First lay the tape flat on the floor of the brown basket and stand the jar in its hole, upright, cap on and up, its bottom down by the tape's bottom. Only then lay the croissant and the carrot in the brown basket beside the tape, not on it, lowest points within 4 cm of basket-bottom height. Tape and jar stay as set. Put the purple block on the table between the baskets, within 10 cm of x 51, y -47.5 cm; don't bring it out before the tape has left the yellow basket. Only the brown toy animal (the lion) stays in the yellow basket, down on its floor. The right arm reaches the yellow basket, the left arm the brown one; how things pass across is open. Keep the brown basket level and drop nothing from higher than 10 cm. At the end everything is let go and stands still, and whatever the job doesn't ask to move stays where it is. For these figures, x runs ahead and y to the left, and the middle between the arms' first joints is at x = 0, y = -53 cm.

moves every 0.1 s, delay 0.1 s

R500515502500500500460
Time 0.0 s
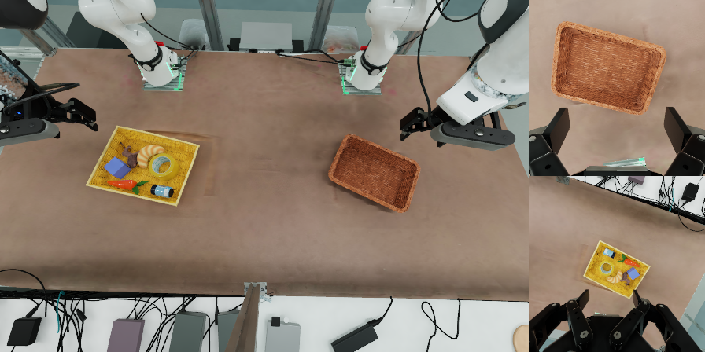C572 R382628317496600504403497477088e371566431 L603630312503600496403504524088e625564432

R500531504499499499460
R501554506499498499460
R501571510498498499476
R501581515498497498492
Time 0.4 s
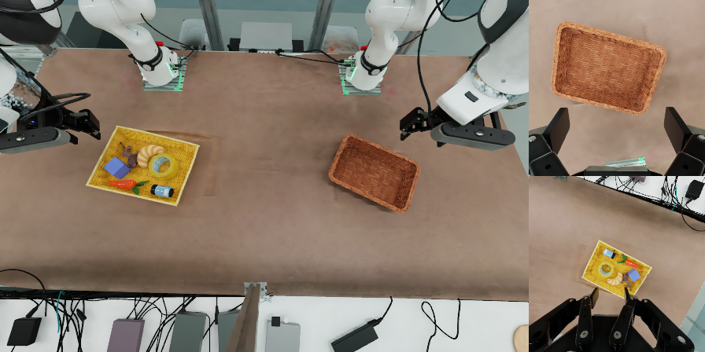C572 R383637317496600504403497476052e371566431 L603630312503600496403504524088e625564432

R501585519498497498500
R501584521498496498500
R501582521497496497500
R501582520497496497500
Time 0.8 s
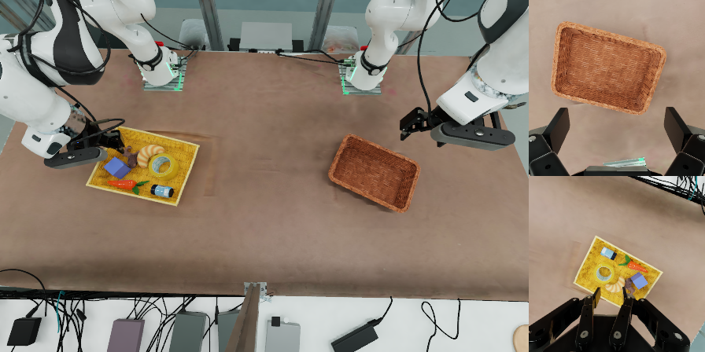C572 R383664319496600504403497474048e371566431 L603630312503600496403504524088e625564432

R501583517497496497500
R501582514498497497500
R501582510498497497500
R501572506499498497500
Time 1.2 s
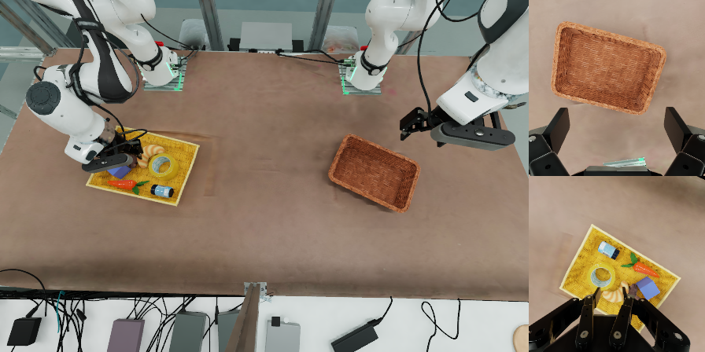C572 R383690324497600501404498471048e372568428 L603630312503600496403504524088e625564432

R501563503499499497500
R501539501499500497500
R501519499499500497500
R502503498
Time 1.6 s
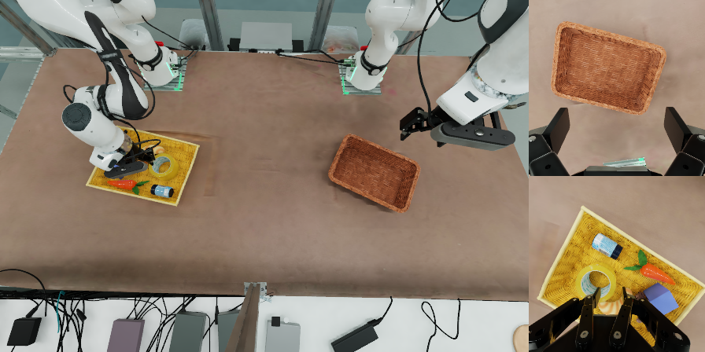C572 R383709326497600501405498469048e373571420 L603630312503600496403504524088e625564432

R502495498499500497500
R502494498499500497500
R502494498
R501494499
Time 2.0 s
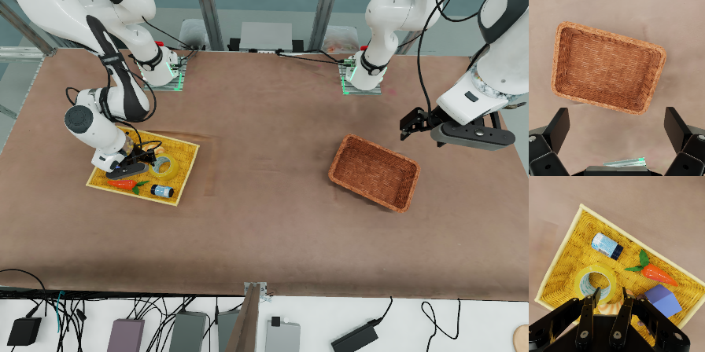C572 R383710326498600501405499469048e374572419 L603630312503600496403504524088e625564432

R500495500
R500496501
R501498502
R501500503
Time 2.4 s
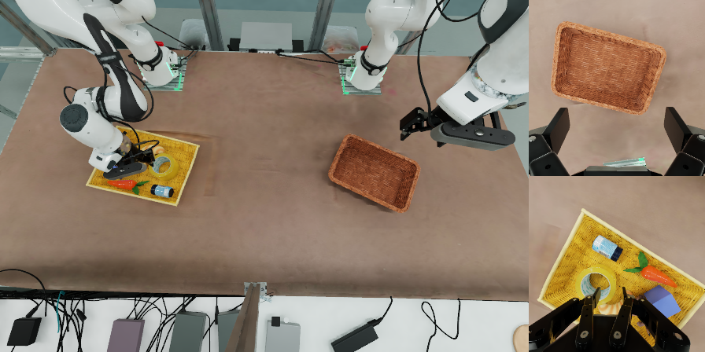C572 R383708325500600500405500470048e373572419 L603630312503600496403504524088e625564432

R501501503
R501501503
R501501503
R501501503
R501500502
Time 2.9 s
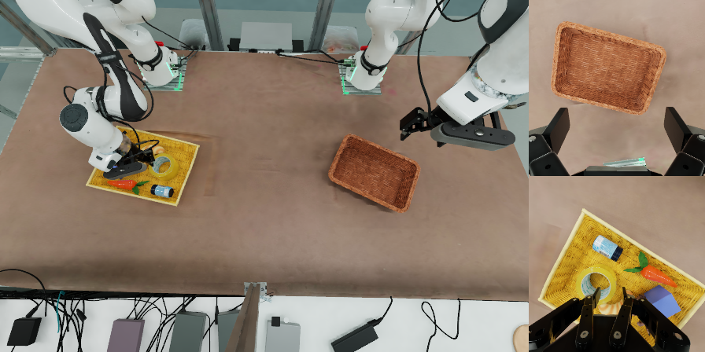C572 R383708325500600500405500469048e373571420 L603630312503600496403504524088e625564432

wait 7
R499509500
R499518500
R499529499
R499538496
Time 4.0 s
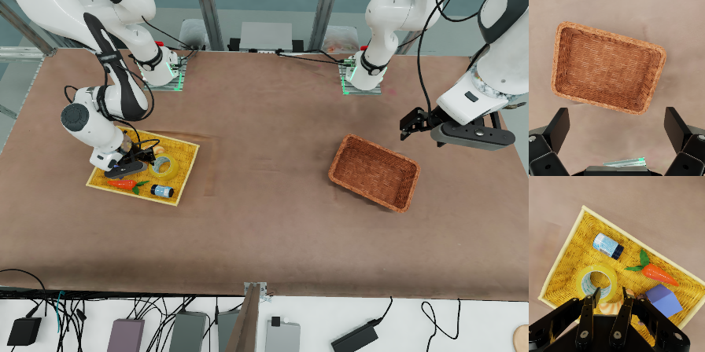C572 R383709327500600501405500470048e373572419 L603630312503600496403504524088e625564432

R500543494
R500544493
R500537493
R500530494
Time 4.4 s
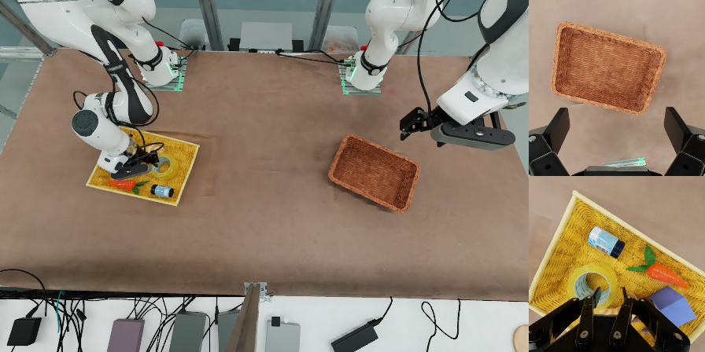C572 R383718328500600501405500470048e374574415 L603630312503600496403504524088e625564432

R500520493
R501513492
R501509492
R501508492
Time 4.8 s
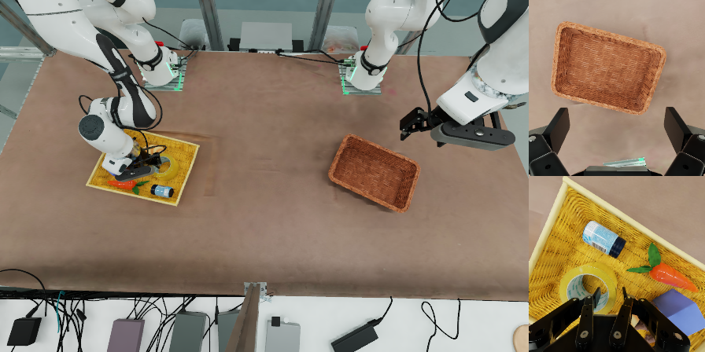C572 R383723328500600501404500470048e374576412 L603630312503600496403504524088e625564432

R501508492
R501508492
R501507493499499500460
R500506494499499500460
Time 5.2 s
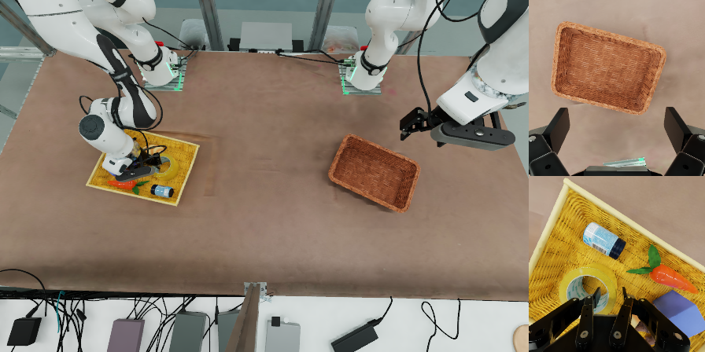C572 R383723328500600500405500470048e375576412 L603630312503600496403504524088e625564432

R500504495500500500460
R500502496500500500469
R500494498500500500479
R500487500500500500479
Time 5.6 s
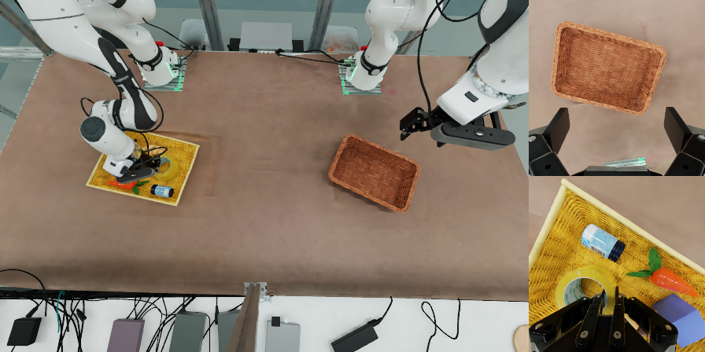C572 R383724326500600500405500469021e375577411 L603630312503600496403504524088e625564432

R500472501501500500479
R500458502
R500439504
R499425506
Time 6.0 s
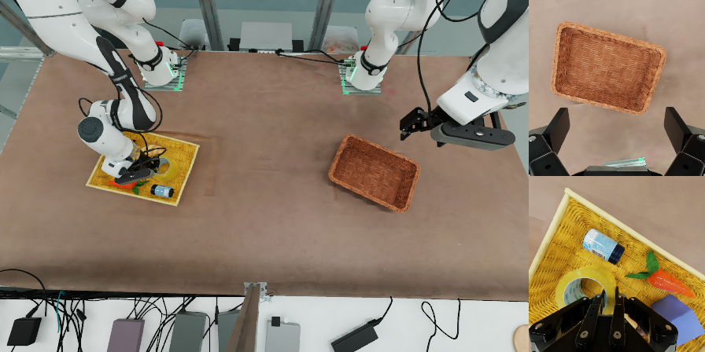C572 R383721325500600500405500469021e374576412 L603630312503600496403504524088e625564432

R499421509
R498423511
R497445512
R496466512
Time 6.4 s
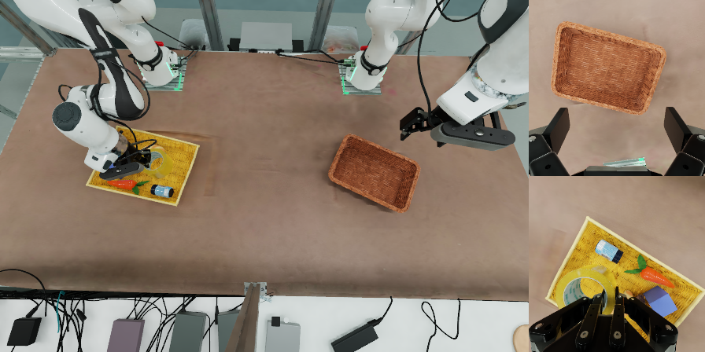C572 R384702323502600500405502470021e373571421 L603630312503600496403504524088e625564432

R495484511
R495493511
R495495511
R495494509
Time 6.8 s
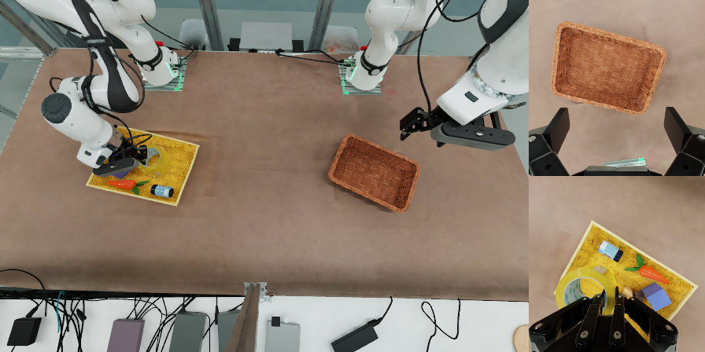C572 R384697324502600500405502470021e372569425 L603630312503600496403504524088e625564432

R496493507
R496493505
R497494503
R498496502
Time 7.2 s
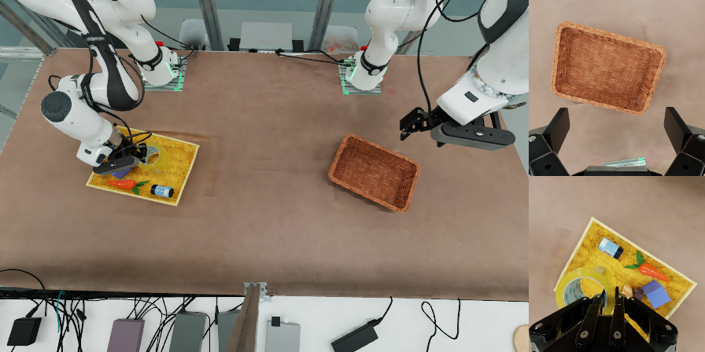C572 R384696326501600501405501469021e372568426 L603630312503600496403504524088e625564432

hold
hold
R501502499
R501502498
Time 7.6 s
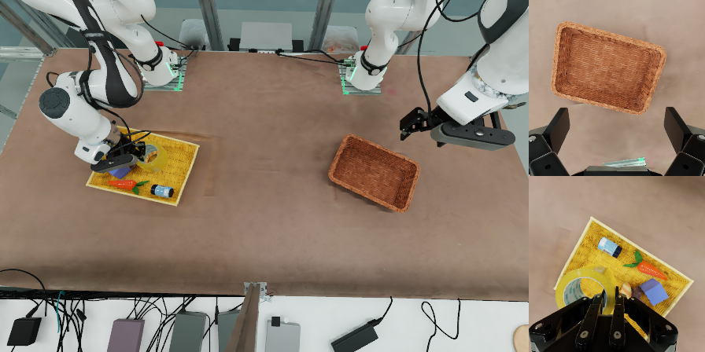C572 R383695327500600500405500469021e371568428 L603630312503600496403504524088e625564432

R501502498
R500502498
R500502498
R500502498
R500502498
R500502498
R500502498
R500502498
R500502498
R500501498
R500501497
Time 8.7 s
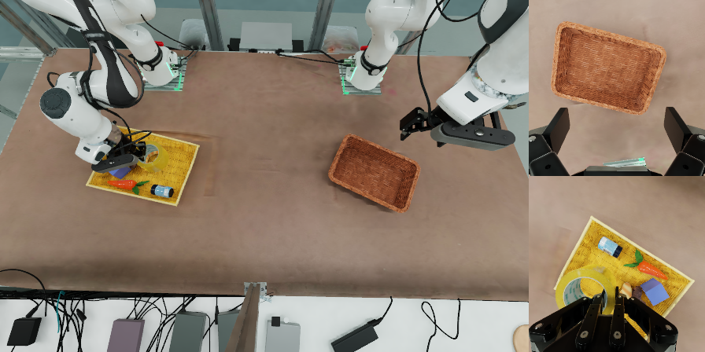C572 R383696327500600501405500470021e372568427 L603630312503600496403504524088e625564432

R500500497
R500500497
R500499497
R500499497
R500500498
hold
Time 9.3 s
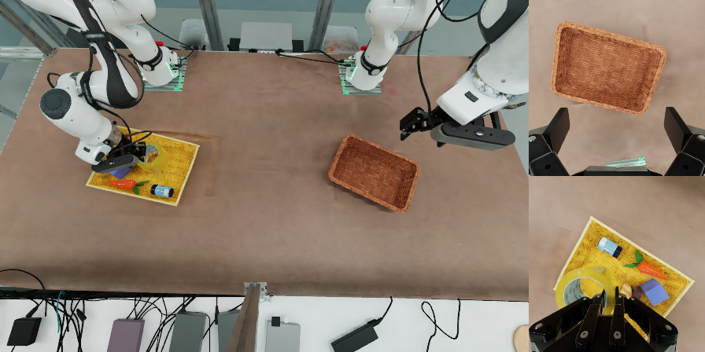C572 R383696327500600501405500470021e372568427 L603630312503600496403504524088e625564432

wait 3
R516500501499497500490
R532500502499495500490
R556500504500491500490
R573500506500488500490
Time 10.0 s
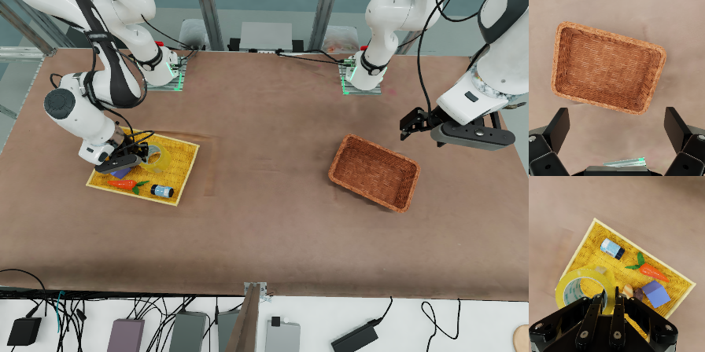C572 R387696326500600500406500467021e373568427 L603630312503600496403504524088e625564432

R585501506500486500490
R589501506500486501490
R589502506501486501490
R588502505501486501490
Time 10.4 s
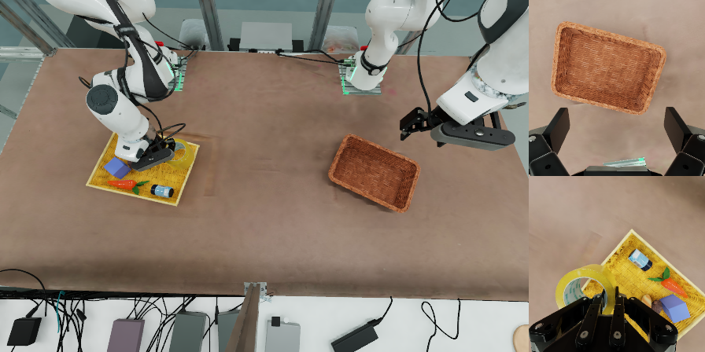C572 R412696328500600499411500454021e378569425 L603630312503600496403504524088e625564432

R587502505502486501490
R586502505502486501490
R587502505502486501490
R587501505502486501490
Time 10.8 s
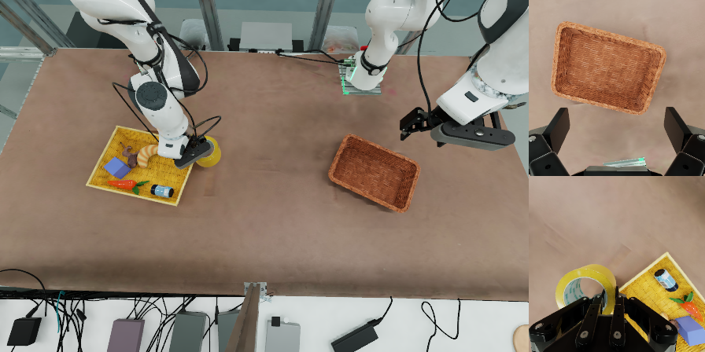C572 R439696330501600498420499440021e386573421 L603630312503600496403504524088e625564432

R587503505502486501490
R587504504503486502490
R584513503502487502490
R581522502502487501490
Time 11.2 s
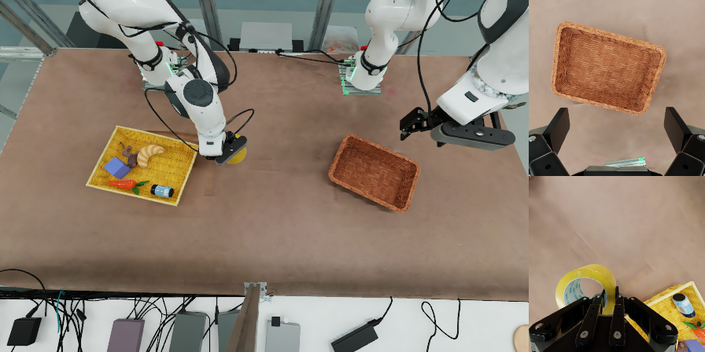C572 R466697332501600498430499429021e395580415 L603630312503600496403504524088e625564432

R572538501502489501490
R563549501503490501490
R547555500503493501490
R535556500502495501490
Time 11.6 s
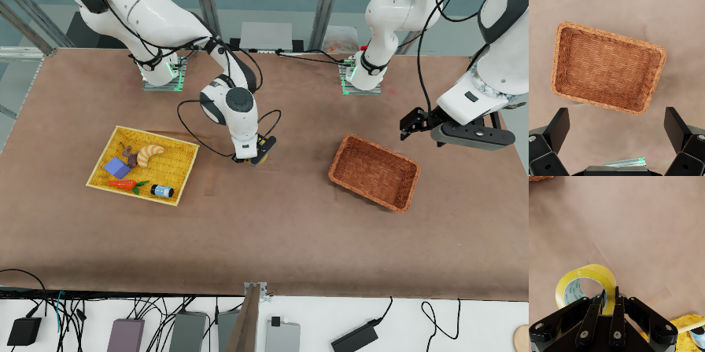C572 R487707333500600498439499421021e407591408 L603630312503600496403504524088e625564432

R521548499502497501490
R512539499
R505526499
R502516500
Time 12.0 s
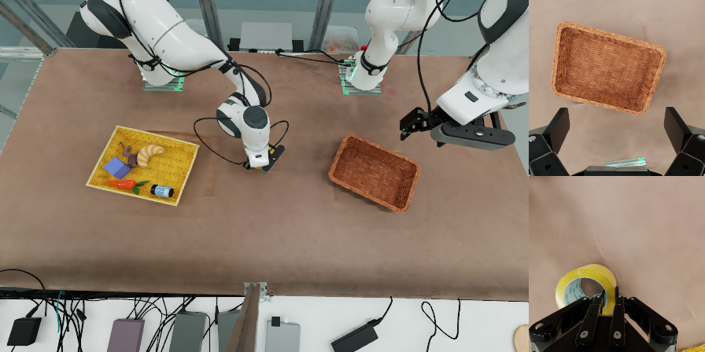C572 R493724334499600500442499418021e413603403 L603630312503600496403504524088e625564432

R501506500
R500502501
R500502501
R500502501
R500502501
R500502501
R500502501
R500502501
R500502501
R500502501
R500502501
R500502501
R500502501500500499522 L491508504500500500464
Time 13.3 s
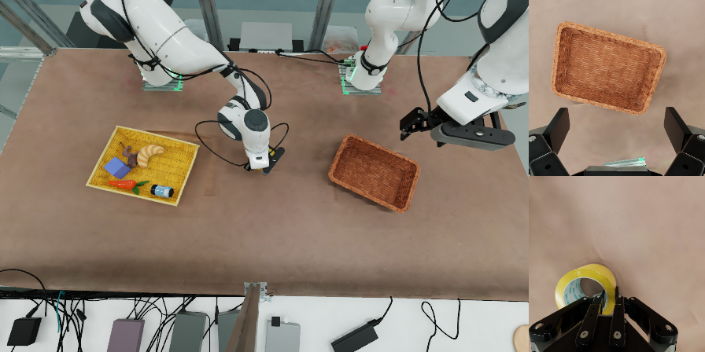C572 R493726333499600500442499418021e414604402 L603630312503600496403504524088e625564432

R500502501500500499522 L483516508500500500464
R500489502500500499522 L469529513500500500466
R498476502501500500515 L458538518500500501482
R491455500499499499500 L451544523
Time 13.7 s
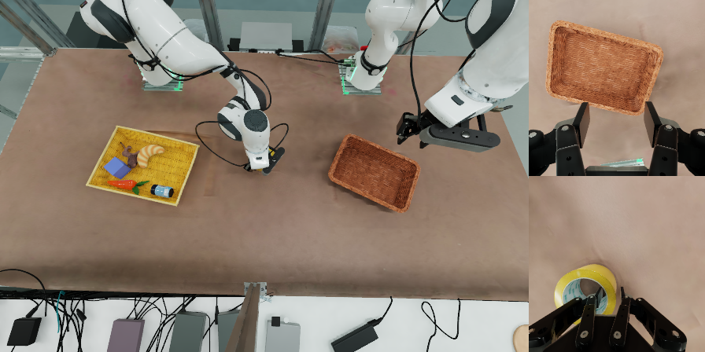C572 R494726333500600499442500418042e414604403 L598635313503600497403504525053e624564432

R483437499498498499500 L449546526
R462432498496495498516 L449545527
R442434499494491497516 L450544528500498501500
R420450499491488495516 L451544527
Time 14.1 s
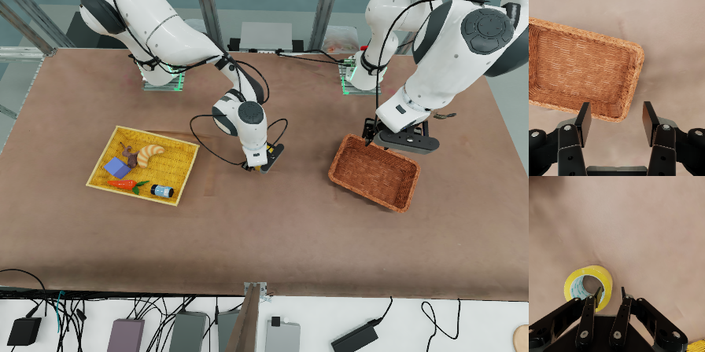C572 R492714329503600495443498418049e409597405 L583649319503600498403503525052e622564432

R406466499489486493500 L451544526500498502500
R396480501487486492500 L451545524
R393488502487485491500 L450547524
R395490503487486490500 L450547523501499502500
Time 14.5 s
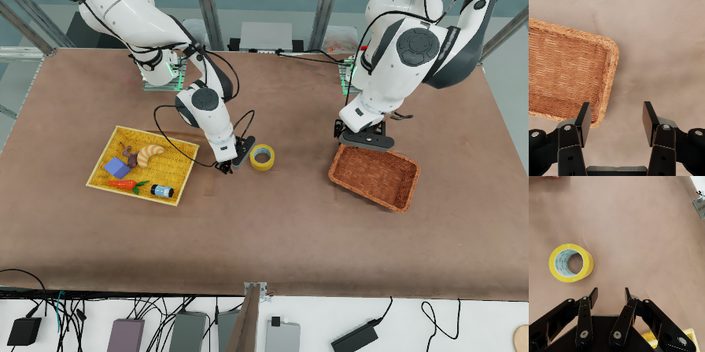C572 R469706323513598484453491412059e394583410 L568663327502600498403503525052e619565432

R398489503488487489500 L449547523
R405487501490488489500 L449547522
R428487503492492493500 L465533515
R436487501493492493500 L466533514
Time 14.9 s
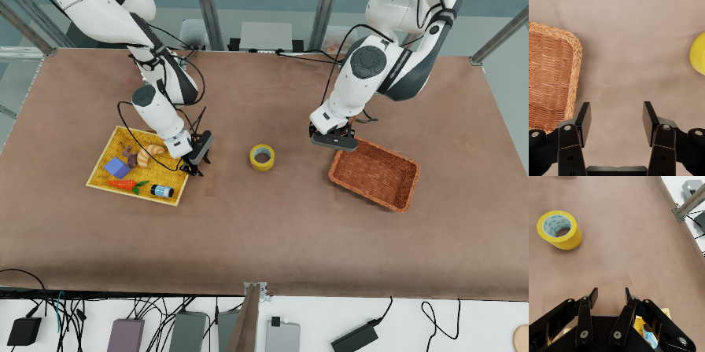C572 R440706320527593475464485408059e379575415 L553677334501600500403501525052e616567428

R455488503494494495500 L480520507
R452489500494493493500 L475527509
R455490500495495494500 L483519506
R445493497494494493500 L475529509499500499500
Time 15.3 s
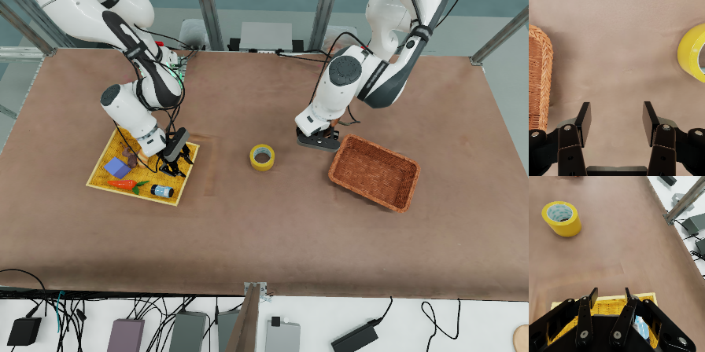C572 R425705319535589471470481407059e368573417 L545684338500600501403500524052e613569424

R453495497495495494500 L482522506
R444497494494494491500 L478532508
R460499495496495492500 L484524504
R450500492495493488500 L479532506
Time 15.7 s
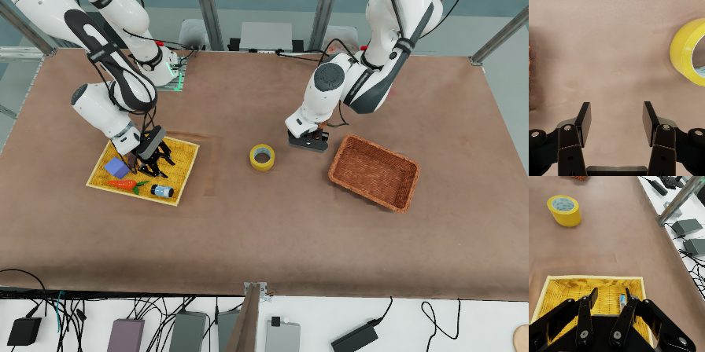C572 R408703317541585467474477406059e356573419 L539692341500600501403500524052e610571420

R443504491496492486500 L479534506
R435506489495491483500 L478537506
R440510487495492483500 L484528504
R452512486495493484500 L490516500
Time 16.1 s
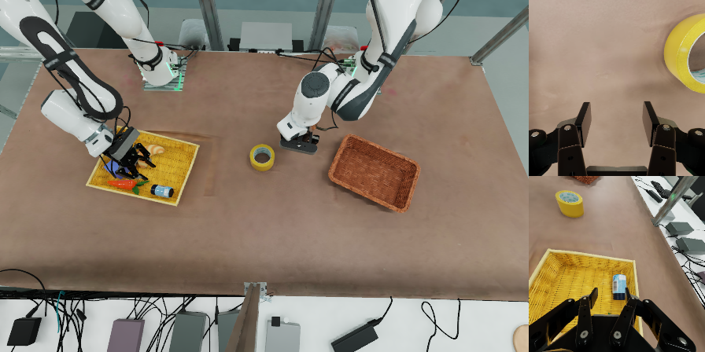C572 R388705316550580467478475406059e338577421 L534702344500600501403500524052e606574416

R477508488497494488500 L496505496
R495504492498495492500 L498497494
R506500496499496495500 L498495494
R509497499500496498500 L499496495
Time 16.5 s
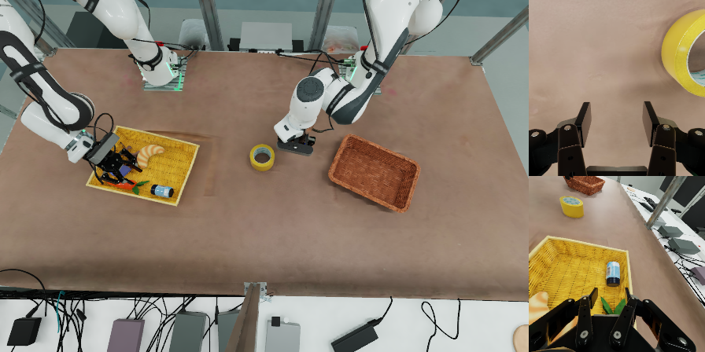C572 R377709312560572465477474406059e324585421 L532705344500600502403500525052e605576414

R507496501500496499500 L499497497
R506496501500496500500 L500499499
R504496501
R501498501
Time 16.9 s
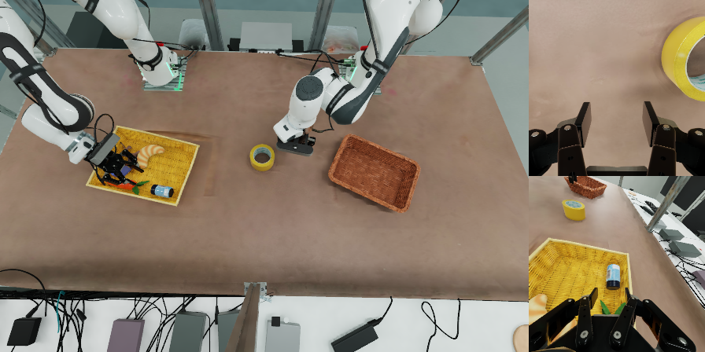C572 R379708312562571467479474406059e323586421 L532705343500600500403501524052e605576414

R499499502
R498500502
R497500502
R497501502
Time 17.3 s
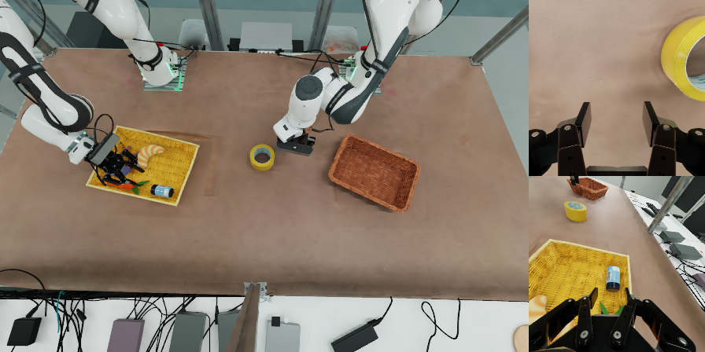C572 R380707312562571467481473406059e323586421 L532705343501600500403501524052e605576414

R497501502
R498502502
R500502502
R501502502
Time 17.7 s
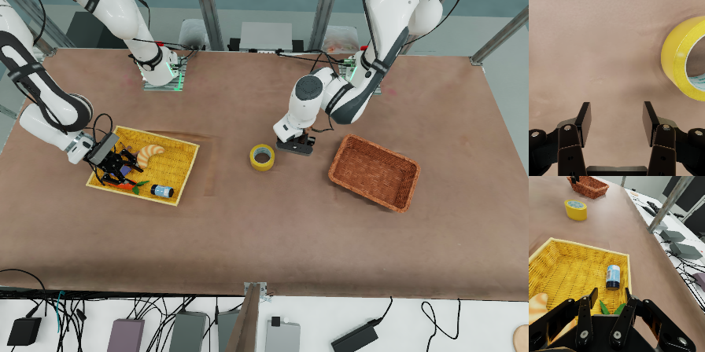C572 R379707312561572467481473406059e324585421 L532705343501600500403501524052e605576414

R501501502
hold
hold
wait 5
R506500498501501502500 L489501501
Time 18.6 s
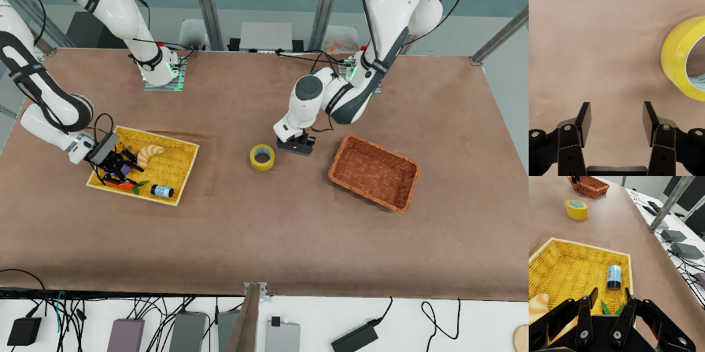C572 R379708313561572468481474405059e325585421 L532705343501600500403501524052e605576414

R512501496501501505500 L478503501
R518505494501501508500 L460505501
R522509491501501510500 L444507499
R522515490501501509500 L433510497
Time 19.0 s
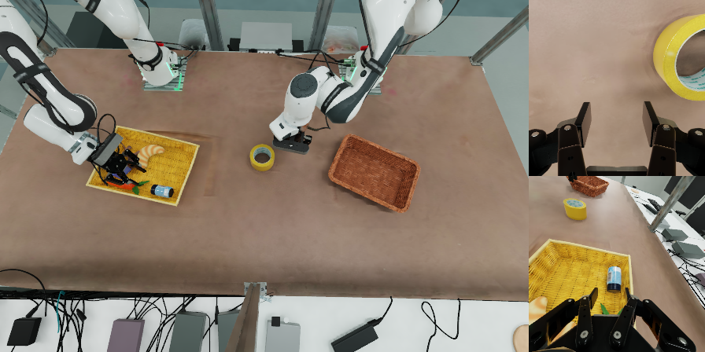C572 R383708312559574468481474405059e327585419 L527705345501600499403501524052e603577413

R520519489501500507500 L427512496
R516522487500500504500 L426514494
R514524485 L427515493
R514526483 L435519491
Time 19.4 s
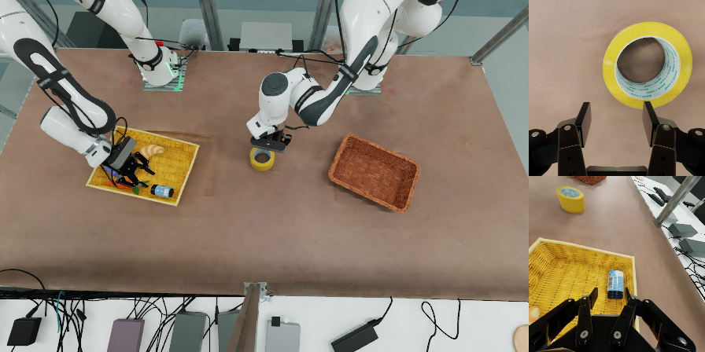C572 R389713311554579469483475405059e334584413 L508706347501600499403501525052e594584409

R517528482 L442522490
R520531481 L457530489
R521532482 L469537490
R519531484 L482540491
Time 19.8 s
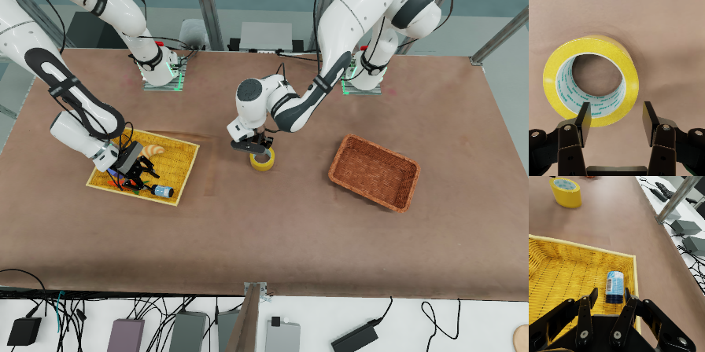C572 R392717308552579469482474405059e336587408 L493712347501600499403501525052e585595405

R517529486 L490540492
R514525488 L493533493
R512522489 L495525494
R510518491 L494515494
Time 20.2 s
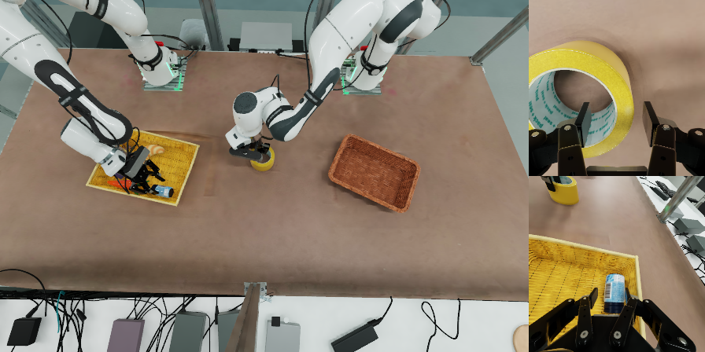C572 R395723307553579469482474405059e335592404 L491724346502600501403502524052e581602402

R508515492 L494507494
R507513492 L494502494
R507512493 L493500494
R507512493 L494501495
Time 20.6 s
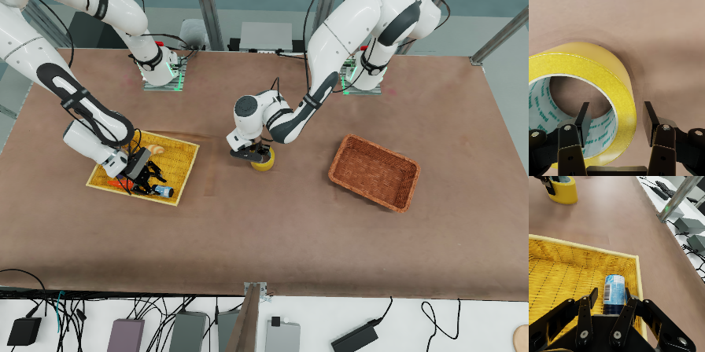C572 R396724306553579469482474405059e335593402 L491726346502600501403501524052e580603401

R507512495 L494501495
R506510497500499499460 L495502496500500502460
R504507498500500499460 L496502497500500501460
R502503499500500499460 L498503498500500501460
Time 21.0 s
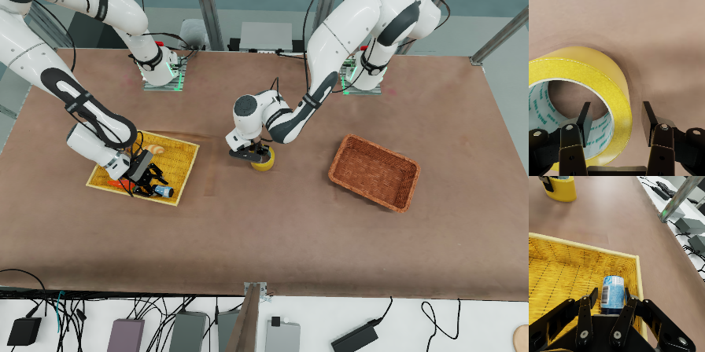C572 R397726304554578468482474405053e334596401 L490726345501600500403501524042e580604401

R500500501500500500460 L499502499500500501466
R500494505501500500460 L500494500500500500479
R500487507501500500460 L500487500500500500479
R501472511 L500473501501500500479
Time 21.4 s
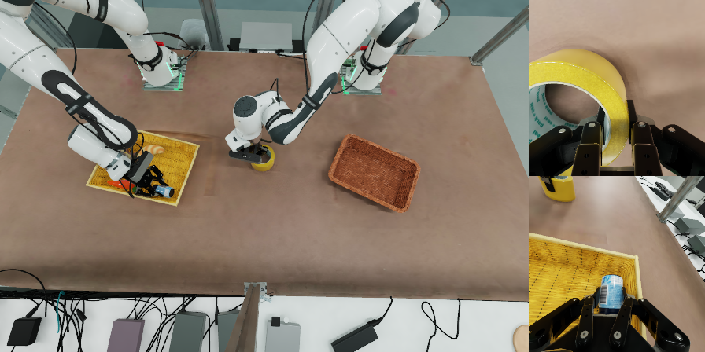C572 R398727304554578468482474405048e333597400 L489726345500600500403500524021e580604401

R502458515 L501458501
R500439518 L503441503
R497427523 L505426506
R493427524502498503490 L506423509
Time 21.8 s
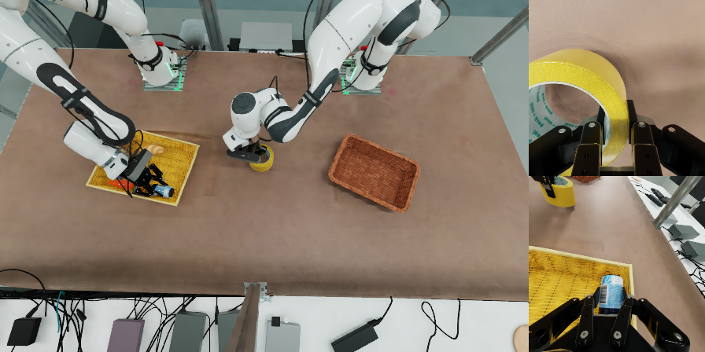C572 R400718302556576466480473406048e334593403 L488719342500600498403500524021e580602402

R491432525503499504490 L507425512
R491454524503499504490 L508447513504500501490
R493474523503500503490 L508468513504501501490
R494490521503501502490 L508485513505501501490
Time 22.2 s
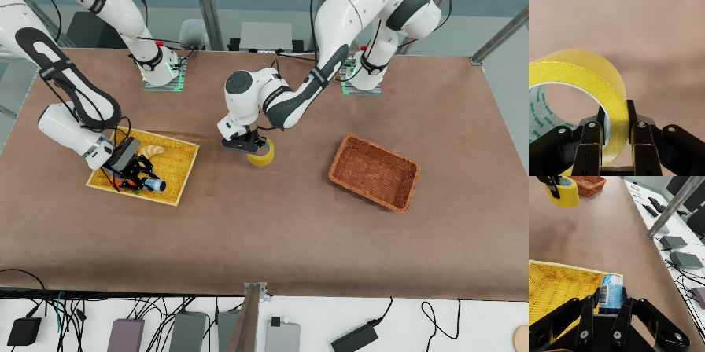C572 R399699303555577467483472406048e338582414 L487700342501600496403501523021e583595405

R496497518503501501490 L508493513505501500490
R497498515 L508494514505501500490
R497496513 L507494513505501501490
R497495511 L507493511504501501490
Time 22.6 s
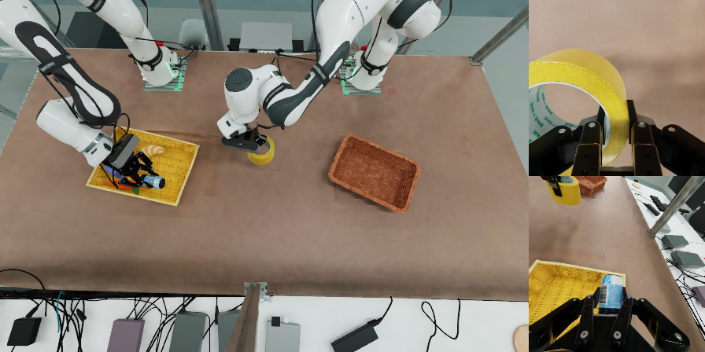C572 R399699306555577468482473405048e339579416 L488699343501600497403501523021e584594406

R496494508 L507493507
R497496505 L507493505
R498497502 L504494503
L502497502
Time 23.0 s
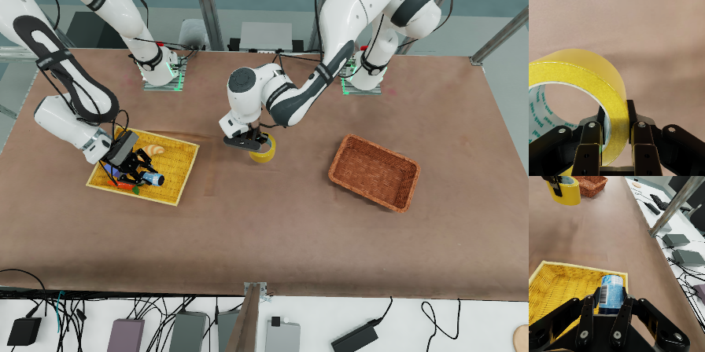C572 R398698309554578469482474405048e341577418 L489698345500600500403500524021e585593406

hold
R501501498 L499502500
R501501497 L498503499
R501501497 L497502498
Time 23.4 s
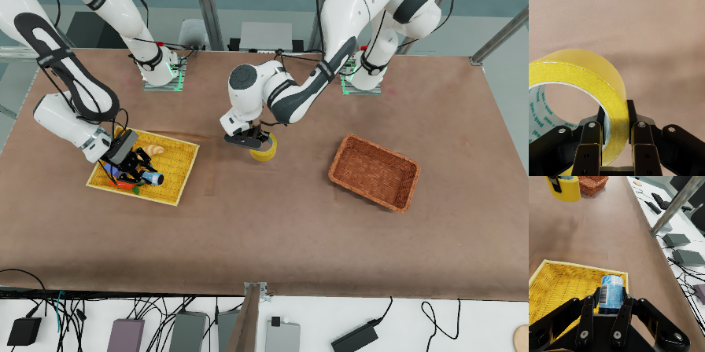C572 R398697309553579469482474405048e342576419 L490697345500600500403500524021e586591407

R501501497 L497501498
R501501497 L497501498
R501501497 L497501498
R501501497 L497501498
R501501497 L497501498
R501501497 L497501498
R501501497 L497501498
R501501497 L497501498
R501500497 L497501498
R501500498 L498501498
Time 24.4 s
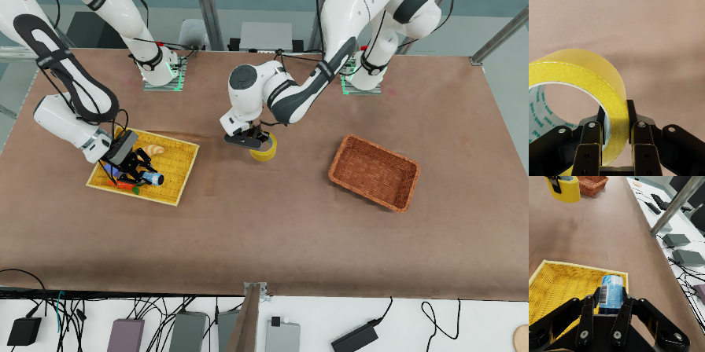C572 R398698309554578469482474405048e342577419 L490697345500600500403500524021e586592407

L498502498
L498502498
R512500504501496506490 L513498496
R523500509501492511490 L528494495
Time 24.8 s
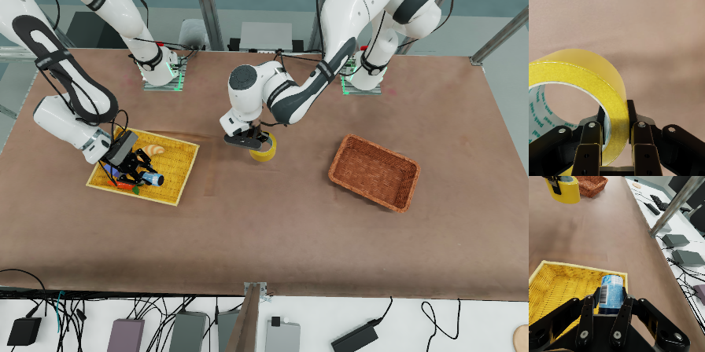C572 R398698308554578469482474405048e342577418 L490697345500600500403500524021e586591407

R540500515502486519490 L553492492
R549498521502483525490 L575491491
R554494525501482531490 L596490492
R555489526500482534490 L608489495
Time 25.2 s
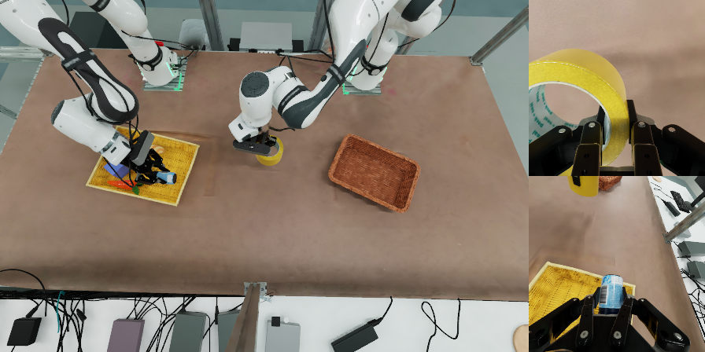C572 R412701311548585478500475403048e351577415 L499698340499600501403499523021e591588406

R553487526498482534490 L613490499
R551487525496482534490 L613491502
R549489522494483532490 L610493504
R548492520493483532490 L608494504
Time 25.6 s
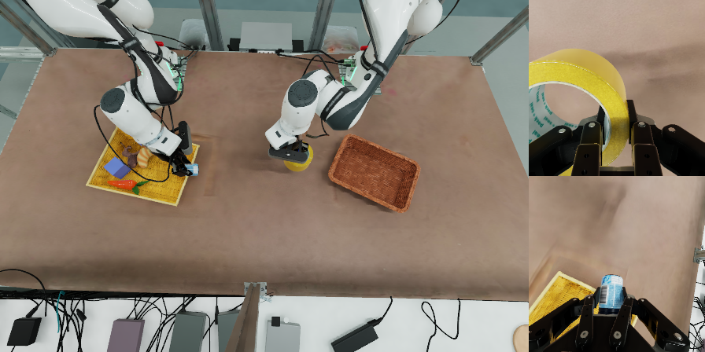C572 R433700319523596485529478407048e369574416 L528697334499600501403499523021e603578410

R549493518491484531490 L606494504
R552494516490484530490 L604494503
R556496513488484528490 L603494503
R558499511487484528490 L601494503
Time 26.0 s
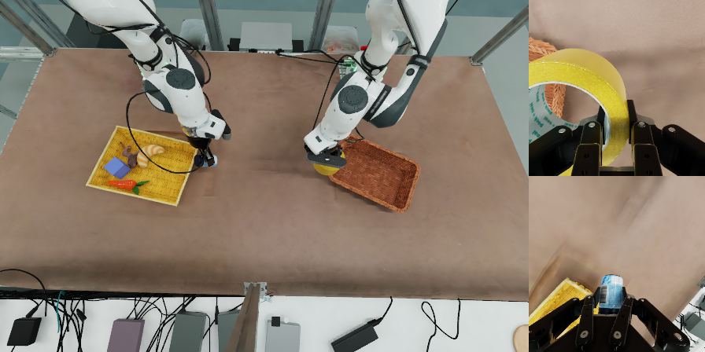C572 R450698328496598480552485416048e382575416 L557697329499600501403499523021e613572417

R559501509486485527490 L600494503
R560502507484485526490 L598494502
R562503506482486524490 L597494502
R562503505481486523490 L596494502
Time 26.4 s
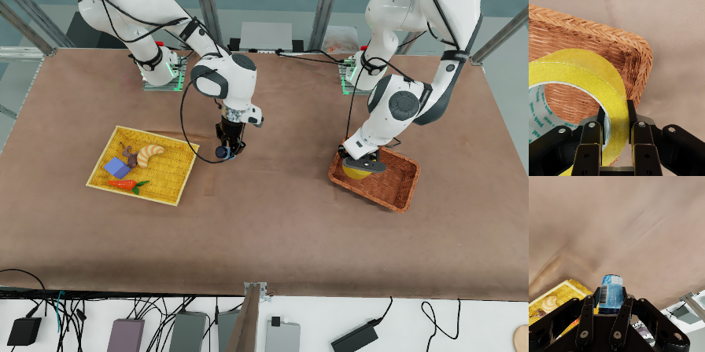C572 R468698335475590466570493429048e396581414 L587697325500600501403500523021e621569421

R560510504480487521490 L592496502
R558516502479488519490 L587498502
R554527500480489517490 L571506504
R550536499480490514490 L556514506
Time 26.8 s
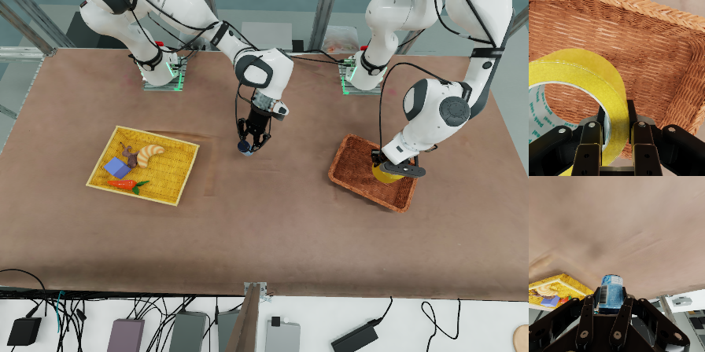C572 R486701341463576447581499442048e413592414 L615697321500600501403500523021e626568421

R541540497482493511490 L533528508
R534541495484494508490 L517541509
R523537492488497505490 L505552508
R515532489491498502490 L501557508
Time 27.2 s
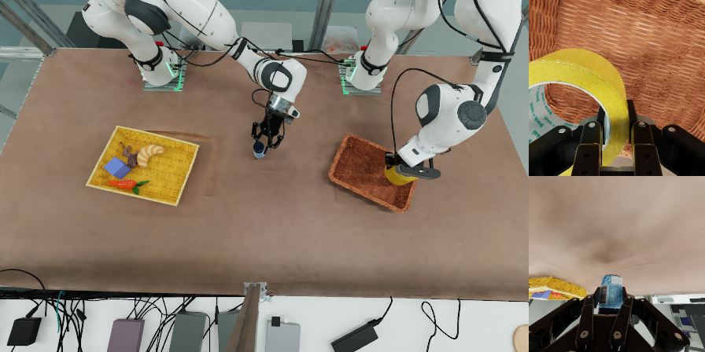C572 R497715344459564435586503449048e428607415 L626704321500600499403500522021e629569418

R508524488493499500490 L501553507
R504518488493499499490 L501547506
R503510490494499499490 L501535506
R503505492494499498490 L502524505
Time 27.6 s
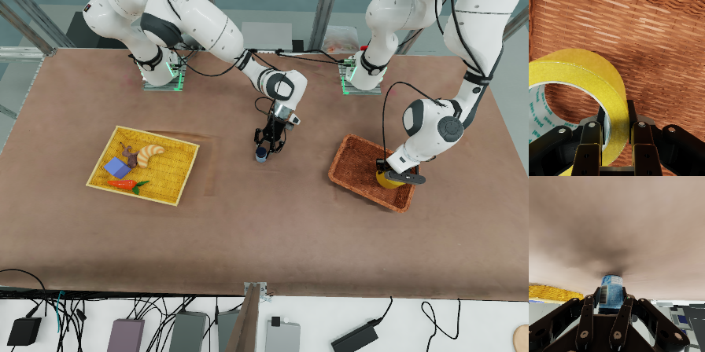C572 R499726344458561433586504450048e432616415 L626720321500600500403500522021e629574409

R504503494495499498490 L502512505
R504503495495499498490 L502504504
R504502495495499498490 L502499503
R504502495496499498490 L502499504
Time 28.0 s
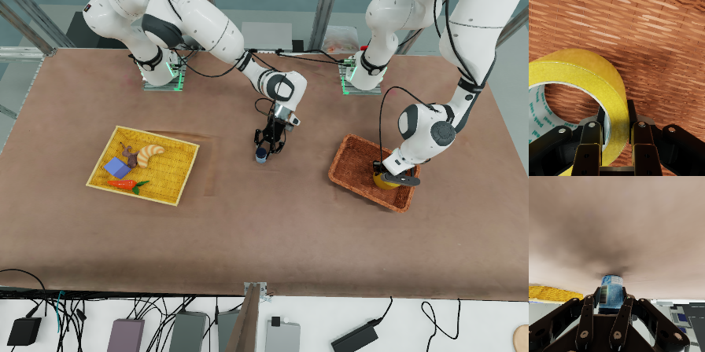C572 R499726343458561433586503449048e433616415 L626725322499600500403499522021e629576406

R504502495496499498490 L502499504
R504502495496499498490 L502499504
R503502495496499499490 L502499504
R503502496 L502499504
R502502498 L502499504
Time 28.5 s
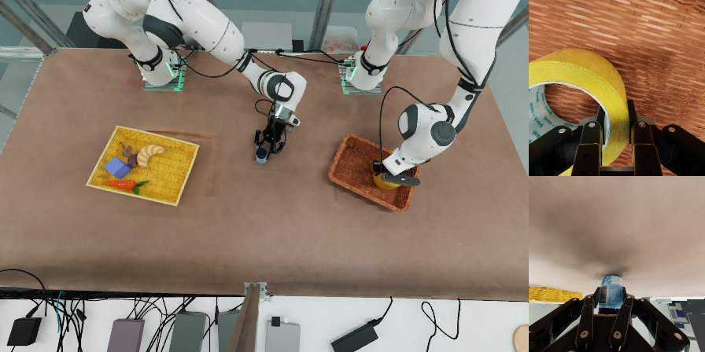C572 R499726342459559430587501450048e433617415 L626724322499600500403499523021e629576406

R501502499 L502499504
R500502500 L502499504
R500502500 L502499504
R500502500 L502499504
R500502500 L502499504
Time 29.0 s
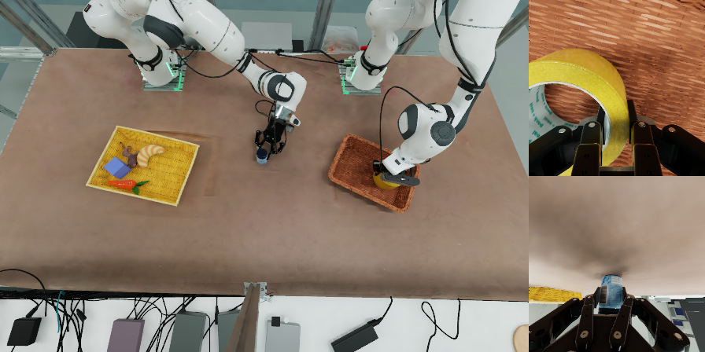C572 R500726342459558430587500450048e433618416 L626725322499600500403499524021e629576406

R500502500 L502499503
R500502500 L501499503
R500502500 L501499502
R500502500
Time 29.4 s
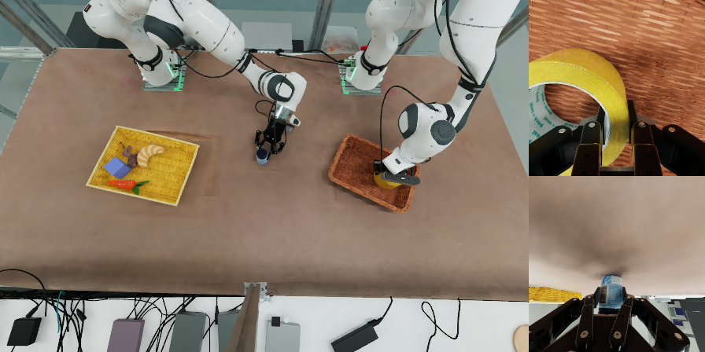C572 R500726342459558430587500450048e433618416 L627725323500600500403500524021e629576406

R500502500
R499502500
R499502500 L499499499
R499502500 L499499499
R499502500 L499499499
R499502500 L499499499
R499502500 L499499499
R499502501501500500522 L499498499500500500522
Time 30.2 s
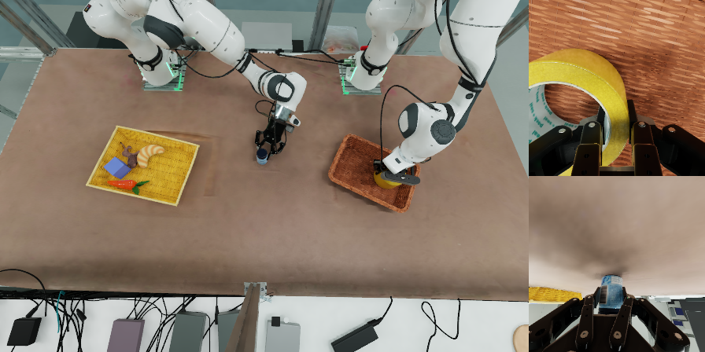C572 R500726342459558430587500450048e433618416 L627725323500600500403500524021e629576406

R499502501501500500522 L499498499500500500522
R502490504501500500522 L499491499500500500522
R504477508501500500516 L499485500500500500513
R505455512501501499500 L499475501
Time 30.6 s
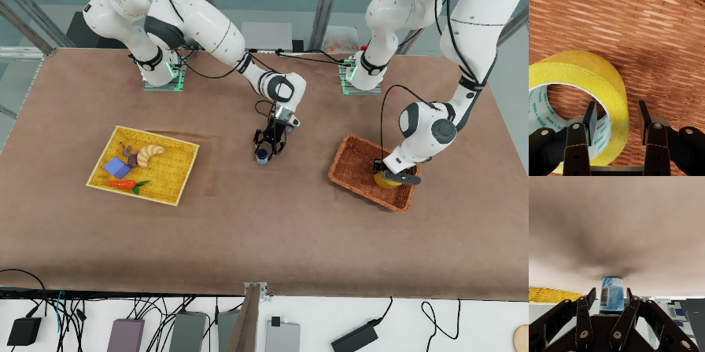C572 R500727342459558430587500450068e433618416 L627723322500600499403500524042e629575407

R505437517501502499500 L499468503
R490429520503510499500 L496462504
R474429523506517499500 L494459504
R451444520510527498472 L486463506
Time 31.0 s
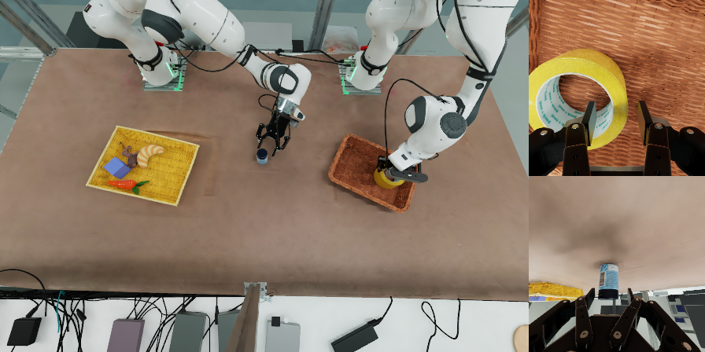C572 R502715344458559431584497446069e432613417 L627714322500600499403501524043e629572413

R435459517512534496472 L478469508
R423476513513541492473 L465480510501499501540
R418486510513545490488 L455489512502499501540
R417490511512546488500 L447497514502499501540
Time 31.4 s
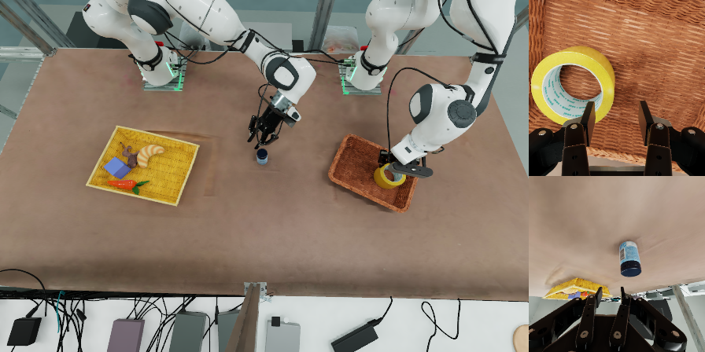C572 R486705347442566453562498421041e427606416 L622704323500600499403501525051e628568420

R417490514511546487500 L443502514502499500530
R418488518508546486500 L442504513501498500518
R419485521507546486500 L444504513501498500506
R421485522504546484500 L445503512
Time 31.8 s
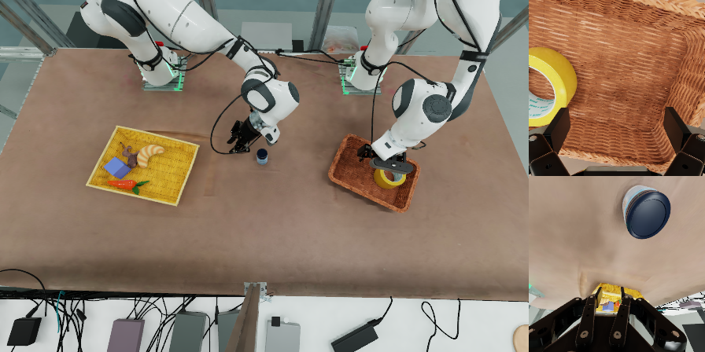C572 R463707345437577488518500402041e416600408 L605703326500600499403500525087e625568422

R422485522502546484500 L447503512
R422485522500546484500 L447503511
R421485523499546484500 L446503510
R422486523496546485500 L445503509
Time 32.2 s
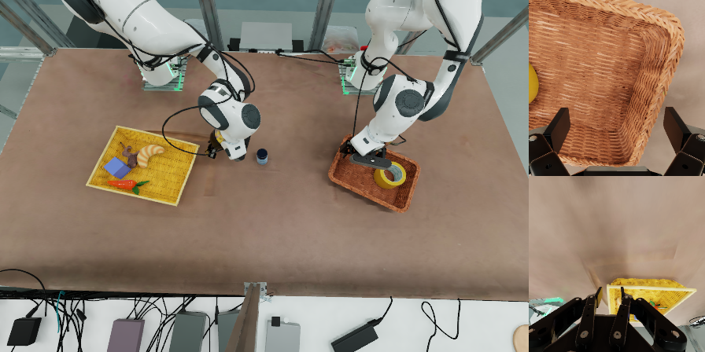C572 R441707346451585517471502404041e400590405 L590703331500600499403500525087e621568423

R423486524494546485500 L444504507
R424486524493546486500 L443504505
R425486525491546487500 L442506504
R426486524490546489500 L441508504
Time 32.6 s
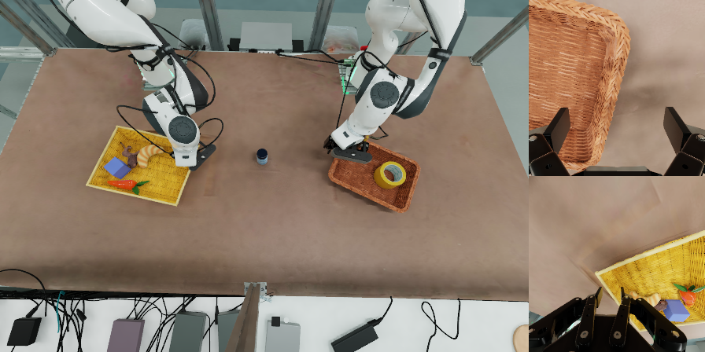C572 R419707346474592529431504428041e384579411 L575702335500600498403501525087e618568424

R428486523488547490500 L440511503503499500500
R430487522487547491500 L440513503503499500500
R431487521486547492500 L439514502503499500500
R432487520485547493500 L439514502503498500500
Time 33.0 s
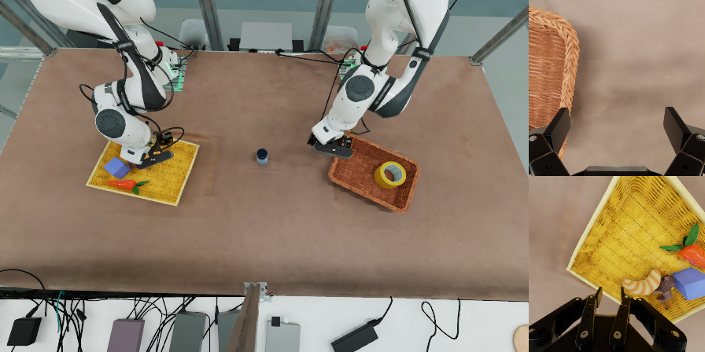C572 R395707346495597525406504466041e374571421 L560701338500600497403501525087e614569422

R432487519485547494500 L438513503503498500500
R435491518485545496500 L439513503503499500500
R438495518485544498500 L440513503503499500500
R449502517487538499500 L446513502503499500500
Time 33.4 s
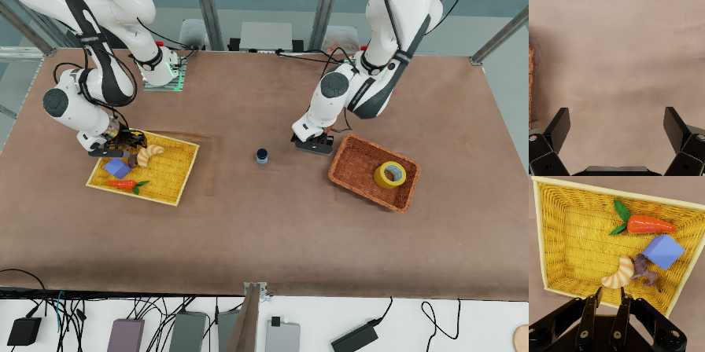C572 R372707347506599510401505511041e368566432 L544701341500600498403500525087e610571419

R459506516489533499500 L452514501503498499500
R478503514492522498500 L467514499503498499500
R492498512495513498500 L478514497503498499500
R502493510497506498500 L486514496503498500500
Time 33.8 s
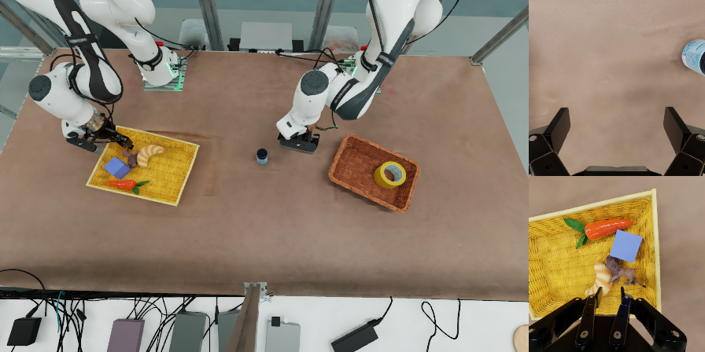C572 R359711349506600499408506539041e365565435 L533701343500600498403500525087e606574417

R505490508498504497500 L490513496
R505490508498503497500 L491512496
R505490508498502497500 L491512497
R505490508 L492511497
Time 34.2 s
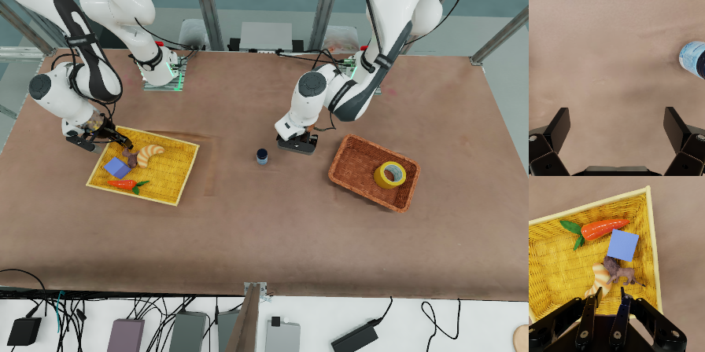C572 R358711350507600498410507543041e365565436 L532702342500600498403500525087e605575415

R504491507 L493510498
R502493504 L495506500
R501496502 L497502501
L500498501
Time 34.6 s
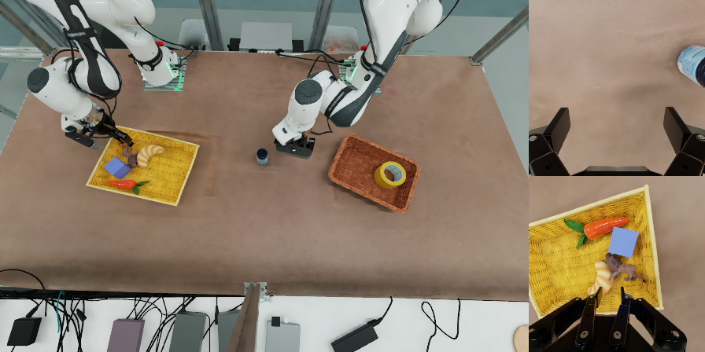C572 R360708351508600496410509543041e366564440 L530705341500600501403499524087e603577412

R499502499 L502496501
R499503499 L503496501
R499503498 L503496501
R500503498 L503497502
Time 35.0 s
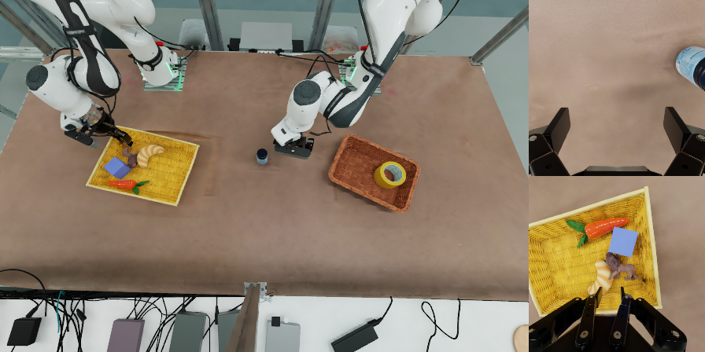C572 R359708352508600496410509543041e366564441 L530705341500600501403499524087e603577412

R500503498 L502497502
R500503498 L502496503
R500503498 L502497503
R500503498 L502497503
R500502498 L503499503
R500501497 L503500503
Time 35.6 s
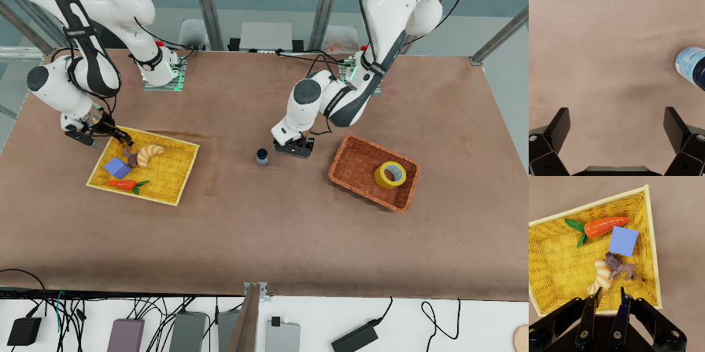C572 R360708352508600496410509543041e366564440 L530704341500600500403500524087e603577413

R500500497 L502501503
R500500498 L501501502
hold
hold
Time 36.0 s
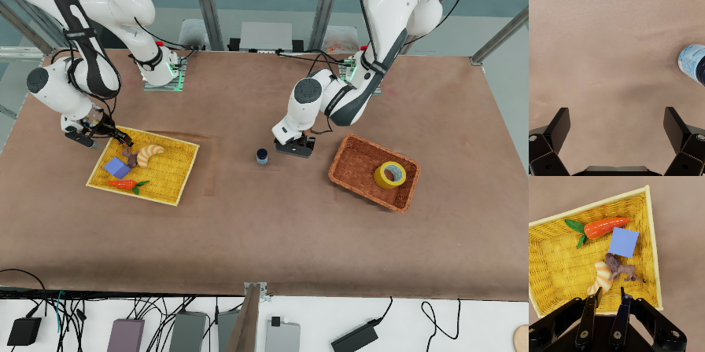C572 R359709351508600496410509543041e365564439 L531704342500600500403500524087e604577413

hold
L498500499
R503508498 L498500499
R505516495 L498500499
R506527493
R506535491
R504536492
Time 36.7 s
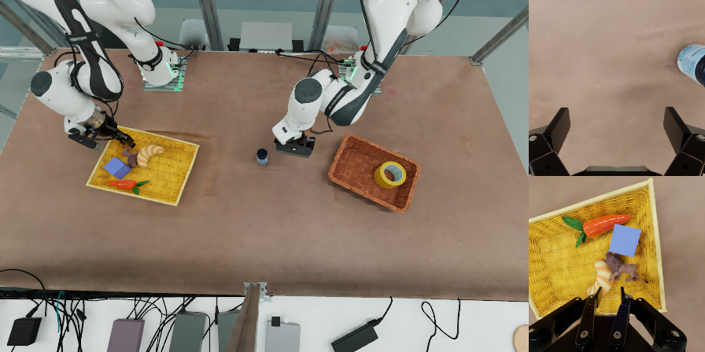C572 R361712351509600497410509543041e365565436 L530704342500600500403500523087e604576413

R503533494
R502522495
R501511495
R501503495
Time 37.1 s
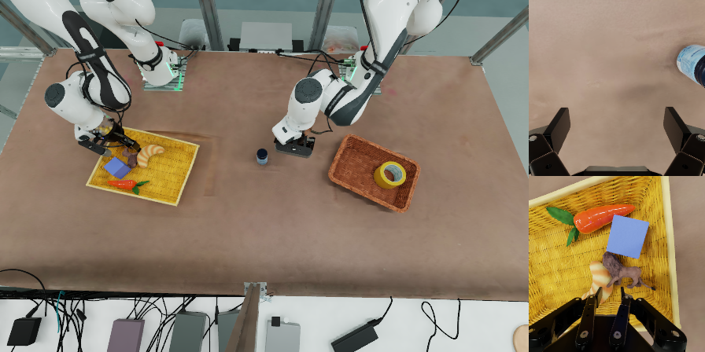C572 R361721351509600499410509543041e365568427 L530704342500600500403500523087e604576413

R501499495497500501500
R502498497
R502499500
R501503501
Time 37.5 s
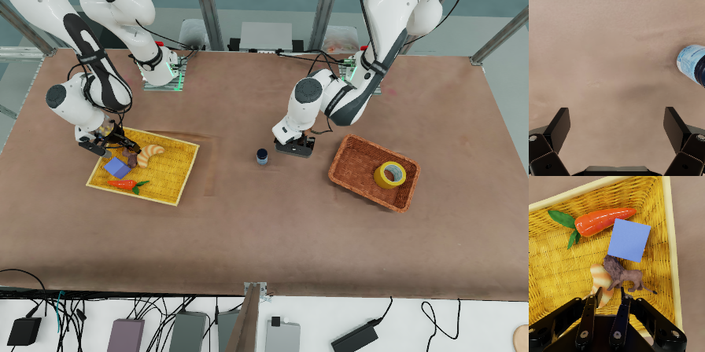C572 R361721349508600497410509543041e365568426 L530704342500600500403500523087e604576413

R500506502
R499509503
R498512503
R498518507502500501500
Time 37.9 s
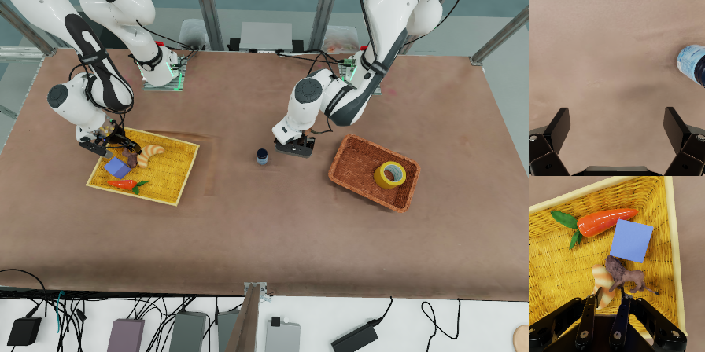C572 R362722348508600496410509543041e365568426 L530704342500600500403500523087e604576413

R497522511504499500500
R497526515505499500500
R497527517505499500500
R495523515505499501500
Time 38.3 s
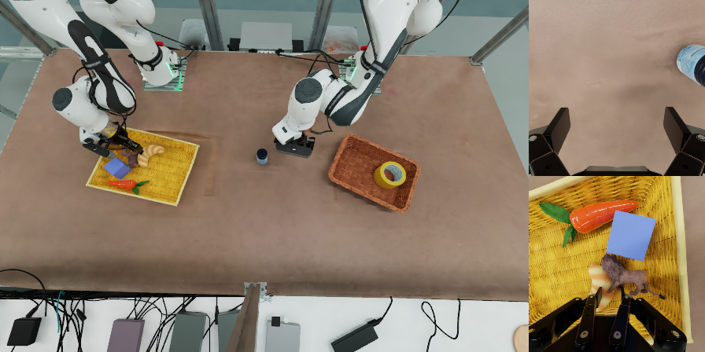C572 R362725350508600497410509543041e365570423 L530704342500600500403500524087e604576413

R494523517506499502500
R494523517506499503504
R494523517506499503500
R494524517507500504509
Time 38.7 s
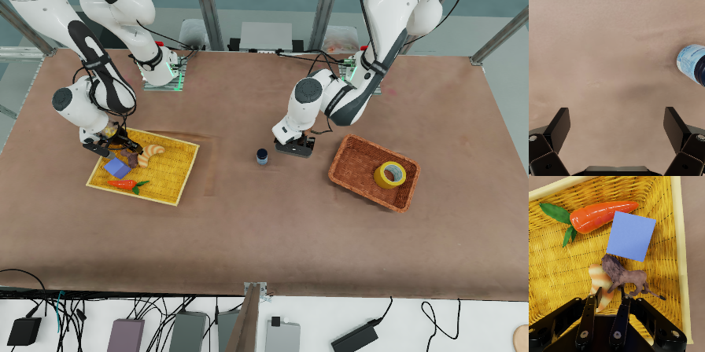C572 R362725350508600497410509543043e365570423 L530704342500600500403500524087e604576413

R495524517507499504505
R495524517507499504509
R495524516507499504505
R495524517507499504509
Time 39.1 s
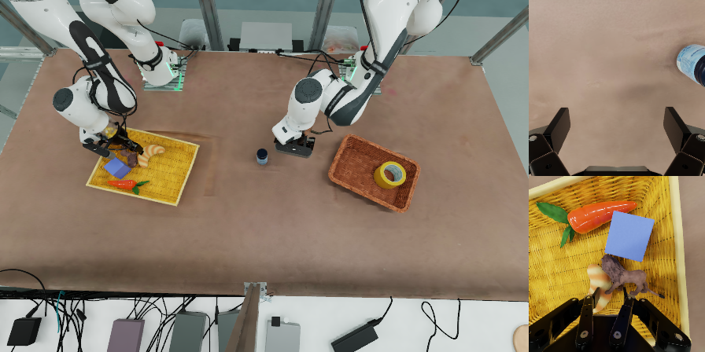C572 R361726350507600497410507543052e365570423 L530704342500600500403500524087e604576413

R495524516507500504505
R494525517507500503509
R493524517506500503505
R492525517506500503509
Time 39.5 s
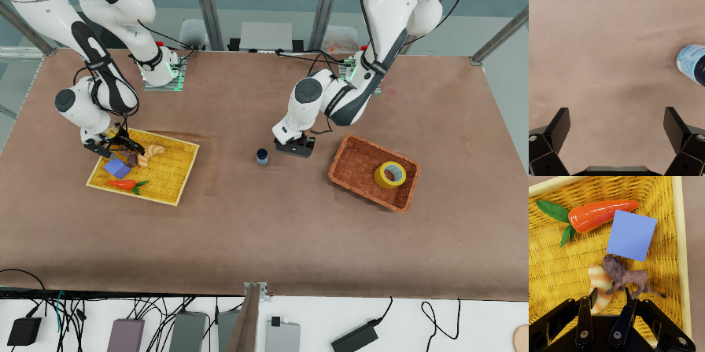C572 R362726350506600498410506543061e366570422 L530704342500600500403500524087e604576413

R492524516506500503505
R491523516506500503509
R491522515505500503505
R494520513505500503500
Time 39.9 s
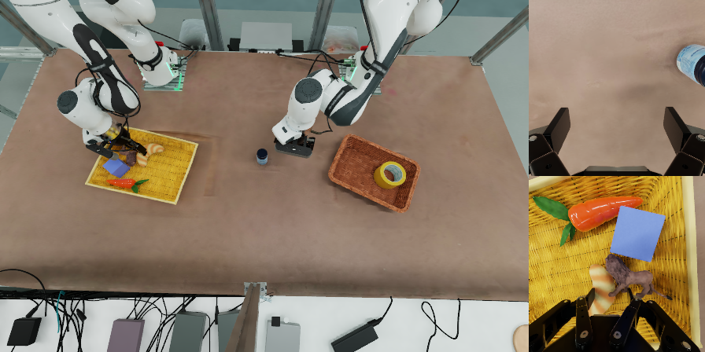C572 R362728351506600499410506543070e366571421 L530704342500600500403500524087e604576413

R497517509504500503500
R499506504502500501500
R499496498500500500500
R498484497499500499500
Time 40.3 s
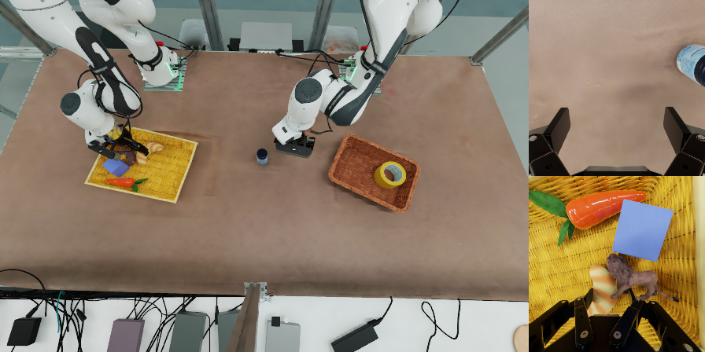C572 R362730351506600500410505543072e366571420 L530704342500600500403500524087e604576413

R498472497498500499500
R500460498498503499500
R502450501499506500500
R508452503502516504508
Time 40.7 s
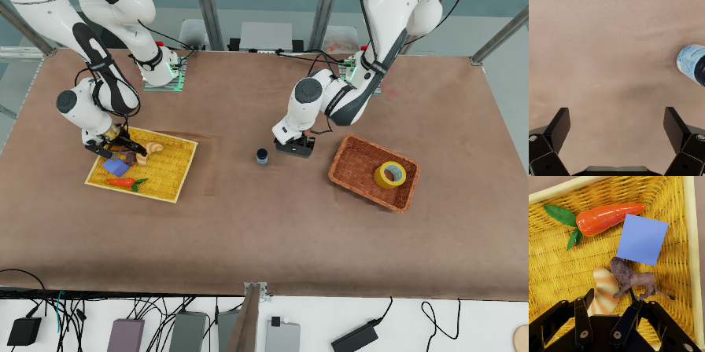C572 R363725348506600497410507543072e366570423 L530704342500600500403500524087e604576413

R513458506505524508508
R518467507508530511508
R520474506510533512500
R517479503511531512500
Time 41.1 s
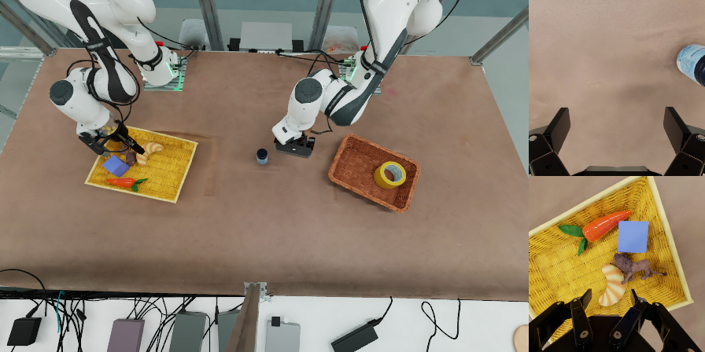C572 R368714348501600500423501564081e367566432 L530704342500600500403500524087e604576413

R511482500511529511500
R501487499508519509500
R493492499505511507500
R488498500503505506500
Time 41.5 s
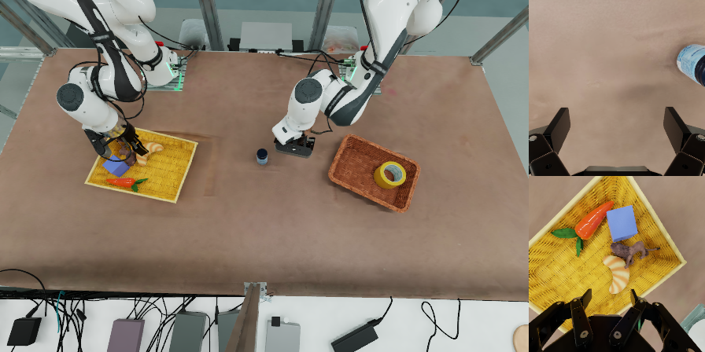C572 R375708348497600509442491581081e369566433 L530705342500600500403500524087e604576413

R487501501503502506500
R487502502502501505500
R487501501502501505500
R489501500502501504500
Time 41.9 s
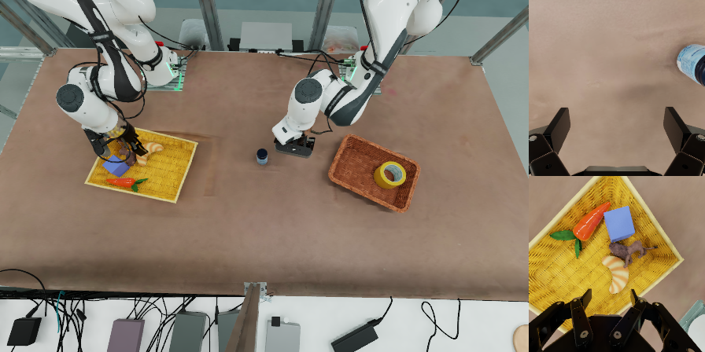C572 R375708349496599510445489583081e369566432 L530705342500600500403500524087e604577413

R490500499501500503500
R493500499
R496500499
hold
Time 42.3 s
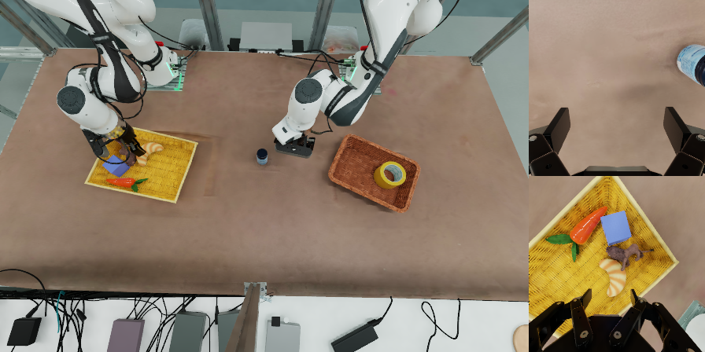C572 R373708349493599511445486583081e369566432 L530705342500600500403500524087e604577413

hold
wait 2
R498503504500497500500 L488500500
R495506507500495500500 L476500500
R493514510500493500500 L457500500
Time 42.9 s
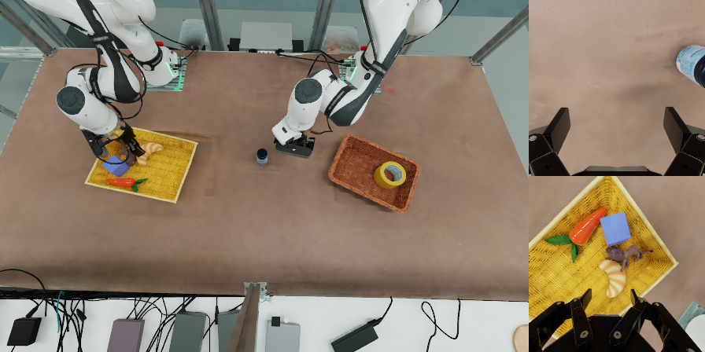C572 R372709349492599511445486582081e369566431 L529704341499600500403499524087e603577413

R492522512500493500500 L443501502
R493530510499494499500 L434504503
R495536507499496499500 L432506502500499497500
R496539506499497499500 L442514499499499497500
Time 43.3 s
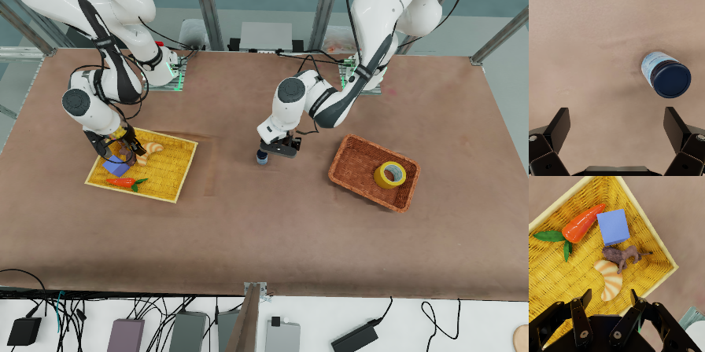C572 R370713351491599512441484580081e369567429 L514704342497600501403497525087e598582410

R496539504499498499500 L454521496499499496500
R496535504 L473529494498498496500
R497531505 L488534494498498495500
R497523505 L498530494497498495500
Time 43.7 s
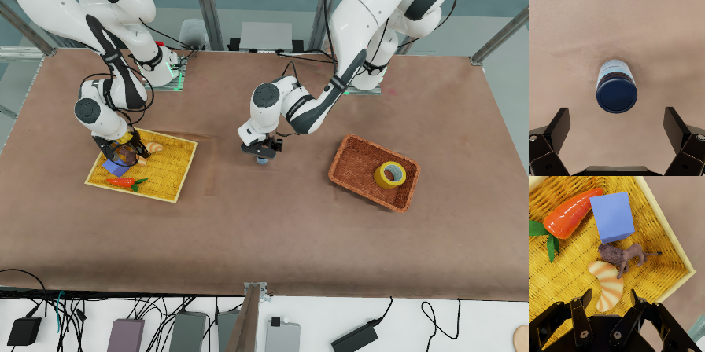C572 R369724353491599513440484579081e369570422 L500710343496600503403496525087e590590405

R498517505497499499500 L502524495496499496500
R498509504497499499500 L502513495496499497500
R499504503497499499500 L502505496495499497500
R499501503 L501499497495499497500
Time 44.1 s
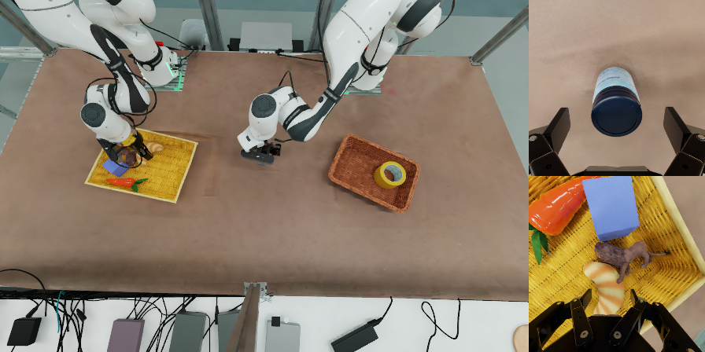C572 R369729353491599513440484578081e369572418 L500718343497600504403496525087e587594402

R499500502 L501498497495499497500
R499500502 L502498497496499496500
R499500503 L502498498496499496500
R499499503499499499460 L502498499496499497460
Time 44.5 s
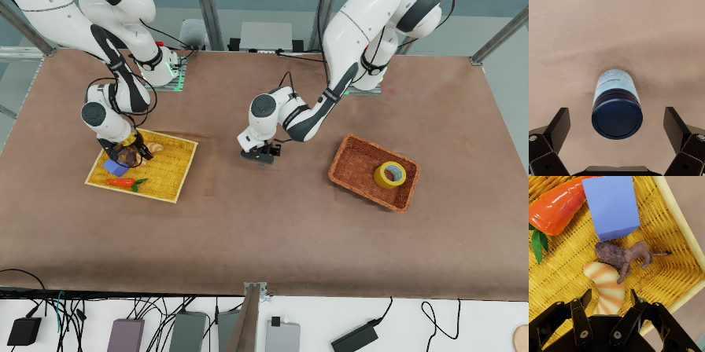C572 R369730353491599512440485579080e369572418 L500718342498600503403497525087e587595402

R499497502500499500460 L502498500498499498460
R499496501500499500460 L502498500499500498460
R500496500500500500460 L503498499500500499460
R503496499500500500460 L503491499500500499460
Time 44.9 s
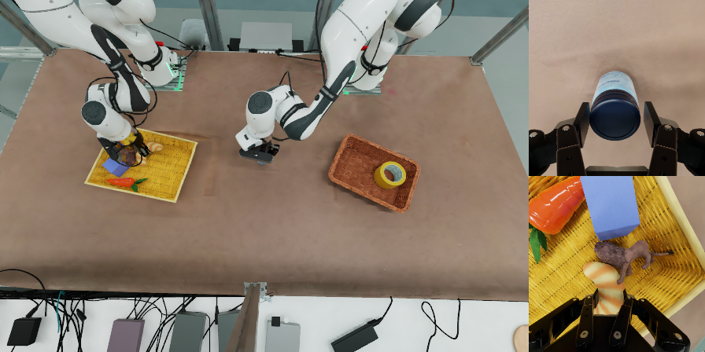C572 R369730354491599511439486578048e369572418 L499718342500600500403500524049e586595403

R507496497500500500460 L503484500500500500460
R511496494500500500460 L502470501500500500460
R516496491 L502457502500500500460
R519496490 L502443504
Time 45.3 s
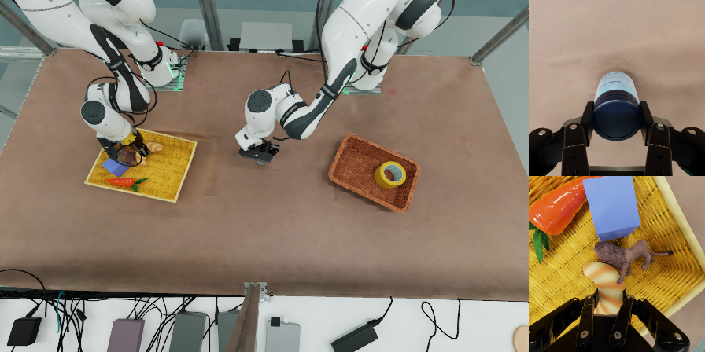C572 R369730353491599510439486578047e369572418 L500714341500600499403500524045e587593404

R520496489 L502433506
R517497491 L501433508
R513499494 L500437509503500502490
R510500496502503500490 L499459510504500502490
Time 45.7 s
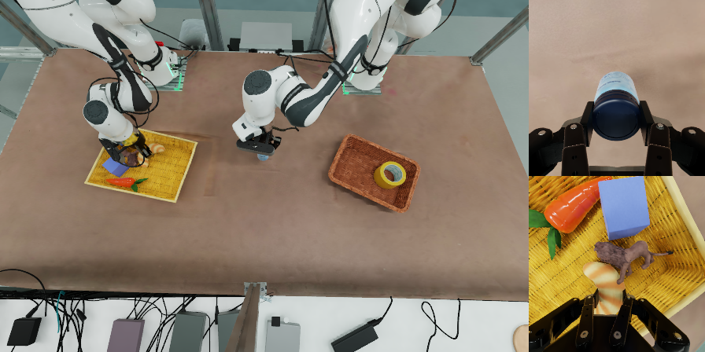C572 R372729351492599509438488577047e370572418 L500696340502600496403503524045e590587408

R509500498502503500490 L498479510505500503490
R509500498503503500490 L497495510505501503490
R509500498503503500490 L497502510506501503490
R509501497502502500490 L497503510506501503490
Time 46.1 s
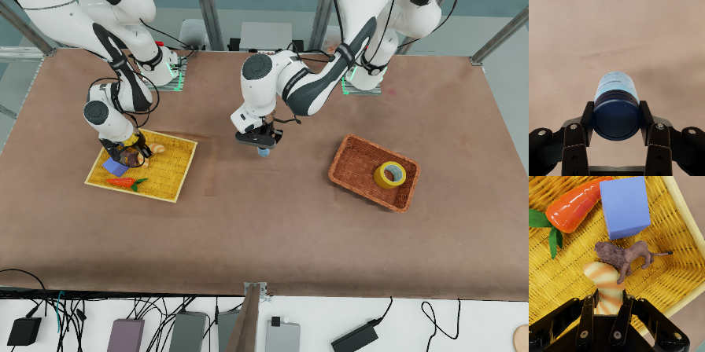C572 R372728351491599509438487577047e370572418 L501688340503600495403504523045e591584411

R507502497 L497503510505501503490
R505504499 L497502507504501503490
R502505500 L499502504503501502490
R501505500 L500502502
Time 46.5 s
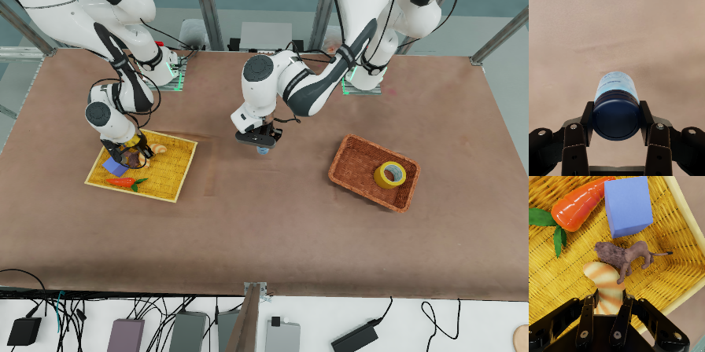C572 R374728350491599510439486578047e370572418 L500688342501600499403501523045e592584411

R500503500
hold
hold
L498500500
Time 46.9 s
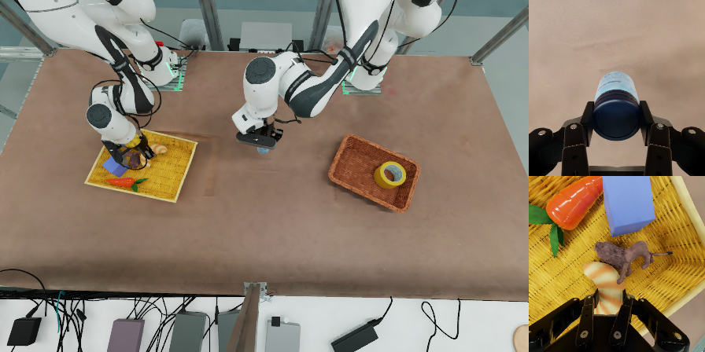C572 R374729351491599511440486578047e371573417 L501688342500600501403500524045e592584410

L498500499
hold
L499500498
L499500498
L499500498
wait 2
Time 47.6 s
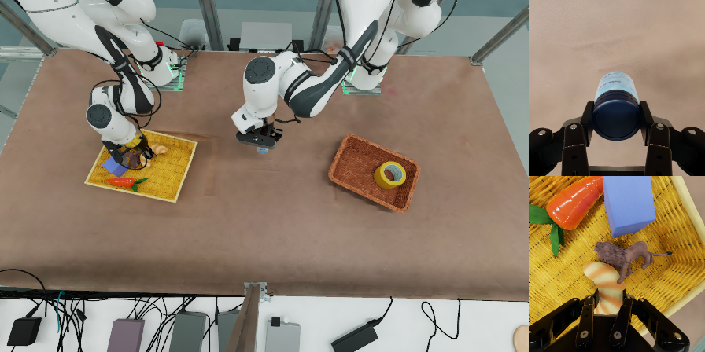C572 R374729350492599511439486578047e371573417 L500688342500600501403500524045e592584410

hold
R499500500500500500527
R499501500500500500527
R499501500500500500527
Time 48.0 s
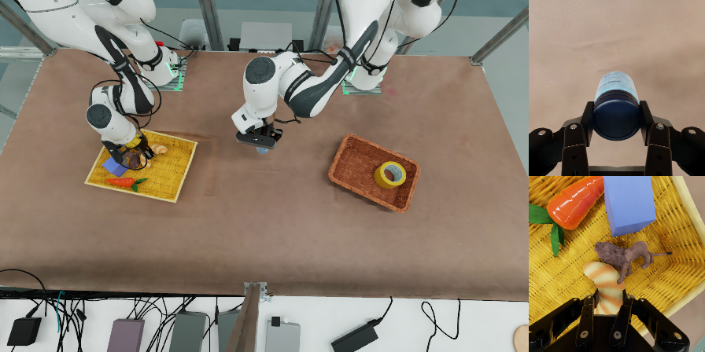C572 R374729350492599511439486578050e371573417 L500688342500600500403500524045e592584410

R499501500500500500522
R500490499500500500509
R501480498
R498468498498496499500
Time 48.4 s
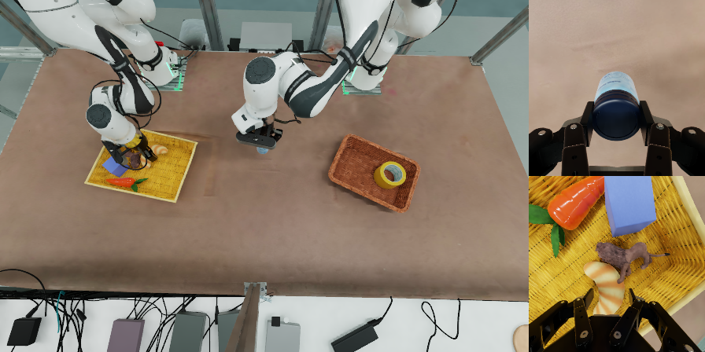C572 R374728350492599511439486578074e370572418 L500688342500600500403500524045e592584410

R496458500498492498500
R488458504495483496500
R481462509494476494500
R473471515493470491500
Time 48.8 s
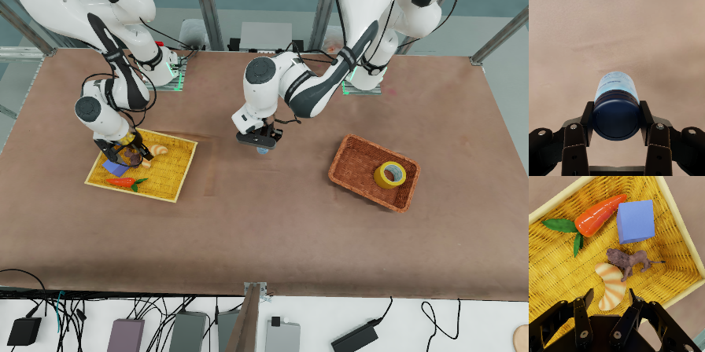C572 R374719347494600507430491571074e370569424 L500688342500600500403500524045e592584410

R468478518492467489500
R469484516492470490467
R473488514493473491467
R483492511495483495468
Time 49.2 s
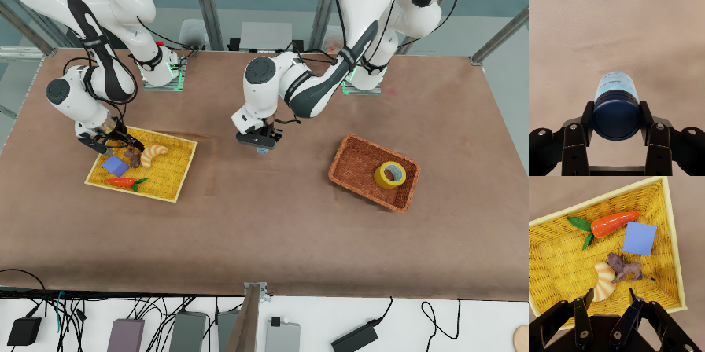C572 R366713350505600500411505545066e367566434 L500688342500600500403500524045e592584410

R492495507497490498484
R498497505498496500500
R500498504
R500498504
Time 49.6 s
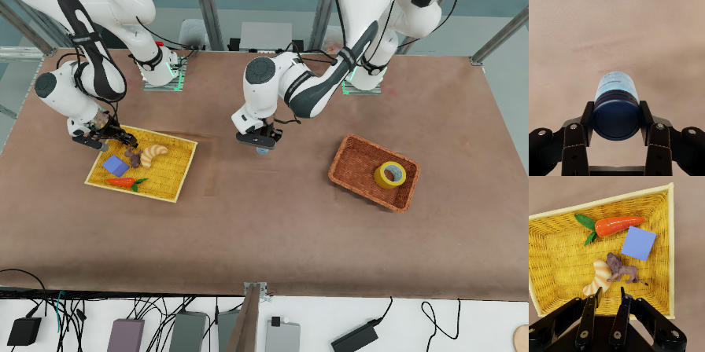C572 R363711351508600498407509534041e366565436 L500688342500600500403500524045e592584410

R500498504
R500498504
R500498503
R500498502
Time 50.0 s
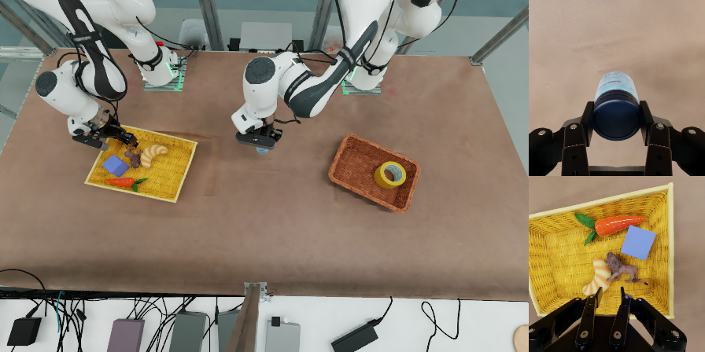C572 R363711352508600497406509534041e366564437 L500688342500600500403500524045e592584410

hold
hold
hold
hold
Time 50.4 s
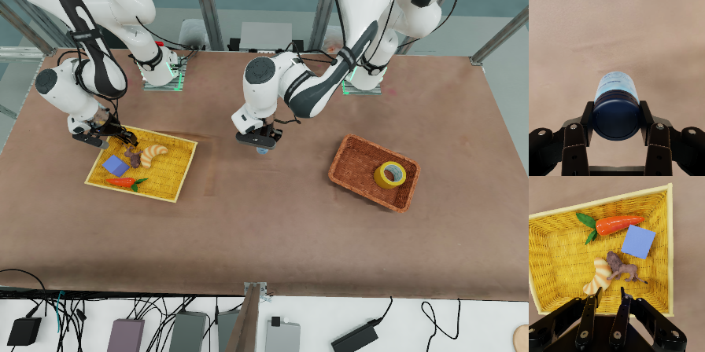C572 R363711352508600496406509534041e366564439 L500688342500600500403500524045e592584410

R499501499
hold
hold
hold
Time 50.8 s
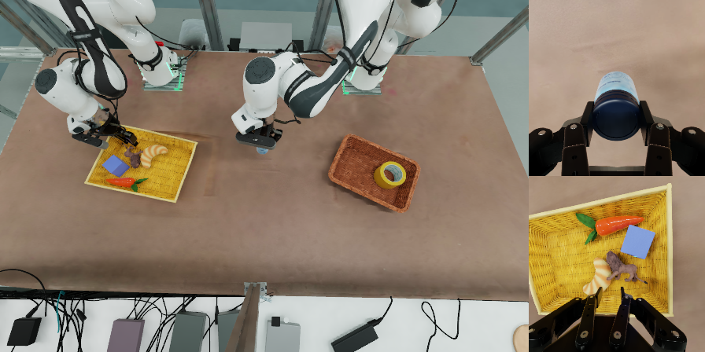C572 R363711352508600496406509534041e366564438 L500688342500600500403500524045e592584410

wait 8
R502508496501501500500
R504515492501503500500
R505524491501503500500
R505531489501504500500
R505532492501503500500
R504529494
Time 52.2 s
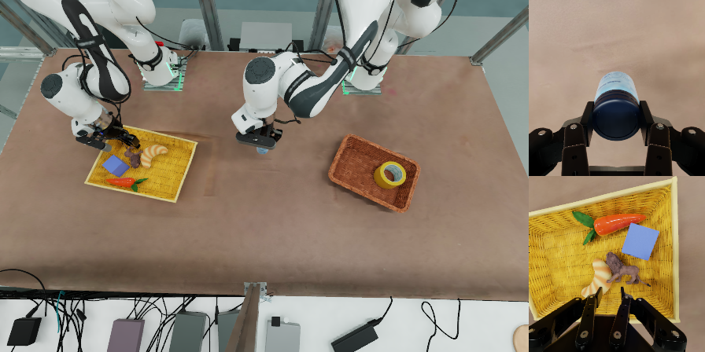C572 R364715351508600496407509535041e366566434 L500688342500600500403500524045e592584410

R503520496
R503511496
R502504496
R502501496
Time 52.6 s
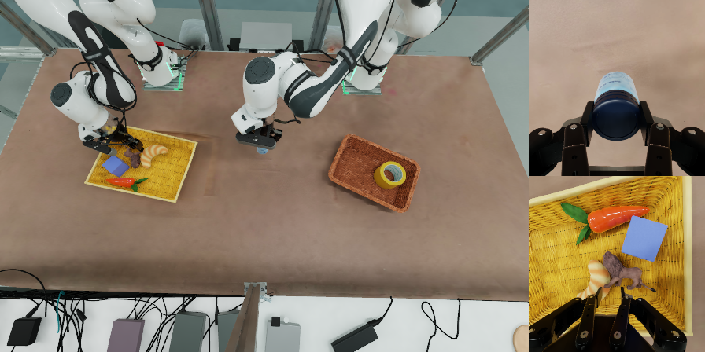C572 R364721351508600497407508536041e366568427 L500688342500600500403500524045e592584410

R502500496
R502501497
R502504497
R502507498
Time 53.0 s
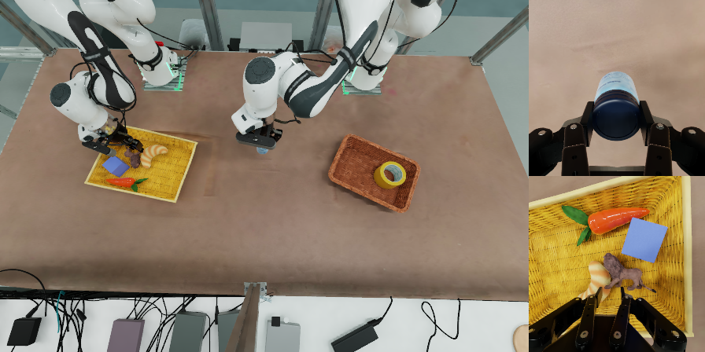C572 R364721350508600497408508537041e366568427 L500688342500600500403500524045e592584410

R502511498
R502513497
R501517501501499500500
R500521505503499500500
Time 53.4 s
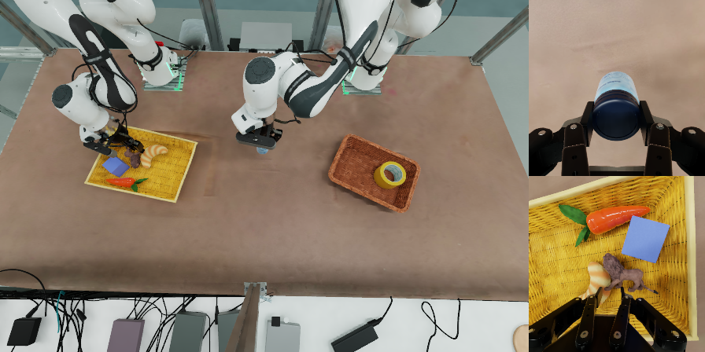C572 R364723350508600497408509538041e366569425 L500688342500600500403500524045e592584410

R499524509504499500500
R498526512505499501500
R497523512504498501500
R496522513505498502500
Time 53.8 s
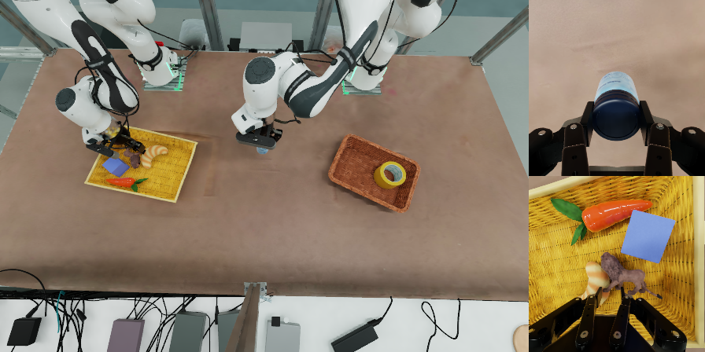C572 R364726350508600498408508538041e366570423 L500688342500600500403500524045e592584410

R495523513505498503507
R495523513505498504507
R495523513506498504512
R496523513506498505505
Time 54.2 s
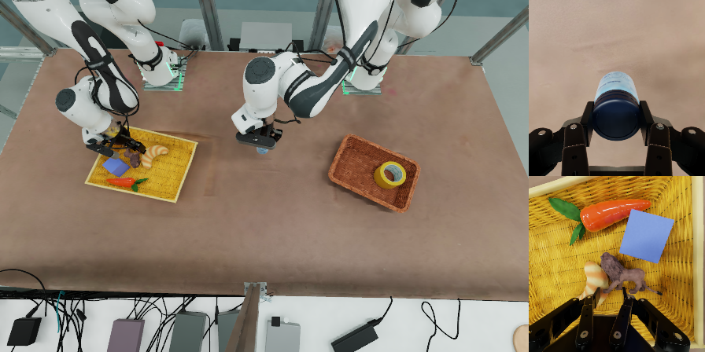C572 R364726351508600498408508539048e366570423 L500688342500600500403500524045e592584410

R497523513506498505509
R498523512506498505505
R498523512505499504509
R499523512505499503505
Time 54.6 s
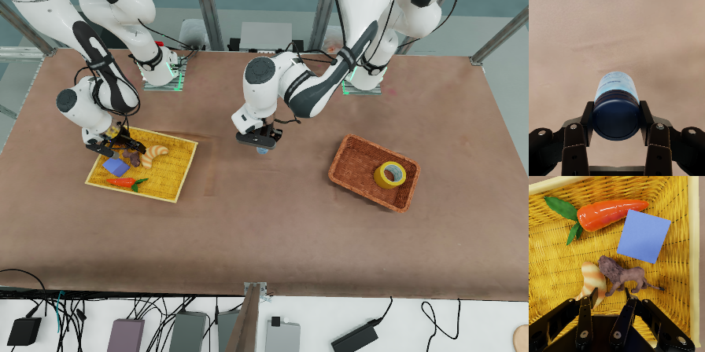C572 R363726351506600499408506538058e366570422 L500688342500600500403500524045e592584410

R499524512505499503509
R499523512505498503505
R502523511505498503500
R504522509505498503500
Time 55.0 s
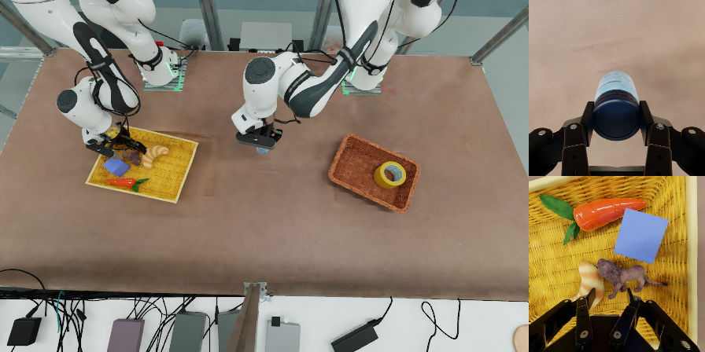C572 R362727351506600499408506539067e366570422 L500688342500600500403500524045e592584410

R507514505503498502500
R509506500501498500500
R509494499500499500500
R508482499499499499500
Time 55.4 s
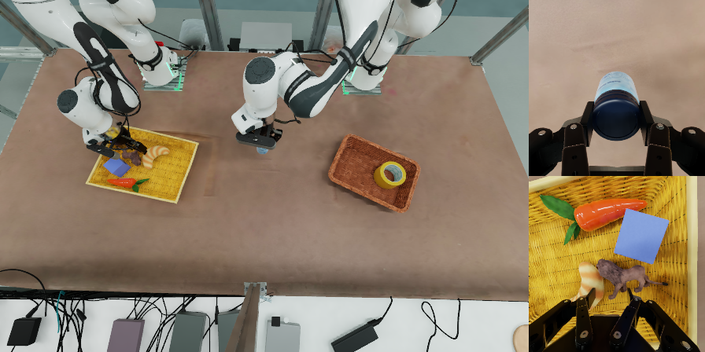C572 R363727351506600499408506538067e366570422 L500688342500600500403500524045e592584410

R509469499499504500500
R510457500499509501500
R517455502502519504513
R521458504505527508513
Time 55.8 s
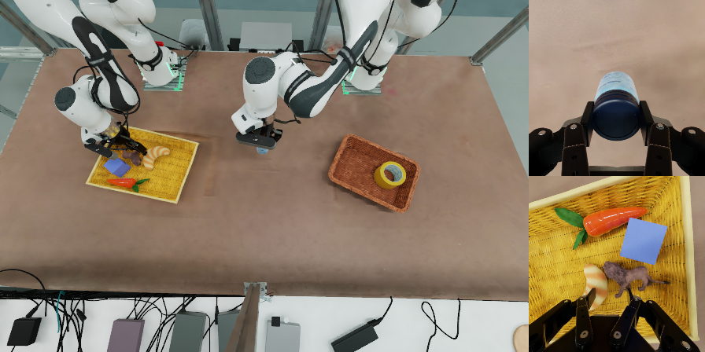C572 R365722348506600497410507543067e367569425 L500688342500600500403500524045e592584410

R523466505508533511512
R524472504510536512500
R520478503510533512500
R515482501510530511500
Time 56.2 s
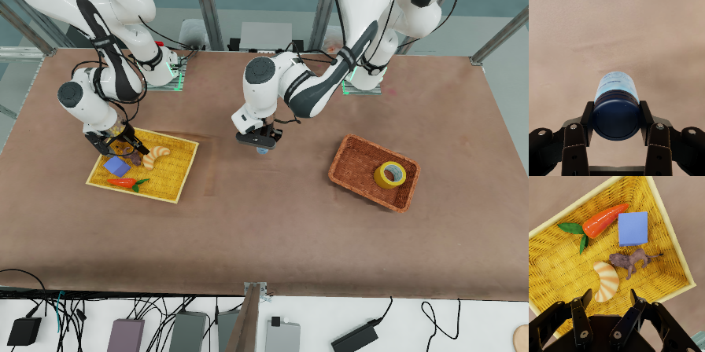C572 R374712348499600504430497571080e369566432 L500688342500600500403500524045e592584410

R505487501507520508500
R496493501504511507500
R491498501503504505500
R490501503502501505500
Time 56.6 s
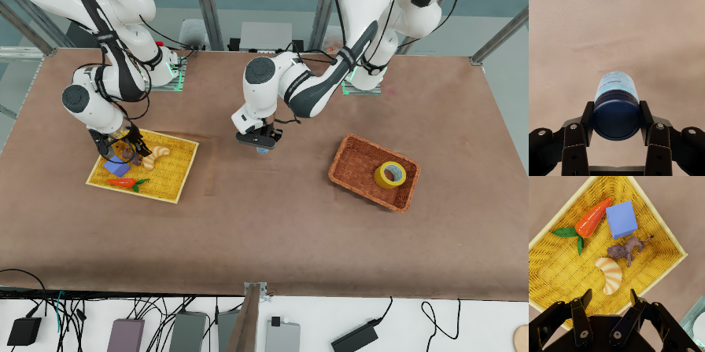C572 R379708348497599510446490584080e370566432 L500688342500600500403500524045e592584410

R490501503502500505500
R490501502502500505500
R491500501502500504500
R493500500
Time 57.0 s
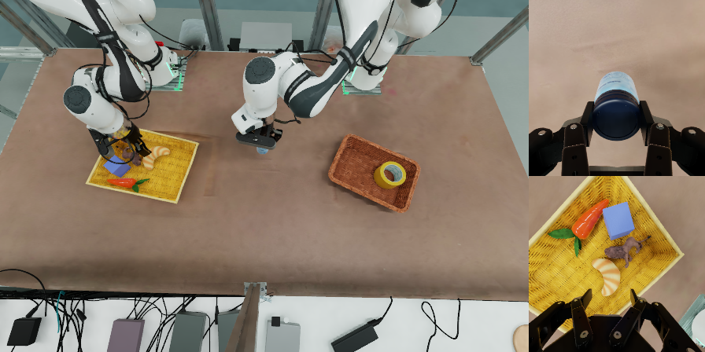C572 R378708349494599511448488584080e370566432 L500688342500600500403500524045e592584410

R496500499
hold
hold
hold
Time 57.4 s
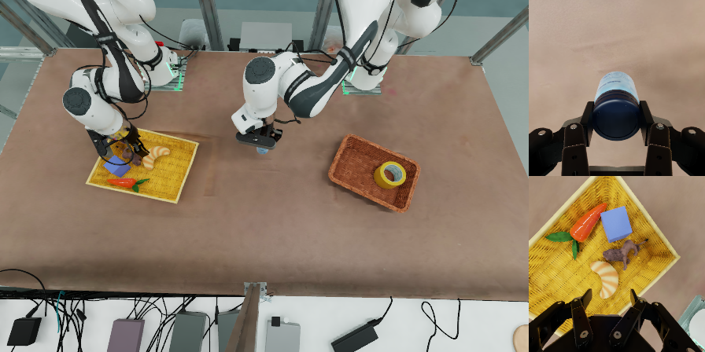C572 R377709348493599512448486584080e370566431 L500688342500600500403500524045e592584410

hold
hold
hold
hold
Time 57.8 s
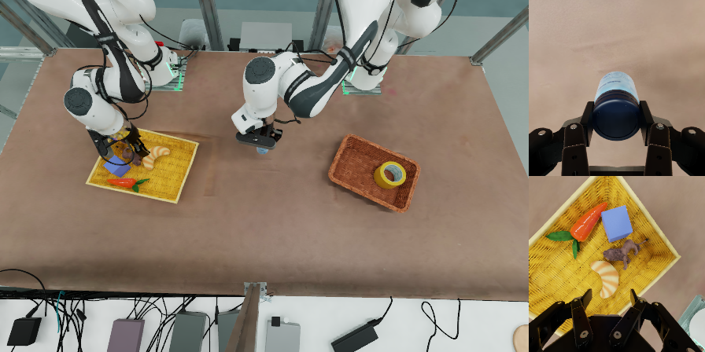C572 R377709348492599512448486584080e370567431 L500688342500600500403500524045e592584410

hold
R503504499
R507508497500502500500
R508519497
R508529496499503500500
R505539497
R502545499
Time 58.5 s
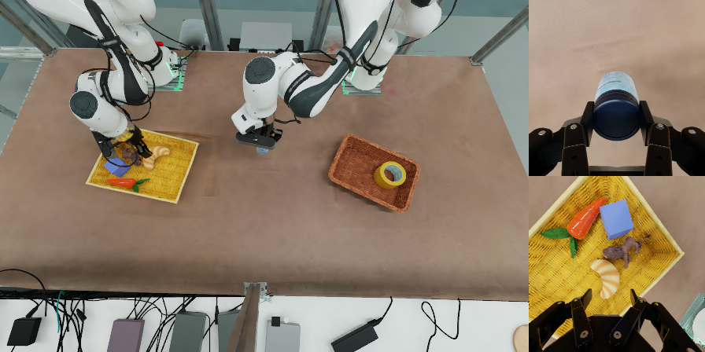C572 R379713349492599513450485585080e371568427 L500688342500600500403500524045e592584410

R500545501
R499541503
R498532504
R498523504
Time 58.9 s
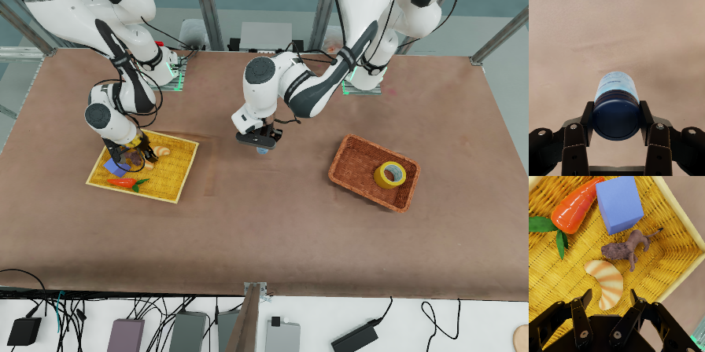C572 R379725349492599514450484585080e372572419 L500688342500600500403500524045e592584410

R499513503
R499505502
hold
hold
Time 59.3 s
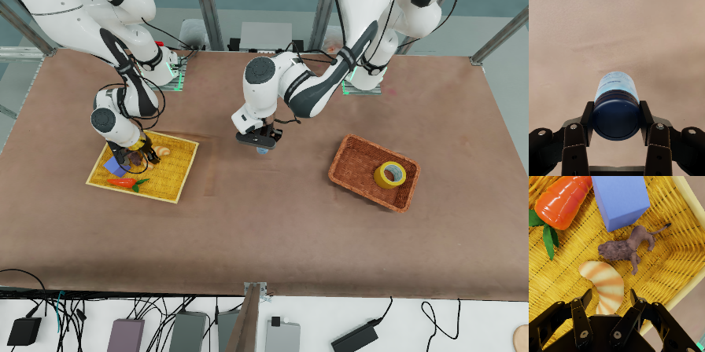C572 R378729350492599514450484585080e373574415 L500688342500600500403500524045e592584410

hold
hold
R500500502498500499460
R499499503499500499460
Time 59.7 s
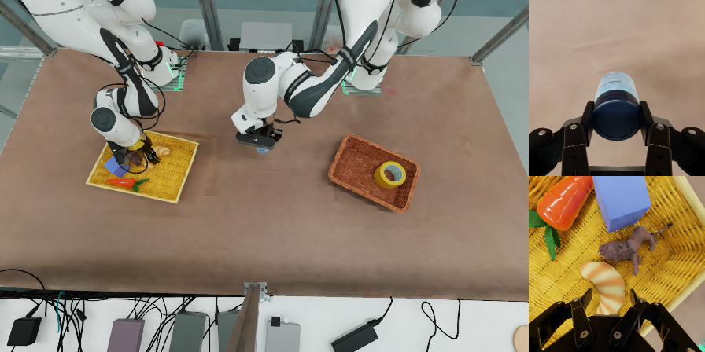C572 R378730349492599513450485585079e373574415 L500688342500600500403500524045e592584410

R499498502500500499460
R499497501500500500460
R500490500500500500460
R500483499500500500460
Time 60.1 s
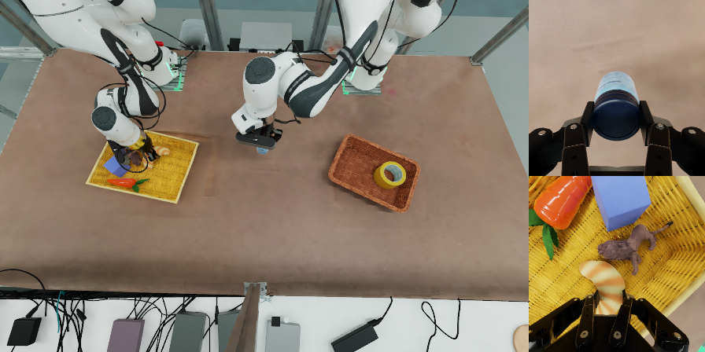C572 R378730350493599512450486585046e373574416 L500688342500600500403500524045e592584410

R501469498500500500460
R502457498501500500460
R502443499
R503433499
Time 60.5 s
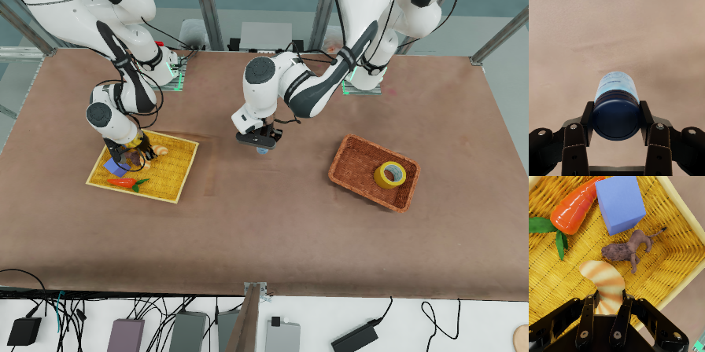C572 R378724348493599511450487586046e372571420 L500688342500600500403500524045e592584410

R504432500
R505434500
R505455501
R506474501
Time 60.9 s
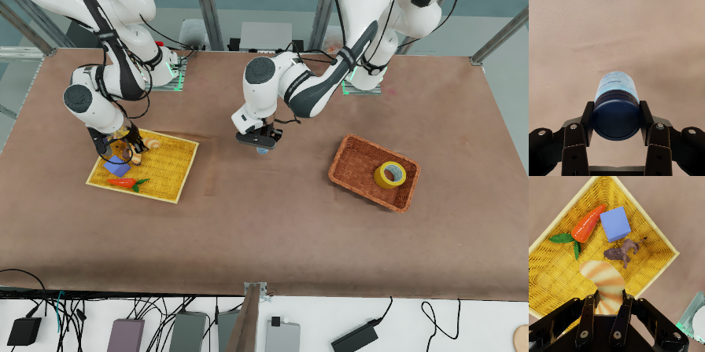C572 R378705348492599511451487586046e370566433 L500688342500600500403500524045e592584410

R507491501
R507500501503498499490
R507502501503498499490
R507502501503498499490
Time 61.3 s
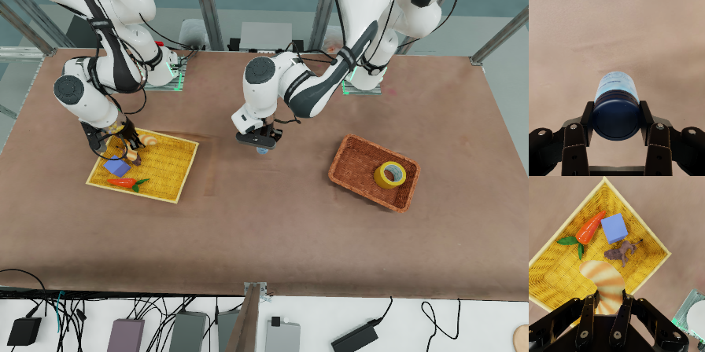C572 R378700348492599510451488586046e369564437 L500688342500600500403500524045e592584410

R507501500
R505501498
R504501496
R503501495
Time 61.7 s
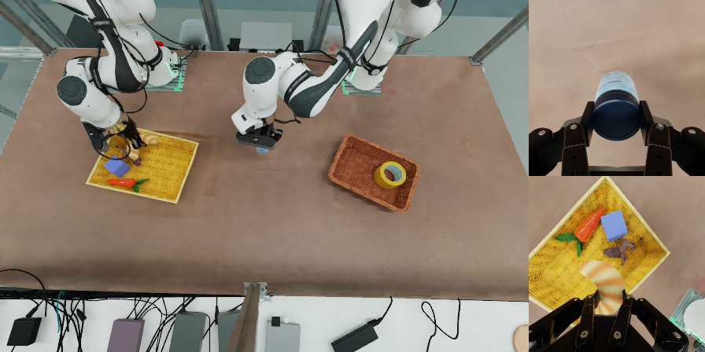C572 R379700349492599512450486585046e370564437 L500688342500600500403500524045e592584410

R502501496
R502501498
hold
hold
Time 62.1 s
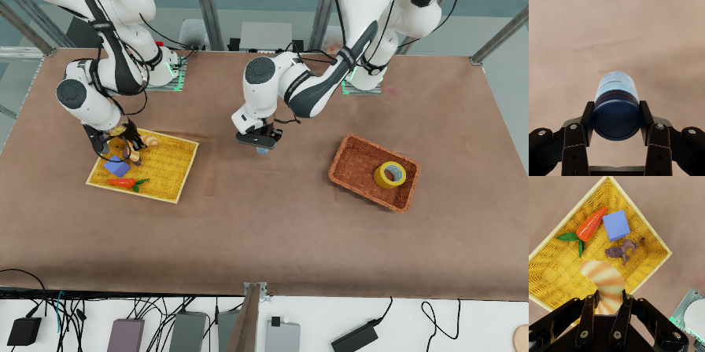C572 R379701348493599512449486585045e370565436 L500688342500600500403500524045e592584410

hold
R499498501
R499498501
R499499501
R499499501
R499499501
R499498501
R499499501
R499499501
R499499501
R499499501
R510499501 L515497498
R521499501499499500490 L530495496
R538499501499497500490 L554493492
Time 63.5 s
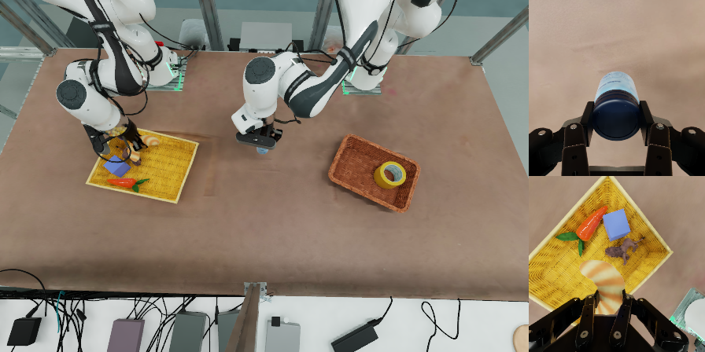C572 R380701348493599512449486585045e370565435 L501688342500600500403500523045e593584410

R553499500499496500490 L575492490
R563499499499496501490 L591493490
R567500497500497501490 L598495492
R567502496500497501490 L599497495500501503490
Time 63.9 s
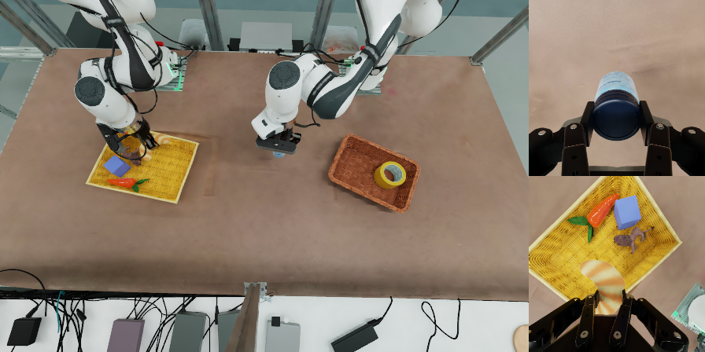C572 R394700349493599511445487582045e373565435 L520687336503600500403503523045e600578413

R567505495501497501490 L598498497501501504490
R566508494501497501490 L595498498501501504490
R567509494502497501490 L594498497500501504490
R567510493502497501490 L592497496500501504490
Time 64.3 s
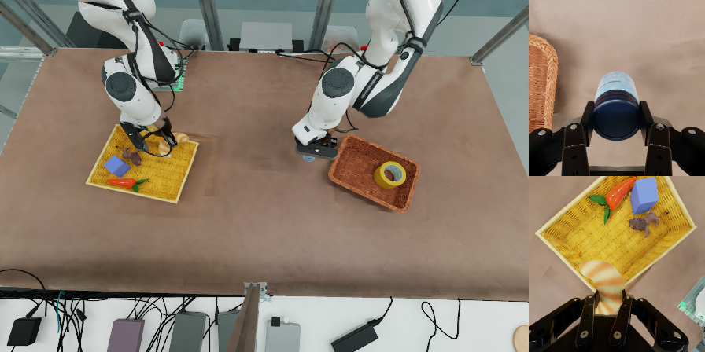C572 R413698349492599510440488579045e377566433 L550687332504600501403504523045e611571420

R568510493502497501490 L590497495499501505490
R568509493501497501490 L589497494499501505490
R568509493501497501490 L588497493499501505490
R568509493501497501490 L588497493499501505490
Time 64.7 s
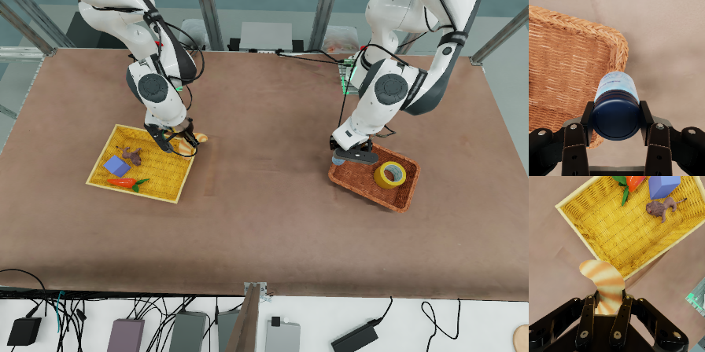C572 R432699348492599510436487576045e382569428 L578687329504600501403504523045e619567426

R567509493501497502490 L587497492499501505490
R567510492500497502490 L586497491499501505490
R567511492500497503490 L585497490498501505490
R567511491500496503490 L582499490498501505490
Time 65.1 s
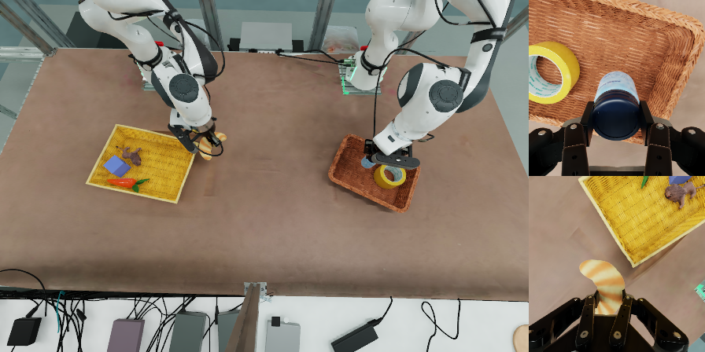C572 R451698349493599511432488573045e389573422 L607687325504600502403503523045e625565428

R566512490499496503490 L579500490498501505490
R565512488499496504490 L564508491498501504490
R564513487498496504490 L551516491498501504490
R563518487498496504490 L529526492498501504490
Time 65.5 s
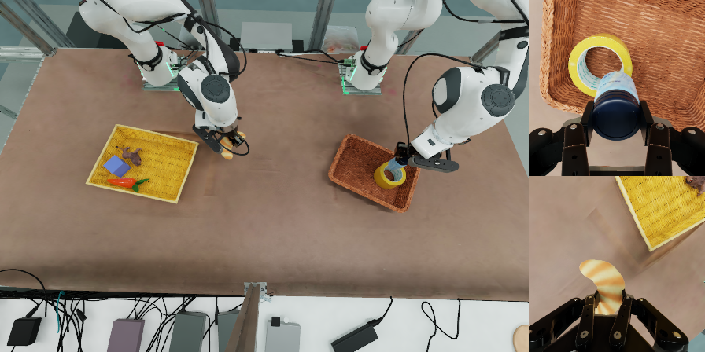C572 R470698349494599512429487569045e397579417 L632688323503600502403503523045e629565427

R562523487497496504490 L514534492498501504490
R558534487497497504490 L503532492498501504490
R554542487497497504490 L499528493498501504490
R548550487497498504490 L499519494498501504490
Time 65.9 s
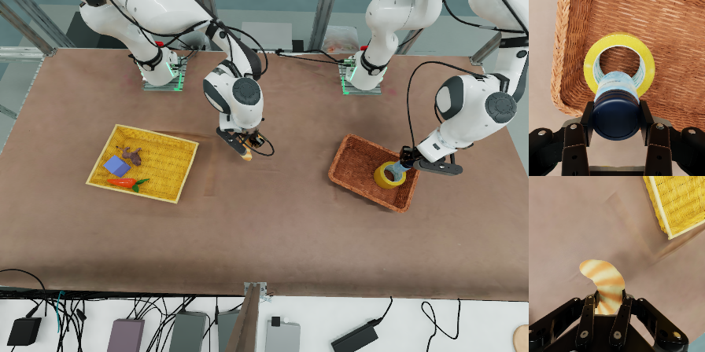C572 R488701349493599512425487565045e406588411 L638695322503600502403503523045e630567424

R543555487497498504490 L499513494498501504490
R534556487497499504490 L499513495498501504490
R526555488497499504490 L499515495498501504490
R515550488496500504490 L499525495498501504490
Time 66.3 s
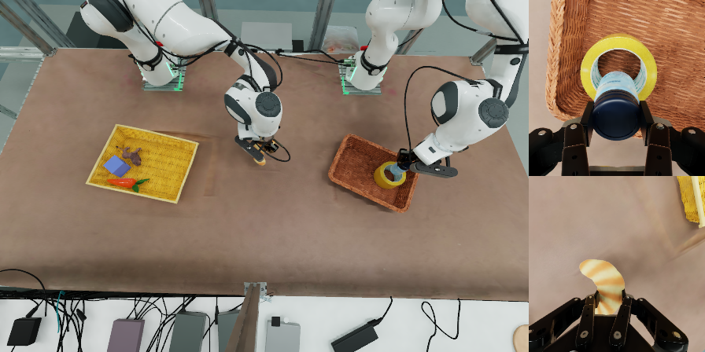C572 R500713348493599513423487562044e415600406 L638699322503600502403503523045e630568421

R507546489496501504490 L499534495498501504490
R502540490495501504490 L499541495498500503490
R501536490494501503490 L500545495499500503490
R501530491494501503490 L500538495499500503490
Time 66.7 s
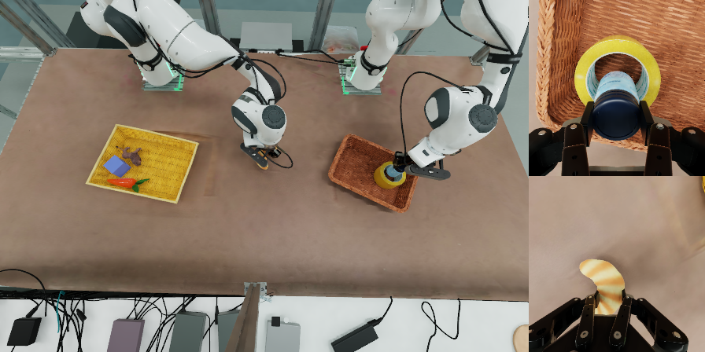C572 R502724348492599514423485562044e419608404 L638706322503600501403502524045e630569417

R500525492494501503490 L500531494499500503490
R501520492494501503490 L500519494498500503490
R501516492494501503490 L500509493498500503490
R501514492494501503490 L500503493498500503490
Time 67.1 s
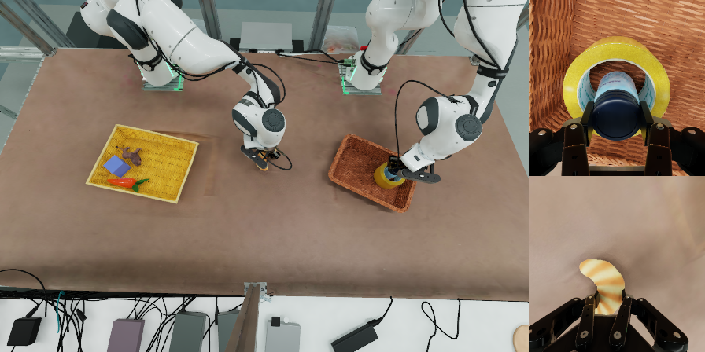C572 R502727348491599514423484562044e419610403 L638715322503600502403502524045e630572412

R501514492494501503490 L500501493498500503490
R501514491494501503490 L500501493498500503490
R501514491494501503490 L500501493498500503490
R502513493495500502490 L500501494498500503490
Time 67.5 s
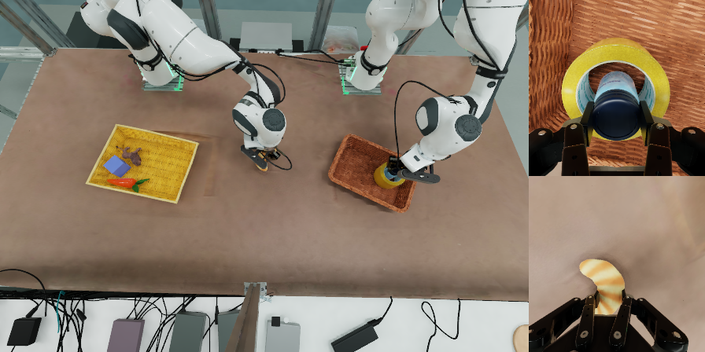C572 R501728348490599512423485563044e420610403 L637715322502600502403501524045e630572411

R502510496497500501490 L501502496
R502506497 L502502497
R500501498 L501503499
R500498498 L500502499
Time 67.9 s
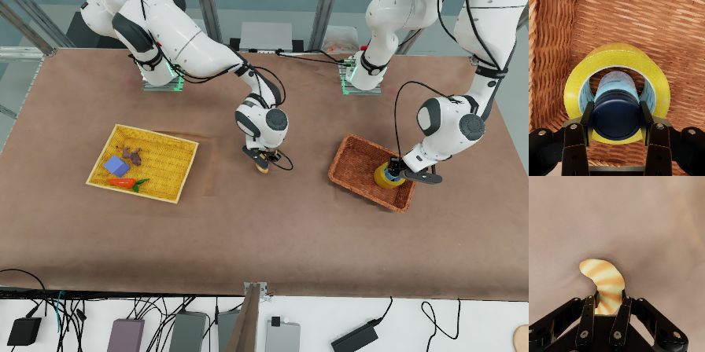C572 R502731347489599509424486563044e421613404 L638715321500600500403500524045e631573411

R499497499 L499501499
R499498501
R498499502
R498499502
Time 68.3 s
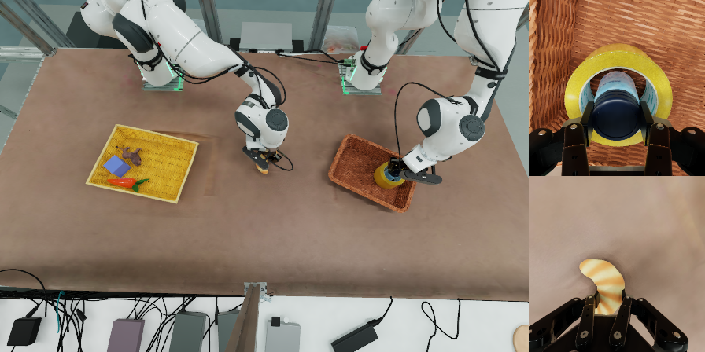C572 R502731346489599508424486563044e421613403 L638716321500600500403500524045e631573411

R498499502
R498499502
R498499502
R498499502
R498499502
R498499502
R498499502
R498499502
R498499502
R498499502
R498499501
R499498501
R499498501
R499498501
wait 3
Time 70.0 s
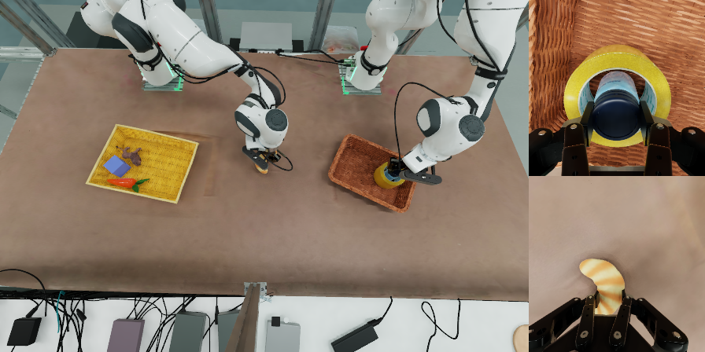C572 R502731346489599509424486563044e421612403 L638716320500600500403500524045e631573411

hold
hold
hold
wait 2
R501500500500500500535 L500500501500500500524
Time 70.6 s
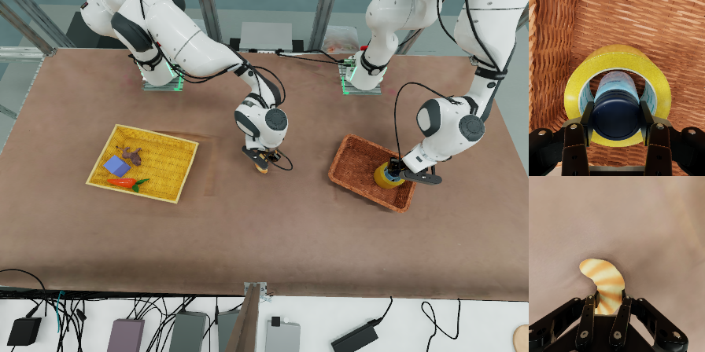C572 R502731346489599509424486563044e421612403 L638716321500600500403500524044e631573411

R501500500500500500535 L500500501500500500524
R502488498500500500535 L500491501500500500524
R503476497500500500528 L500483501500500500517
R501458495500501499515 L498470501500500500505
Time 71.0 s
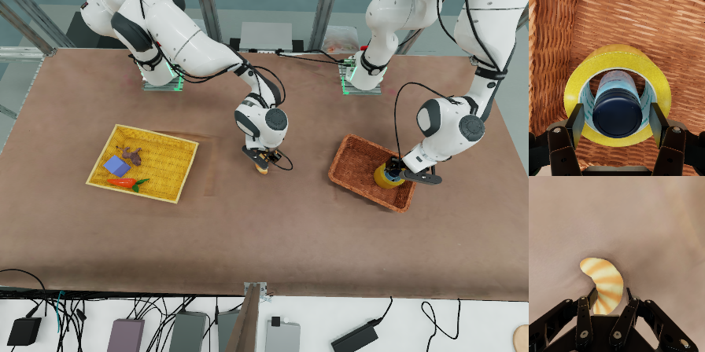C572 R502730346489599509424486563070e420611404 L638715321500600500403499524066e631573411

R498443494 L497459501
R484438492499505498500 L488457504
R471439492499508498500 L480460506499501499500
R449453493499512496476 L465473510499501499518
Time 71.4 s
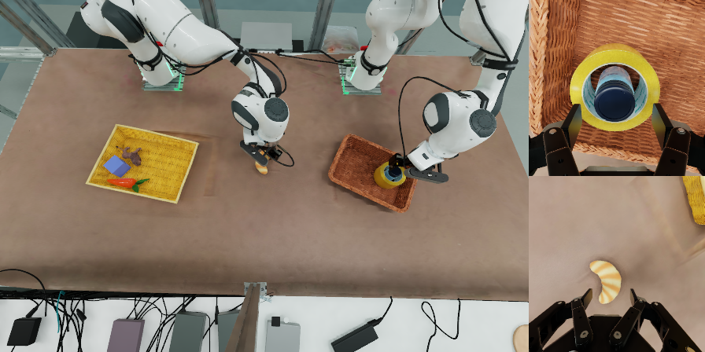C572 R500715343490599507424488564079e417604406 L636706320499600501403499524068e630570415

R431466495499515496476 L453485513500501499518
R418482494497518495476 L443495517500501498516
R411493494496521494492 L439500519
R409499494495522493500 L439501520499501498500
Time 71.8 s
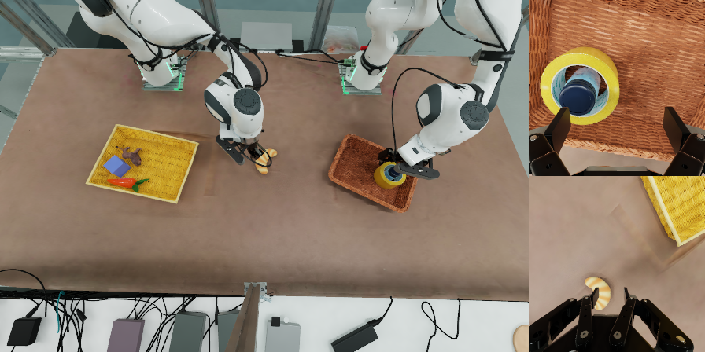C572 R482704338493600505432491572055e405589409 L623702322498600501404498526086e628568420

R409500494494522493500 L442500519499502498500
R411498493494522494500 L444499517498502497500
R413496492493522494500 L444498516498501497500
R416494491493522494500 L444499515497501497500
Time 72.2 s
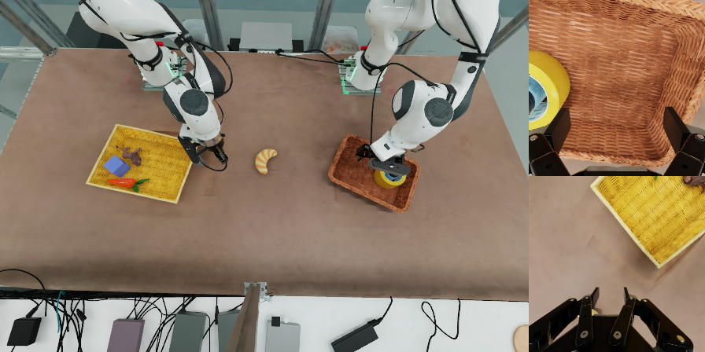C572 R453705335497600501446497584054e392578415 L603703327497600502404497529086e624568421

R417494489492522493500 L444499515497501497500
R418494487492522494500 L445500514497502497500
R417494486492522494500 L446500512497502497500
R418493484492522494500 L445501509497502497500
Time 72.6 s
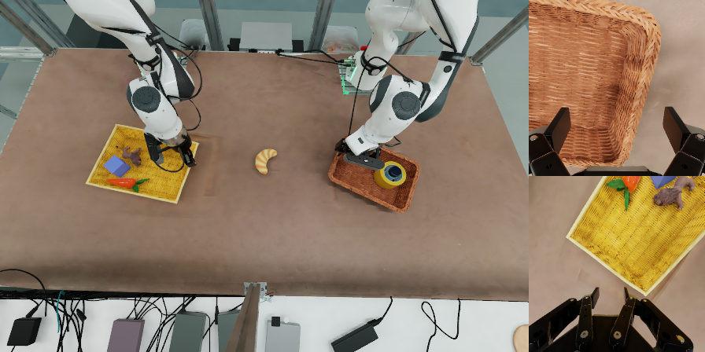C572 R426705331499600495463505593054e383572422 L584703332497600503405496530086e620568422

R418493483491521495500 L444502507497502497500
R418492482491520495500 L443504505497502497500
R418492481491520496500 L441506504497502497500
R418492480491520496500 L441508503498502497500
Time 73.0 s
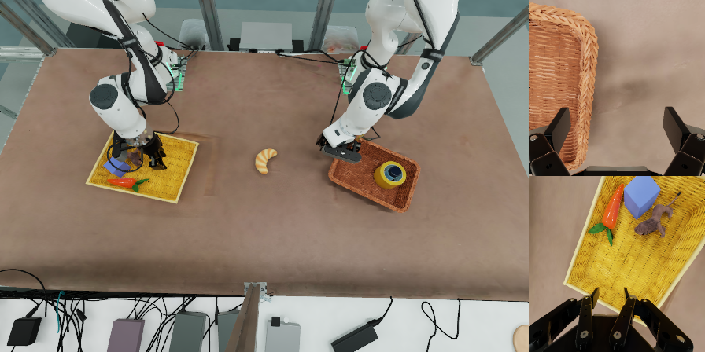C572 R399706328500599488482512598054e375569426 L567701337497600502406497533086e616568422

R417492479490520496500 L440510502498502497500
R420496478490519497500 L441510502499502497500
R423500479491518498500 L442510502499501496500
R436506480492515498500 L449509501499501496500
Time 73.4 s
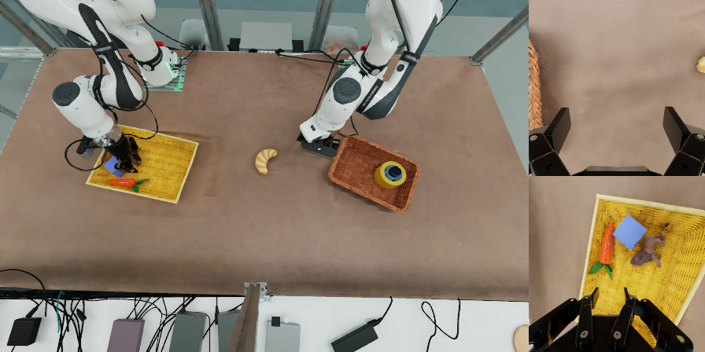C572 R373706324498598481501519598054e370568427 L549702341497600501406497535086e611571420

R447512481493513499500 L456509499498501497500
R467511482494509499500 L472508496498501497500
R483509483496506499500 L486507494498500497500
R493505484497503499500 L497506492498499496500
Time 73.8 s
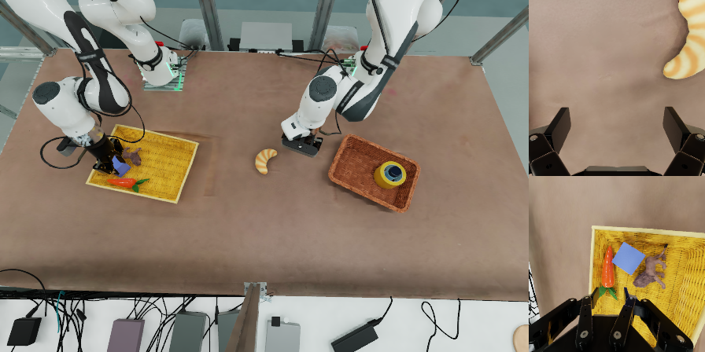C572 R358708323496597477512523597054e367569425 L536703343497600502407496537086e607573417

R497501484497502499500 L500505492498499496500
R498499484497502500500 L501505493497499496500
R498498484497502500500 L501505493497500497500
R498499486497502500500 L500505495498500498500
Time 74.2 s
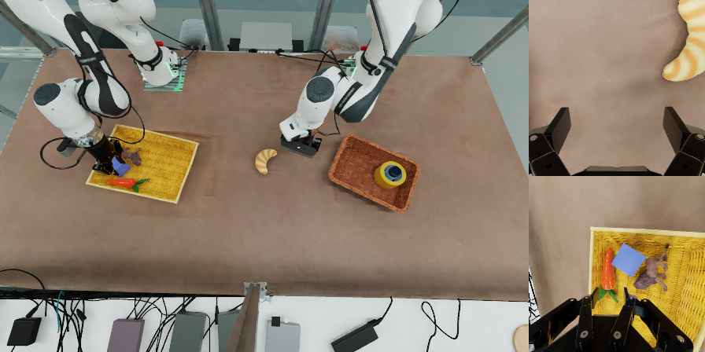C572 R357708322496597476513524596054e367569424 L536703342498600502407498536086e606574416

R499501489 L499504496
R499502493 L499503497
R500502497 L499501498
hold
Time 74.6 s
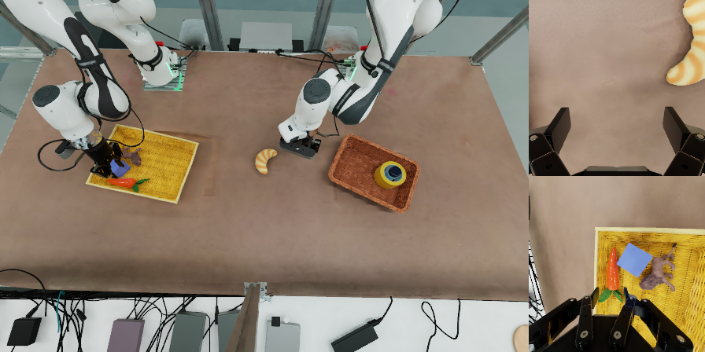C572 R357709319496597474515526595054e368570422 L536705341500600501407500536086e605575415

hold
R500498501
R500498502
R500498502
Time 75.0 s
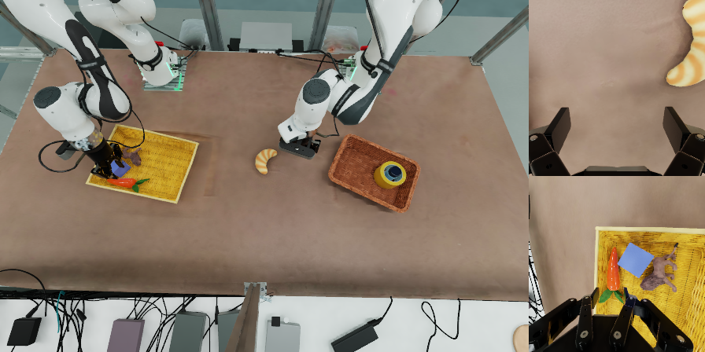C572 R357709318496597474514526595054e368570421 L535705341500600500407500536086e605575415

R500498502
R500498502
R500498502
R500498502
R500498502
R500498502
R500498502
R500498502
R500498502
R500499502
R500500502
R500501503
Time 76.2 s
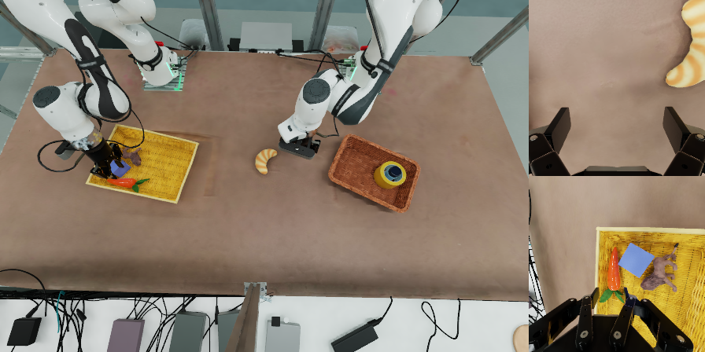C572 R356708318496596474514526595054e368570422 L535705341500600500407500536086e605575415

R500501502
hold
hold
hold
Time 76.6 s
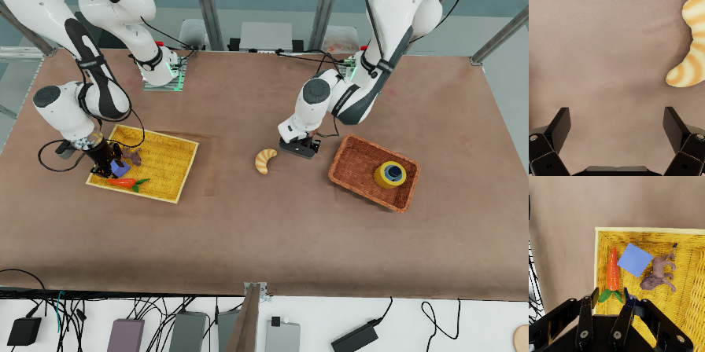C572 R357709319496597474514526595054e368570422 L535705341500600500407500536086e605575415

hold
R500505498500500500507 L488502501
R500511497500501500507 L476505501500501500500
R499518495500501500507 L457511501500503500500
R499525492 L440516499500504499500
R499532489 L427523496501504499500
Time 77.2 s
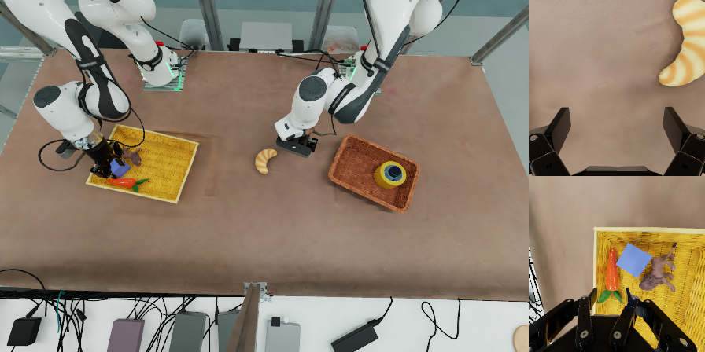C572 R356709319496597474515526595061e368570421 L531704342499600499408500538086e603576415

R499536487 L420529495502504499500
R499537484 L425536493502503499500
R498536482 L432540491502503498500
R498534481 L449547490502502498500
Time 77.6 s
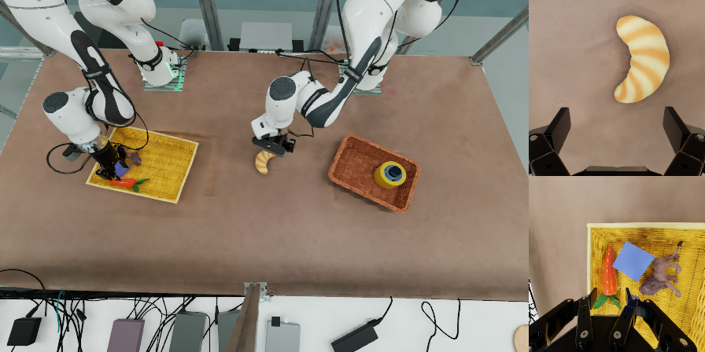C572 R356716319496597474515526595061e369573416 L511709344498600498410499543086e594584410

R498532482 L463551490
R499529484 L479553490
R500527485 L489552491
R500523487 L493544492
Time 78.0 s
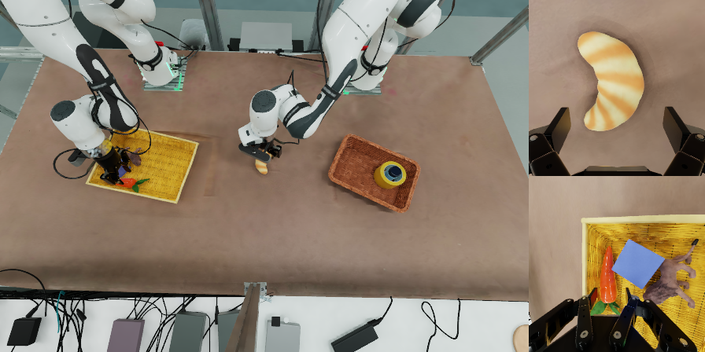C572 R356723317496597474515526595061e368577410 L502721344499600500411499545086e586594404

R501520488 L495536494
R501516489 L494525494
R501513490 L494516494
R501511490 L493511494
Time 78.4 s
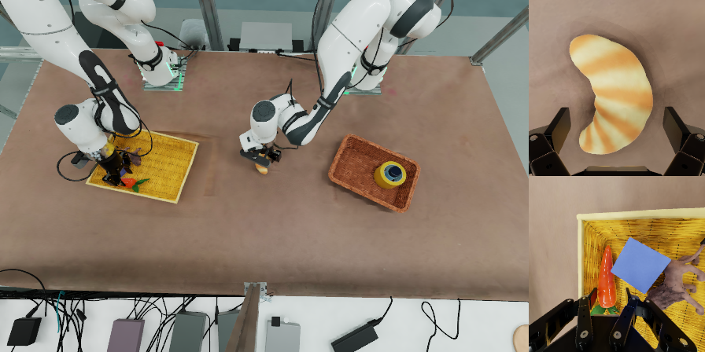C572 R355726317495597475515526595061e368579408 L502729344499600501411499545086e584598401

R501510490 L493509494
R501510490 L494510495
R501510491 L495510495
R501510492500501500460 L495510496500499499460
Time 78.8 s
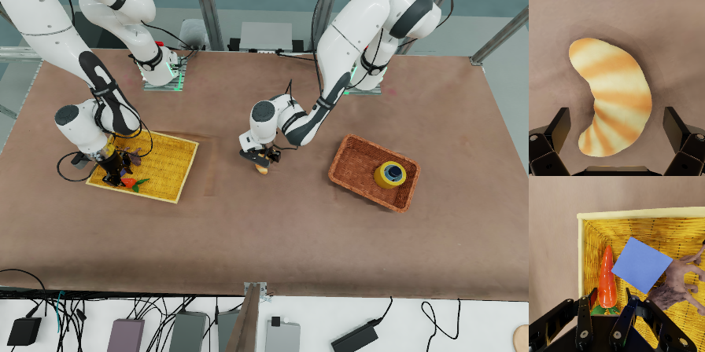C572 R356726316496597474515526595061e368579407 L501729343499600500410499544086e584599401

R500508494500501500460 L496508497500499499460
R500505496500501500460 L498505498500500499460
R501502498500501500460 L500502499500500499460
R501495504501501499461 L502491501501500500460
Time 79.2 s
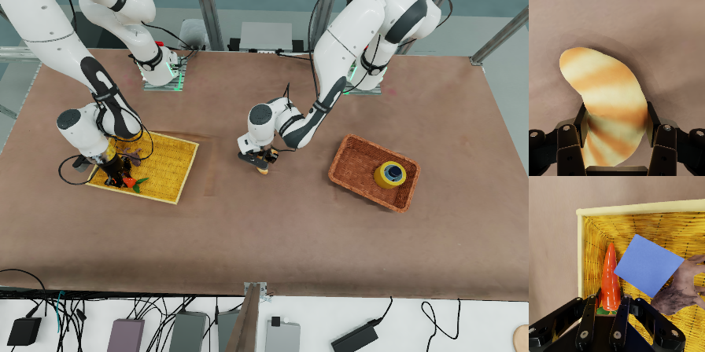C572 R356728314495596474515527595039e368581405 L500732342500600500410500544050e582602400

R502488506501501499461 L502484501501500500460
R502473510501500500461 L502470502500500500460
R503459514 L503457503501500500460
R503440517 L504440505
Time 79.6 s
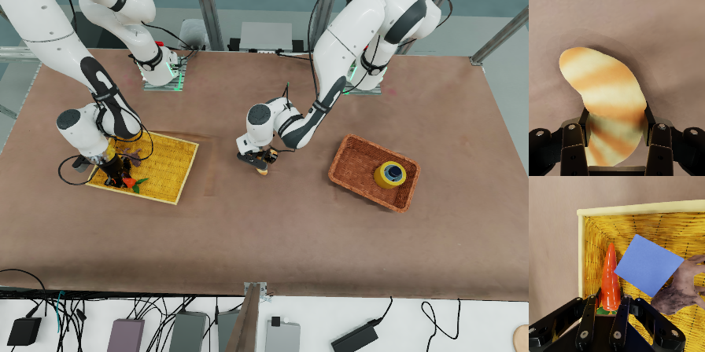C572 R355727313495596473515527595039e368580406 L499730341500600499410501544047e583601401

R505425521 L505428508
R505422523 L505426509
R505425525 L506429511
R504447525 L506451512503500502490
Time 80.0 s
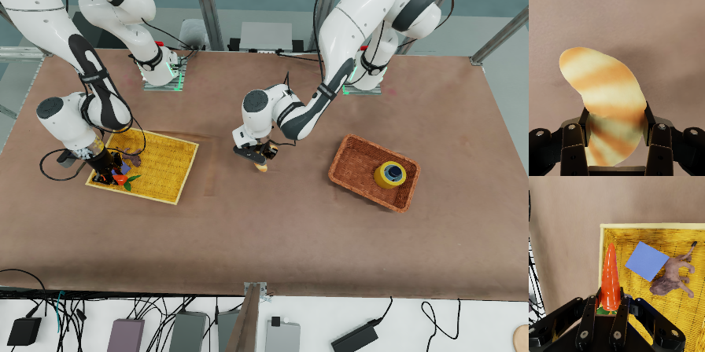C572 R356710312496596473515528595039e369573416 L499712339502600497410503544047e585595404

R502469524 L506472513504500503490
R501487521 L505489513504500503490
R501496519 L505498514505500503490
R501498517 L505499514505500503490
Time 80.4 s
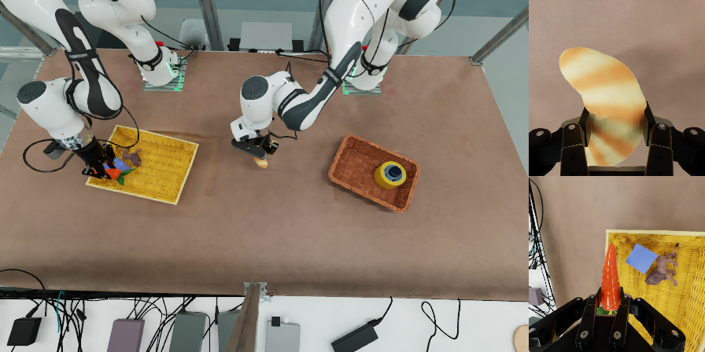C572 R356700314497596472515528595039e368569425 L499703339502600496410504544047e587590407

R500496515 L504498513505500503490
R501495513 L505496510504501502490
R501493510 L504495507502501502490
R501493506 L503494504
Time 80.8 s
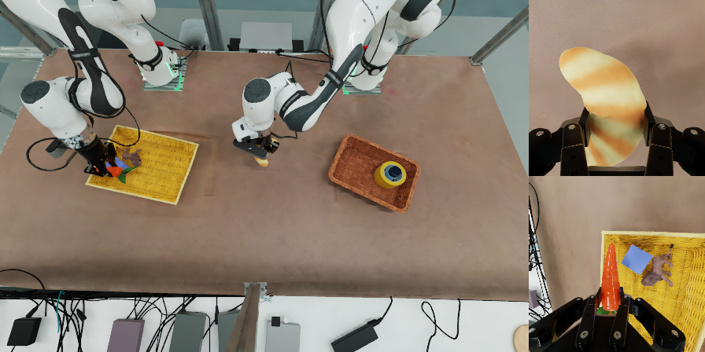C572 R356701317495597474516526595039e368568426 L500704341501600500410501543047e588590406

R500495503 L502495503
R500497501 L500497501
hold
R499502498 L499502499
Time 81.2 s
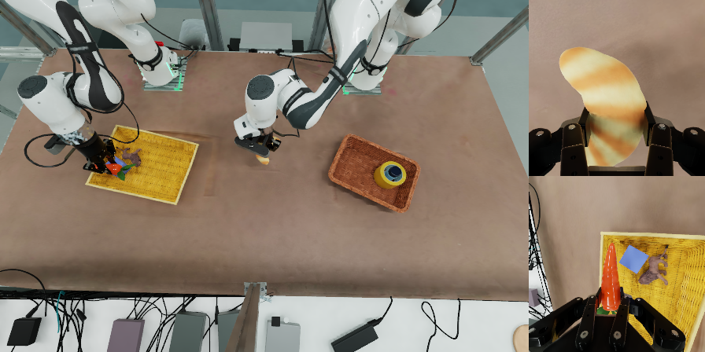C572 R357699319496597474515526595039e367567429 L501702342500600500410500543047e589588407

R499503498 L498503498
R499503497 L498502498
R499503497 L498502498
R499503497 L498501498
R499503497 L498501498
R499503497 L498501498
R499502497 L498501498
R499502497 L498501498
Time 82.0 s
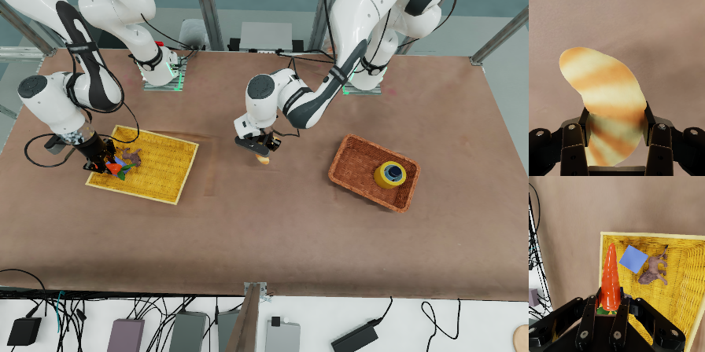C572 R357699319496597475515526595038e367567429 L501702343500600500410500544047e590588407

R499501497 L498501498
R500500497 L498501498
R500500496 L498501498
R500499497 L498501498
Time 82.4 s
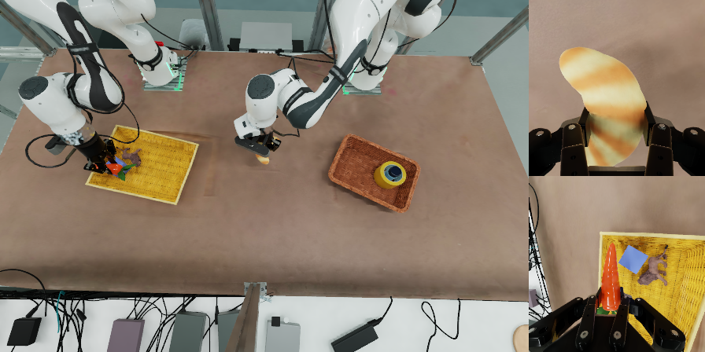C572 R356700319496597475515525596038e368567428 L501702343500600500410500544047e590588407

R500500498 L499502498
L499502499
hold
hold
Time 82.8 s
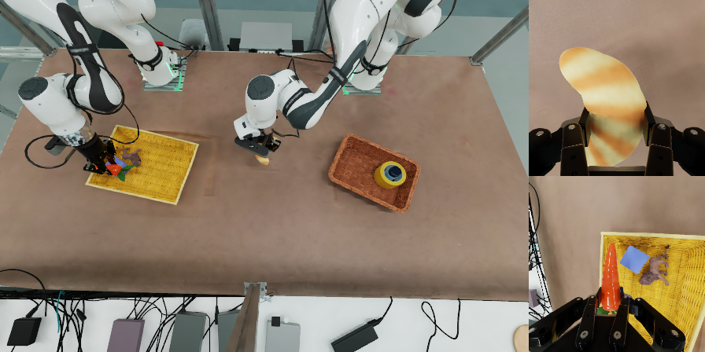C572 R356700318495597475515526595038e368567428 L500703342500600500410500543047e589588407

hold
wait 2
R516500503500494499490 L513495500500495499490
R533500506500488499490 L526491499500490499490
R557500511500479499490 L549488499500481499490
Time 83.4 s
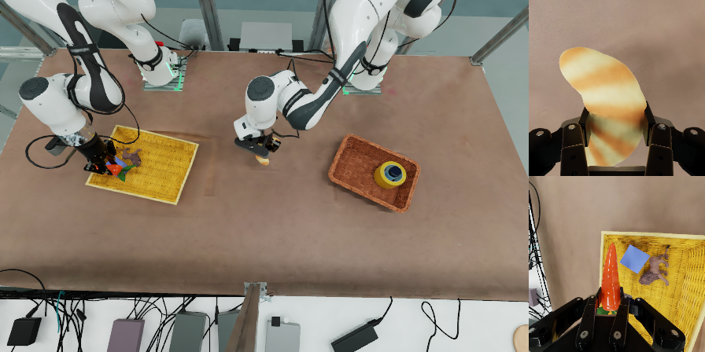C572 R358700318496597475513526596038e368567428 L501703341500600500409499542047e590588407

R574500516500473499490 L568486501500474499490
R587499521500468498490 L586486504499468500490
R593497524500466498490 L597488506499465500490
R594495526499464498490 L602490509499463500490
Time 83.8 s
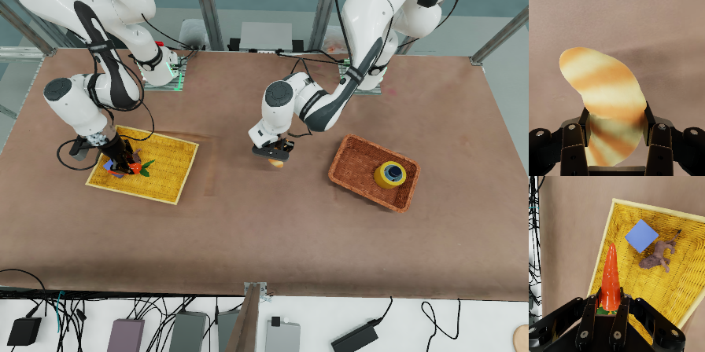C572 R379701320502597475487525596038e371567428 L515702338500600501402500520047e595583409

R592493526499464498490 L602492512499462500490
R591493527500464498490 L600493513499462500490
R590493527500464498490 L597494513499462500490
R590493525501464499490 L595494513499463500490
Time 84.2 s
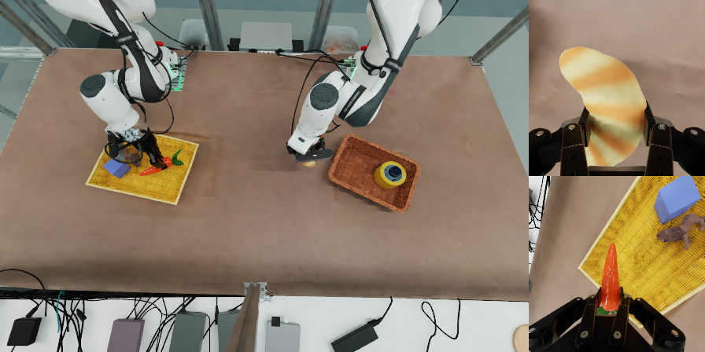C572 R407701325511597477453526585038e376568429 L542701336500600501401500484047e606574416

R591494523501464499490 L594494512499463500490
R592496520502464499490 L593494512499463500490
R593500519502463499490 L592495512499462500490
R593502517503463499490 L590495512498462500490
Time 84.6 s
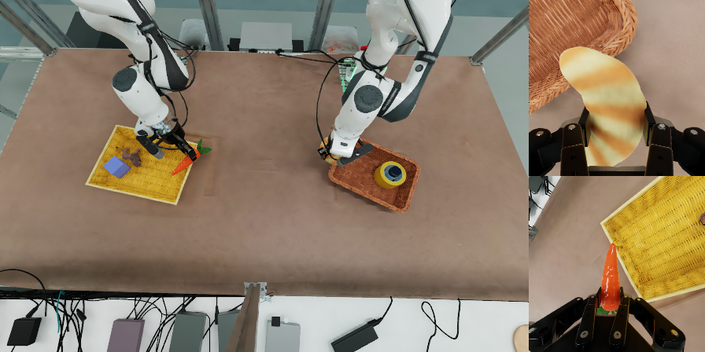C572 R435699332519596481426526562038e381568429 L569701334501600501414501450047e614569422

R594504517503463499490 L589495512498462501490
R594504516503464499490 L581498513498465501490
R595505516503464499490 L573502513499468501490
R591513515502465500490 L555512514499475501490
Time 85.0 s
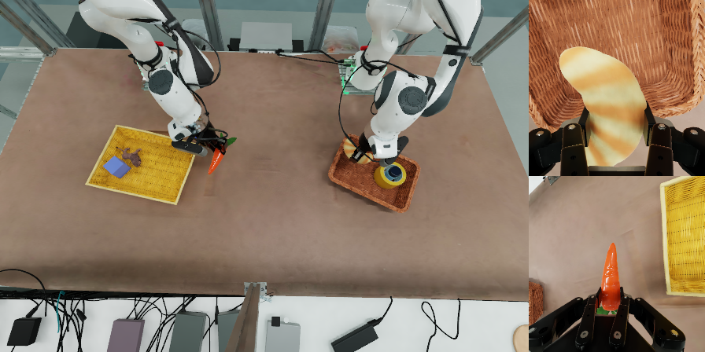C572 R462699338524597490409526531038e388572423 L596702333501600501437501422047e621567425

R587521513502465500490 L538521513499481501490
R576537510501469501490 L520533513499488500490
R567549508501471501490 L508542512499493500490
R551558505501477502490 L502550509500496500490
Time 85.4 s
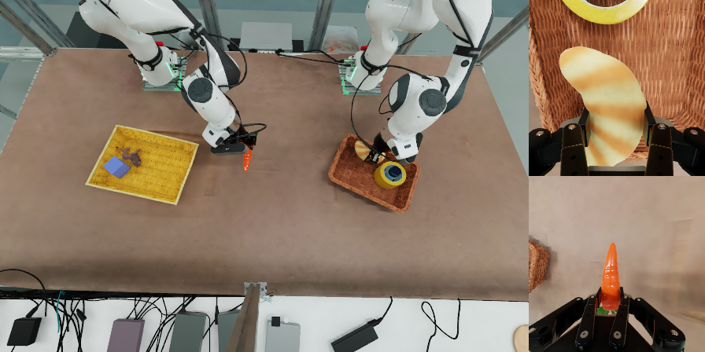C572 R487705343527596499404527500038e398581414 L608707334500600500451500413047e623567424

R539561503501482502490 L500553507500497500490
R523554501501488502490 L499550506
R512546499500492501490 L498545506
R505531498499495500490 L498534506
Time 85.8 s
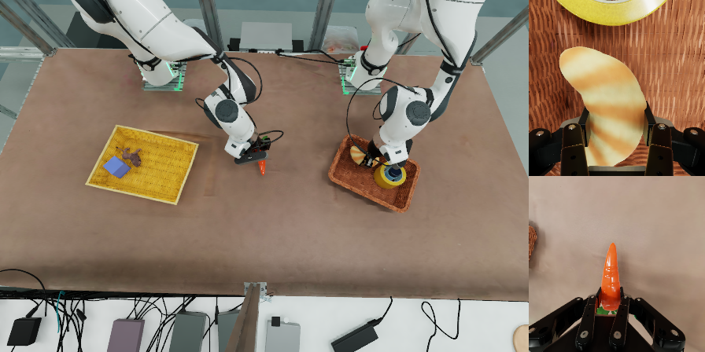C572 R498723345526596505405526486038e406594405 L609721335501600500453500412047e621571416

R501520499498496500490 L498524505
R500509500498497501490 L498512503
R500502500498497501490 L498505502
R499501500499497501490 L498501502
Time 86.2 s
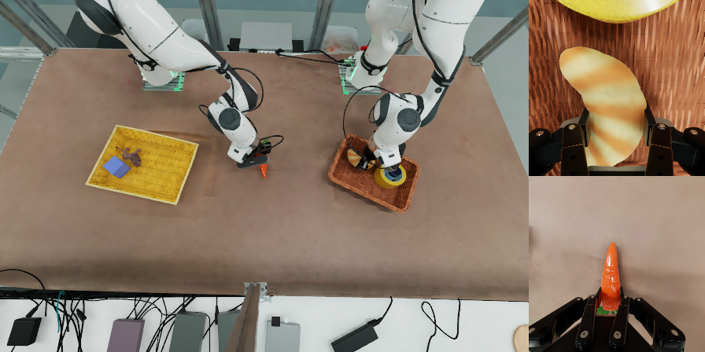C572 R499729345526596505405527485038e408598403 L609729336501600500453501411047e619574410

R499501500499497501490 L498500503
R499501500499497501490 L498500504
R499501500499497501490 L498501504
L499501504
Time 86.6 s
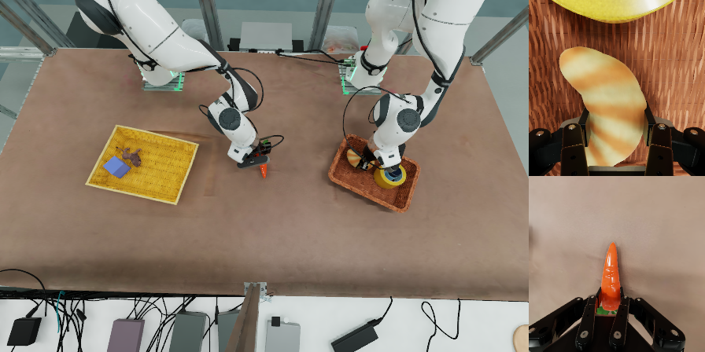C572 R499729345526596505405527484038e408598403 L608729335501600500454500411047e619574410

L501500504
L502500504
L502500504
L501500503
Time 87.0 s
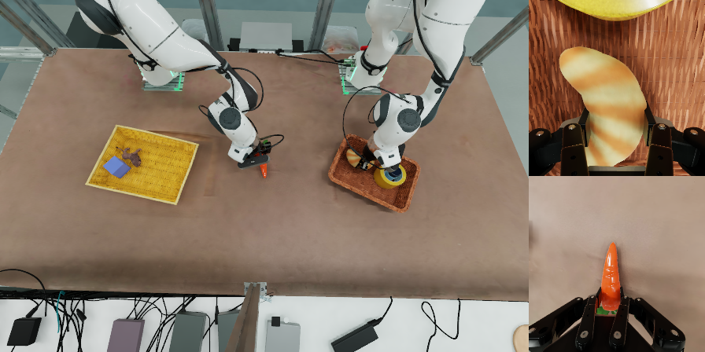C572 R499729344526596505405526482038e408598403 L608729336500600500454500411047e619574410

L500499502
L499499501
L499498501
L499498501
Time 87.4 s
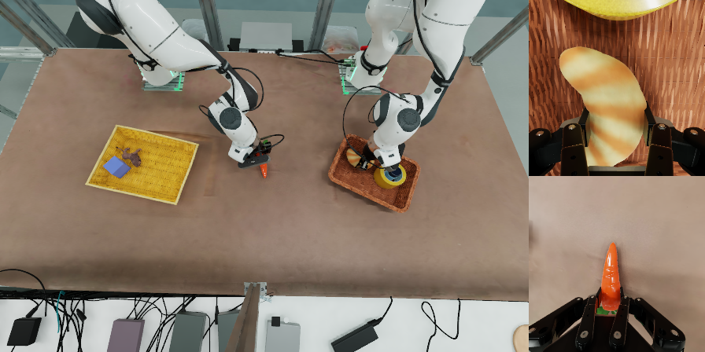C572 R499729344526597505405526482038e409598403 L608729336500600500454500411047e619574410

L500498501
L500498500
L500498500
L500498500
L500498500
L500498500
L500498500
L500498500
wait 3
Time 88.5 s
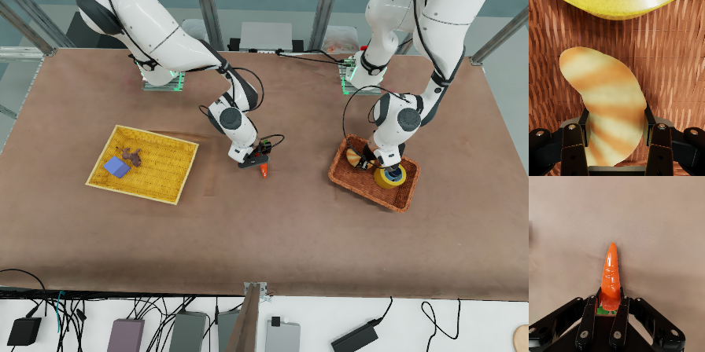C572 R499729344525597505405526482038e409598403 L608729336500600500454500411047e619574410

hold
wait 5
R500500501500501500526 L500500501500500500521
R500500501500501500526 L500499501501500500521
R497488500500501500526 L500492501500500500521
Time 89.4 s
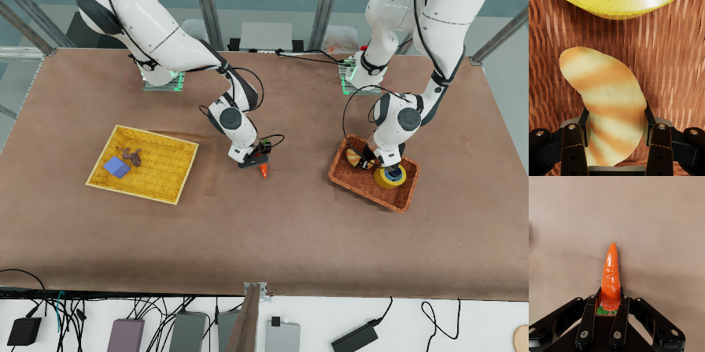C572 R499730344525597505405526482041e409598403 L608729336500600500454500411050e619574410

R494476499500501500520 L500484500500500500513
R488454497499500500507 L500472500
R480435496 L501463501
R464424496499497500500 L501457502
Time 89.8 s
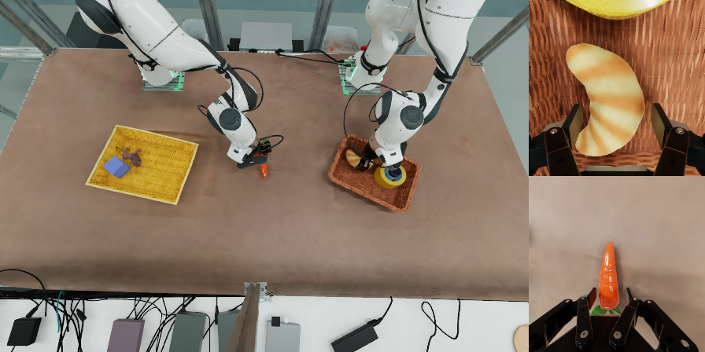C572 R497728344524597506405525482064e407597404 L608725336500600500454500411067e620572413

R448422498499495500500 L501454502
R430436501499491501520 L496455503500502499500
R419450504499490501520 L491458503500504498500
R412468507499488501520 L480467503500508498500
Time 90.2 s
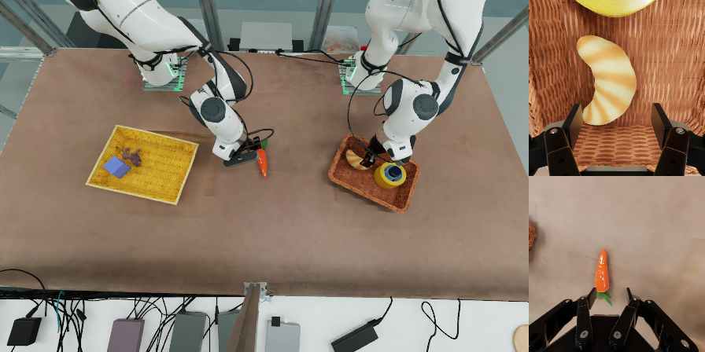C572 R483710339521598506405521477071e399586409 L606711336498600500454499411067e623567423

R410479508499488501507 L470475503500511497500
R410485508499487501500 L460486502500515497500
R410486507498487501500 L452494500500517496500
R410485505498487501500 L448499497499519496500
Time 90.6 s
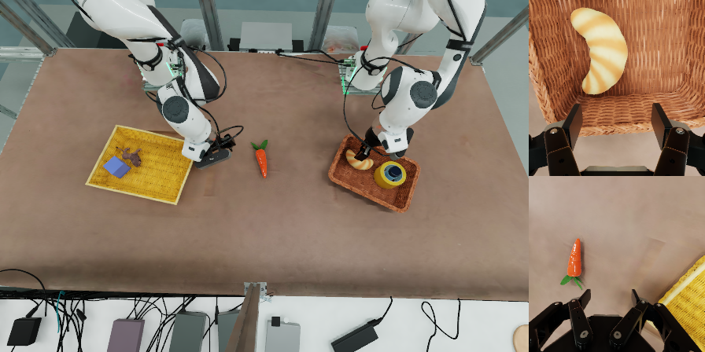C572 R456707338515599508408517466084e388578414 L597703339497600500445499416067e623565430

R410484504497487501500 L447502495499519496500
R410484504497487501500 L447504493499519496500
R410484503496487501500 L447507491500519496500
R410485503496487502500 L446510489500520496500
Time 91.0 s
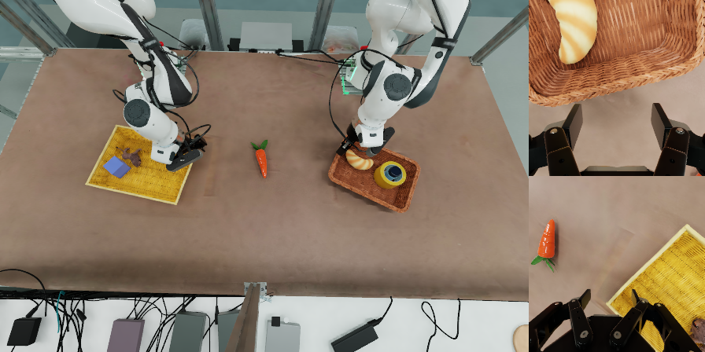C572 R428707336511599509412514454084e380573418 L580701342497600499431497428067e620565430

R410485502495486502500 L445512488500520496500
R409486501495486503500 L443513488500520497500
R409486500494486503500 L443513488501519497500
R409486499494486503500 L442512488500519497500
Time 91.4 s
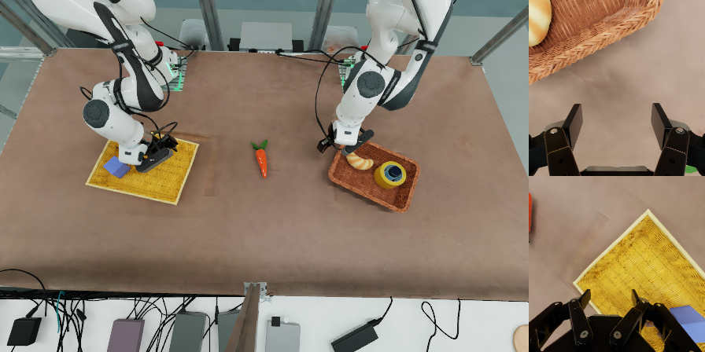C572 R401707335508599508418512444084e374570422 L564701343497600500418497443067e615567427

R410487499494485503500 L442512487500519496500
R411487497493485504500 L441512487500519496500
R411488496493485504500 L440513488500519496500
R416492495493486503500 L441514488500519497500
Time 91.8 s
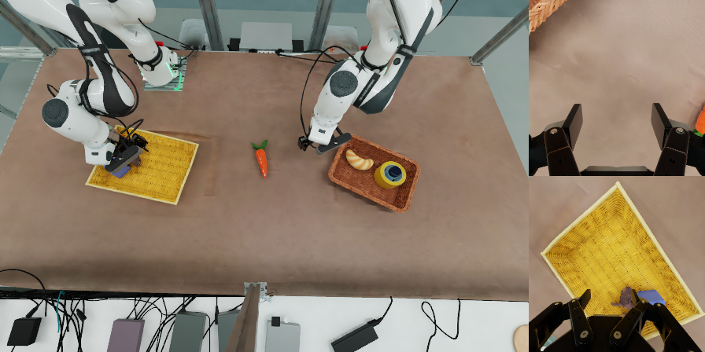C572 R372707334504600507426508433084e368569424 L547701344497600500409498459067e610570423

R420496495493486503500 L442514488499518497500
R433502495493488502500 L449515487499516497500
R446509495493489502500 L456514487499514497500
R468508495495492502500 L471514486500509497500
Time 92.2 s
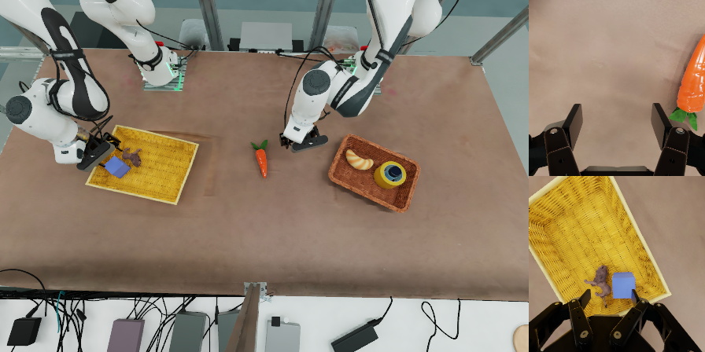C572 R348707333502600504434504425084e363569424 L531701345498600500403498476067e604573419

R485505495496494502500 L483513485500505497500
R497500494496496501500 L492513485499502497500
R501496493496497501500 L496512485499501497500
R501494493496497501500 L497512486499501497500
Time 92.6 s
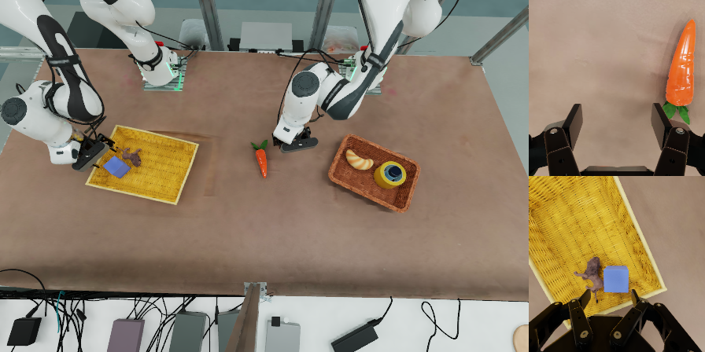C572 R342710334501600503436503423084e362570422 L526702345498600501402498481067e601576416

R501493494496497501500 L497512487499501497500
R501494495497498501500 L497511488
R501495498 L497510491
R501495501 L499506495
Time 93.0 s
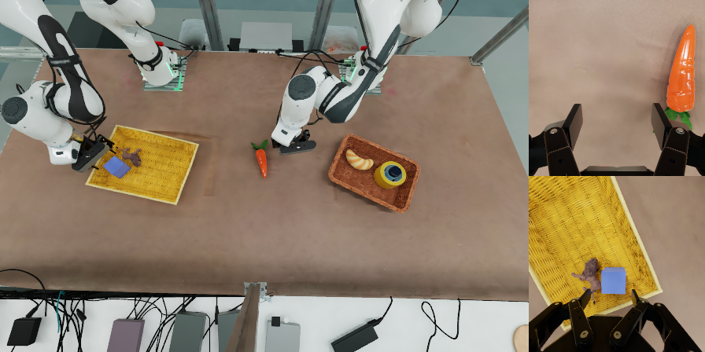C572 R342710332500600501438501422084e362570422 L526703343500600500401500483067e600577415

R500496502 L500502498
R500496503 L501498500
R500497504 L502496502
R500499504 L502496502
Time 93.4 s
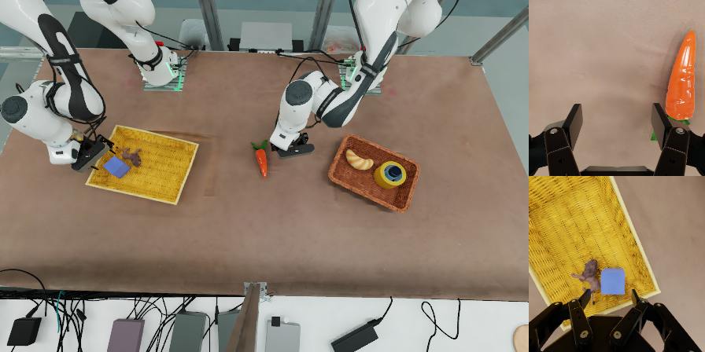C572 R342709331500600500438500421084e362570423 L525705341500600500402501482067e599579412

R500500503 L502497503
L502497503
L502497503
L502497503
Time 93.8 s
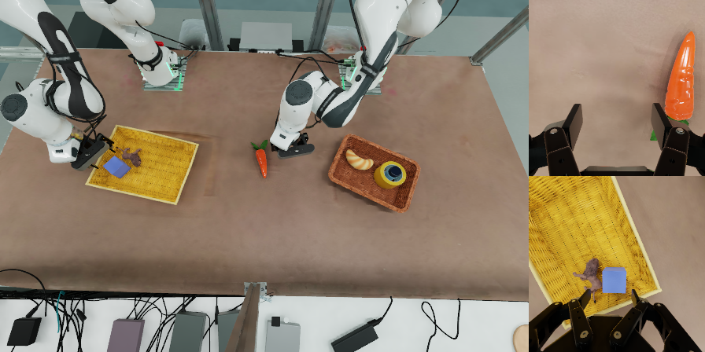C572 R342709332500600500438500421084e362570424 L525705341500600501402500482067e599579412

L503497503
L503497503
L503498502
L503500502
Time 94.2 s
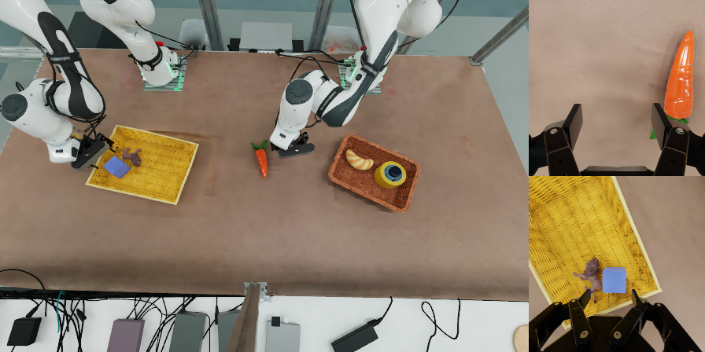C572 R342709332500600500438500421084e362570424 L525704341500600500402500482067e599579413

L502501502
L501501501
hold
hold
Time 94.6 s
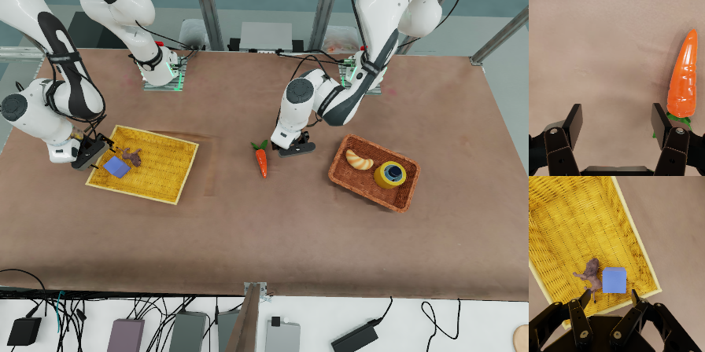C572 R342709332500600500438500421084e362570424 L526704342501600501402501482067e600578413

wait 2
R500505497 L486505499
R501510495 L474509499499499501500
R501517493 L455516499
R501523491 L439523497500498501500
R501528491 L430534494500498500500
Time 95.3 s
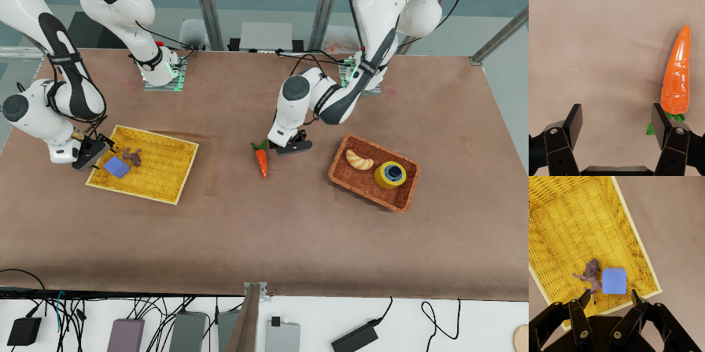C572 R343710332500600500438500422084e362570423 L521704343500600500402500481067e598579413

R500530491 L429542492
R500528492 L442552491501498499500
R500526493 L456557490
R500521494 L474557489
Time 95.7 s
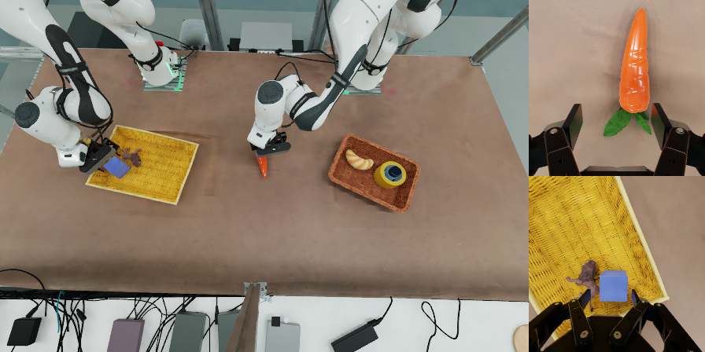C572 R343717332499600500438500422084e361572418 L504713345499600499402499479067e589588408

R500518495 L485555489
R499514496 L491546490
R499512496 L493538492
R499509496 L493525494
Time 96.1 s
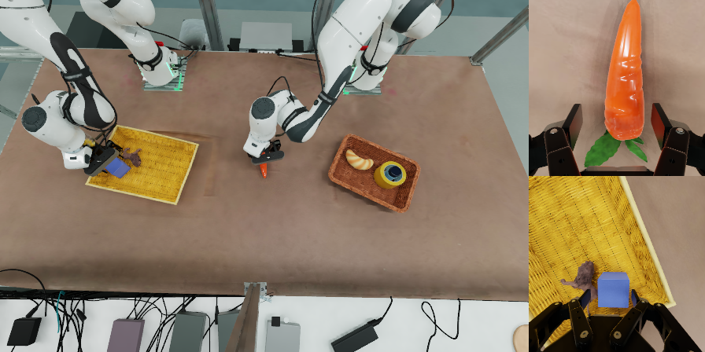C572 R343721332499600500438500422084e361574415 L501726344499600501402499478067e584597403

R499508496 L493517494
R499506496 L492511494
R499506496 L493510494
R499505496 L493510494
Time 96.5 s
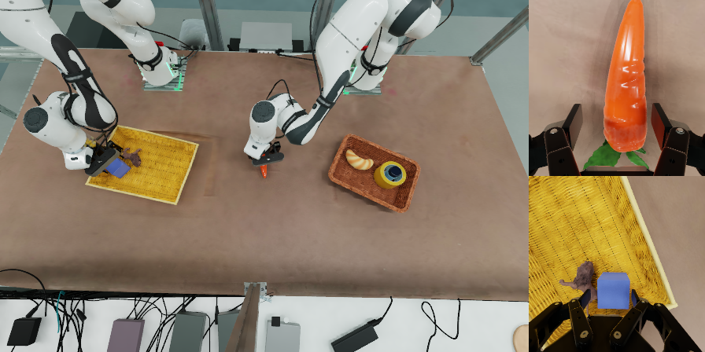C572 R343721332499600500438500422084e361574415 L501729344499600501402499478067e583599402

R499505496 L494511494
R499505496500501499460 L494510495499500499460
R499504496500501499460 L495509497500500499460
R500503497500501499460 L497506498500500500460
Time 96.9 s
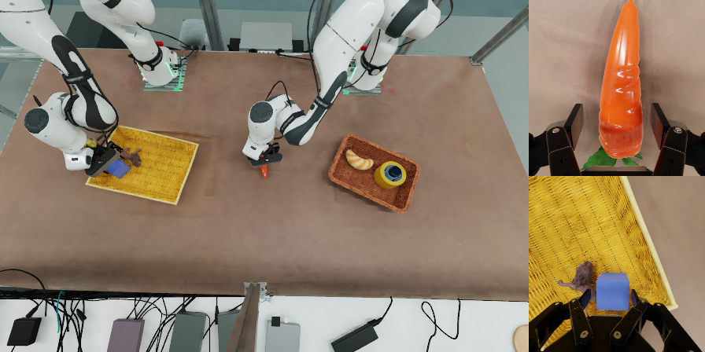C572 R343722331499600500438500422075e361575414 L500730343500600500402500478057e582600402

R501501498500501499460 L499502499500500500460
R502493499500501499460 L502494500501500500462
R502486500500501499460 L503487501501500499463
R502471501500501499460 L503472501501500499463
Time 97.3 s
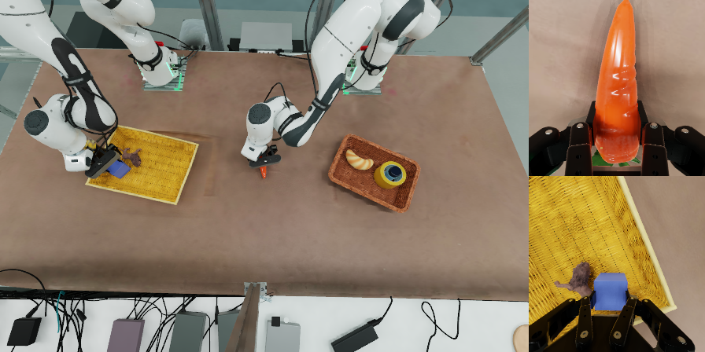C572 R342723330499600500438499422057e361575413 L499731342500600499402500478037e581601402

R503458503 L503458502501500500463
R503440506 L503441503
R504427509 L505427506
R504424511 L506424509
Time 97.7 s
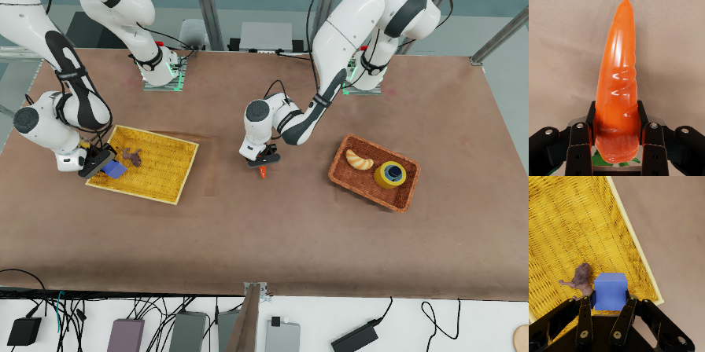C572 R342715328499600499437499422057e361573417 L498723340500600498402500478037e582599403

R504427512 L507427512
R504449513 L507449514503500501490
R504470512 L506470514504500501490
R504487512 L506486514504500501490
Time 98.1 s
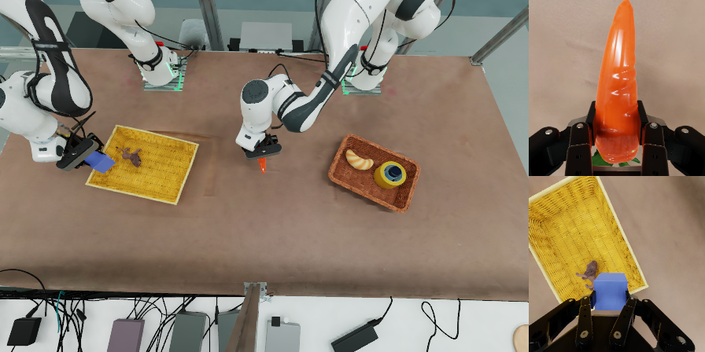C572 R342696328500600498437498422057e362568428 L498705339501600496402500478037e585591408

R504496511 L505495515505500501490
R504498511 L505496514505500502490
R504497511 L504496514504500502490
R503497509 L504495512504500502490
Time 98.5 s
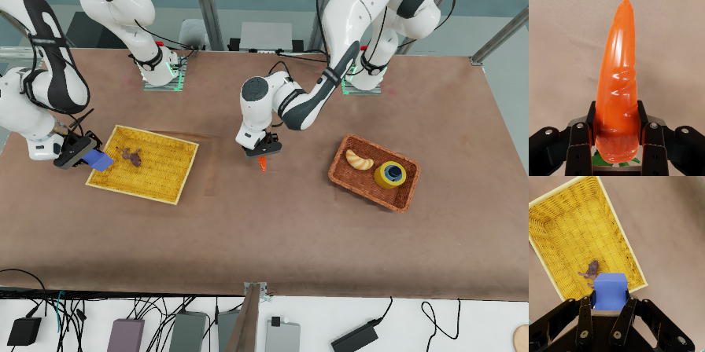C572 R342695328500600499437499422057e363567429 L498704340501600497403501478037e586590408

R503496507 L505494508503501501490
R503495505 L505493505
R503495504 L505494502
R502496503 L503496501
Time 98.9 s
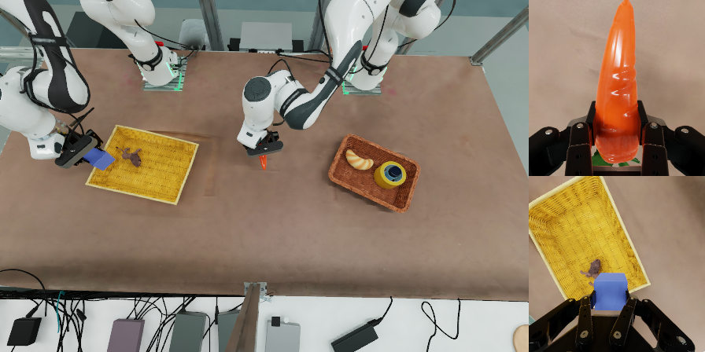C572 R342695330500600500437500422057e363567430 L499703342500600500403500478037e587589408

R502498501 L501499501
hold
L498502500
R499502499 L498502499
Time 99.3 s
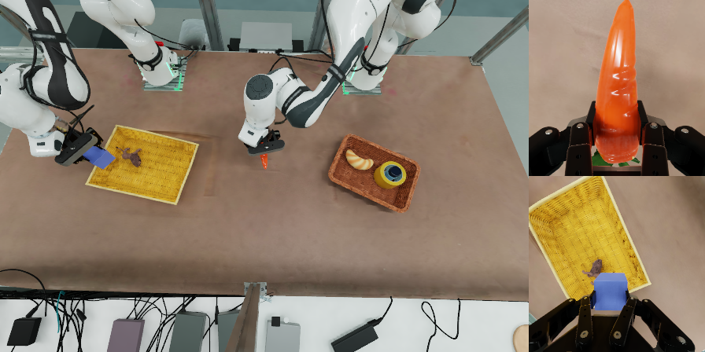C572 R343694331500600500437500422057e363566432 L500702343500600501402500478037e588588409

R498502499 L498502499
R499501498 L498502498
R499501498 L498502498
R500501498 L498502498
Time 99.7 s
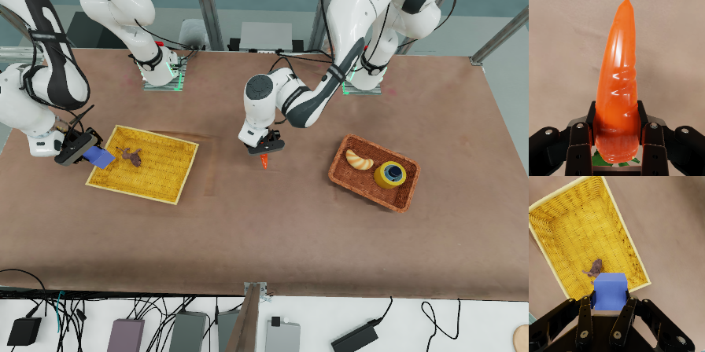C572 R343694331500600500437500422057e363566432 L500702343500600501402501478037e588588409

R500501498 L498502498
R500501498 L498502498
R500501498 L498502498
R500501498 L498502498
R500501498 L498502498
R500501498 L498501498
R500501498 L498501498
R500501498 L498500498
R500501498 L498500498
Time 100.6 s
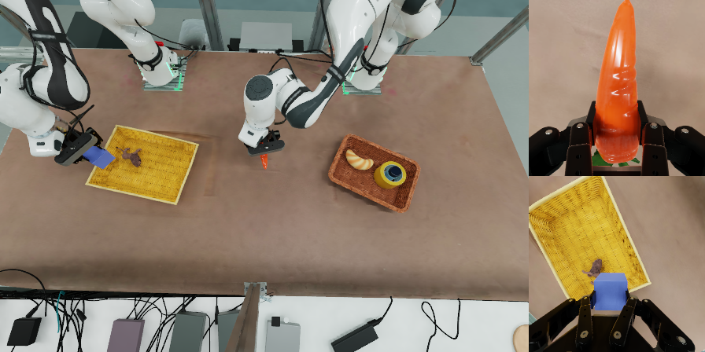C572 R343694331500600500437500422057e363566432 L500702343501600501402501478037e588588409

R500501498 L498500499
R515501498 L510495497499497500490
R531501498 L521491495499495500490
R554501498 L540489492499490500490
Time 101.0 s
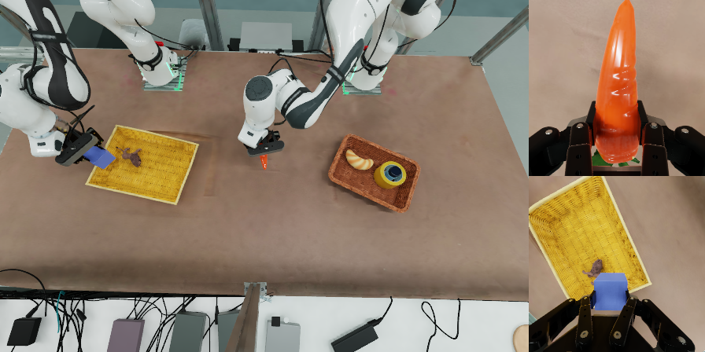C572 R344694331500600500437500422057e364566431 L500702342500600501402500478037e588588408

R572501499 L556486490500486500490
R583501501 L572487491500483500490
R587501504 L581488493499481501490
R586501505 L585491495499481501490
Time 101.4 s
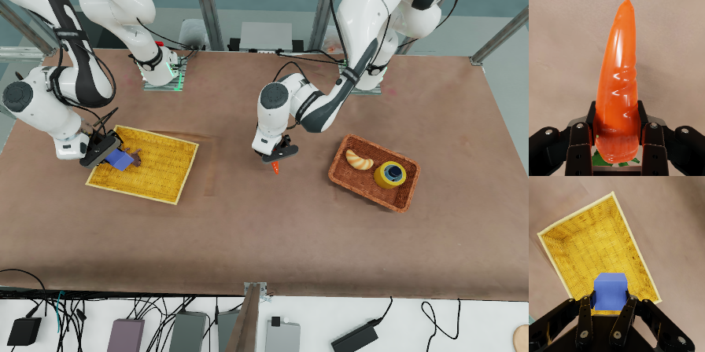C572 R365694329501600500437500422057e367566431 L512701336501600501405501468037e592585409

R584501506 L586492498499480500490
R583501504 L585493500499480500490
R582500502 L582493500498480500490
R582500498 L580494500498480501490
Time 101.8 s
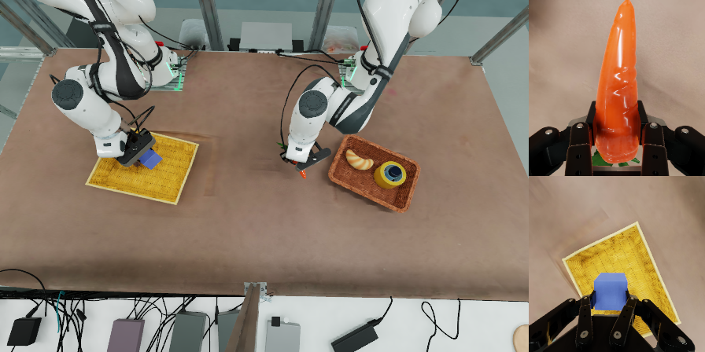C572 R393694331501600500437501422057e372567430 L535701330501600501413501452037e601579411

R582501497 L580494500498480501490
R582501496 L579494500499480501490
R582502495501499503490 L579494499499480501490
R581501494500499503490 L578494499499480501490
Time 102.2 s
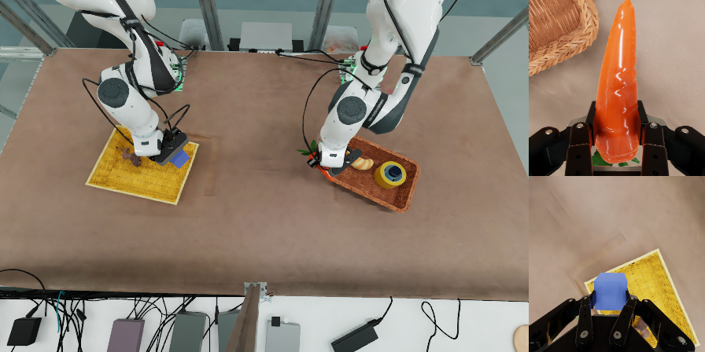C572 R421694331503600500436502423057e378569426 L557701325501600501423501437037e608574414

R580501493500499504490 L577494499498480501490
R580501492499499504490 L576494499498480500490
R580501491499499504490 L574494499498480500490
R581501490499499504490 L570496500499480501490
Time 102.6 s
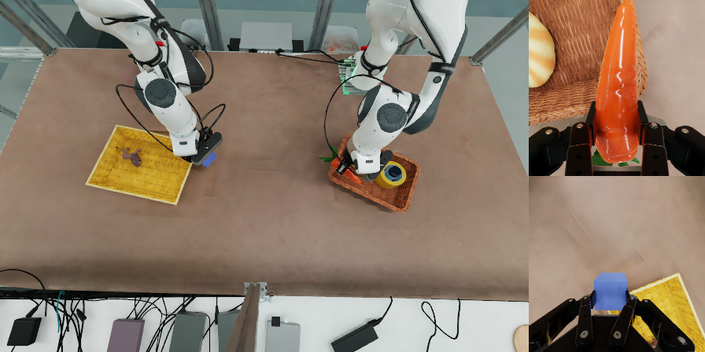C572 R447694332503600501436503423057e386574419 L580701320501600501435502424037e615572415

R582502489499499504490 L566498500499481501490
R582503487499499504490 L554505502499484501490
R582505486498499503490 L543512504498487501490
R579514485498499503490 L525522507498491501490
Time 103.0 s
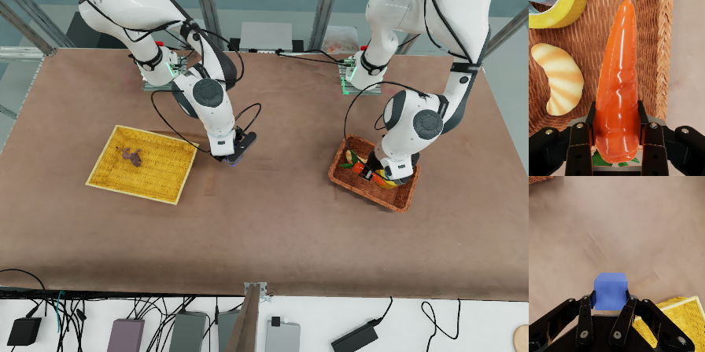C572 R473694333502600502437503423057e397582412 L600702317501600501448502415037e619572414

R576523485498500503490 L513532509499494501490
R566537485498500503490 L504540509499496501490
R557548484498500503490 L501545507
R541554482497500503490 L501546506
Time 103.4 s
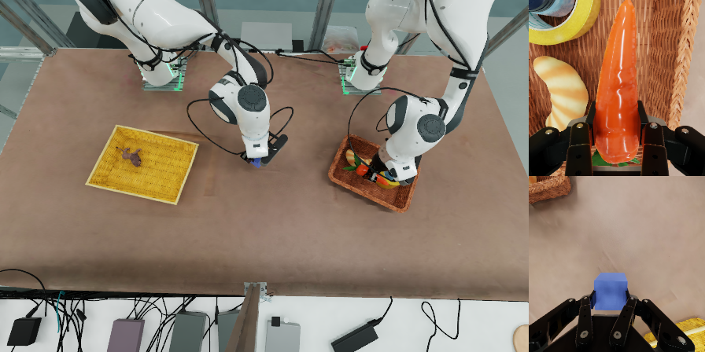C572 R497701334502600503437503422057e409596406 L604710317500600500452501412037e619573411

R528555482497500503490 L500545505
R512547482497501503490 L499540505
R503538483496501502490 L499534505
R497524484495501501490 L499524504
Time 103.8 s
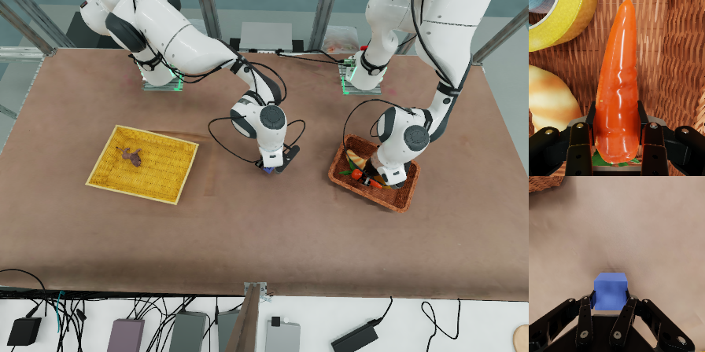C572 R507719334501600504437504422057e418611402 L605723318501600500453501411037e617578405

R496514485495500501490 L500517503
R496504487495500501490 L500508502
R496500488495500501490 L500503502
R495500488495500501490
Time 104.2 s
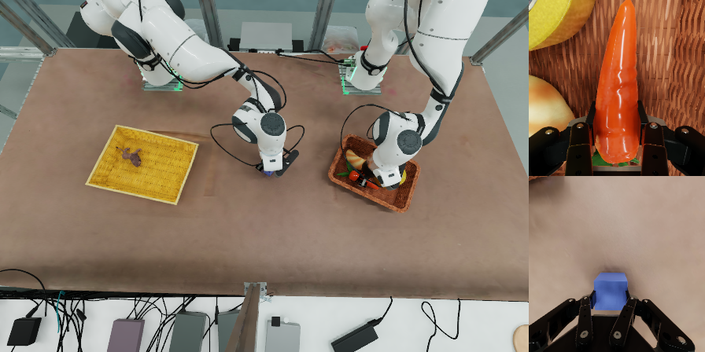C572 R507724333501600504437504422057e419615401 L605728318501600501454501411037e616581401

R495500488495500501490 L499499502
R495500488496500501490 L499500502
R495500489496500501490 L499500502
R495500491497500501490 L500500503
R496500493 L501500503
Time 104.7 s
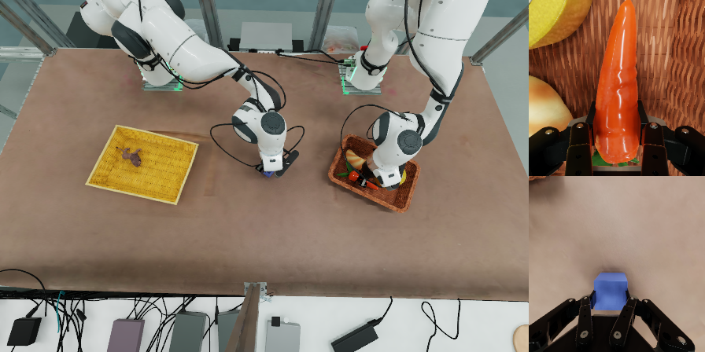C572 R506724331500600501437501422057e419615400 L604728318500600500454500411037e616581401

R497500496 L501500504
R498500498 L501500504
L500499504
L500499503
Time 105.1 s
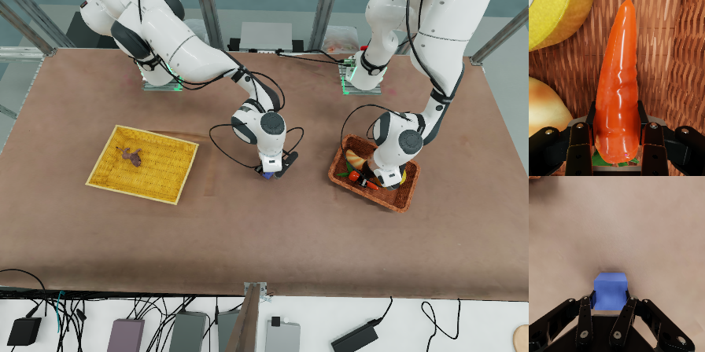C572 R505724329500600500437499422057e419615400 L605729318500600500454500411037e617581401

R501500502 L500498502
R502500503 L500497501
R502500503 L500497501
R501500502 L500497501
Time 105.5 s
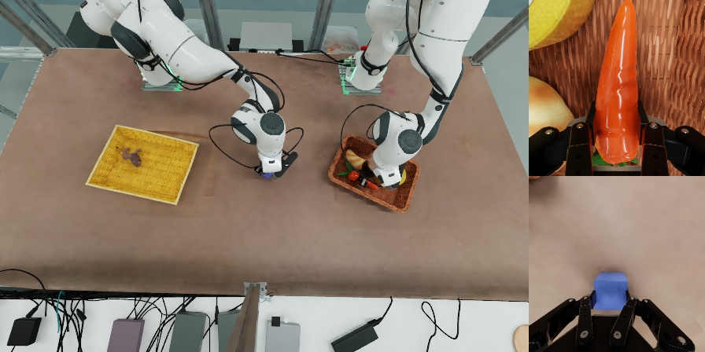C572 R505724329500600500437500423057e419615400 L605729318500600500454500411037e617581401

L500497501
L500497501
L500497501
L500498501
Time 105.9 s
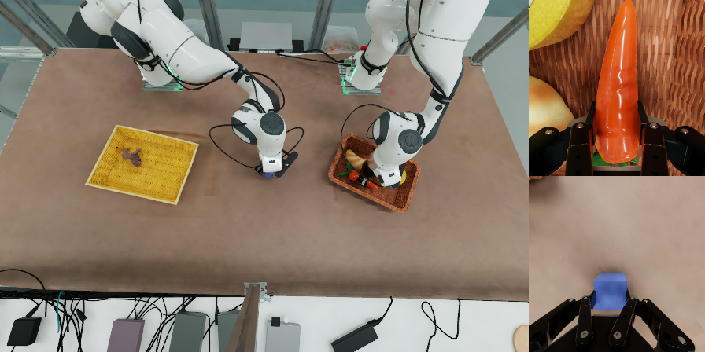C572 R506724330500600500437500422057e419615400 L605729318500600500454500411037e617581401

hold
hold
hold
R500500500500499500526 L500500500501500500516
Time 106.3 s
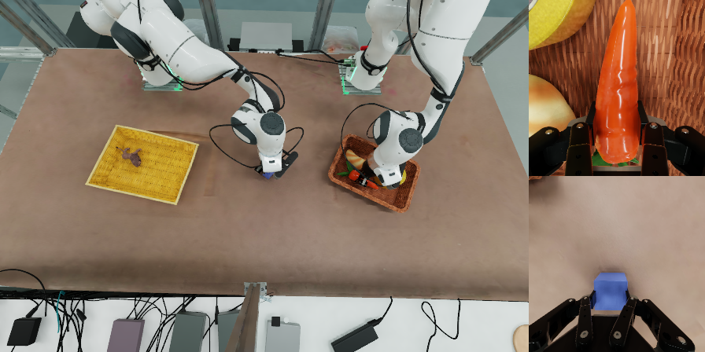C572 R506724330500600500437500422057e419616400 L605728318500600500454499411037e617580402

R500499500500499500526 L500500500501500500516
R500488500500499500526 L500489500501500500516
R500476500500499500520 L500478500501500500510
R495458504500499500507 L500462500
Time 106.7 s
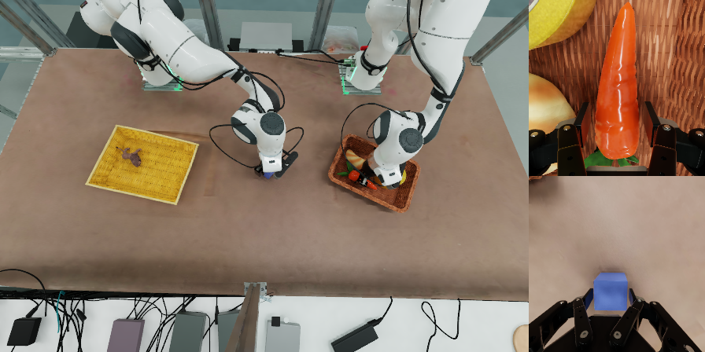C572 R506724330500600500437500422079e419615400 L605728319500600500454500411053e617579403

R490441508 L501449500
R477430520 L503441507
R465426531 L506438514
R453429542 L509440530
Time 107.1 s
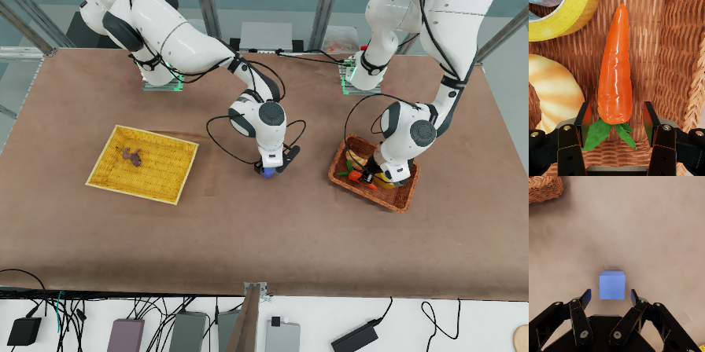C572 R506711330502600499437500422082e416607402 L604714319498600500454499411053e619574410

R445433550502500502500 L513443542
R446443551503501502500 L515447553499500497500
R450451548503502501500 L517448558499500496500
R465468536503502500500 L516455554499500496500
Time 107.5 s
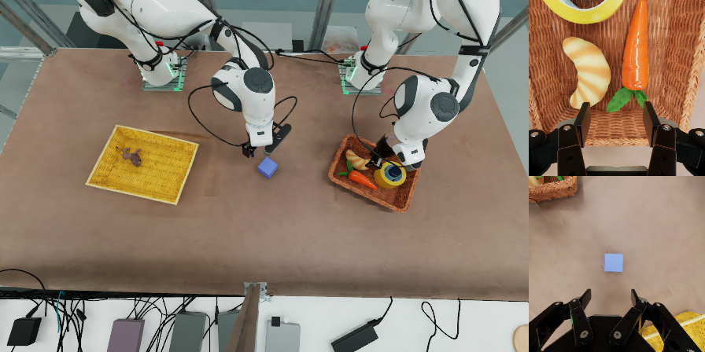C572 R495692339499600497439498421082e406589410 L605697329496600501453499412053e624566426

R478482525503502499500 L515460548499499496500
R489492516503502498500 L512474530498498496500
R496498510504502497500 L510486515498498496500
R500498507504503497500 L508495504499498496500
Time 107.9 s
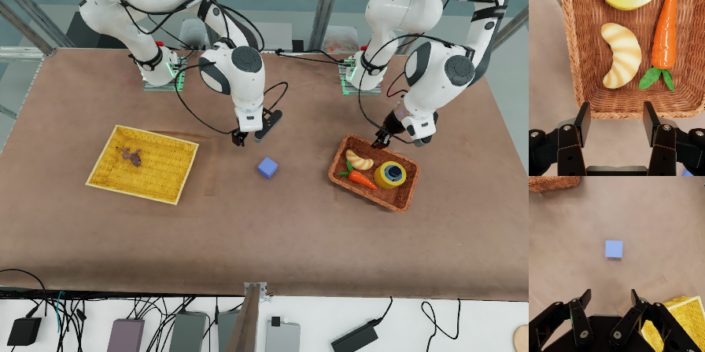C572 R487687345497600497439496421082e401581417 L607686343496600501453499412053e629562444

R501496505503503497500 L507499498500498495500
R501495503502502497500 L507500495500498495500
R501495502 L507500494499498495500
R499495502 L505499494500499497500
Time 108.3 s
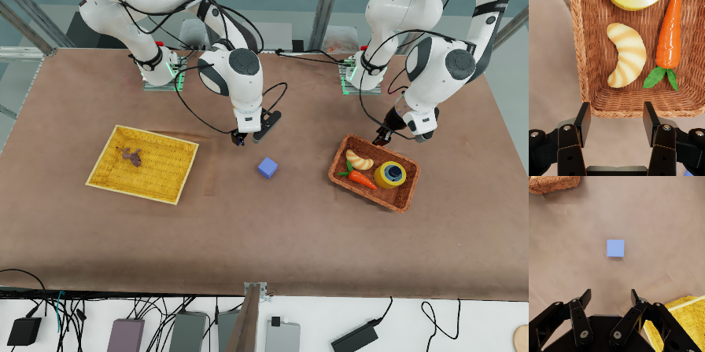C572 R488687346499600500437499422082e400580417 L608686344498600500453499412053e630562447

R498497501 L502499495
R498499501 L501499495
L500500496
L500501497
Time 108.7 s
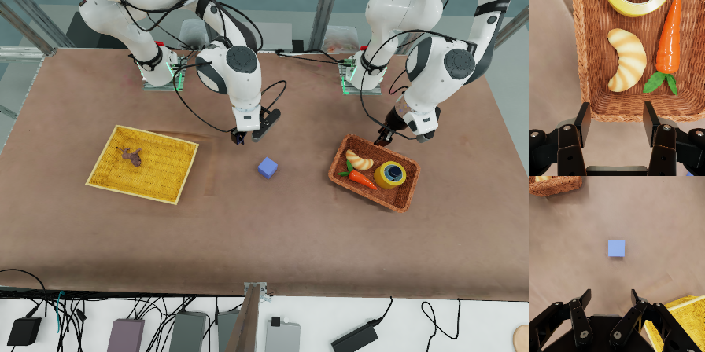C572 R487686347500600500437500422082e400580418 L609685344499600500454500411053e630562447

L499502498
L500502498
L500502498
L500502499
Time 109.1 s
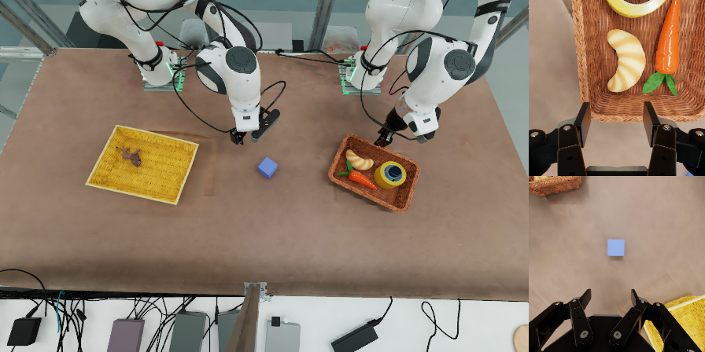C572 R487686347500600500437500422082e399580418 L609685343500600500454500411053e630562446

hold
hold
hold
hold
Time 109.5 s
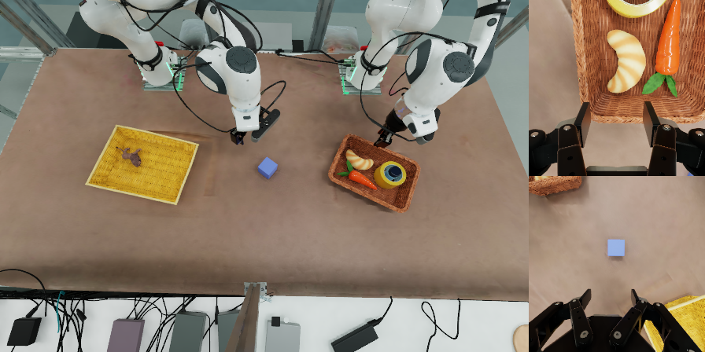C572 R487686347500600500437500422082e399580418 L609686343500600501454501411053e630562445

hold
hold
hold
hold
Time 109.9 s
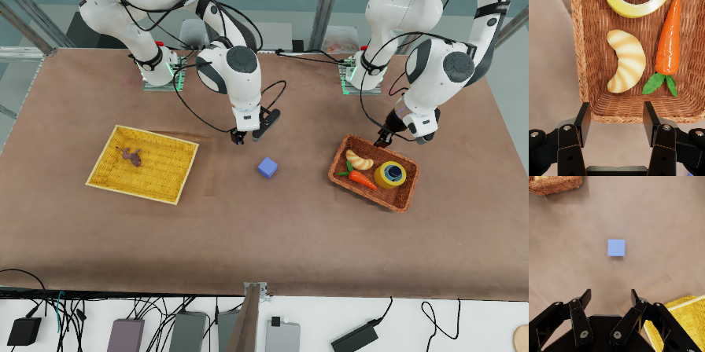C572 R487686347500600500437500422082e400580418 L609686343500600501454501411053e630562445

hold
hold
hold
hold
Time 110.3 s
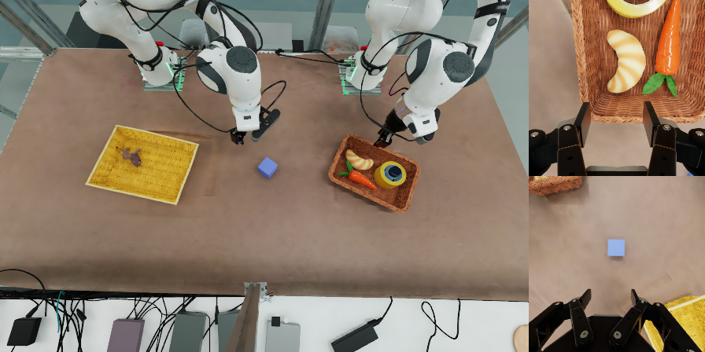C572 R487686347500600500437500422082e400580418 L609686343500600501454501411053e630562445

hold
hold
hold
hold
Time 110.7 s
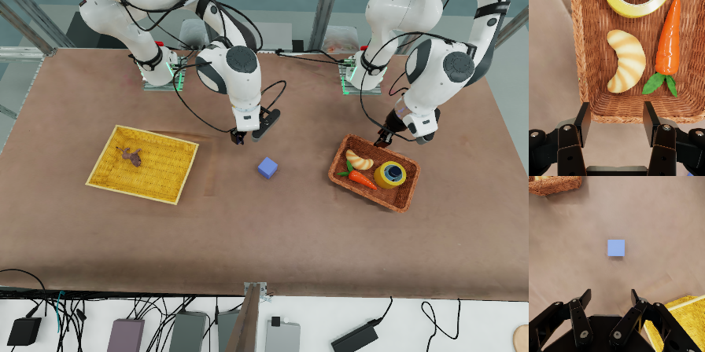C572 R487686347500600500437500422082e400580418 L609686343500600501454501411053e630562445

hold
hold
hold
hold
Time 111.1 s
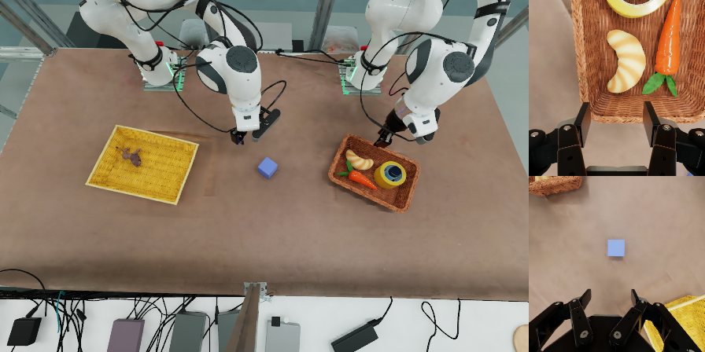C572 R487686347500600500437500422082e400580418 L609686343500600501454501411053e630562445

done
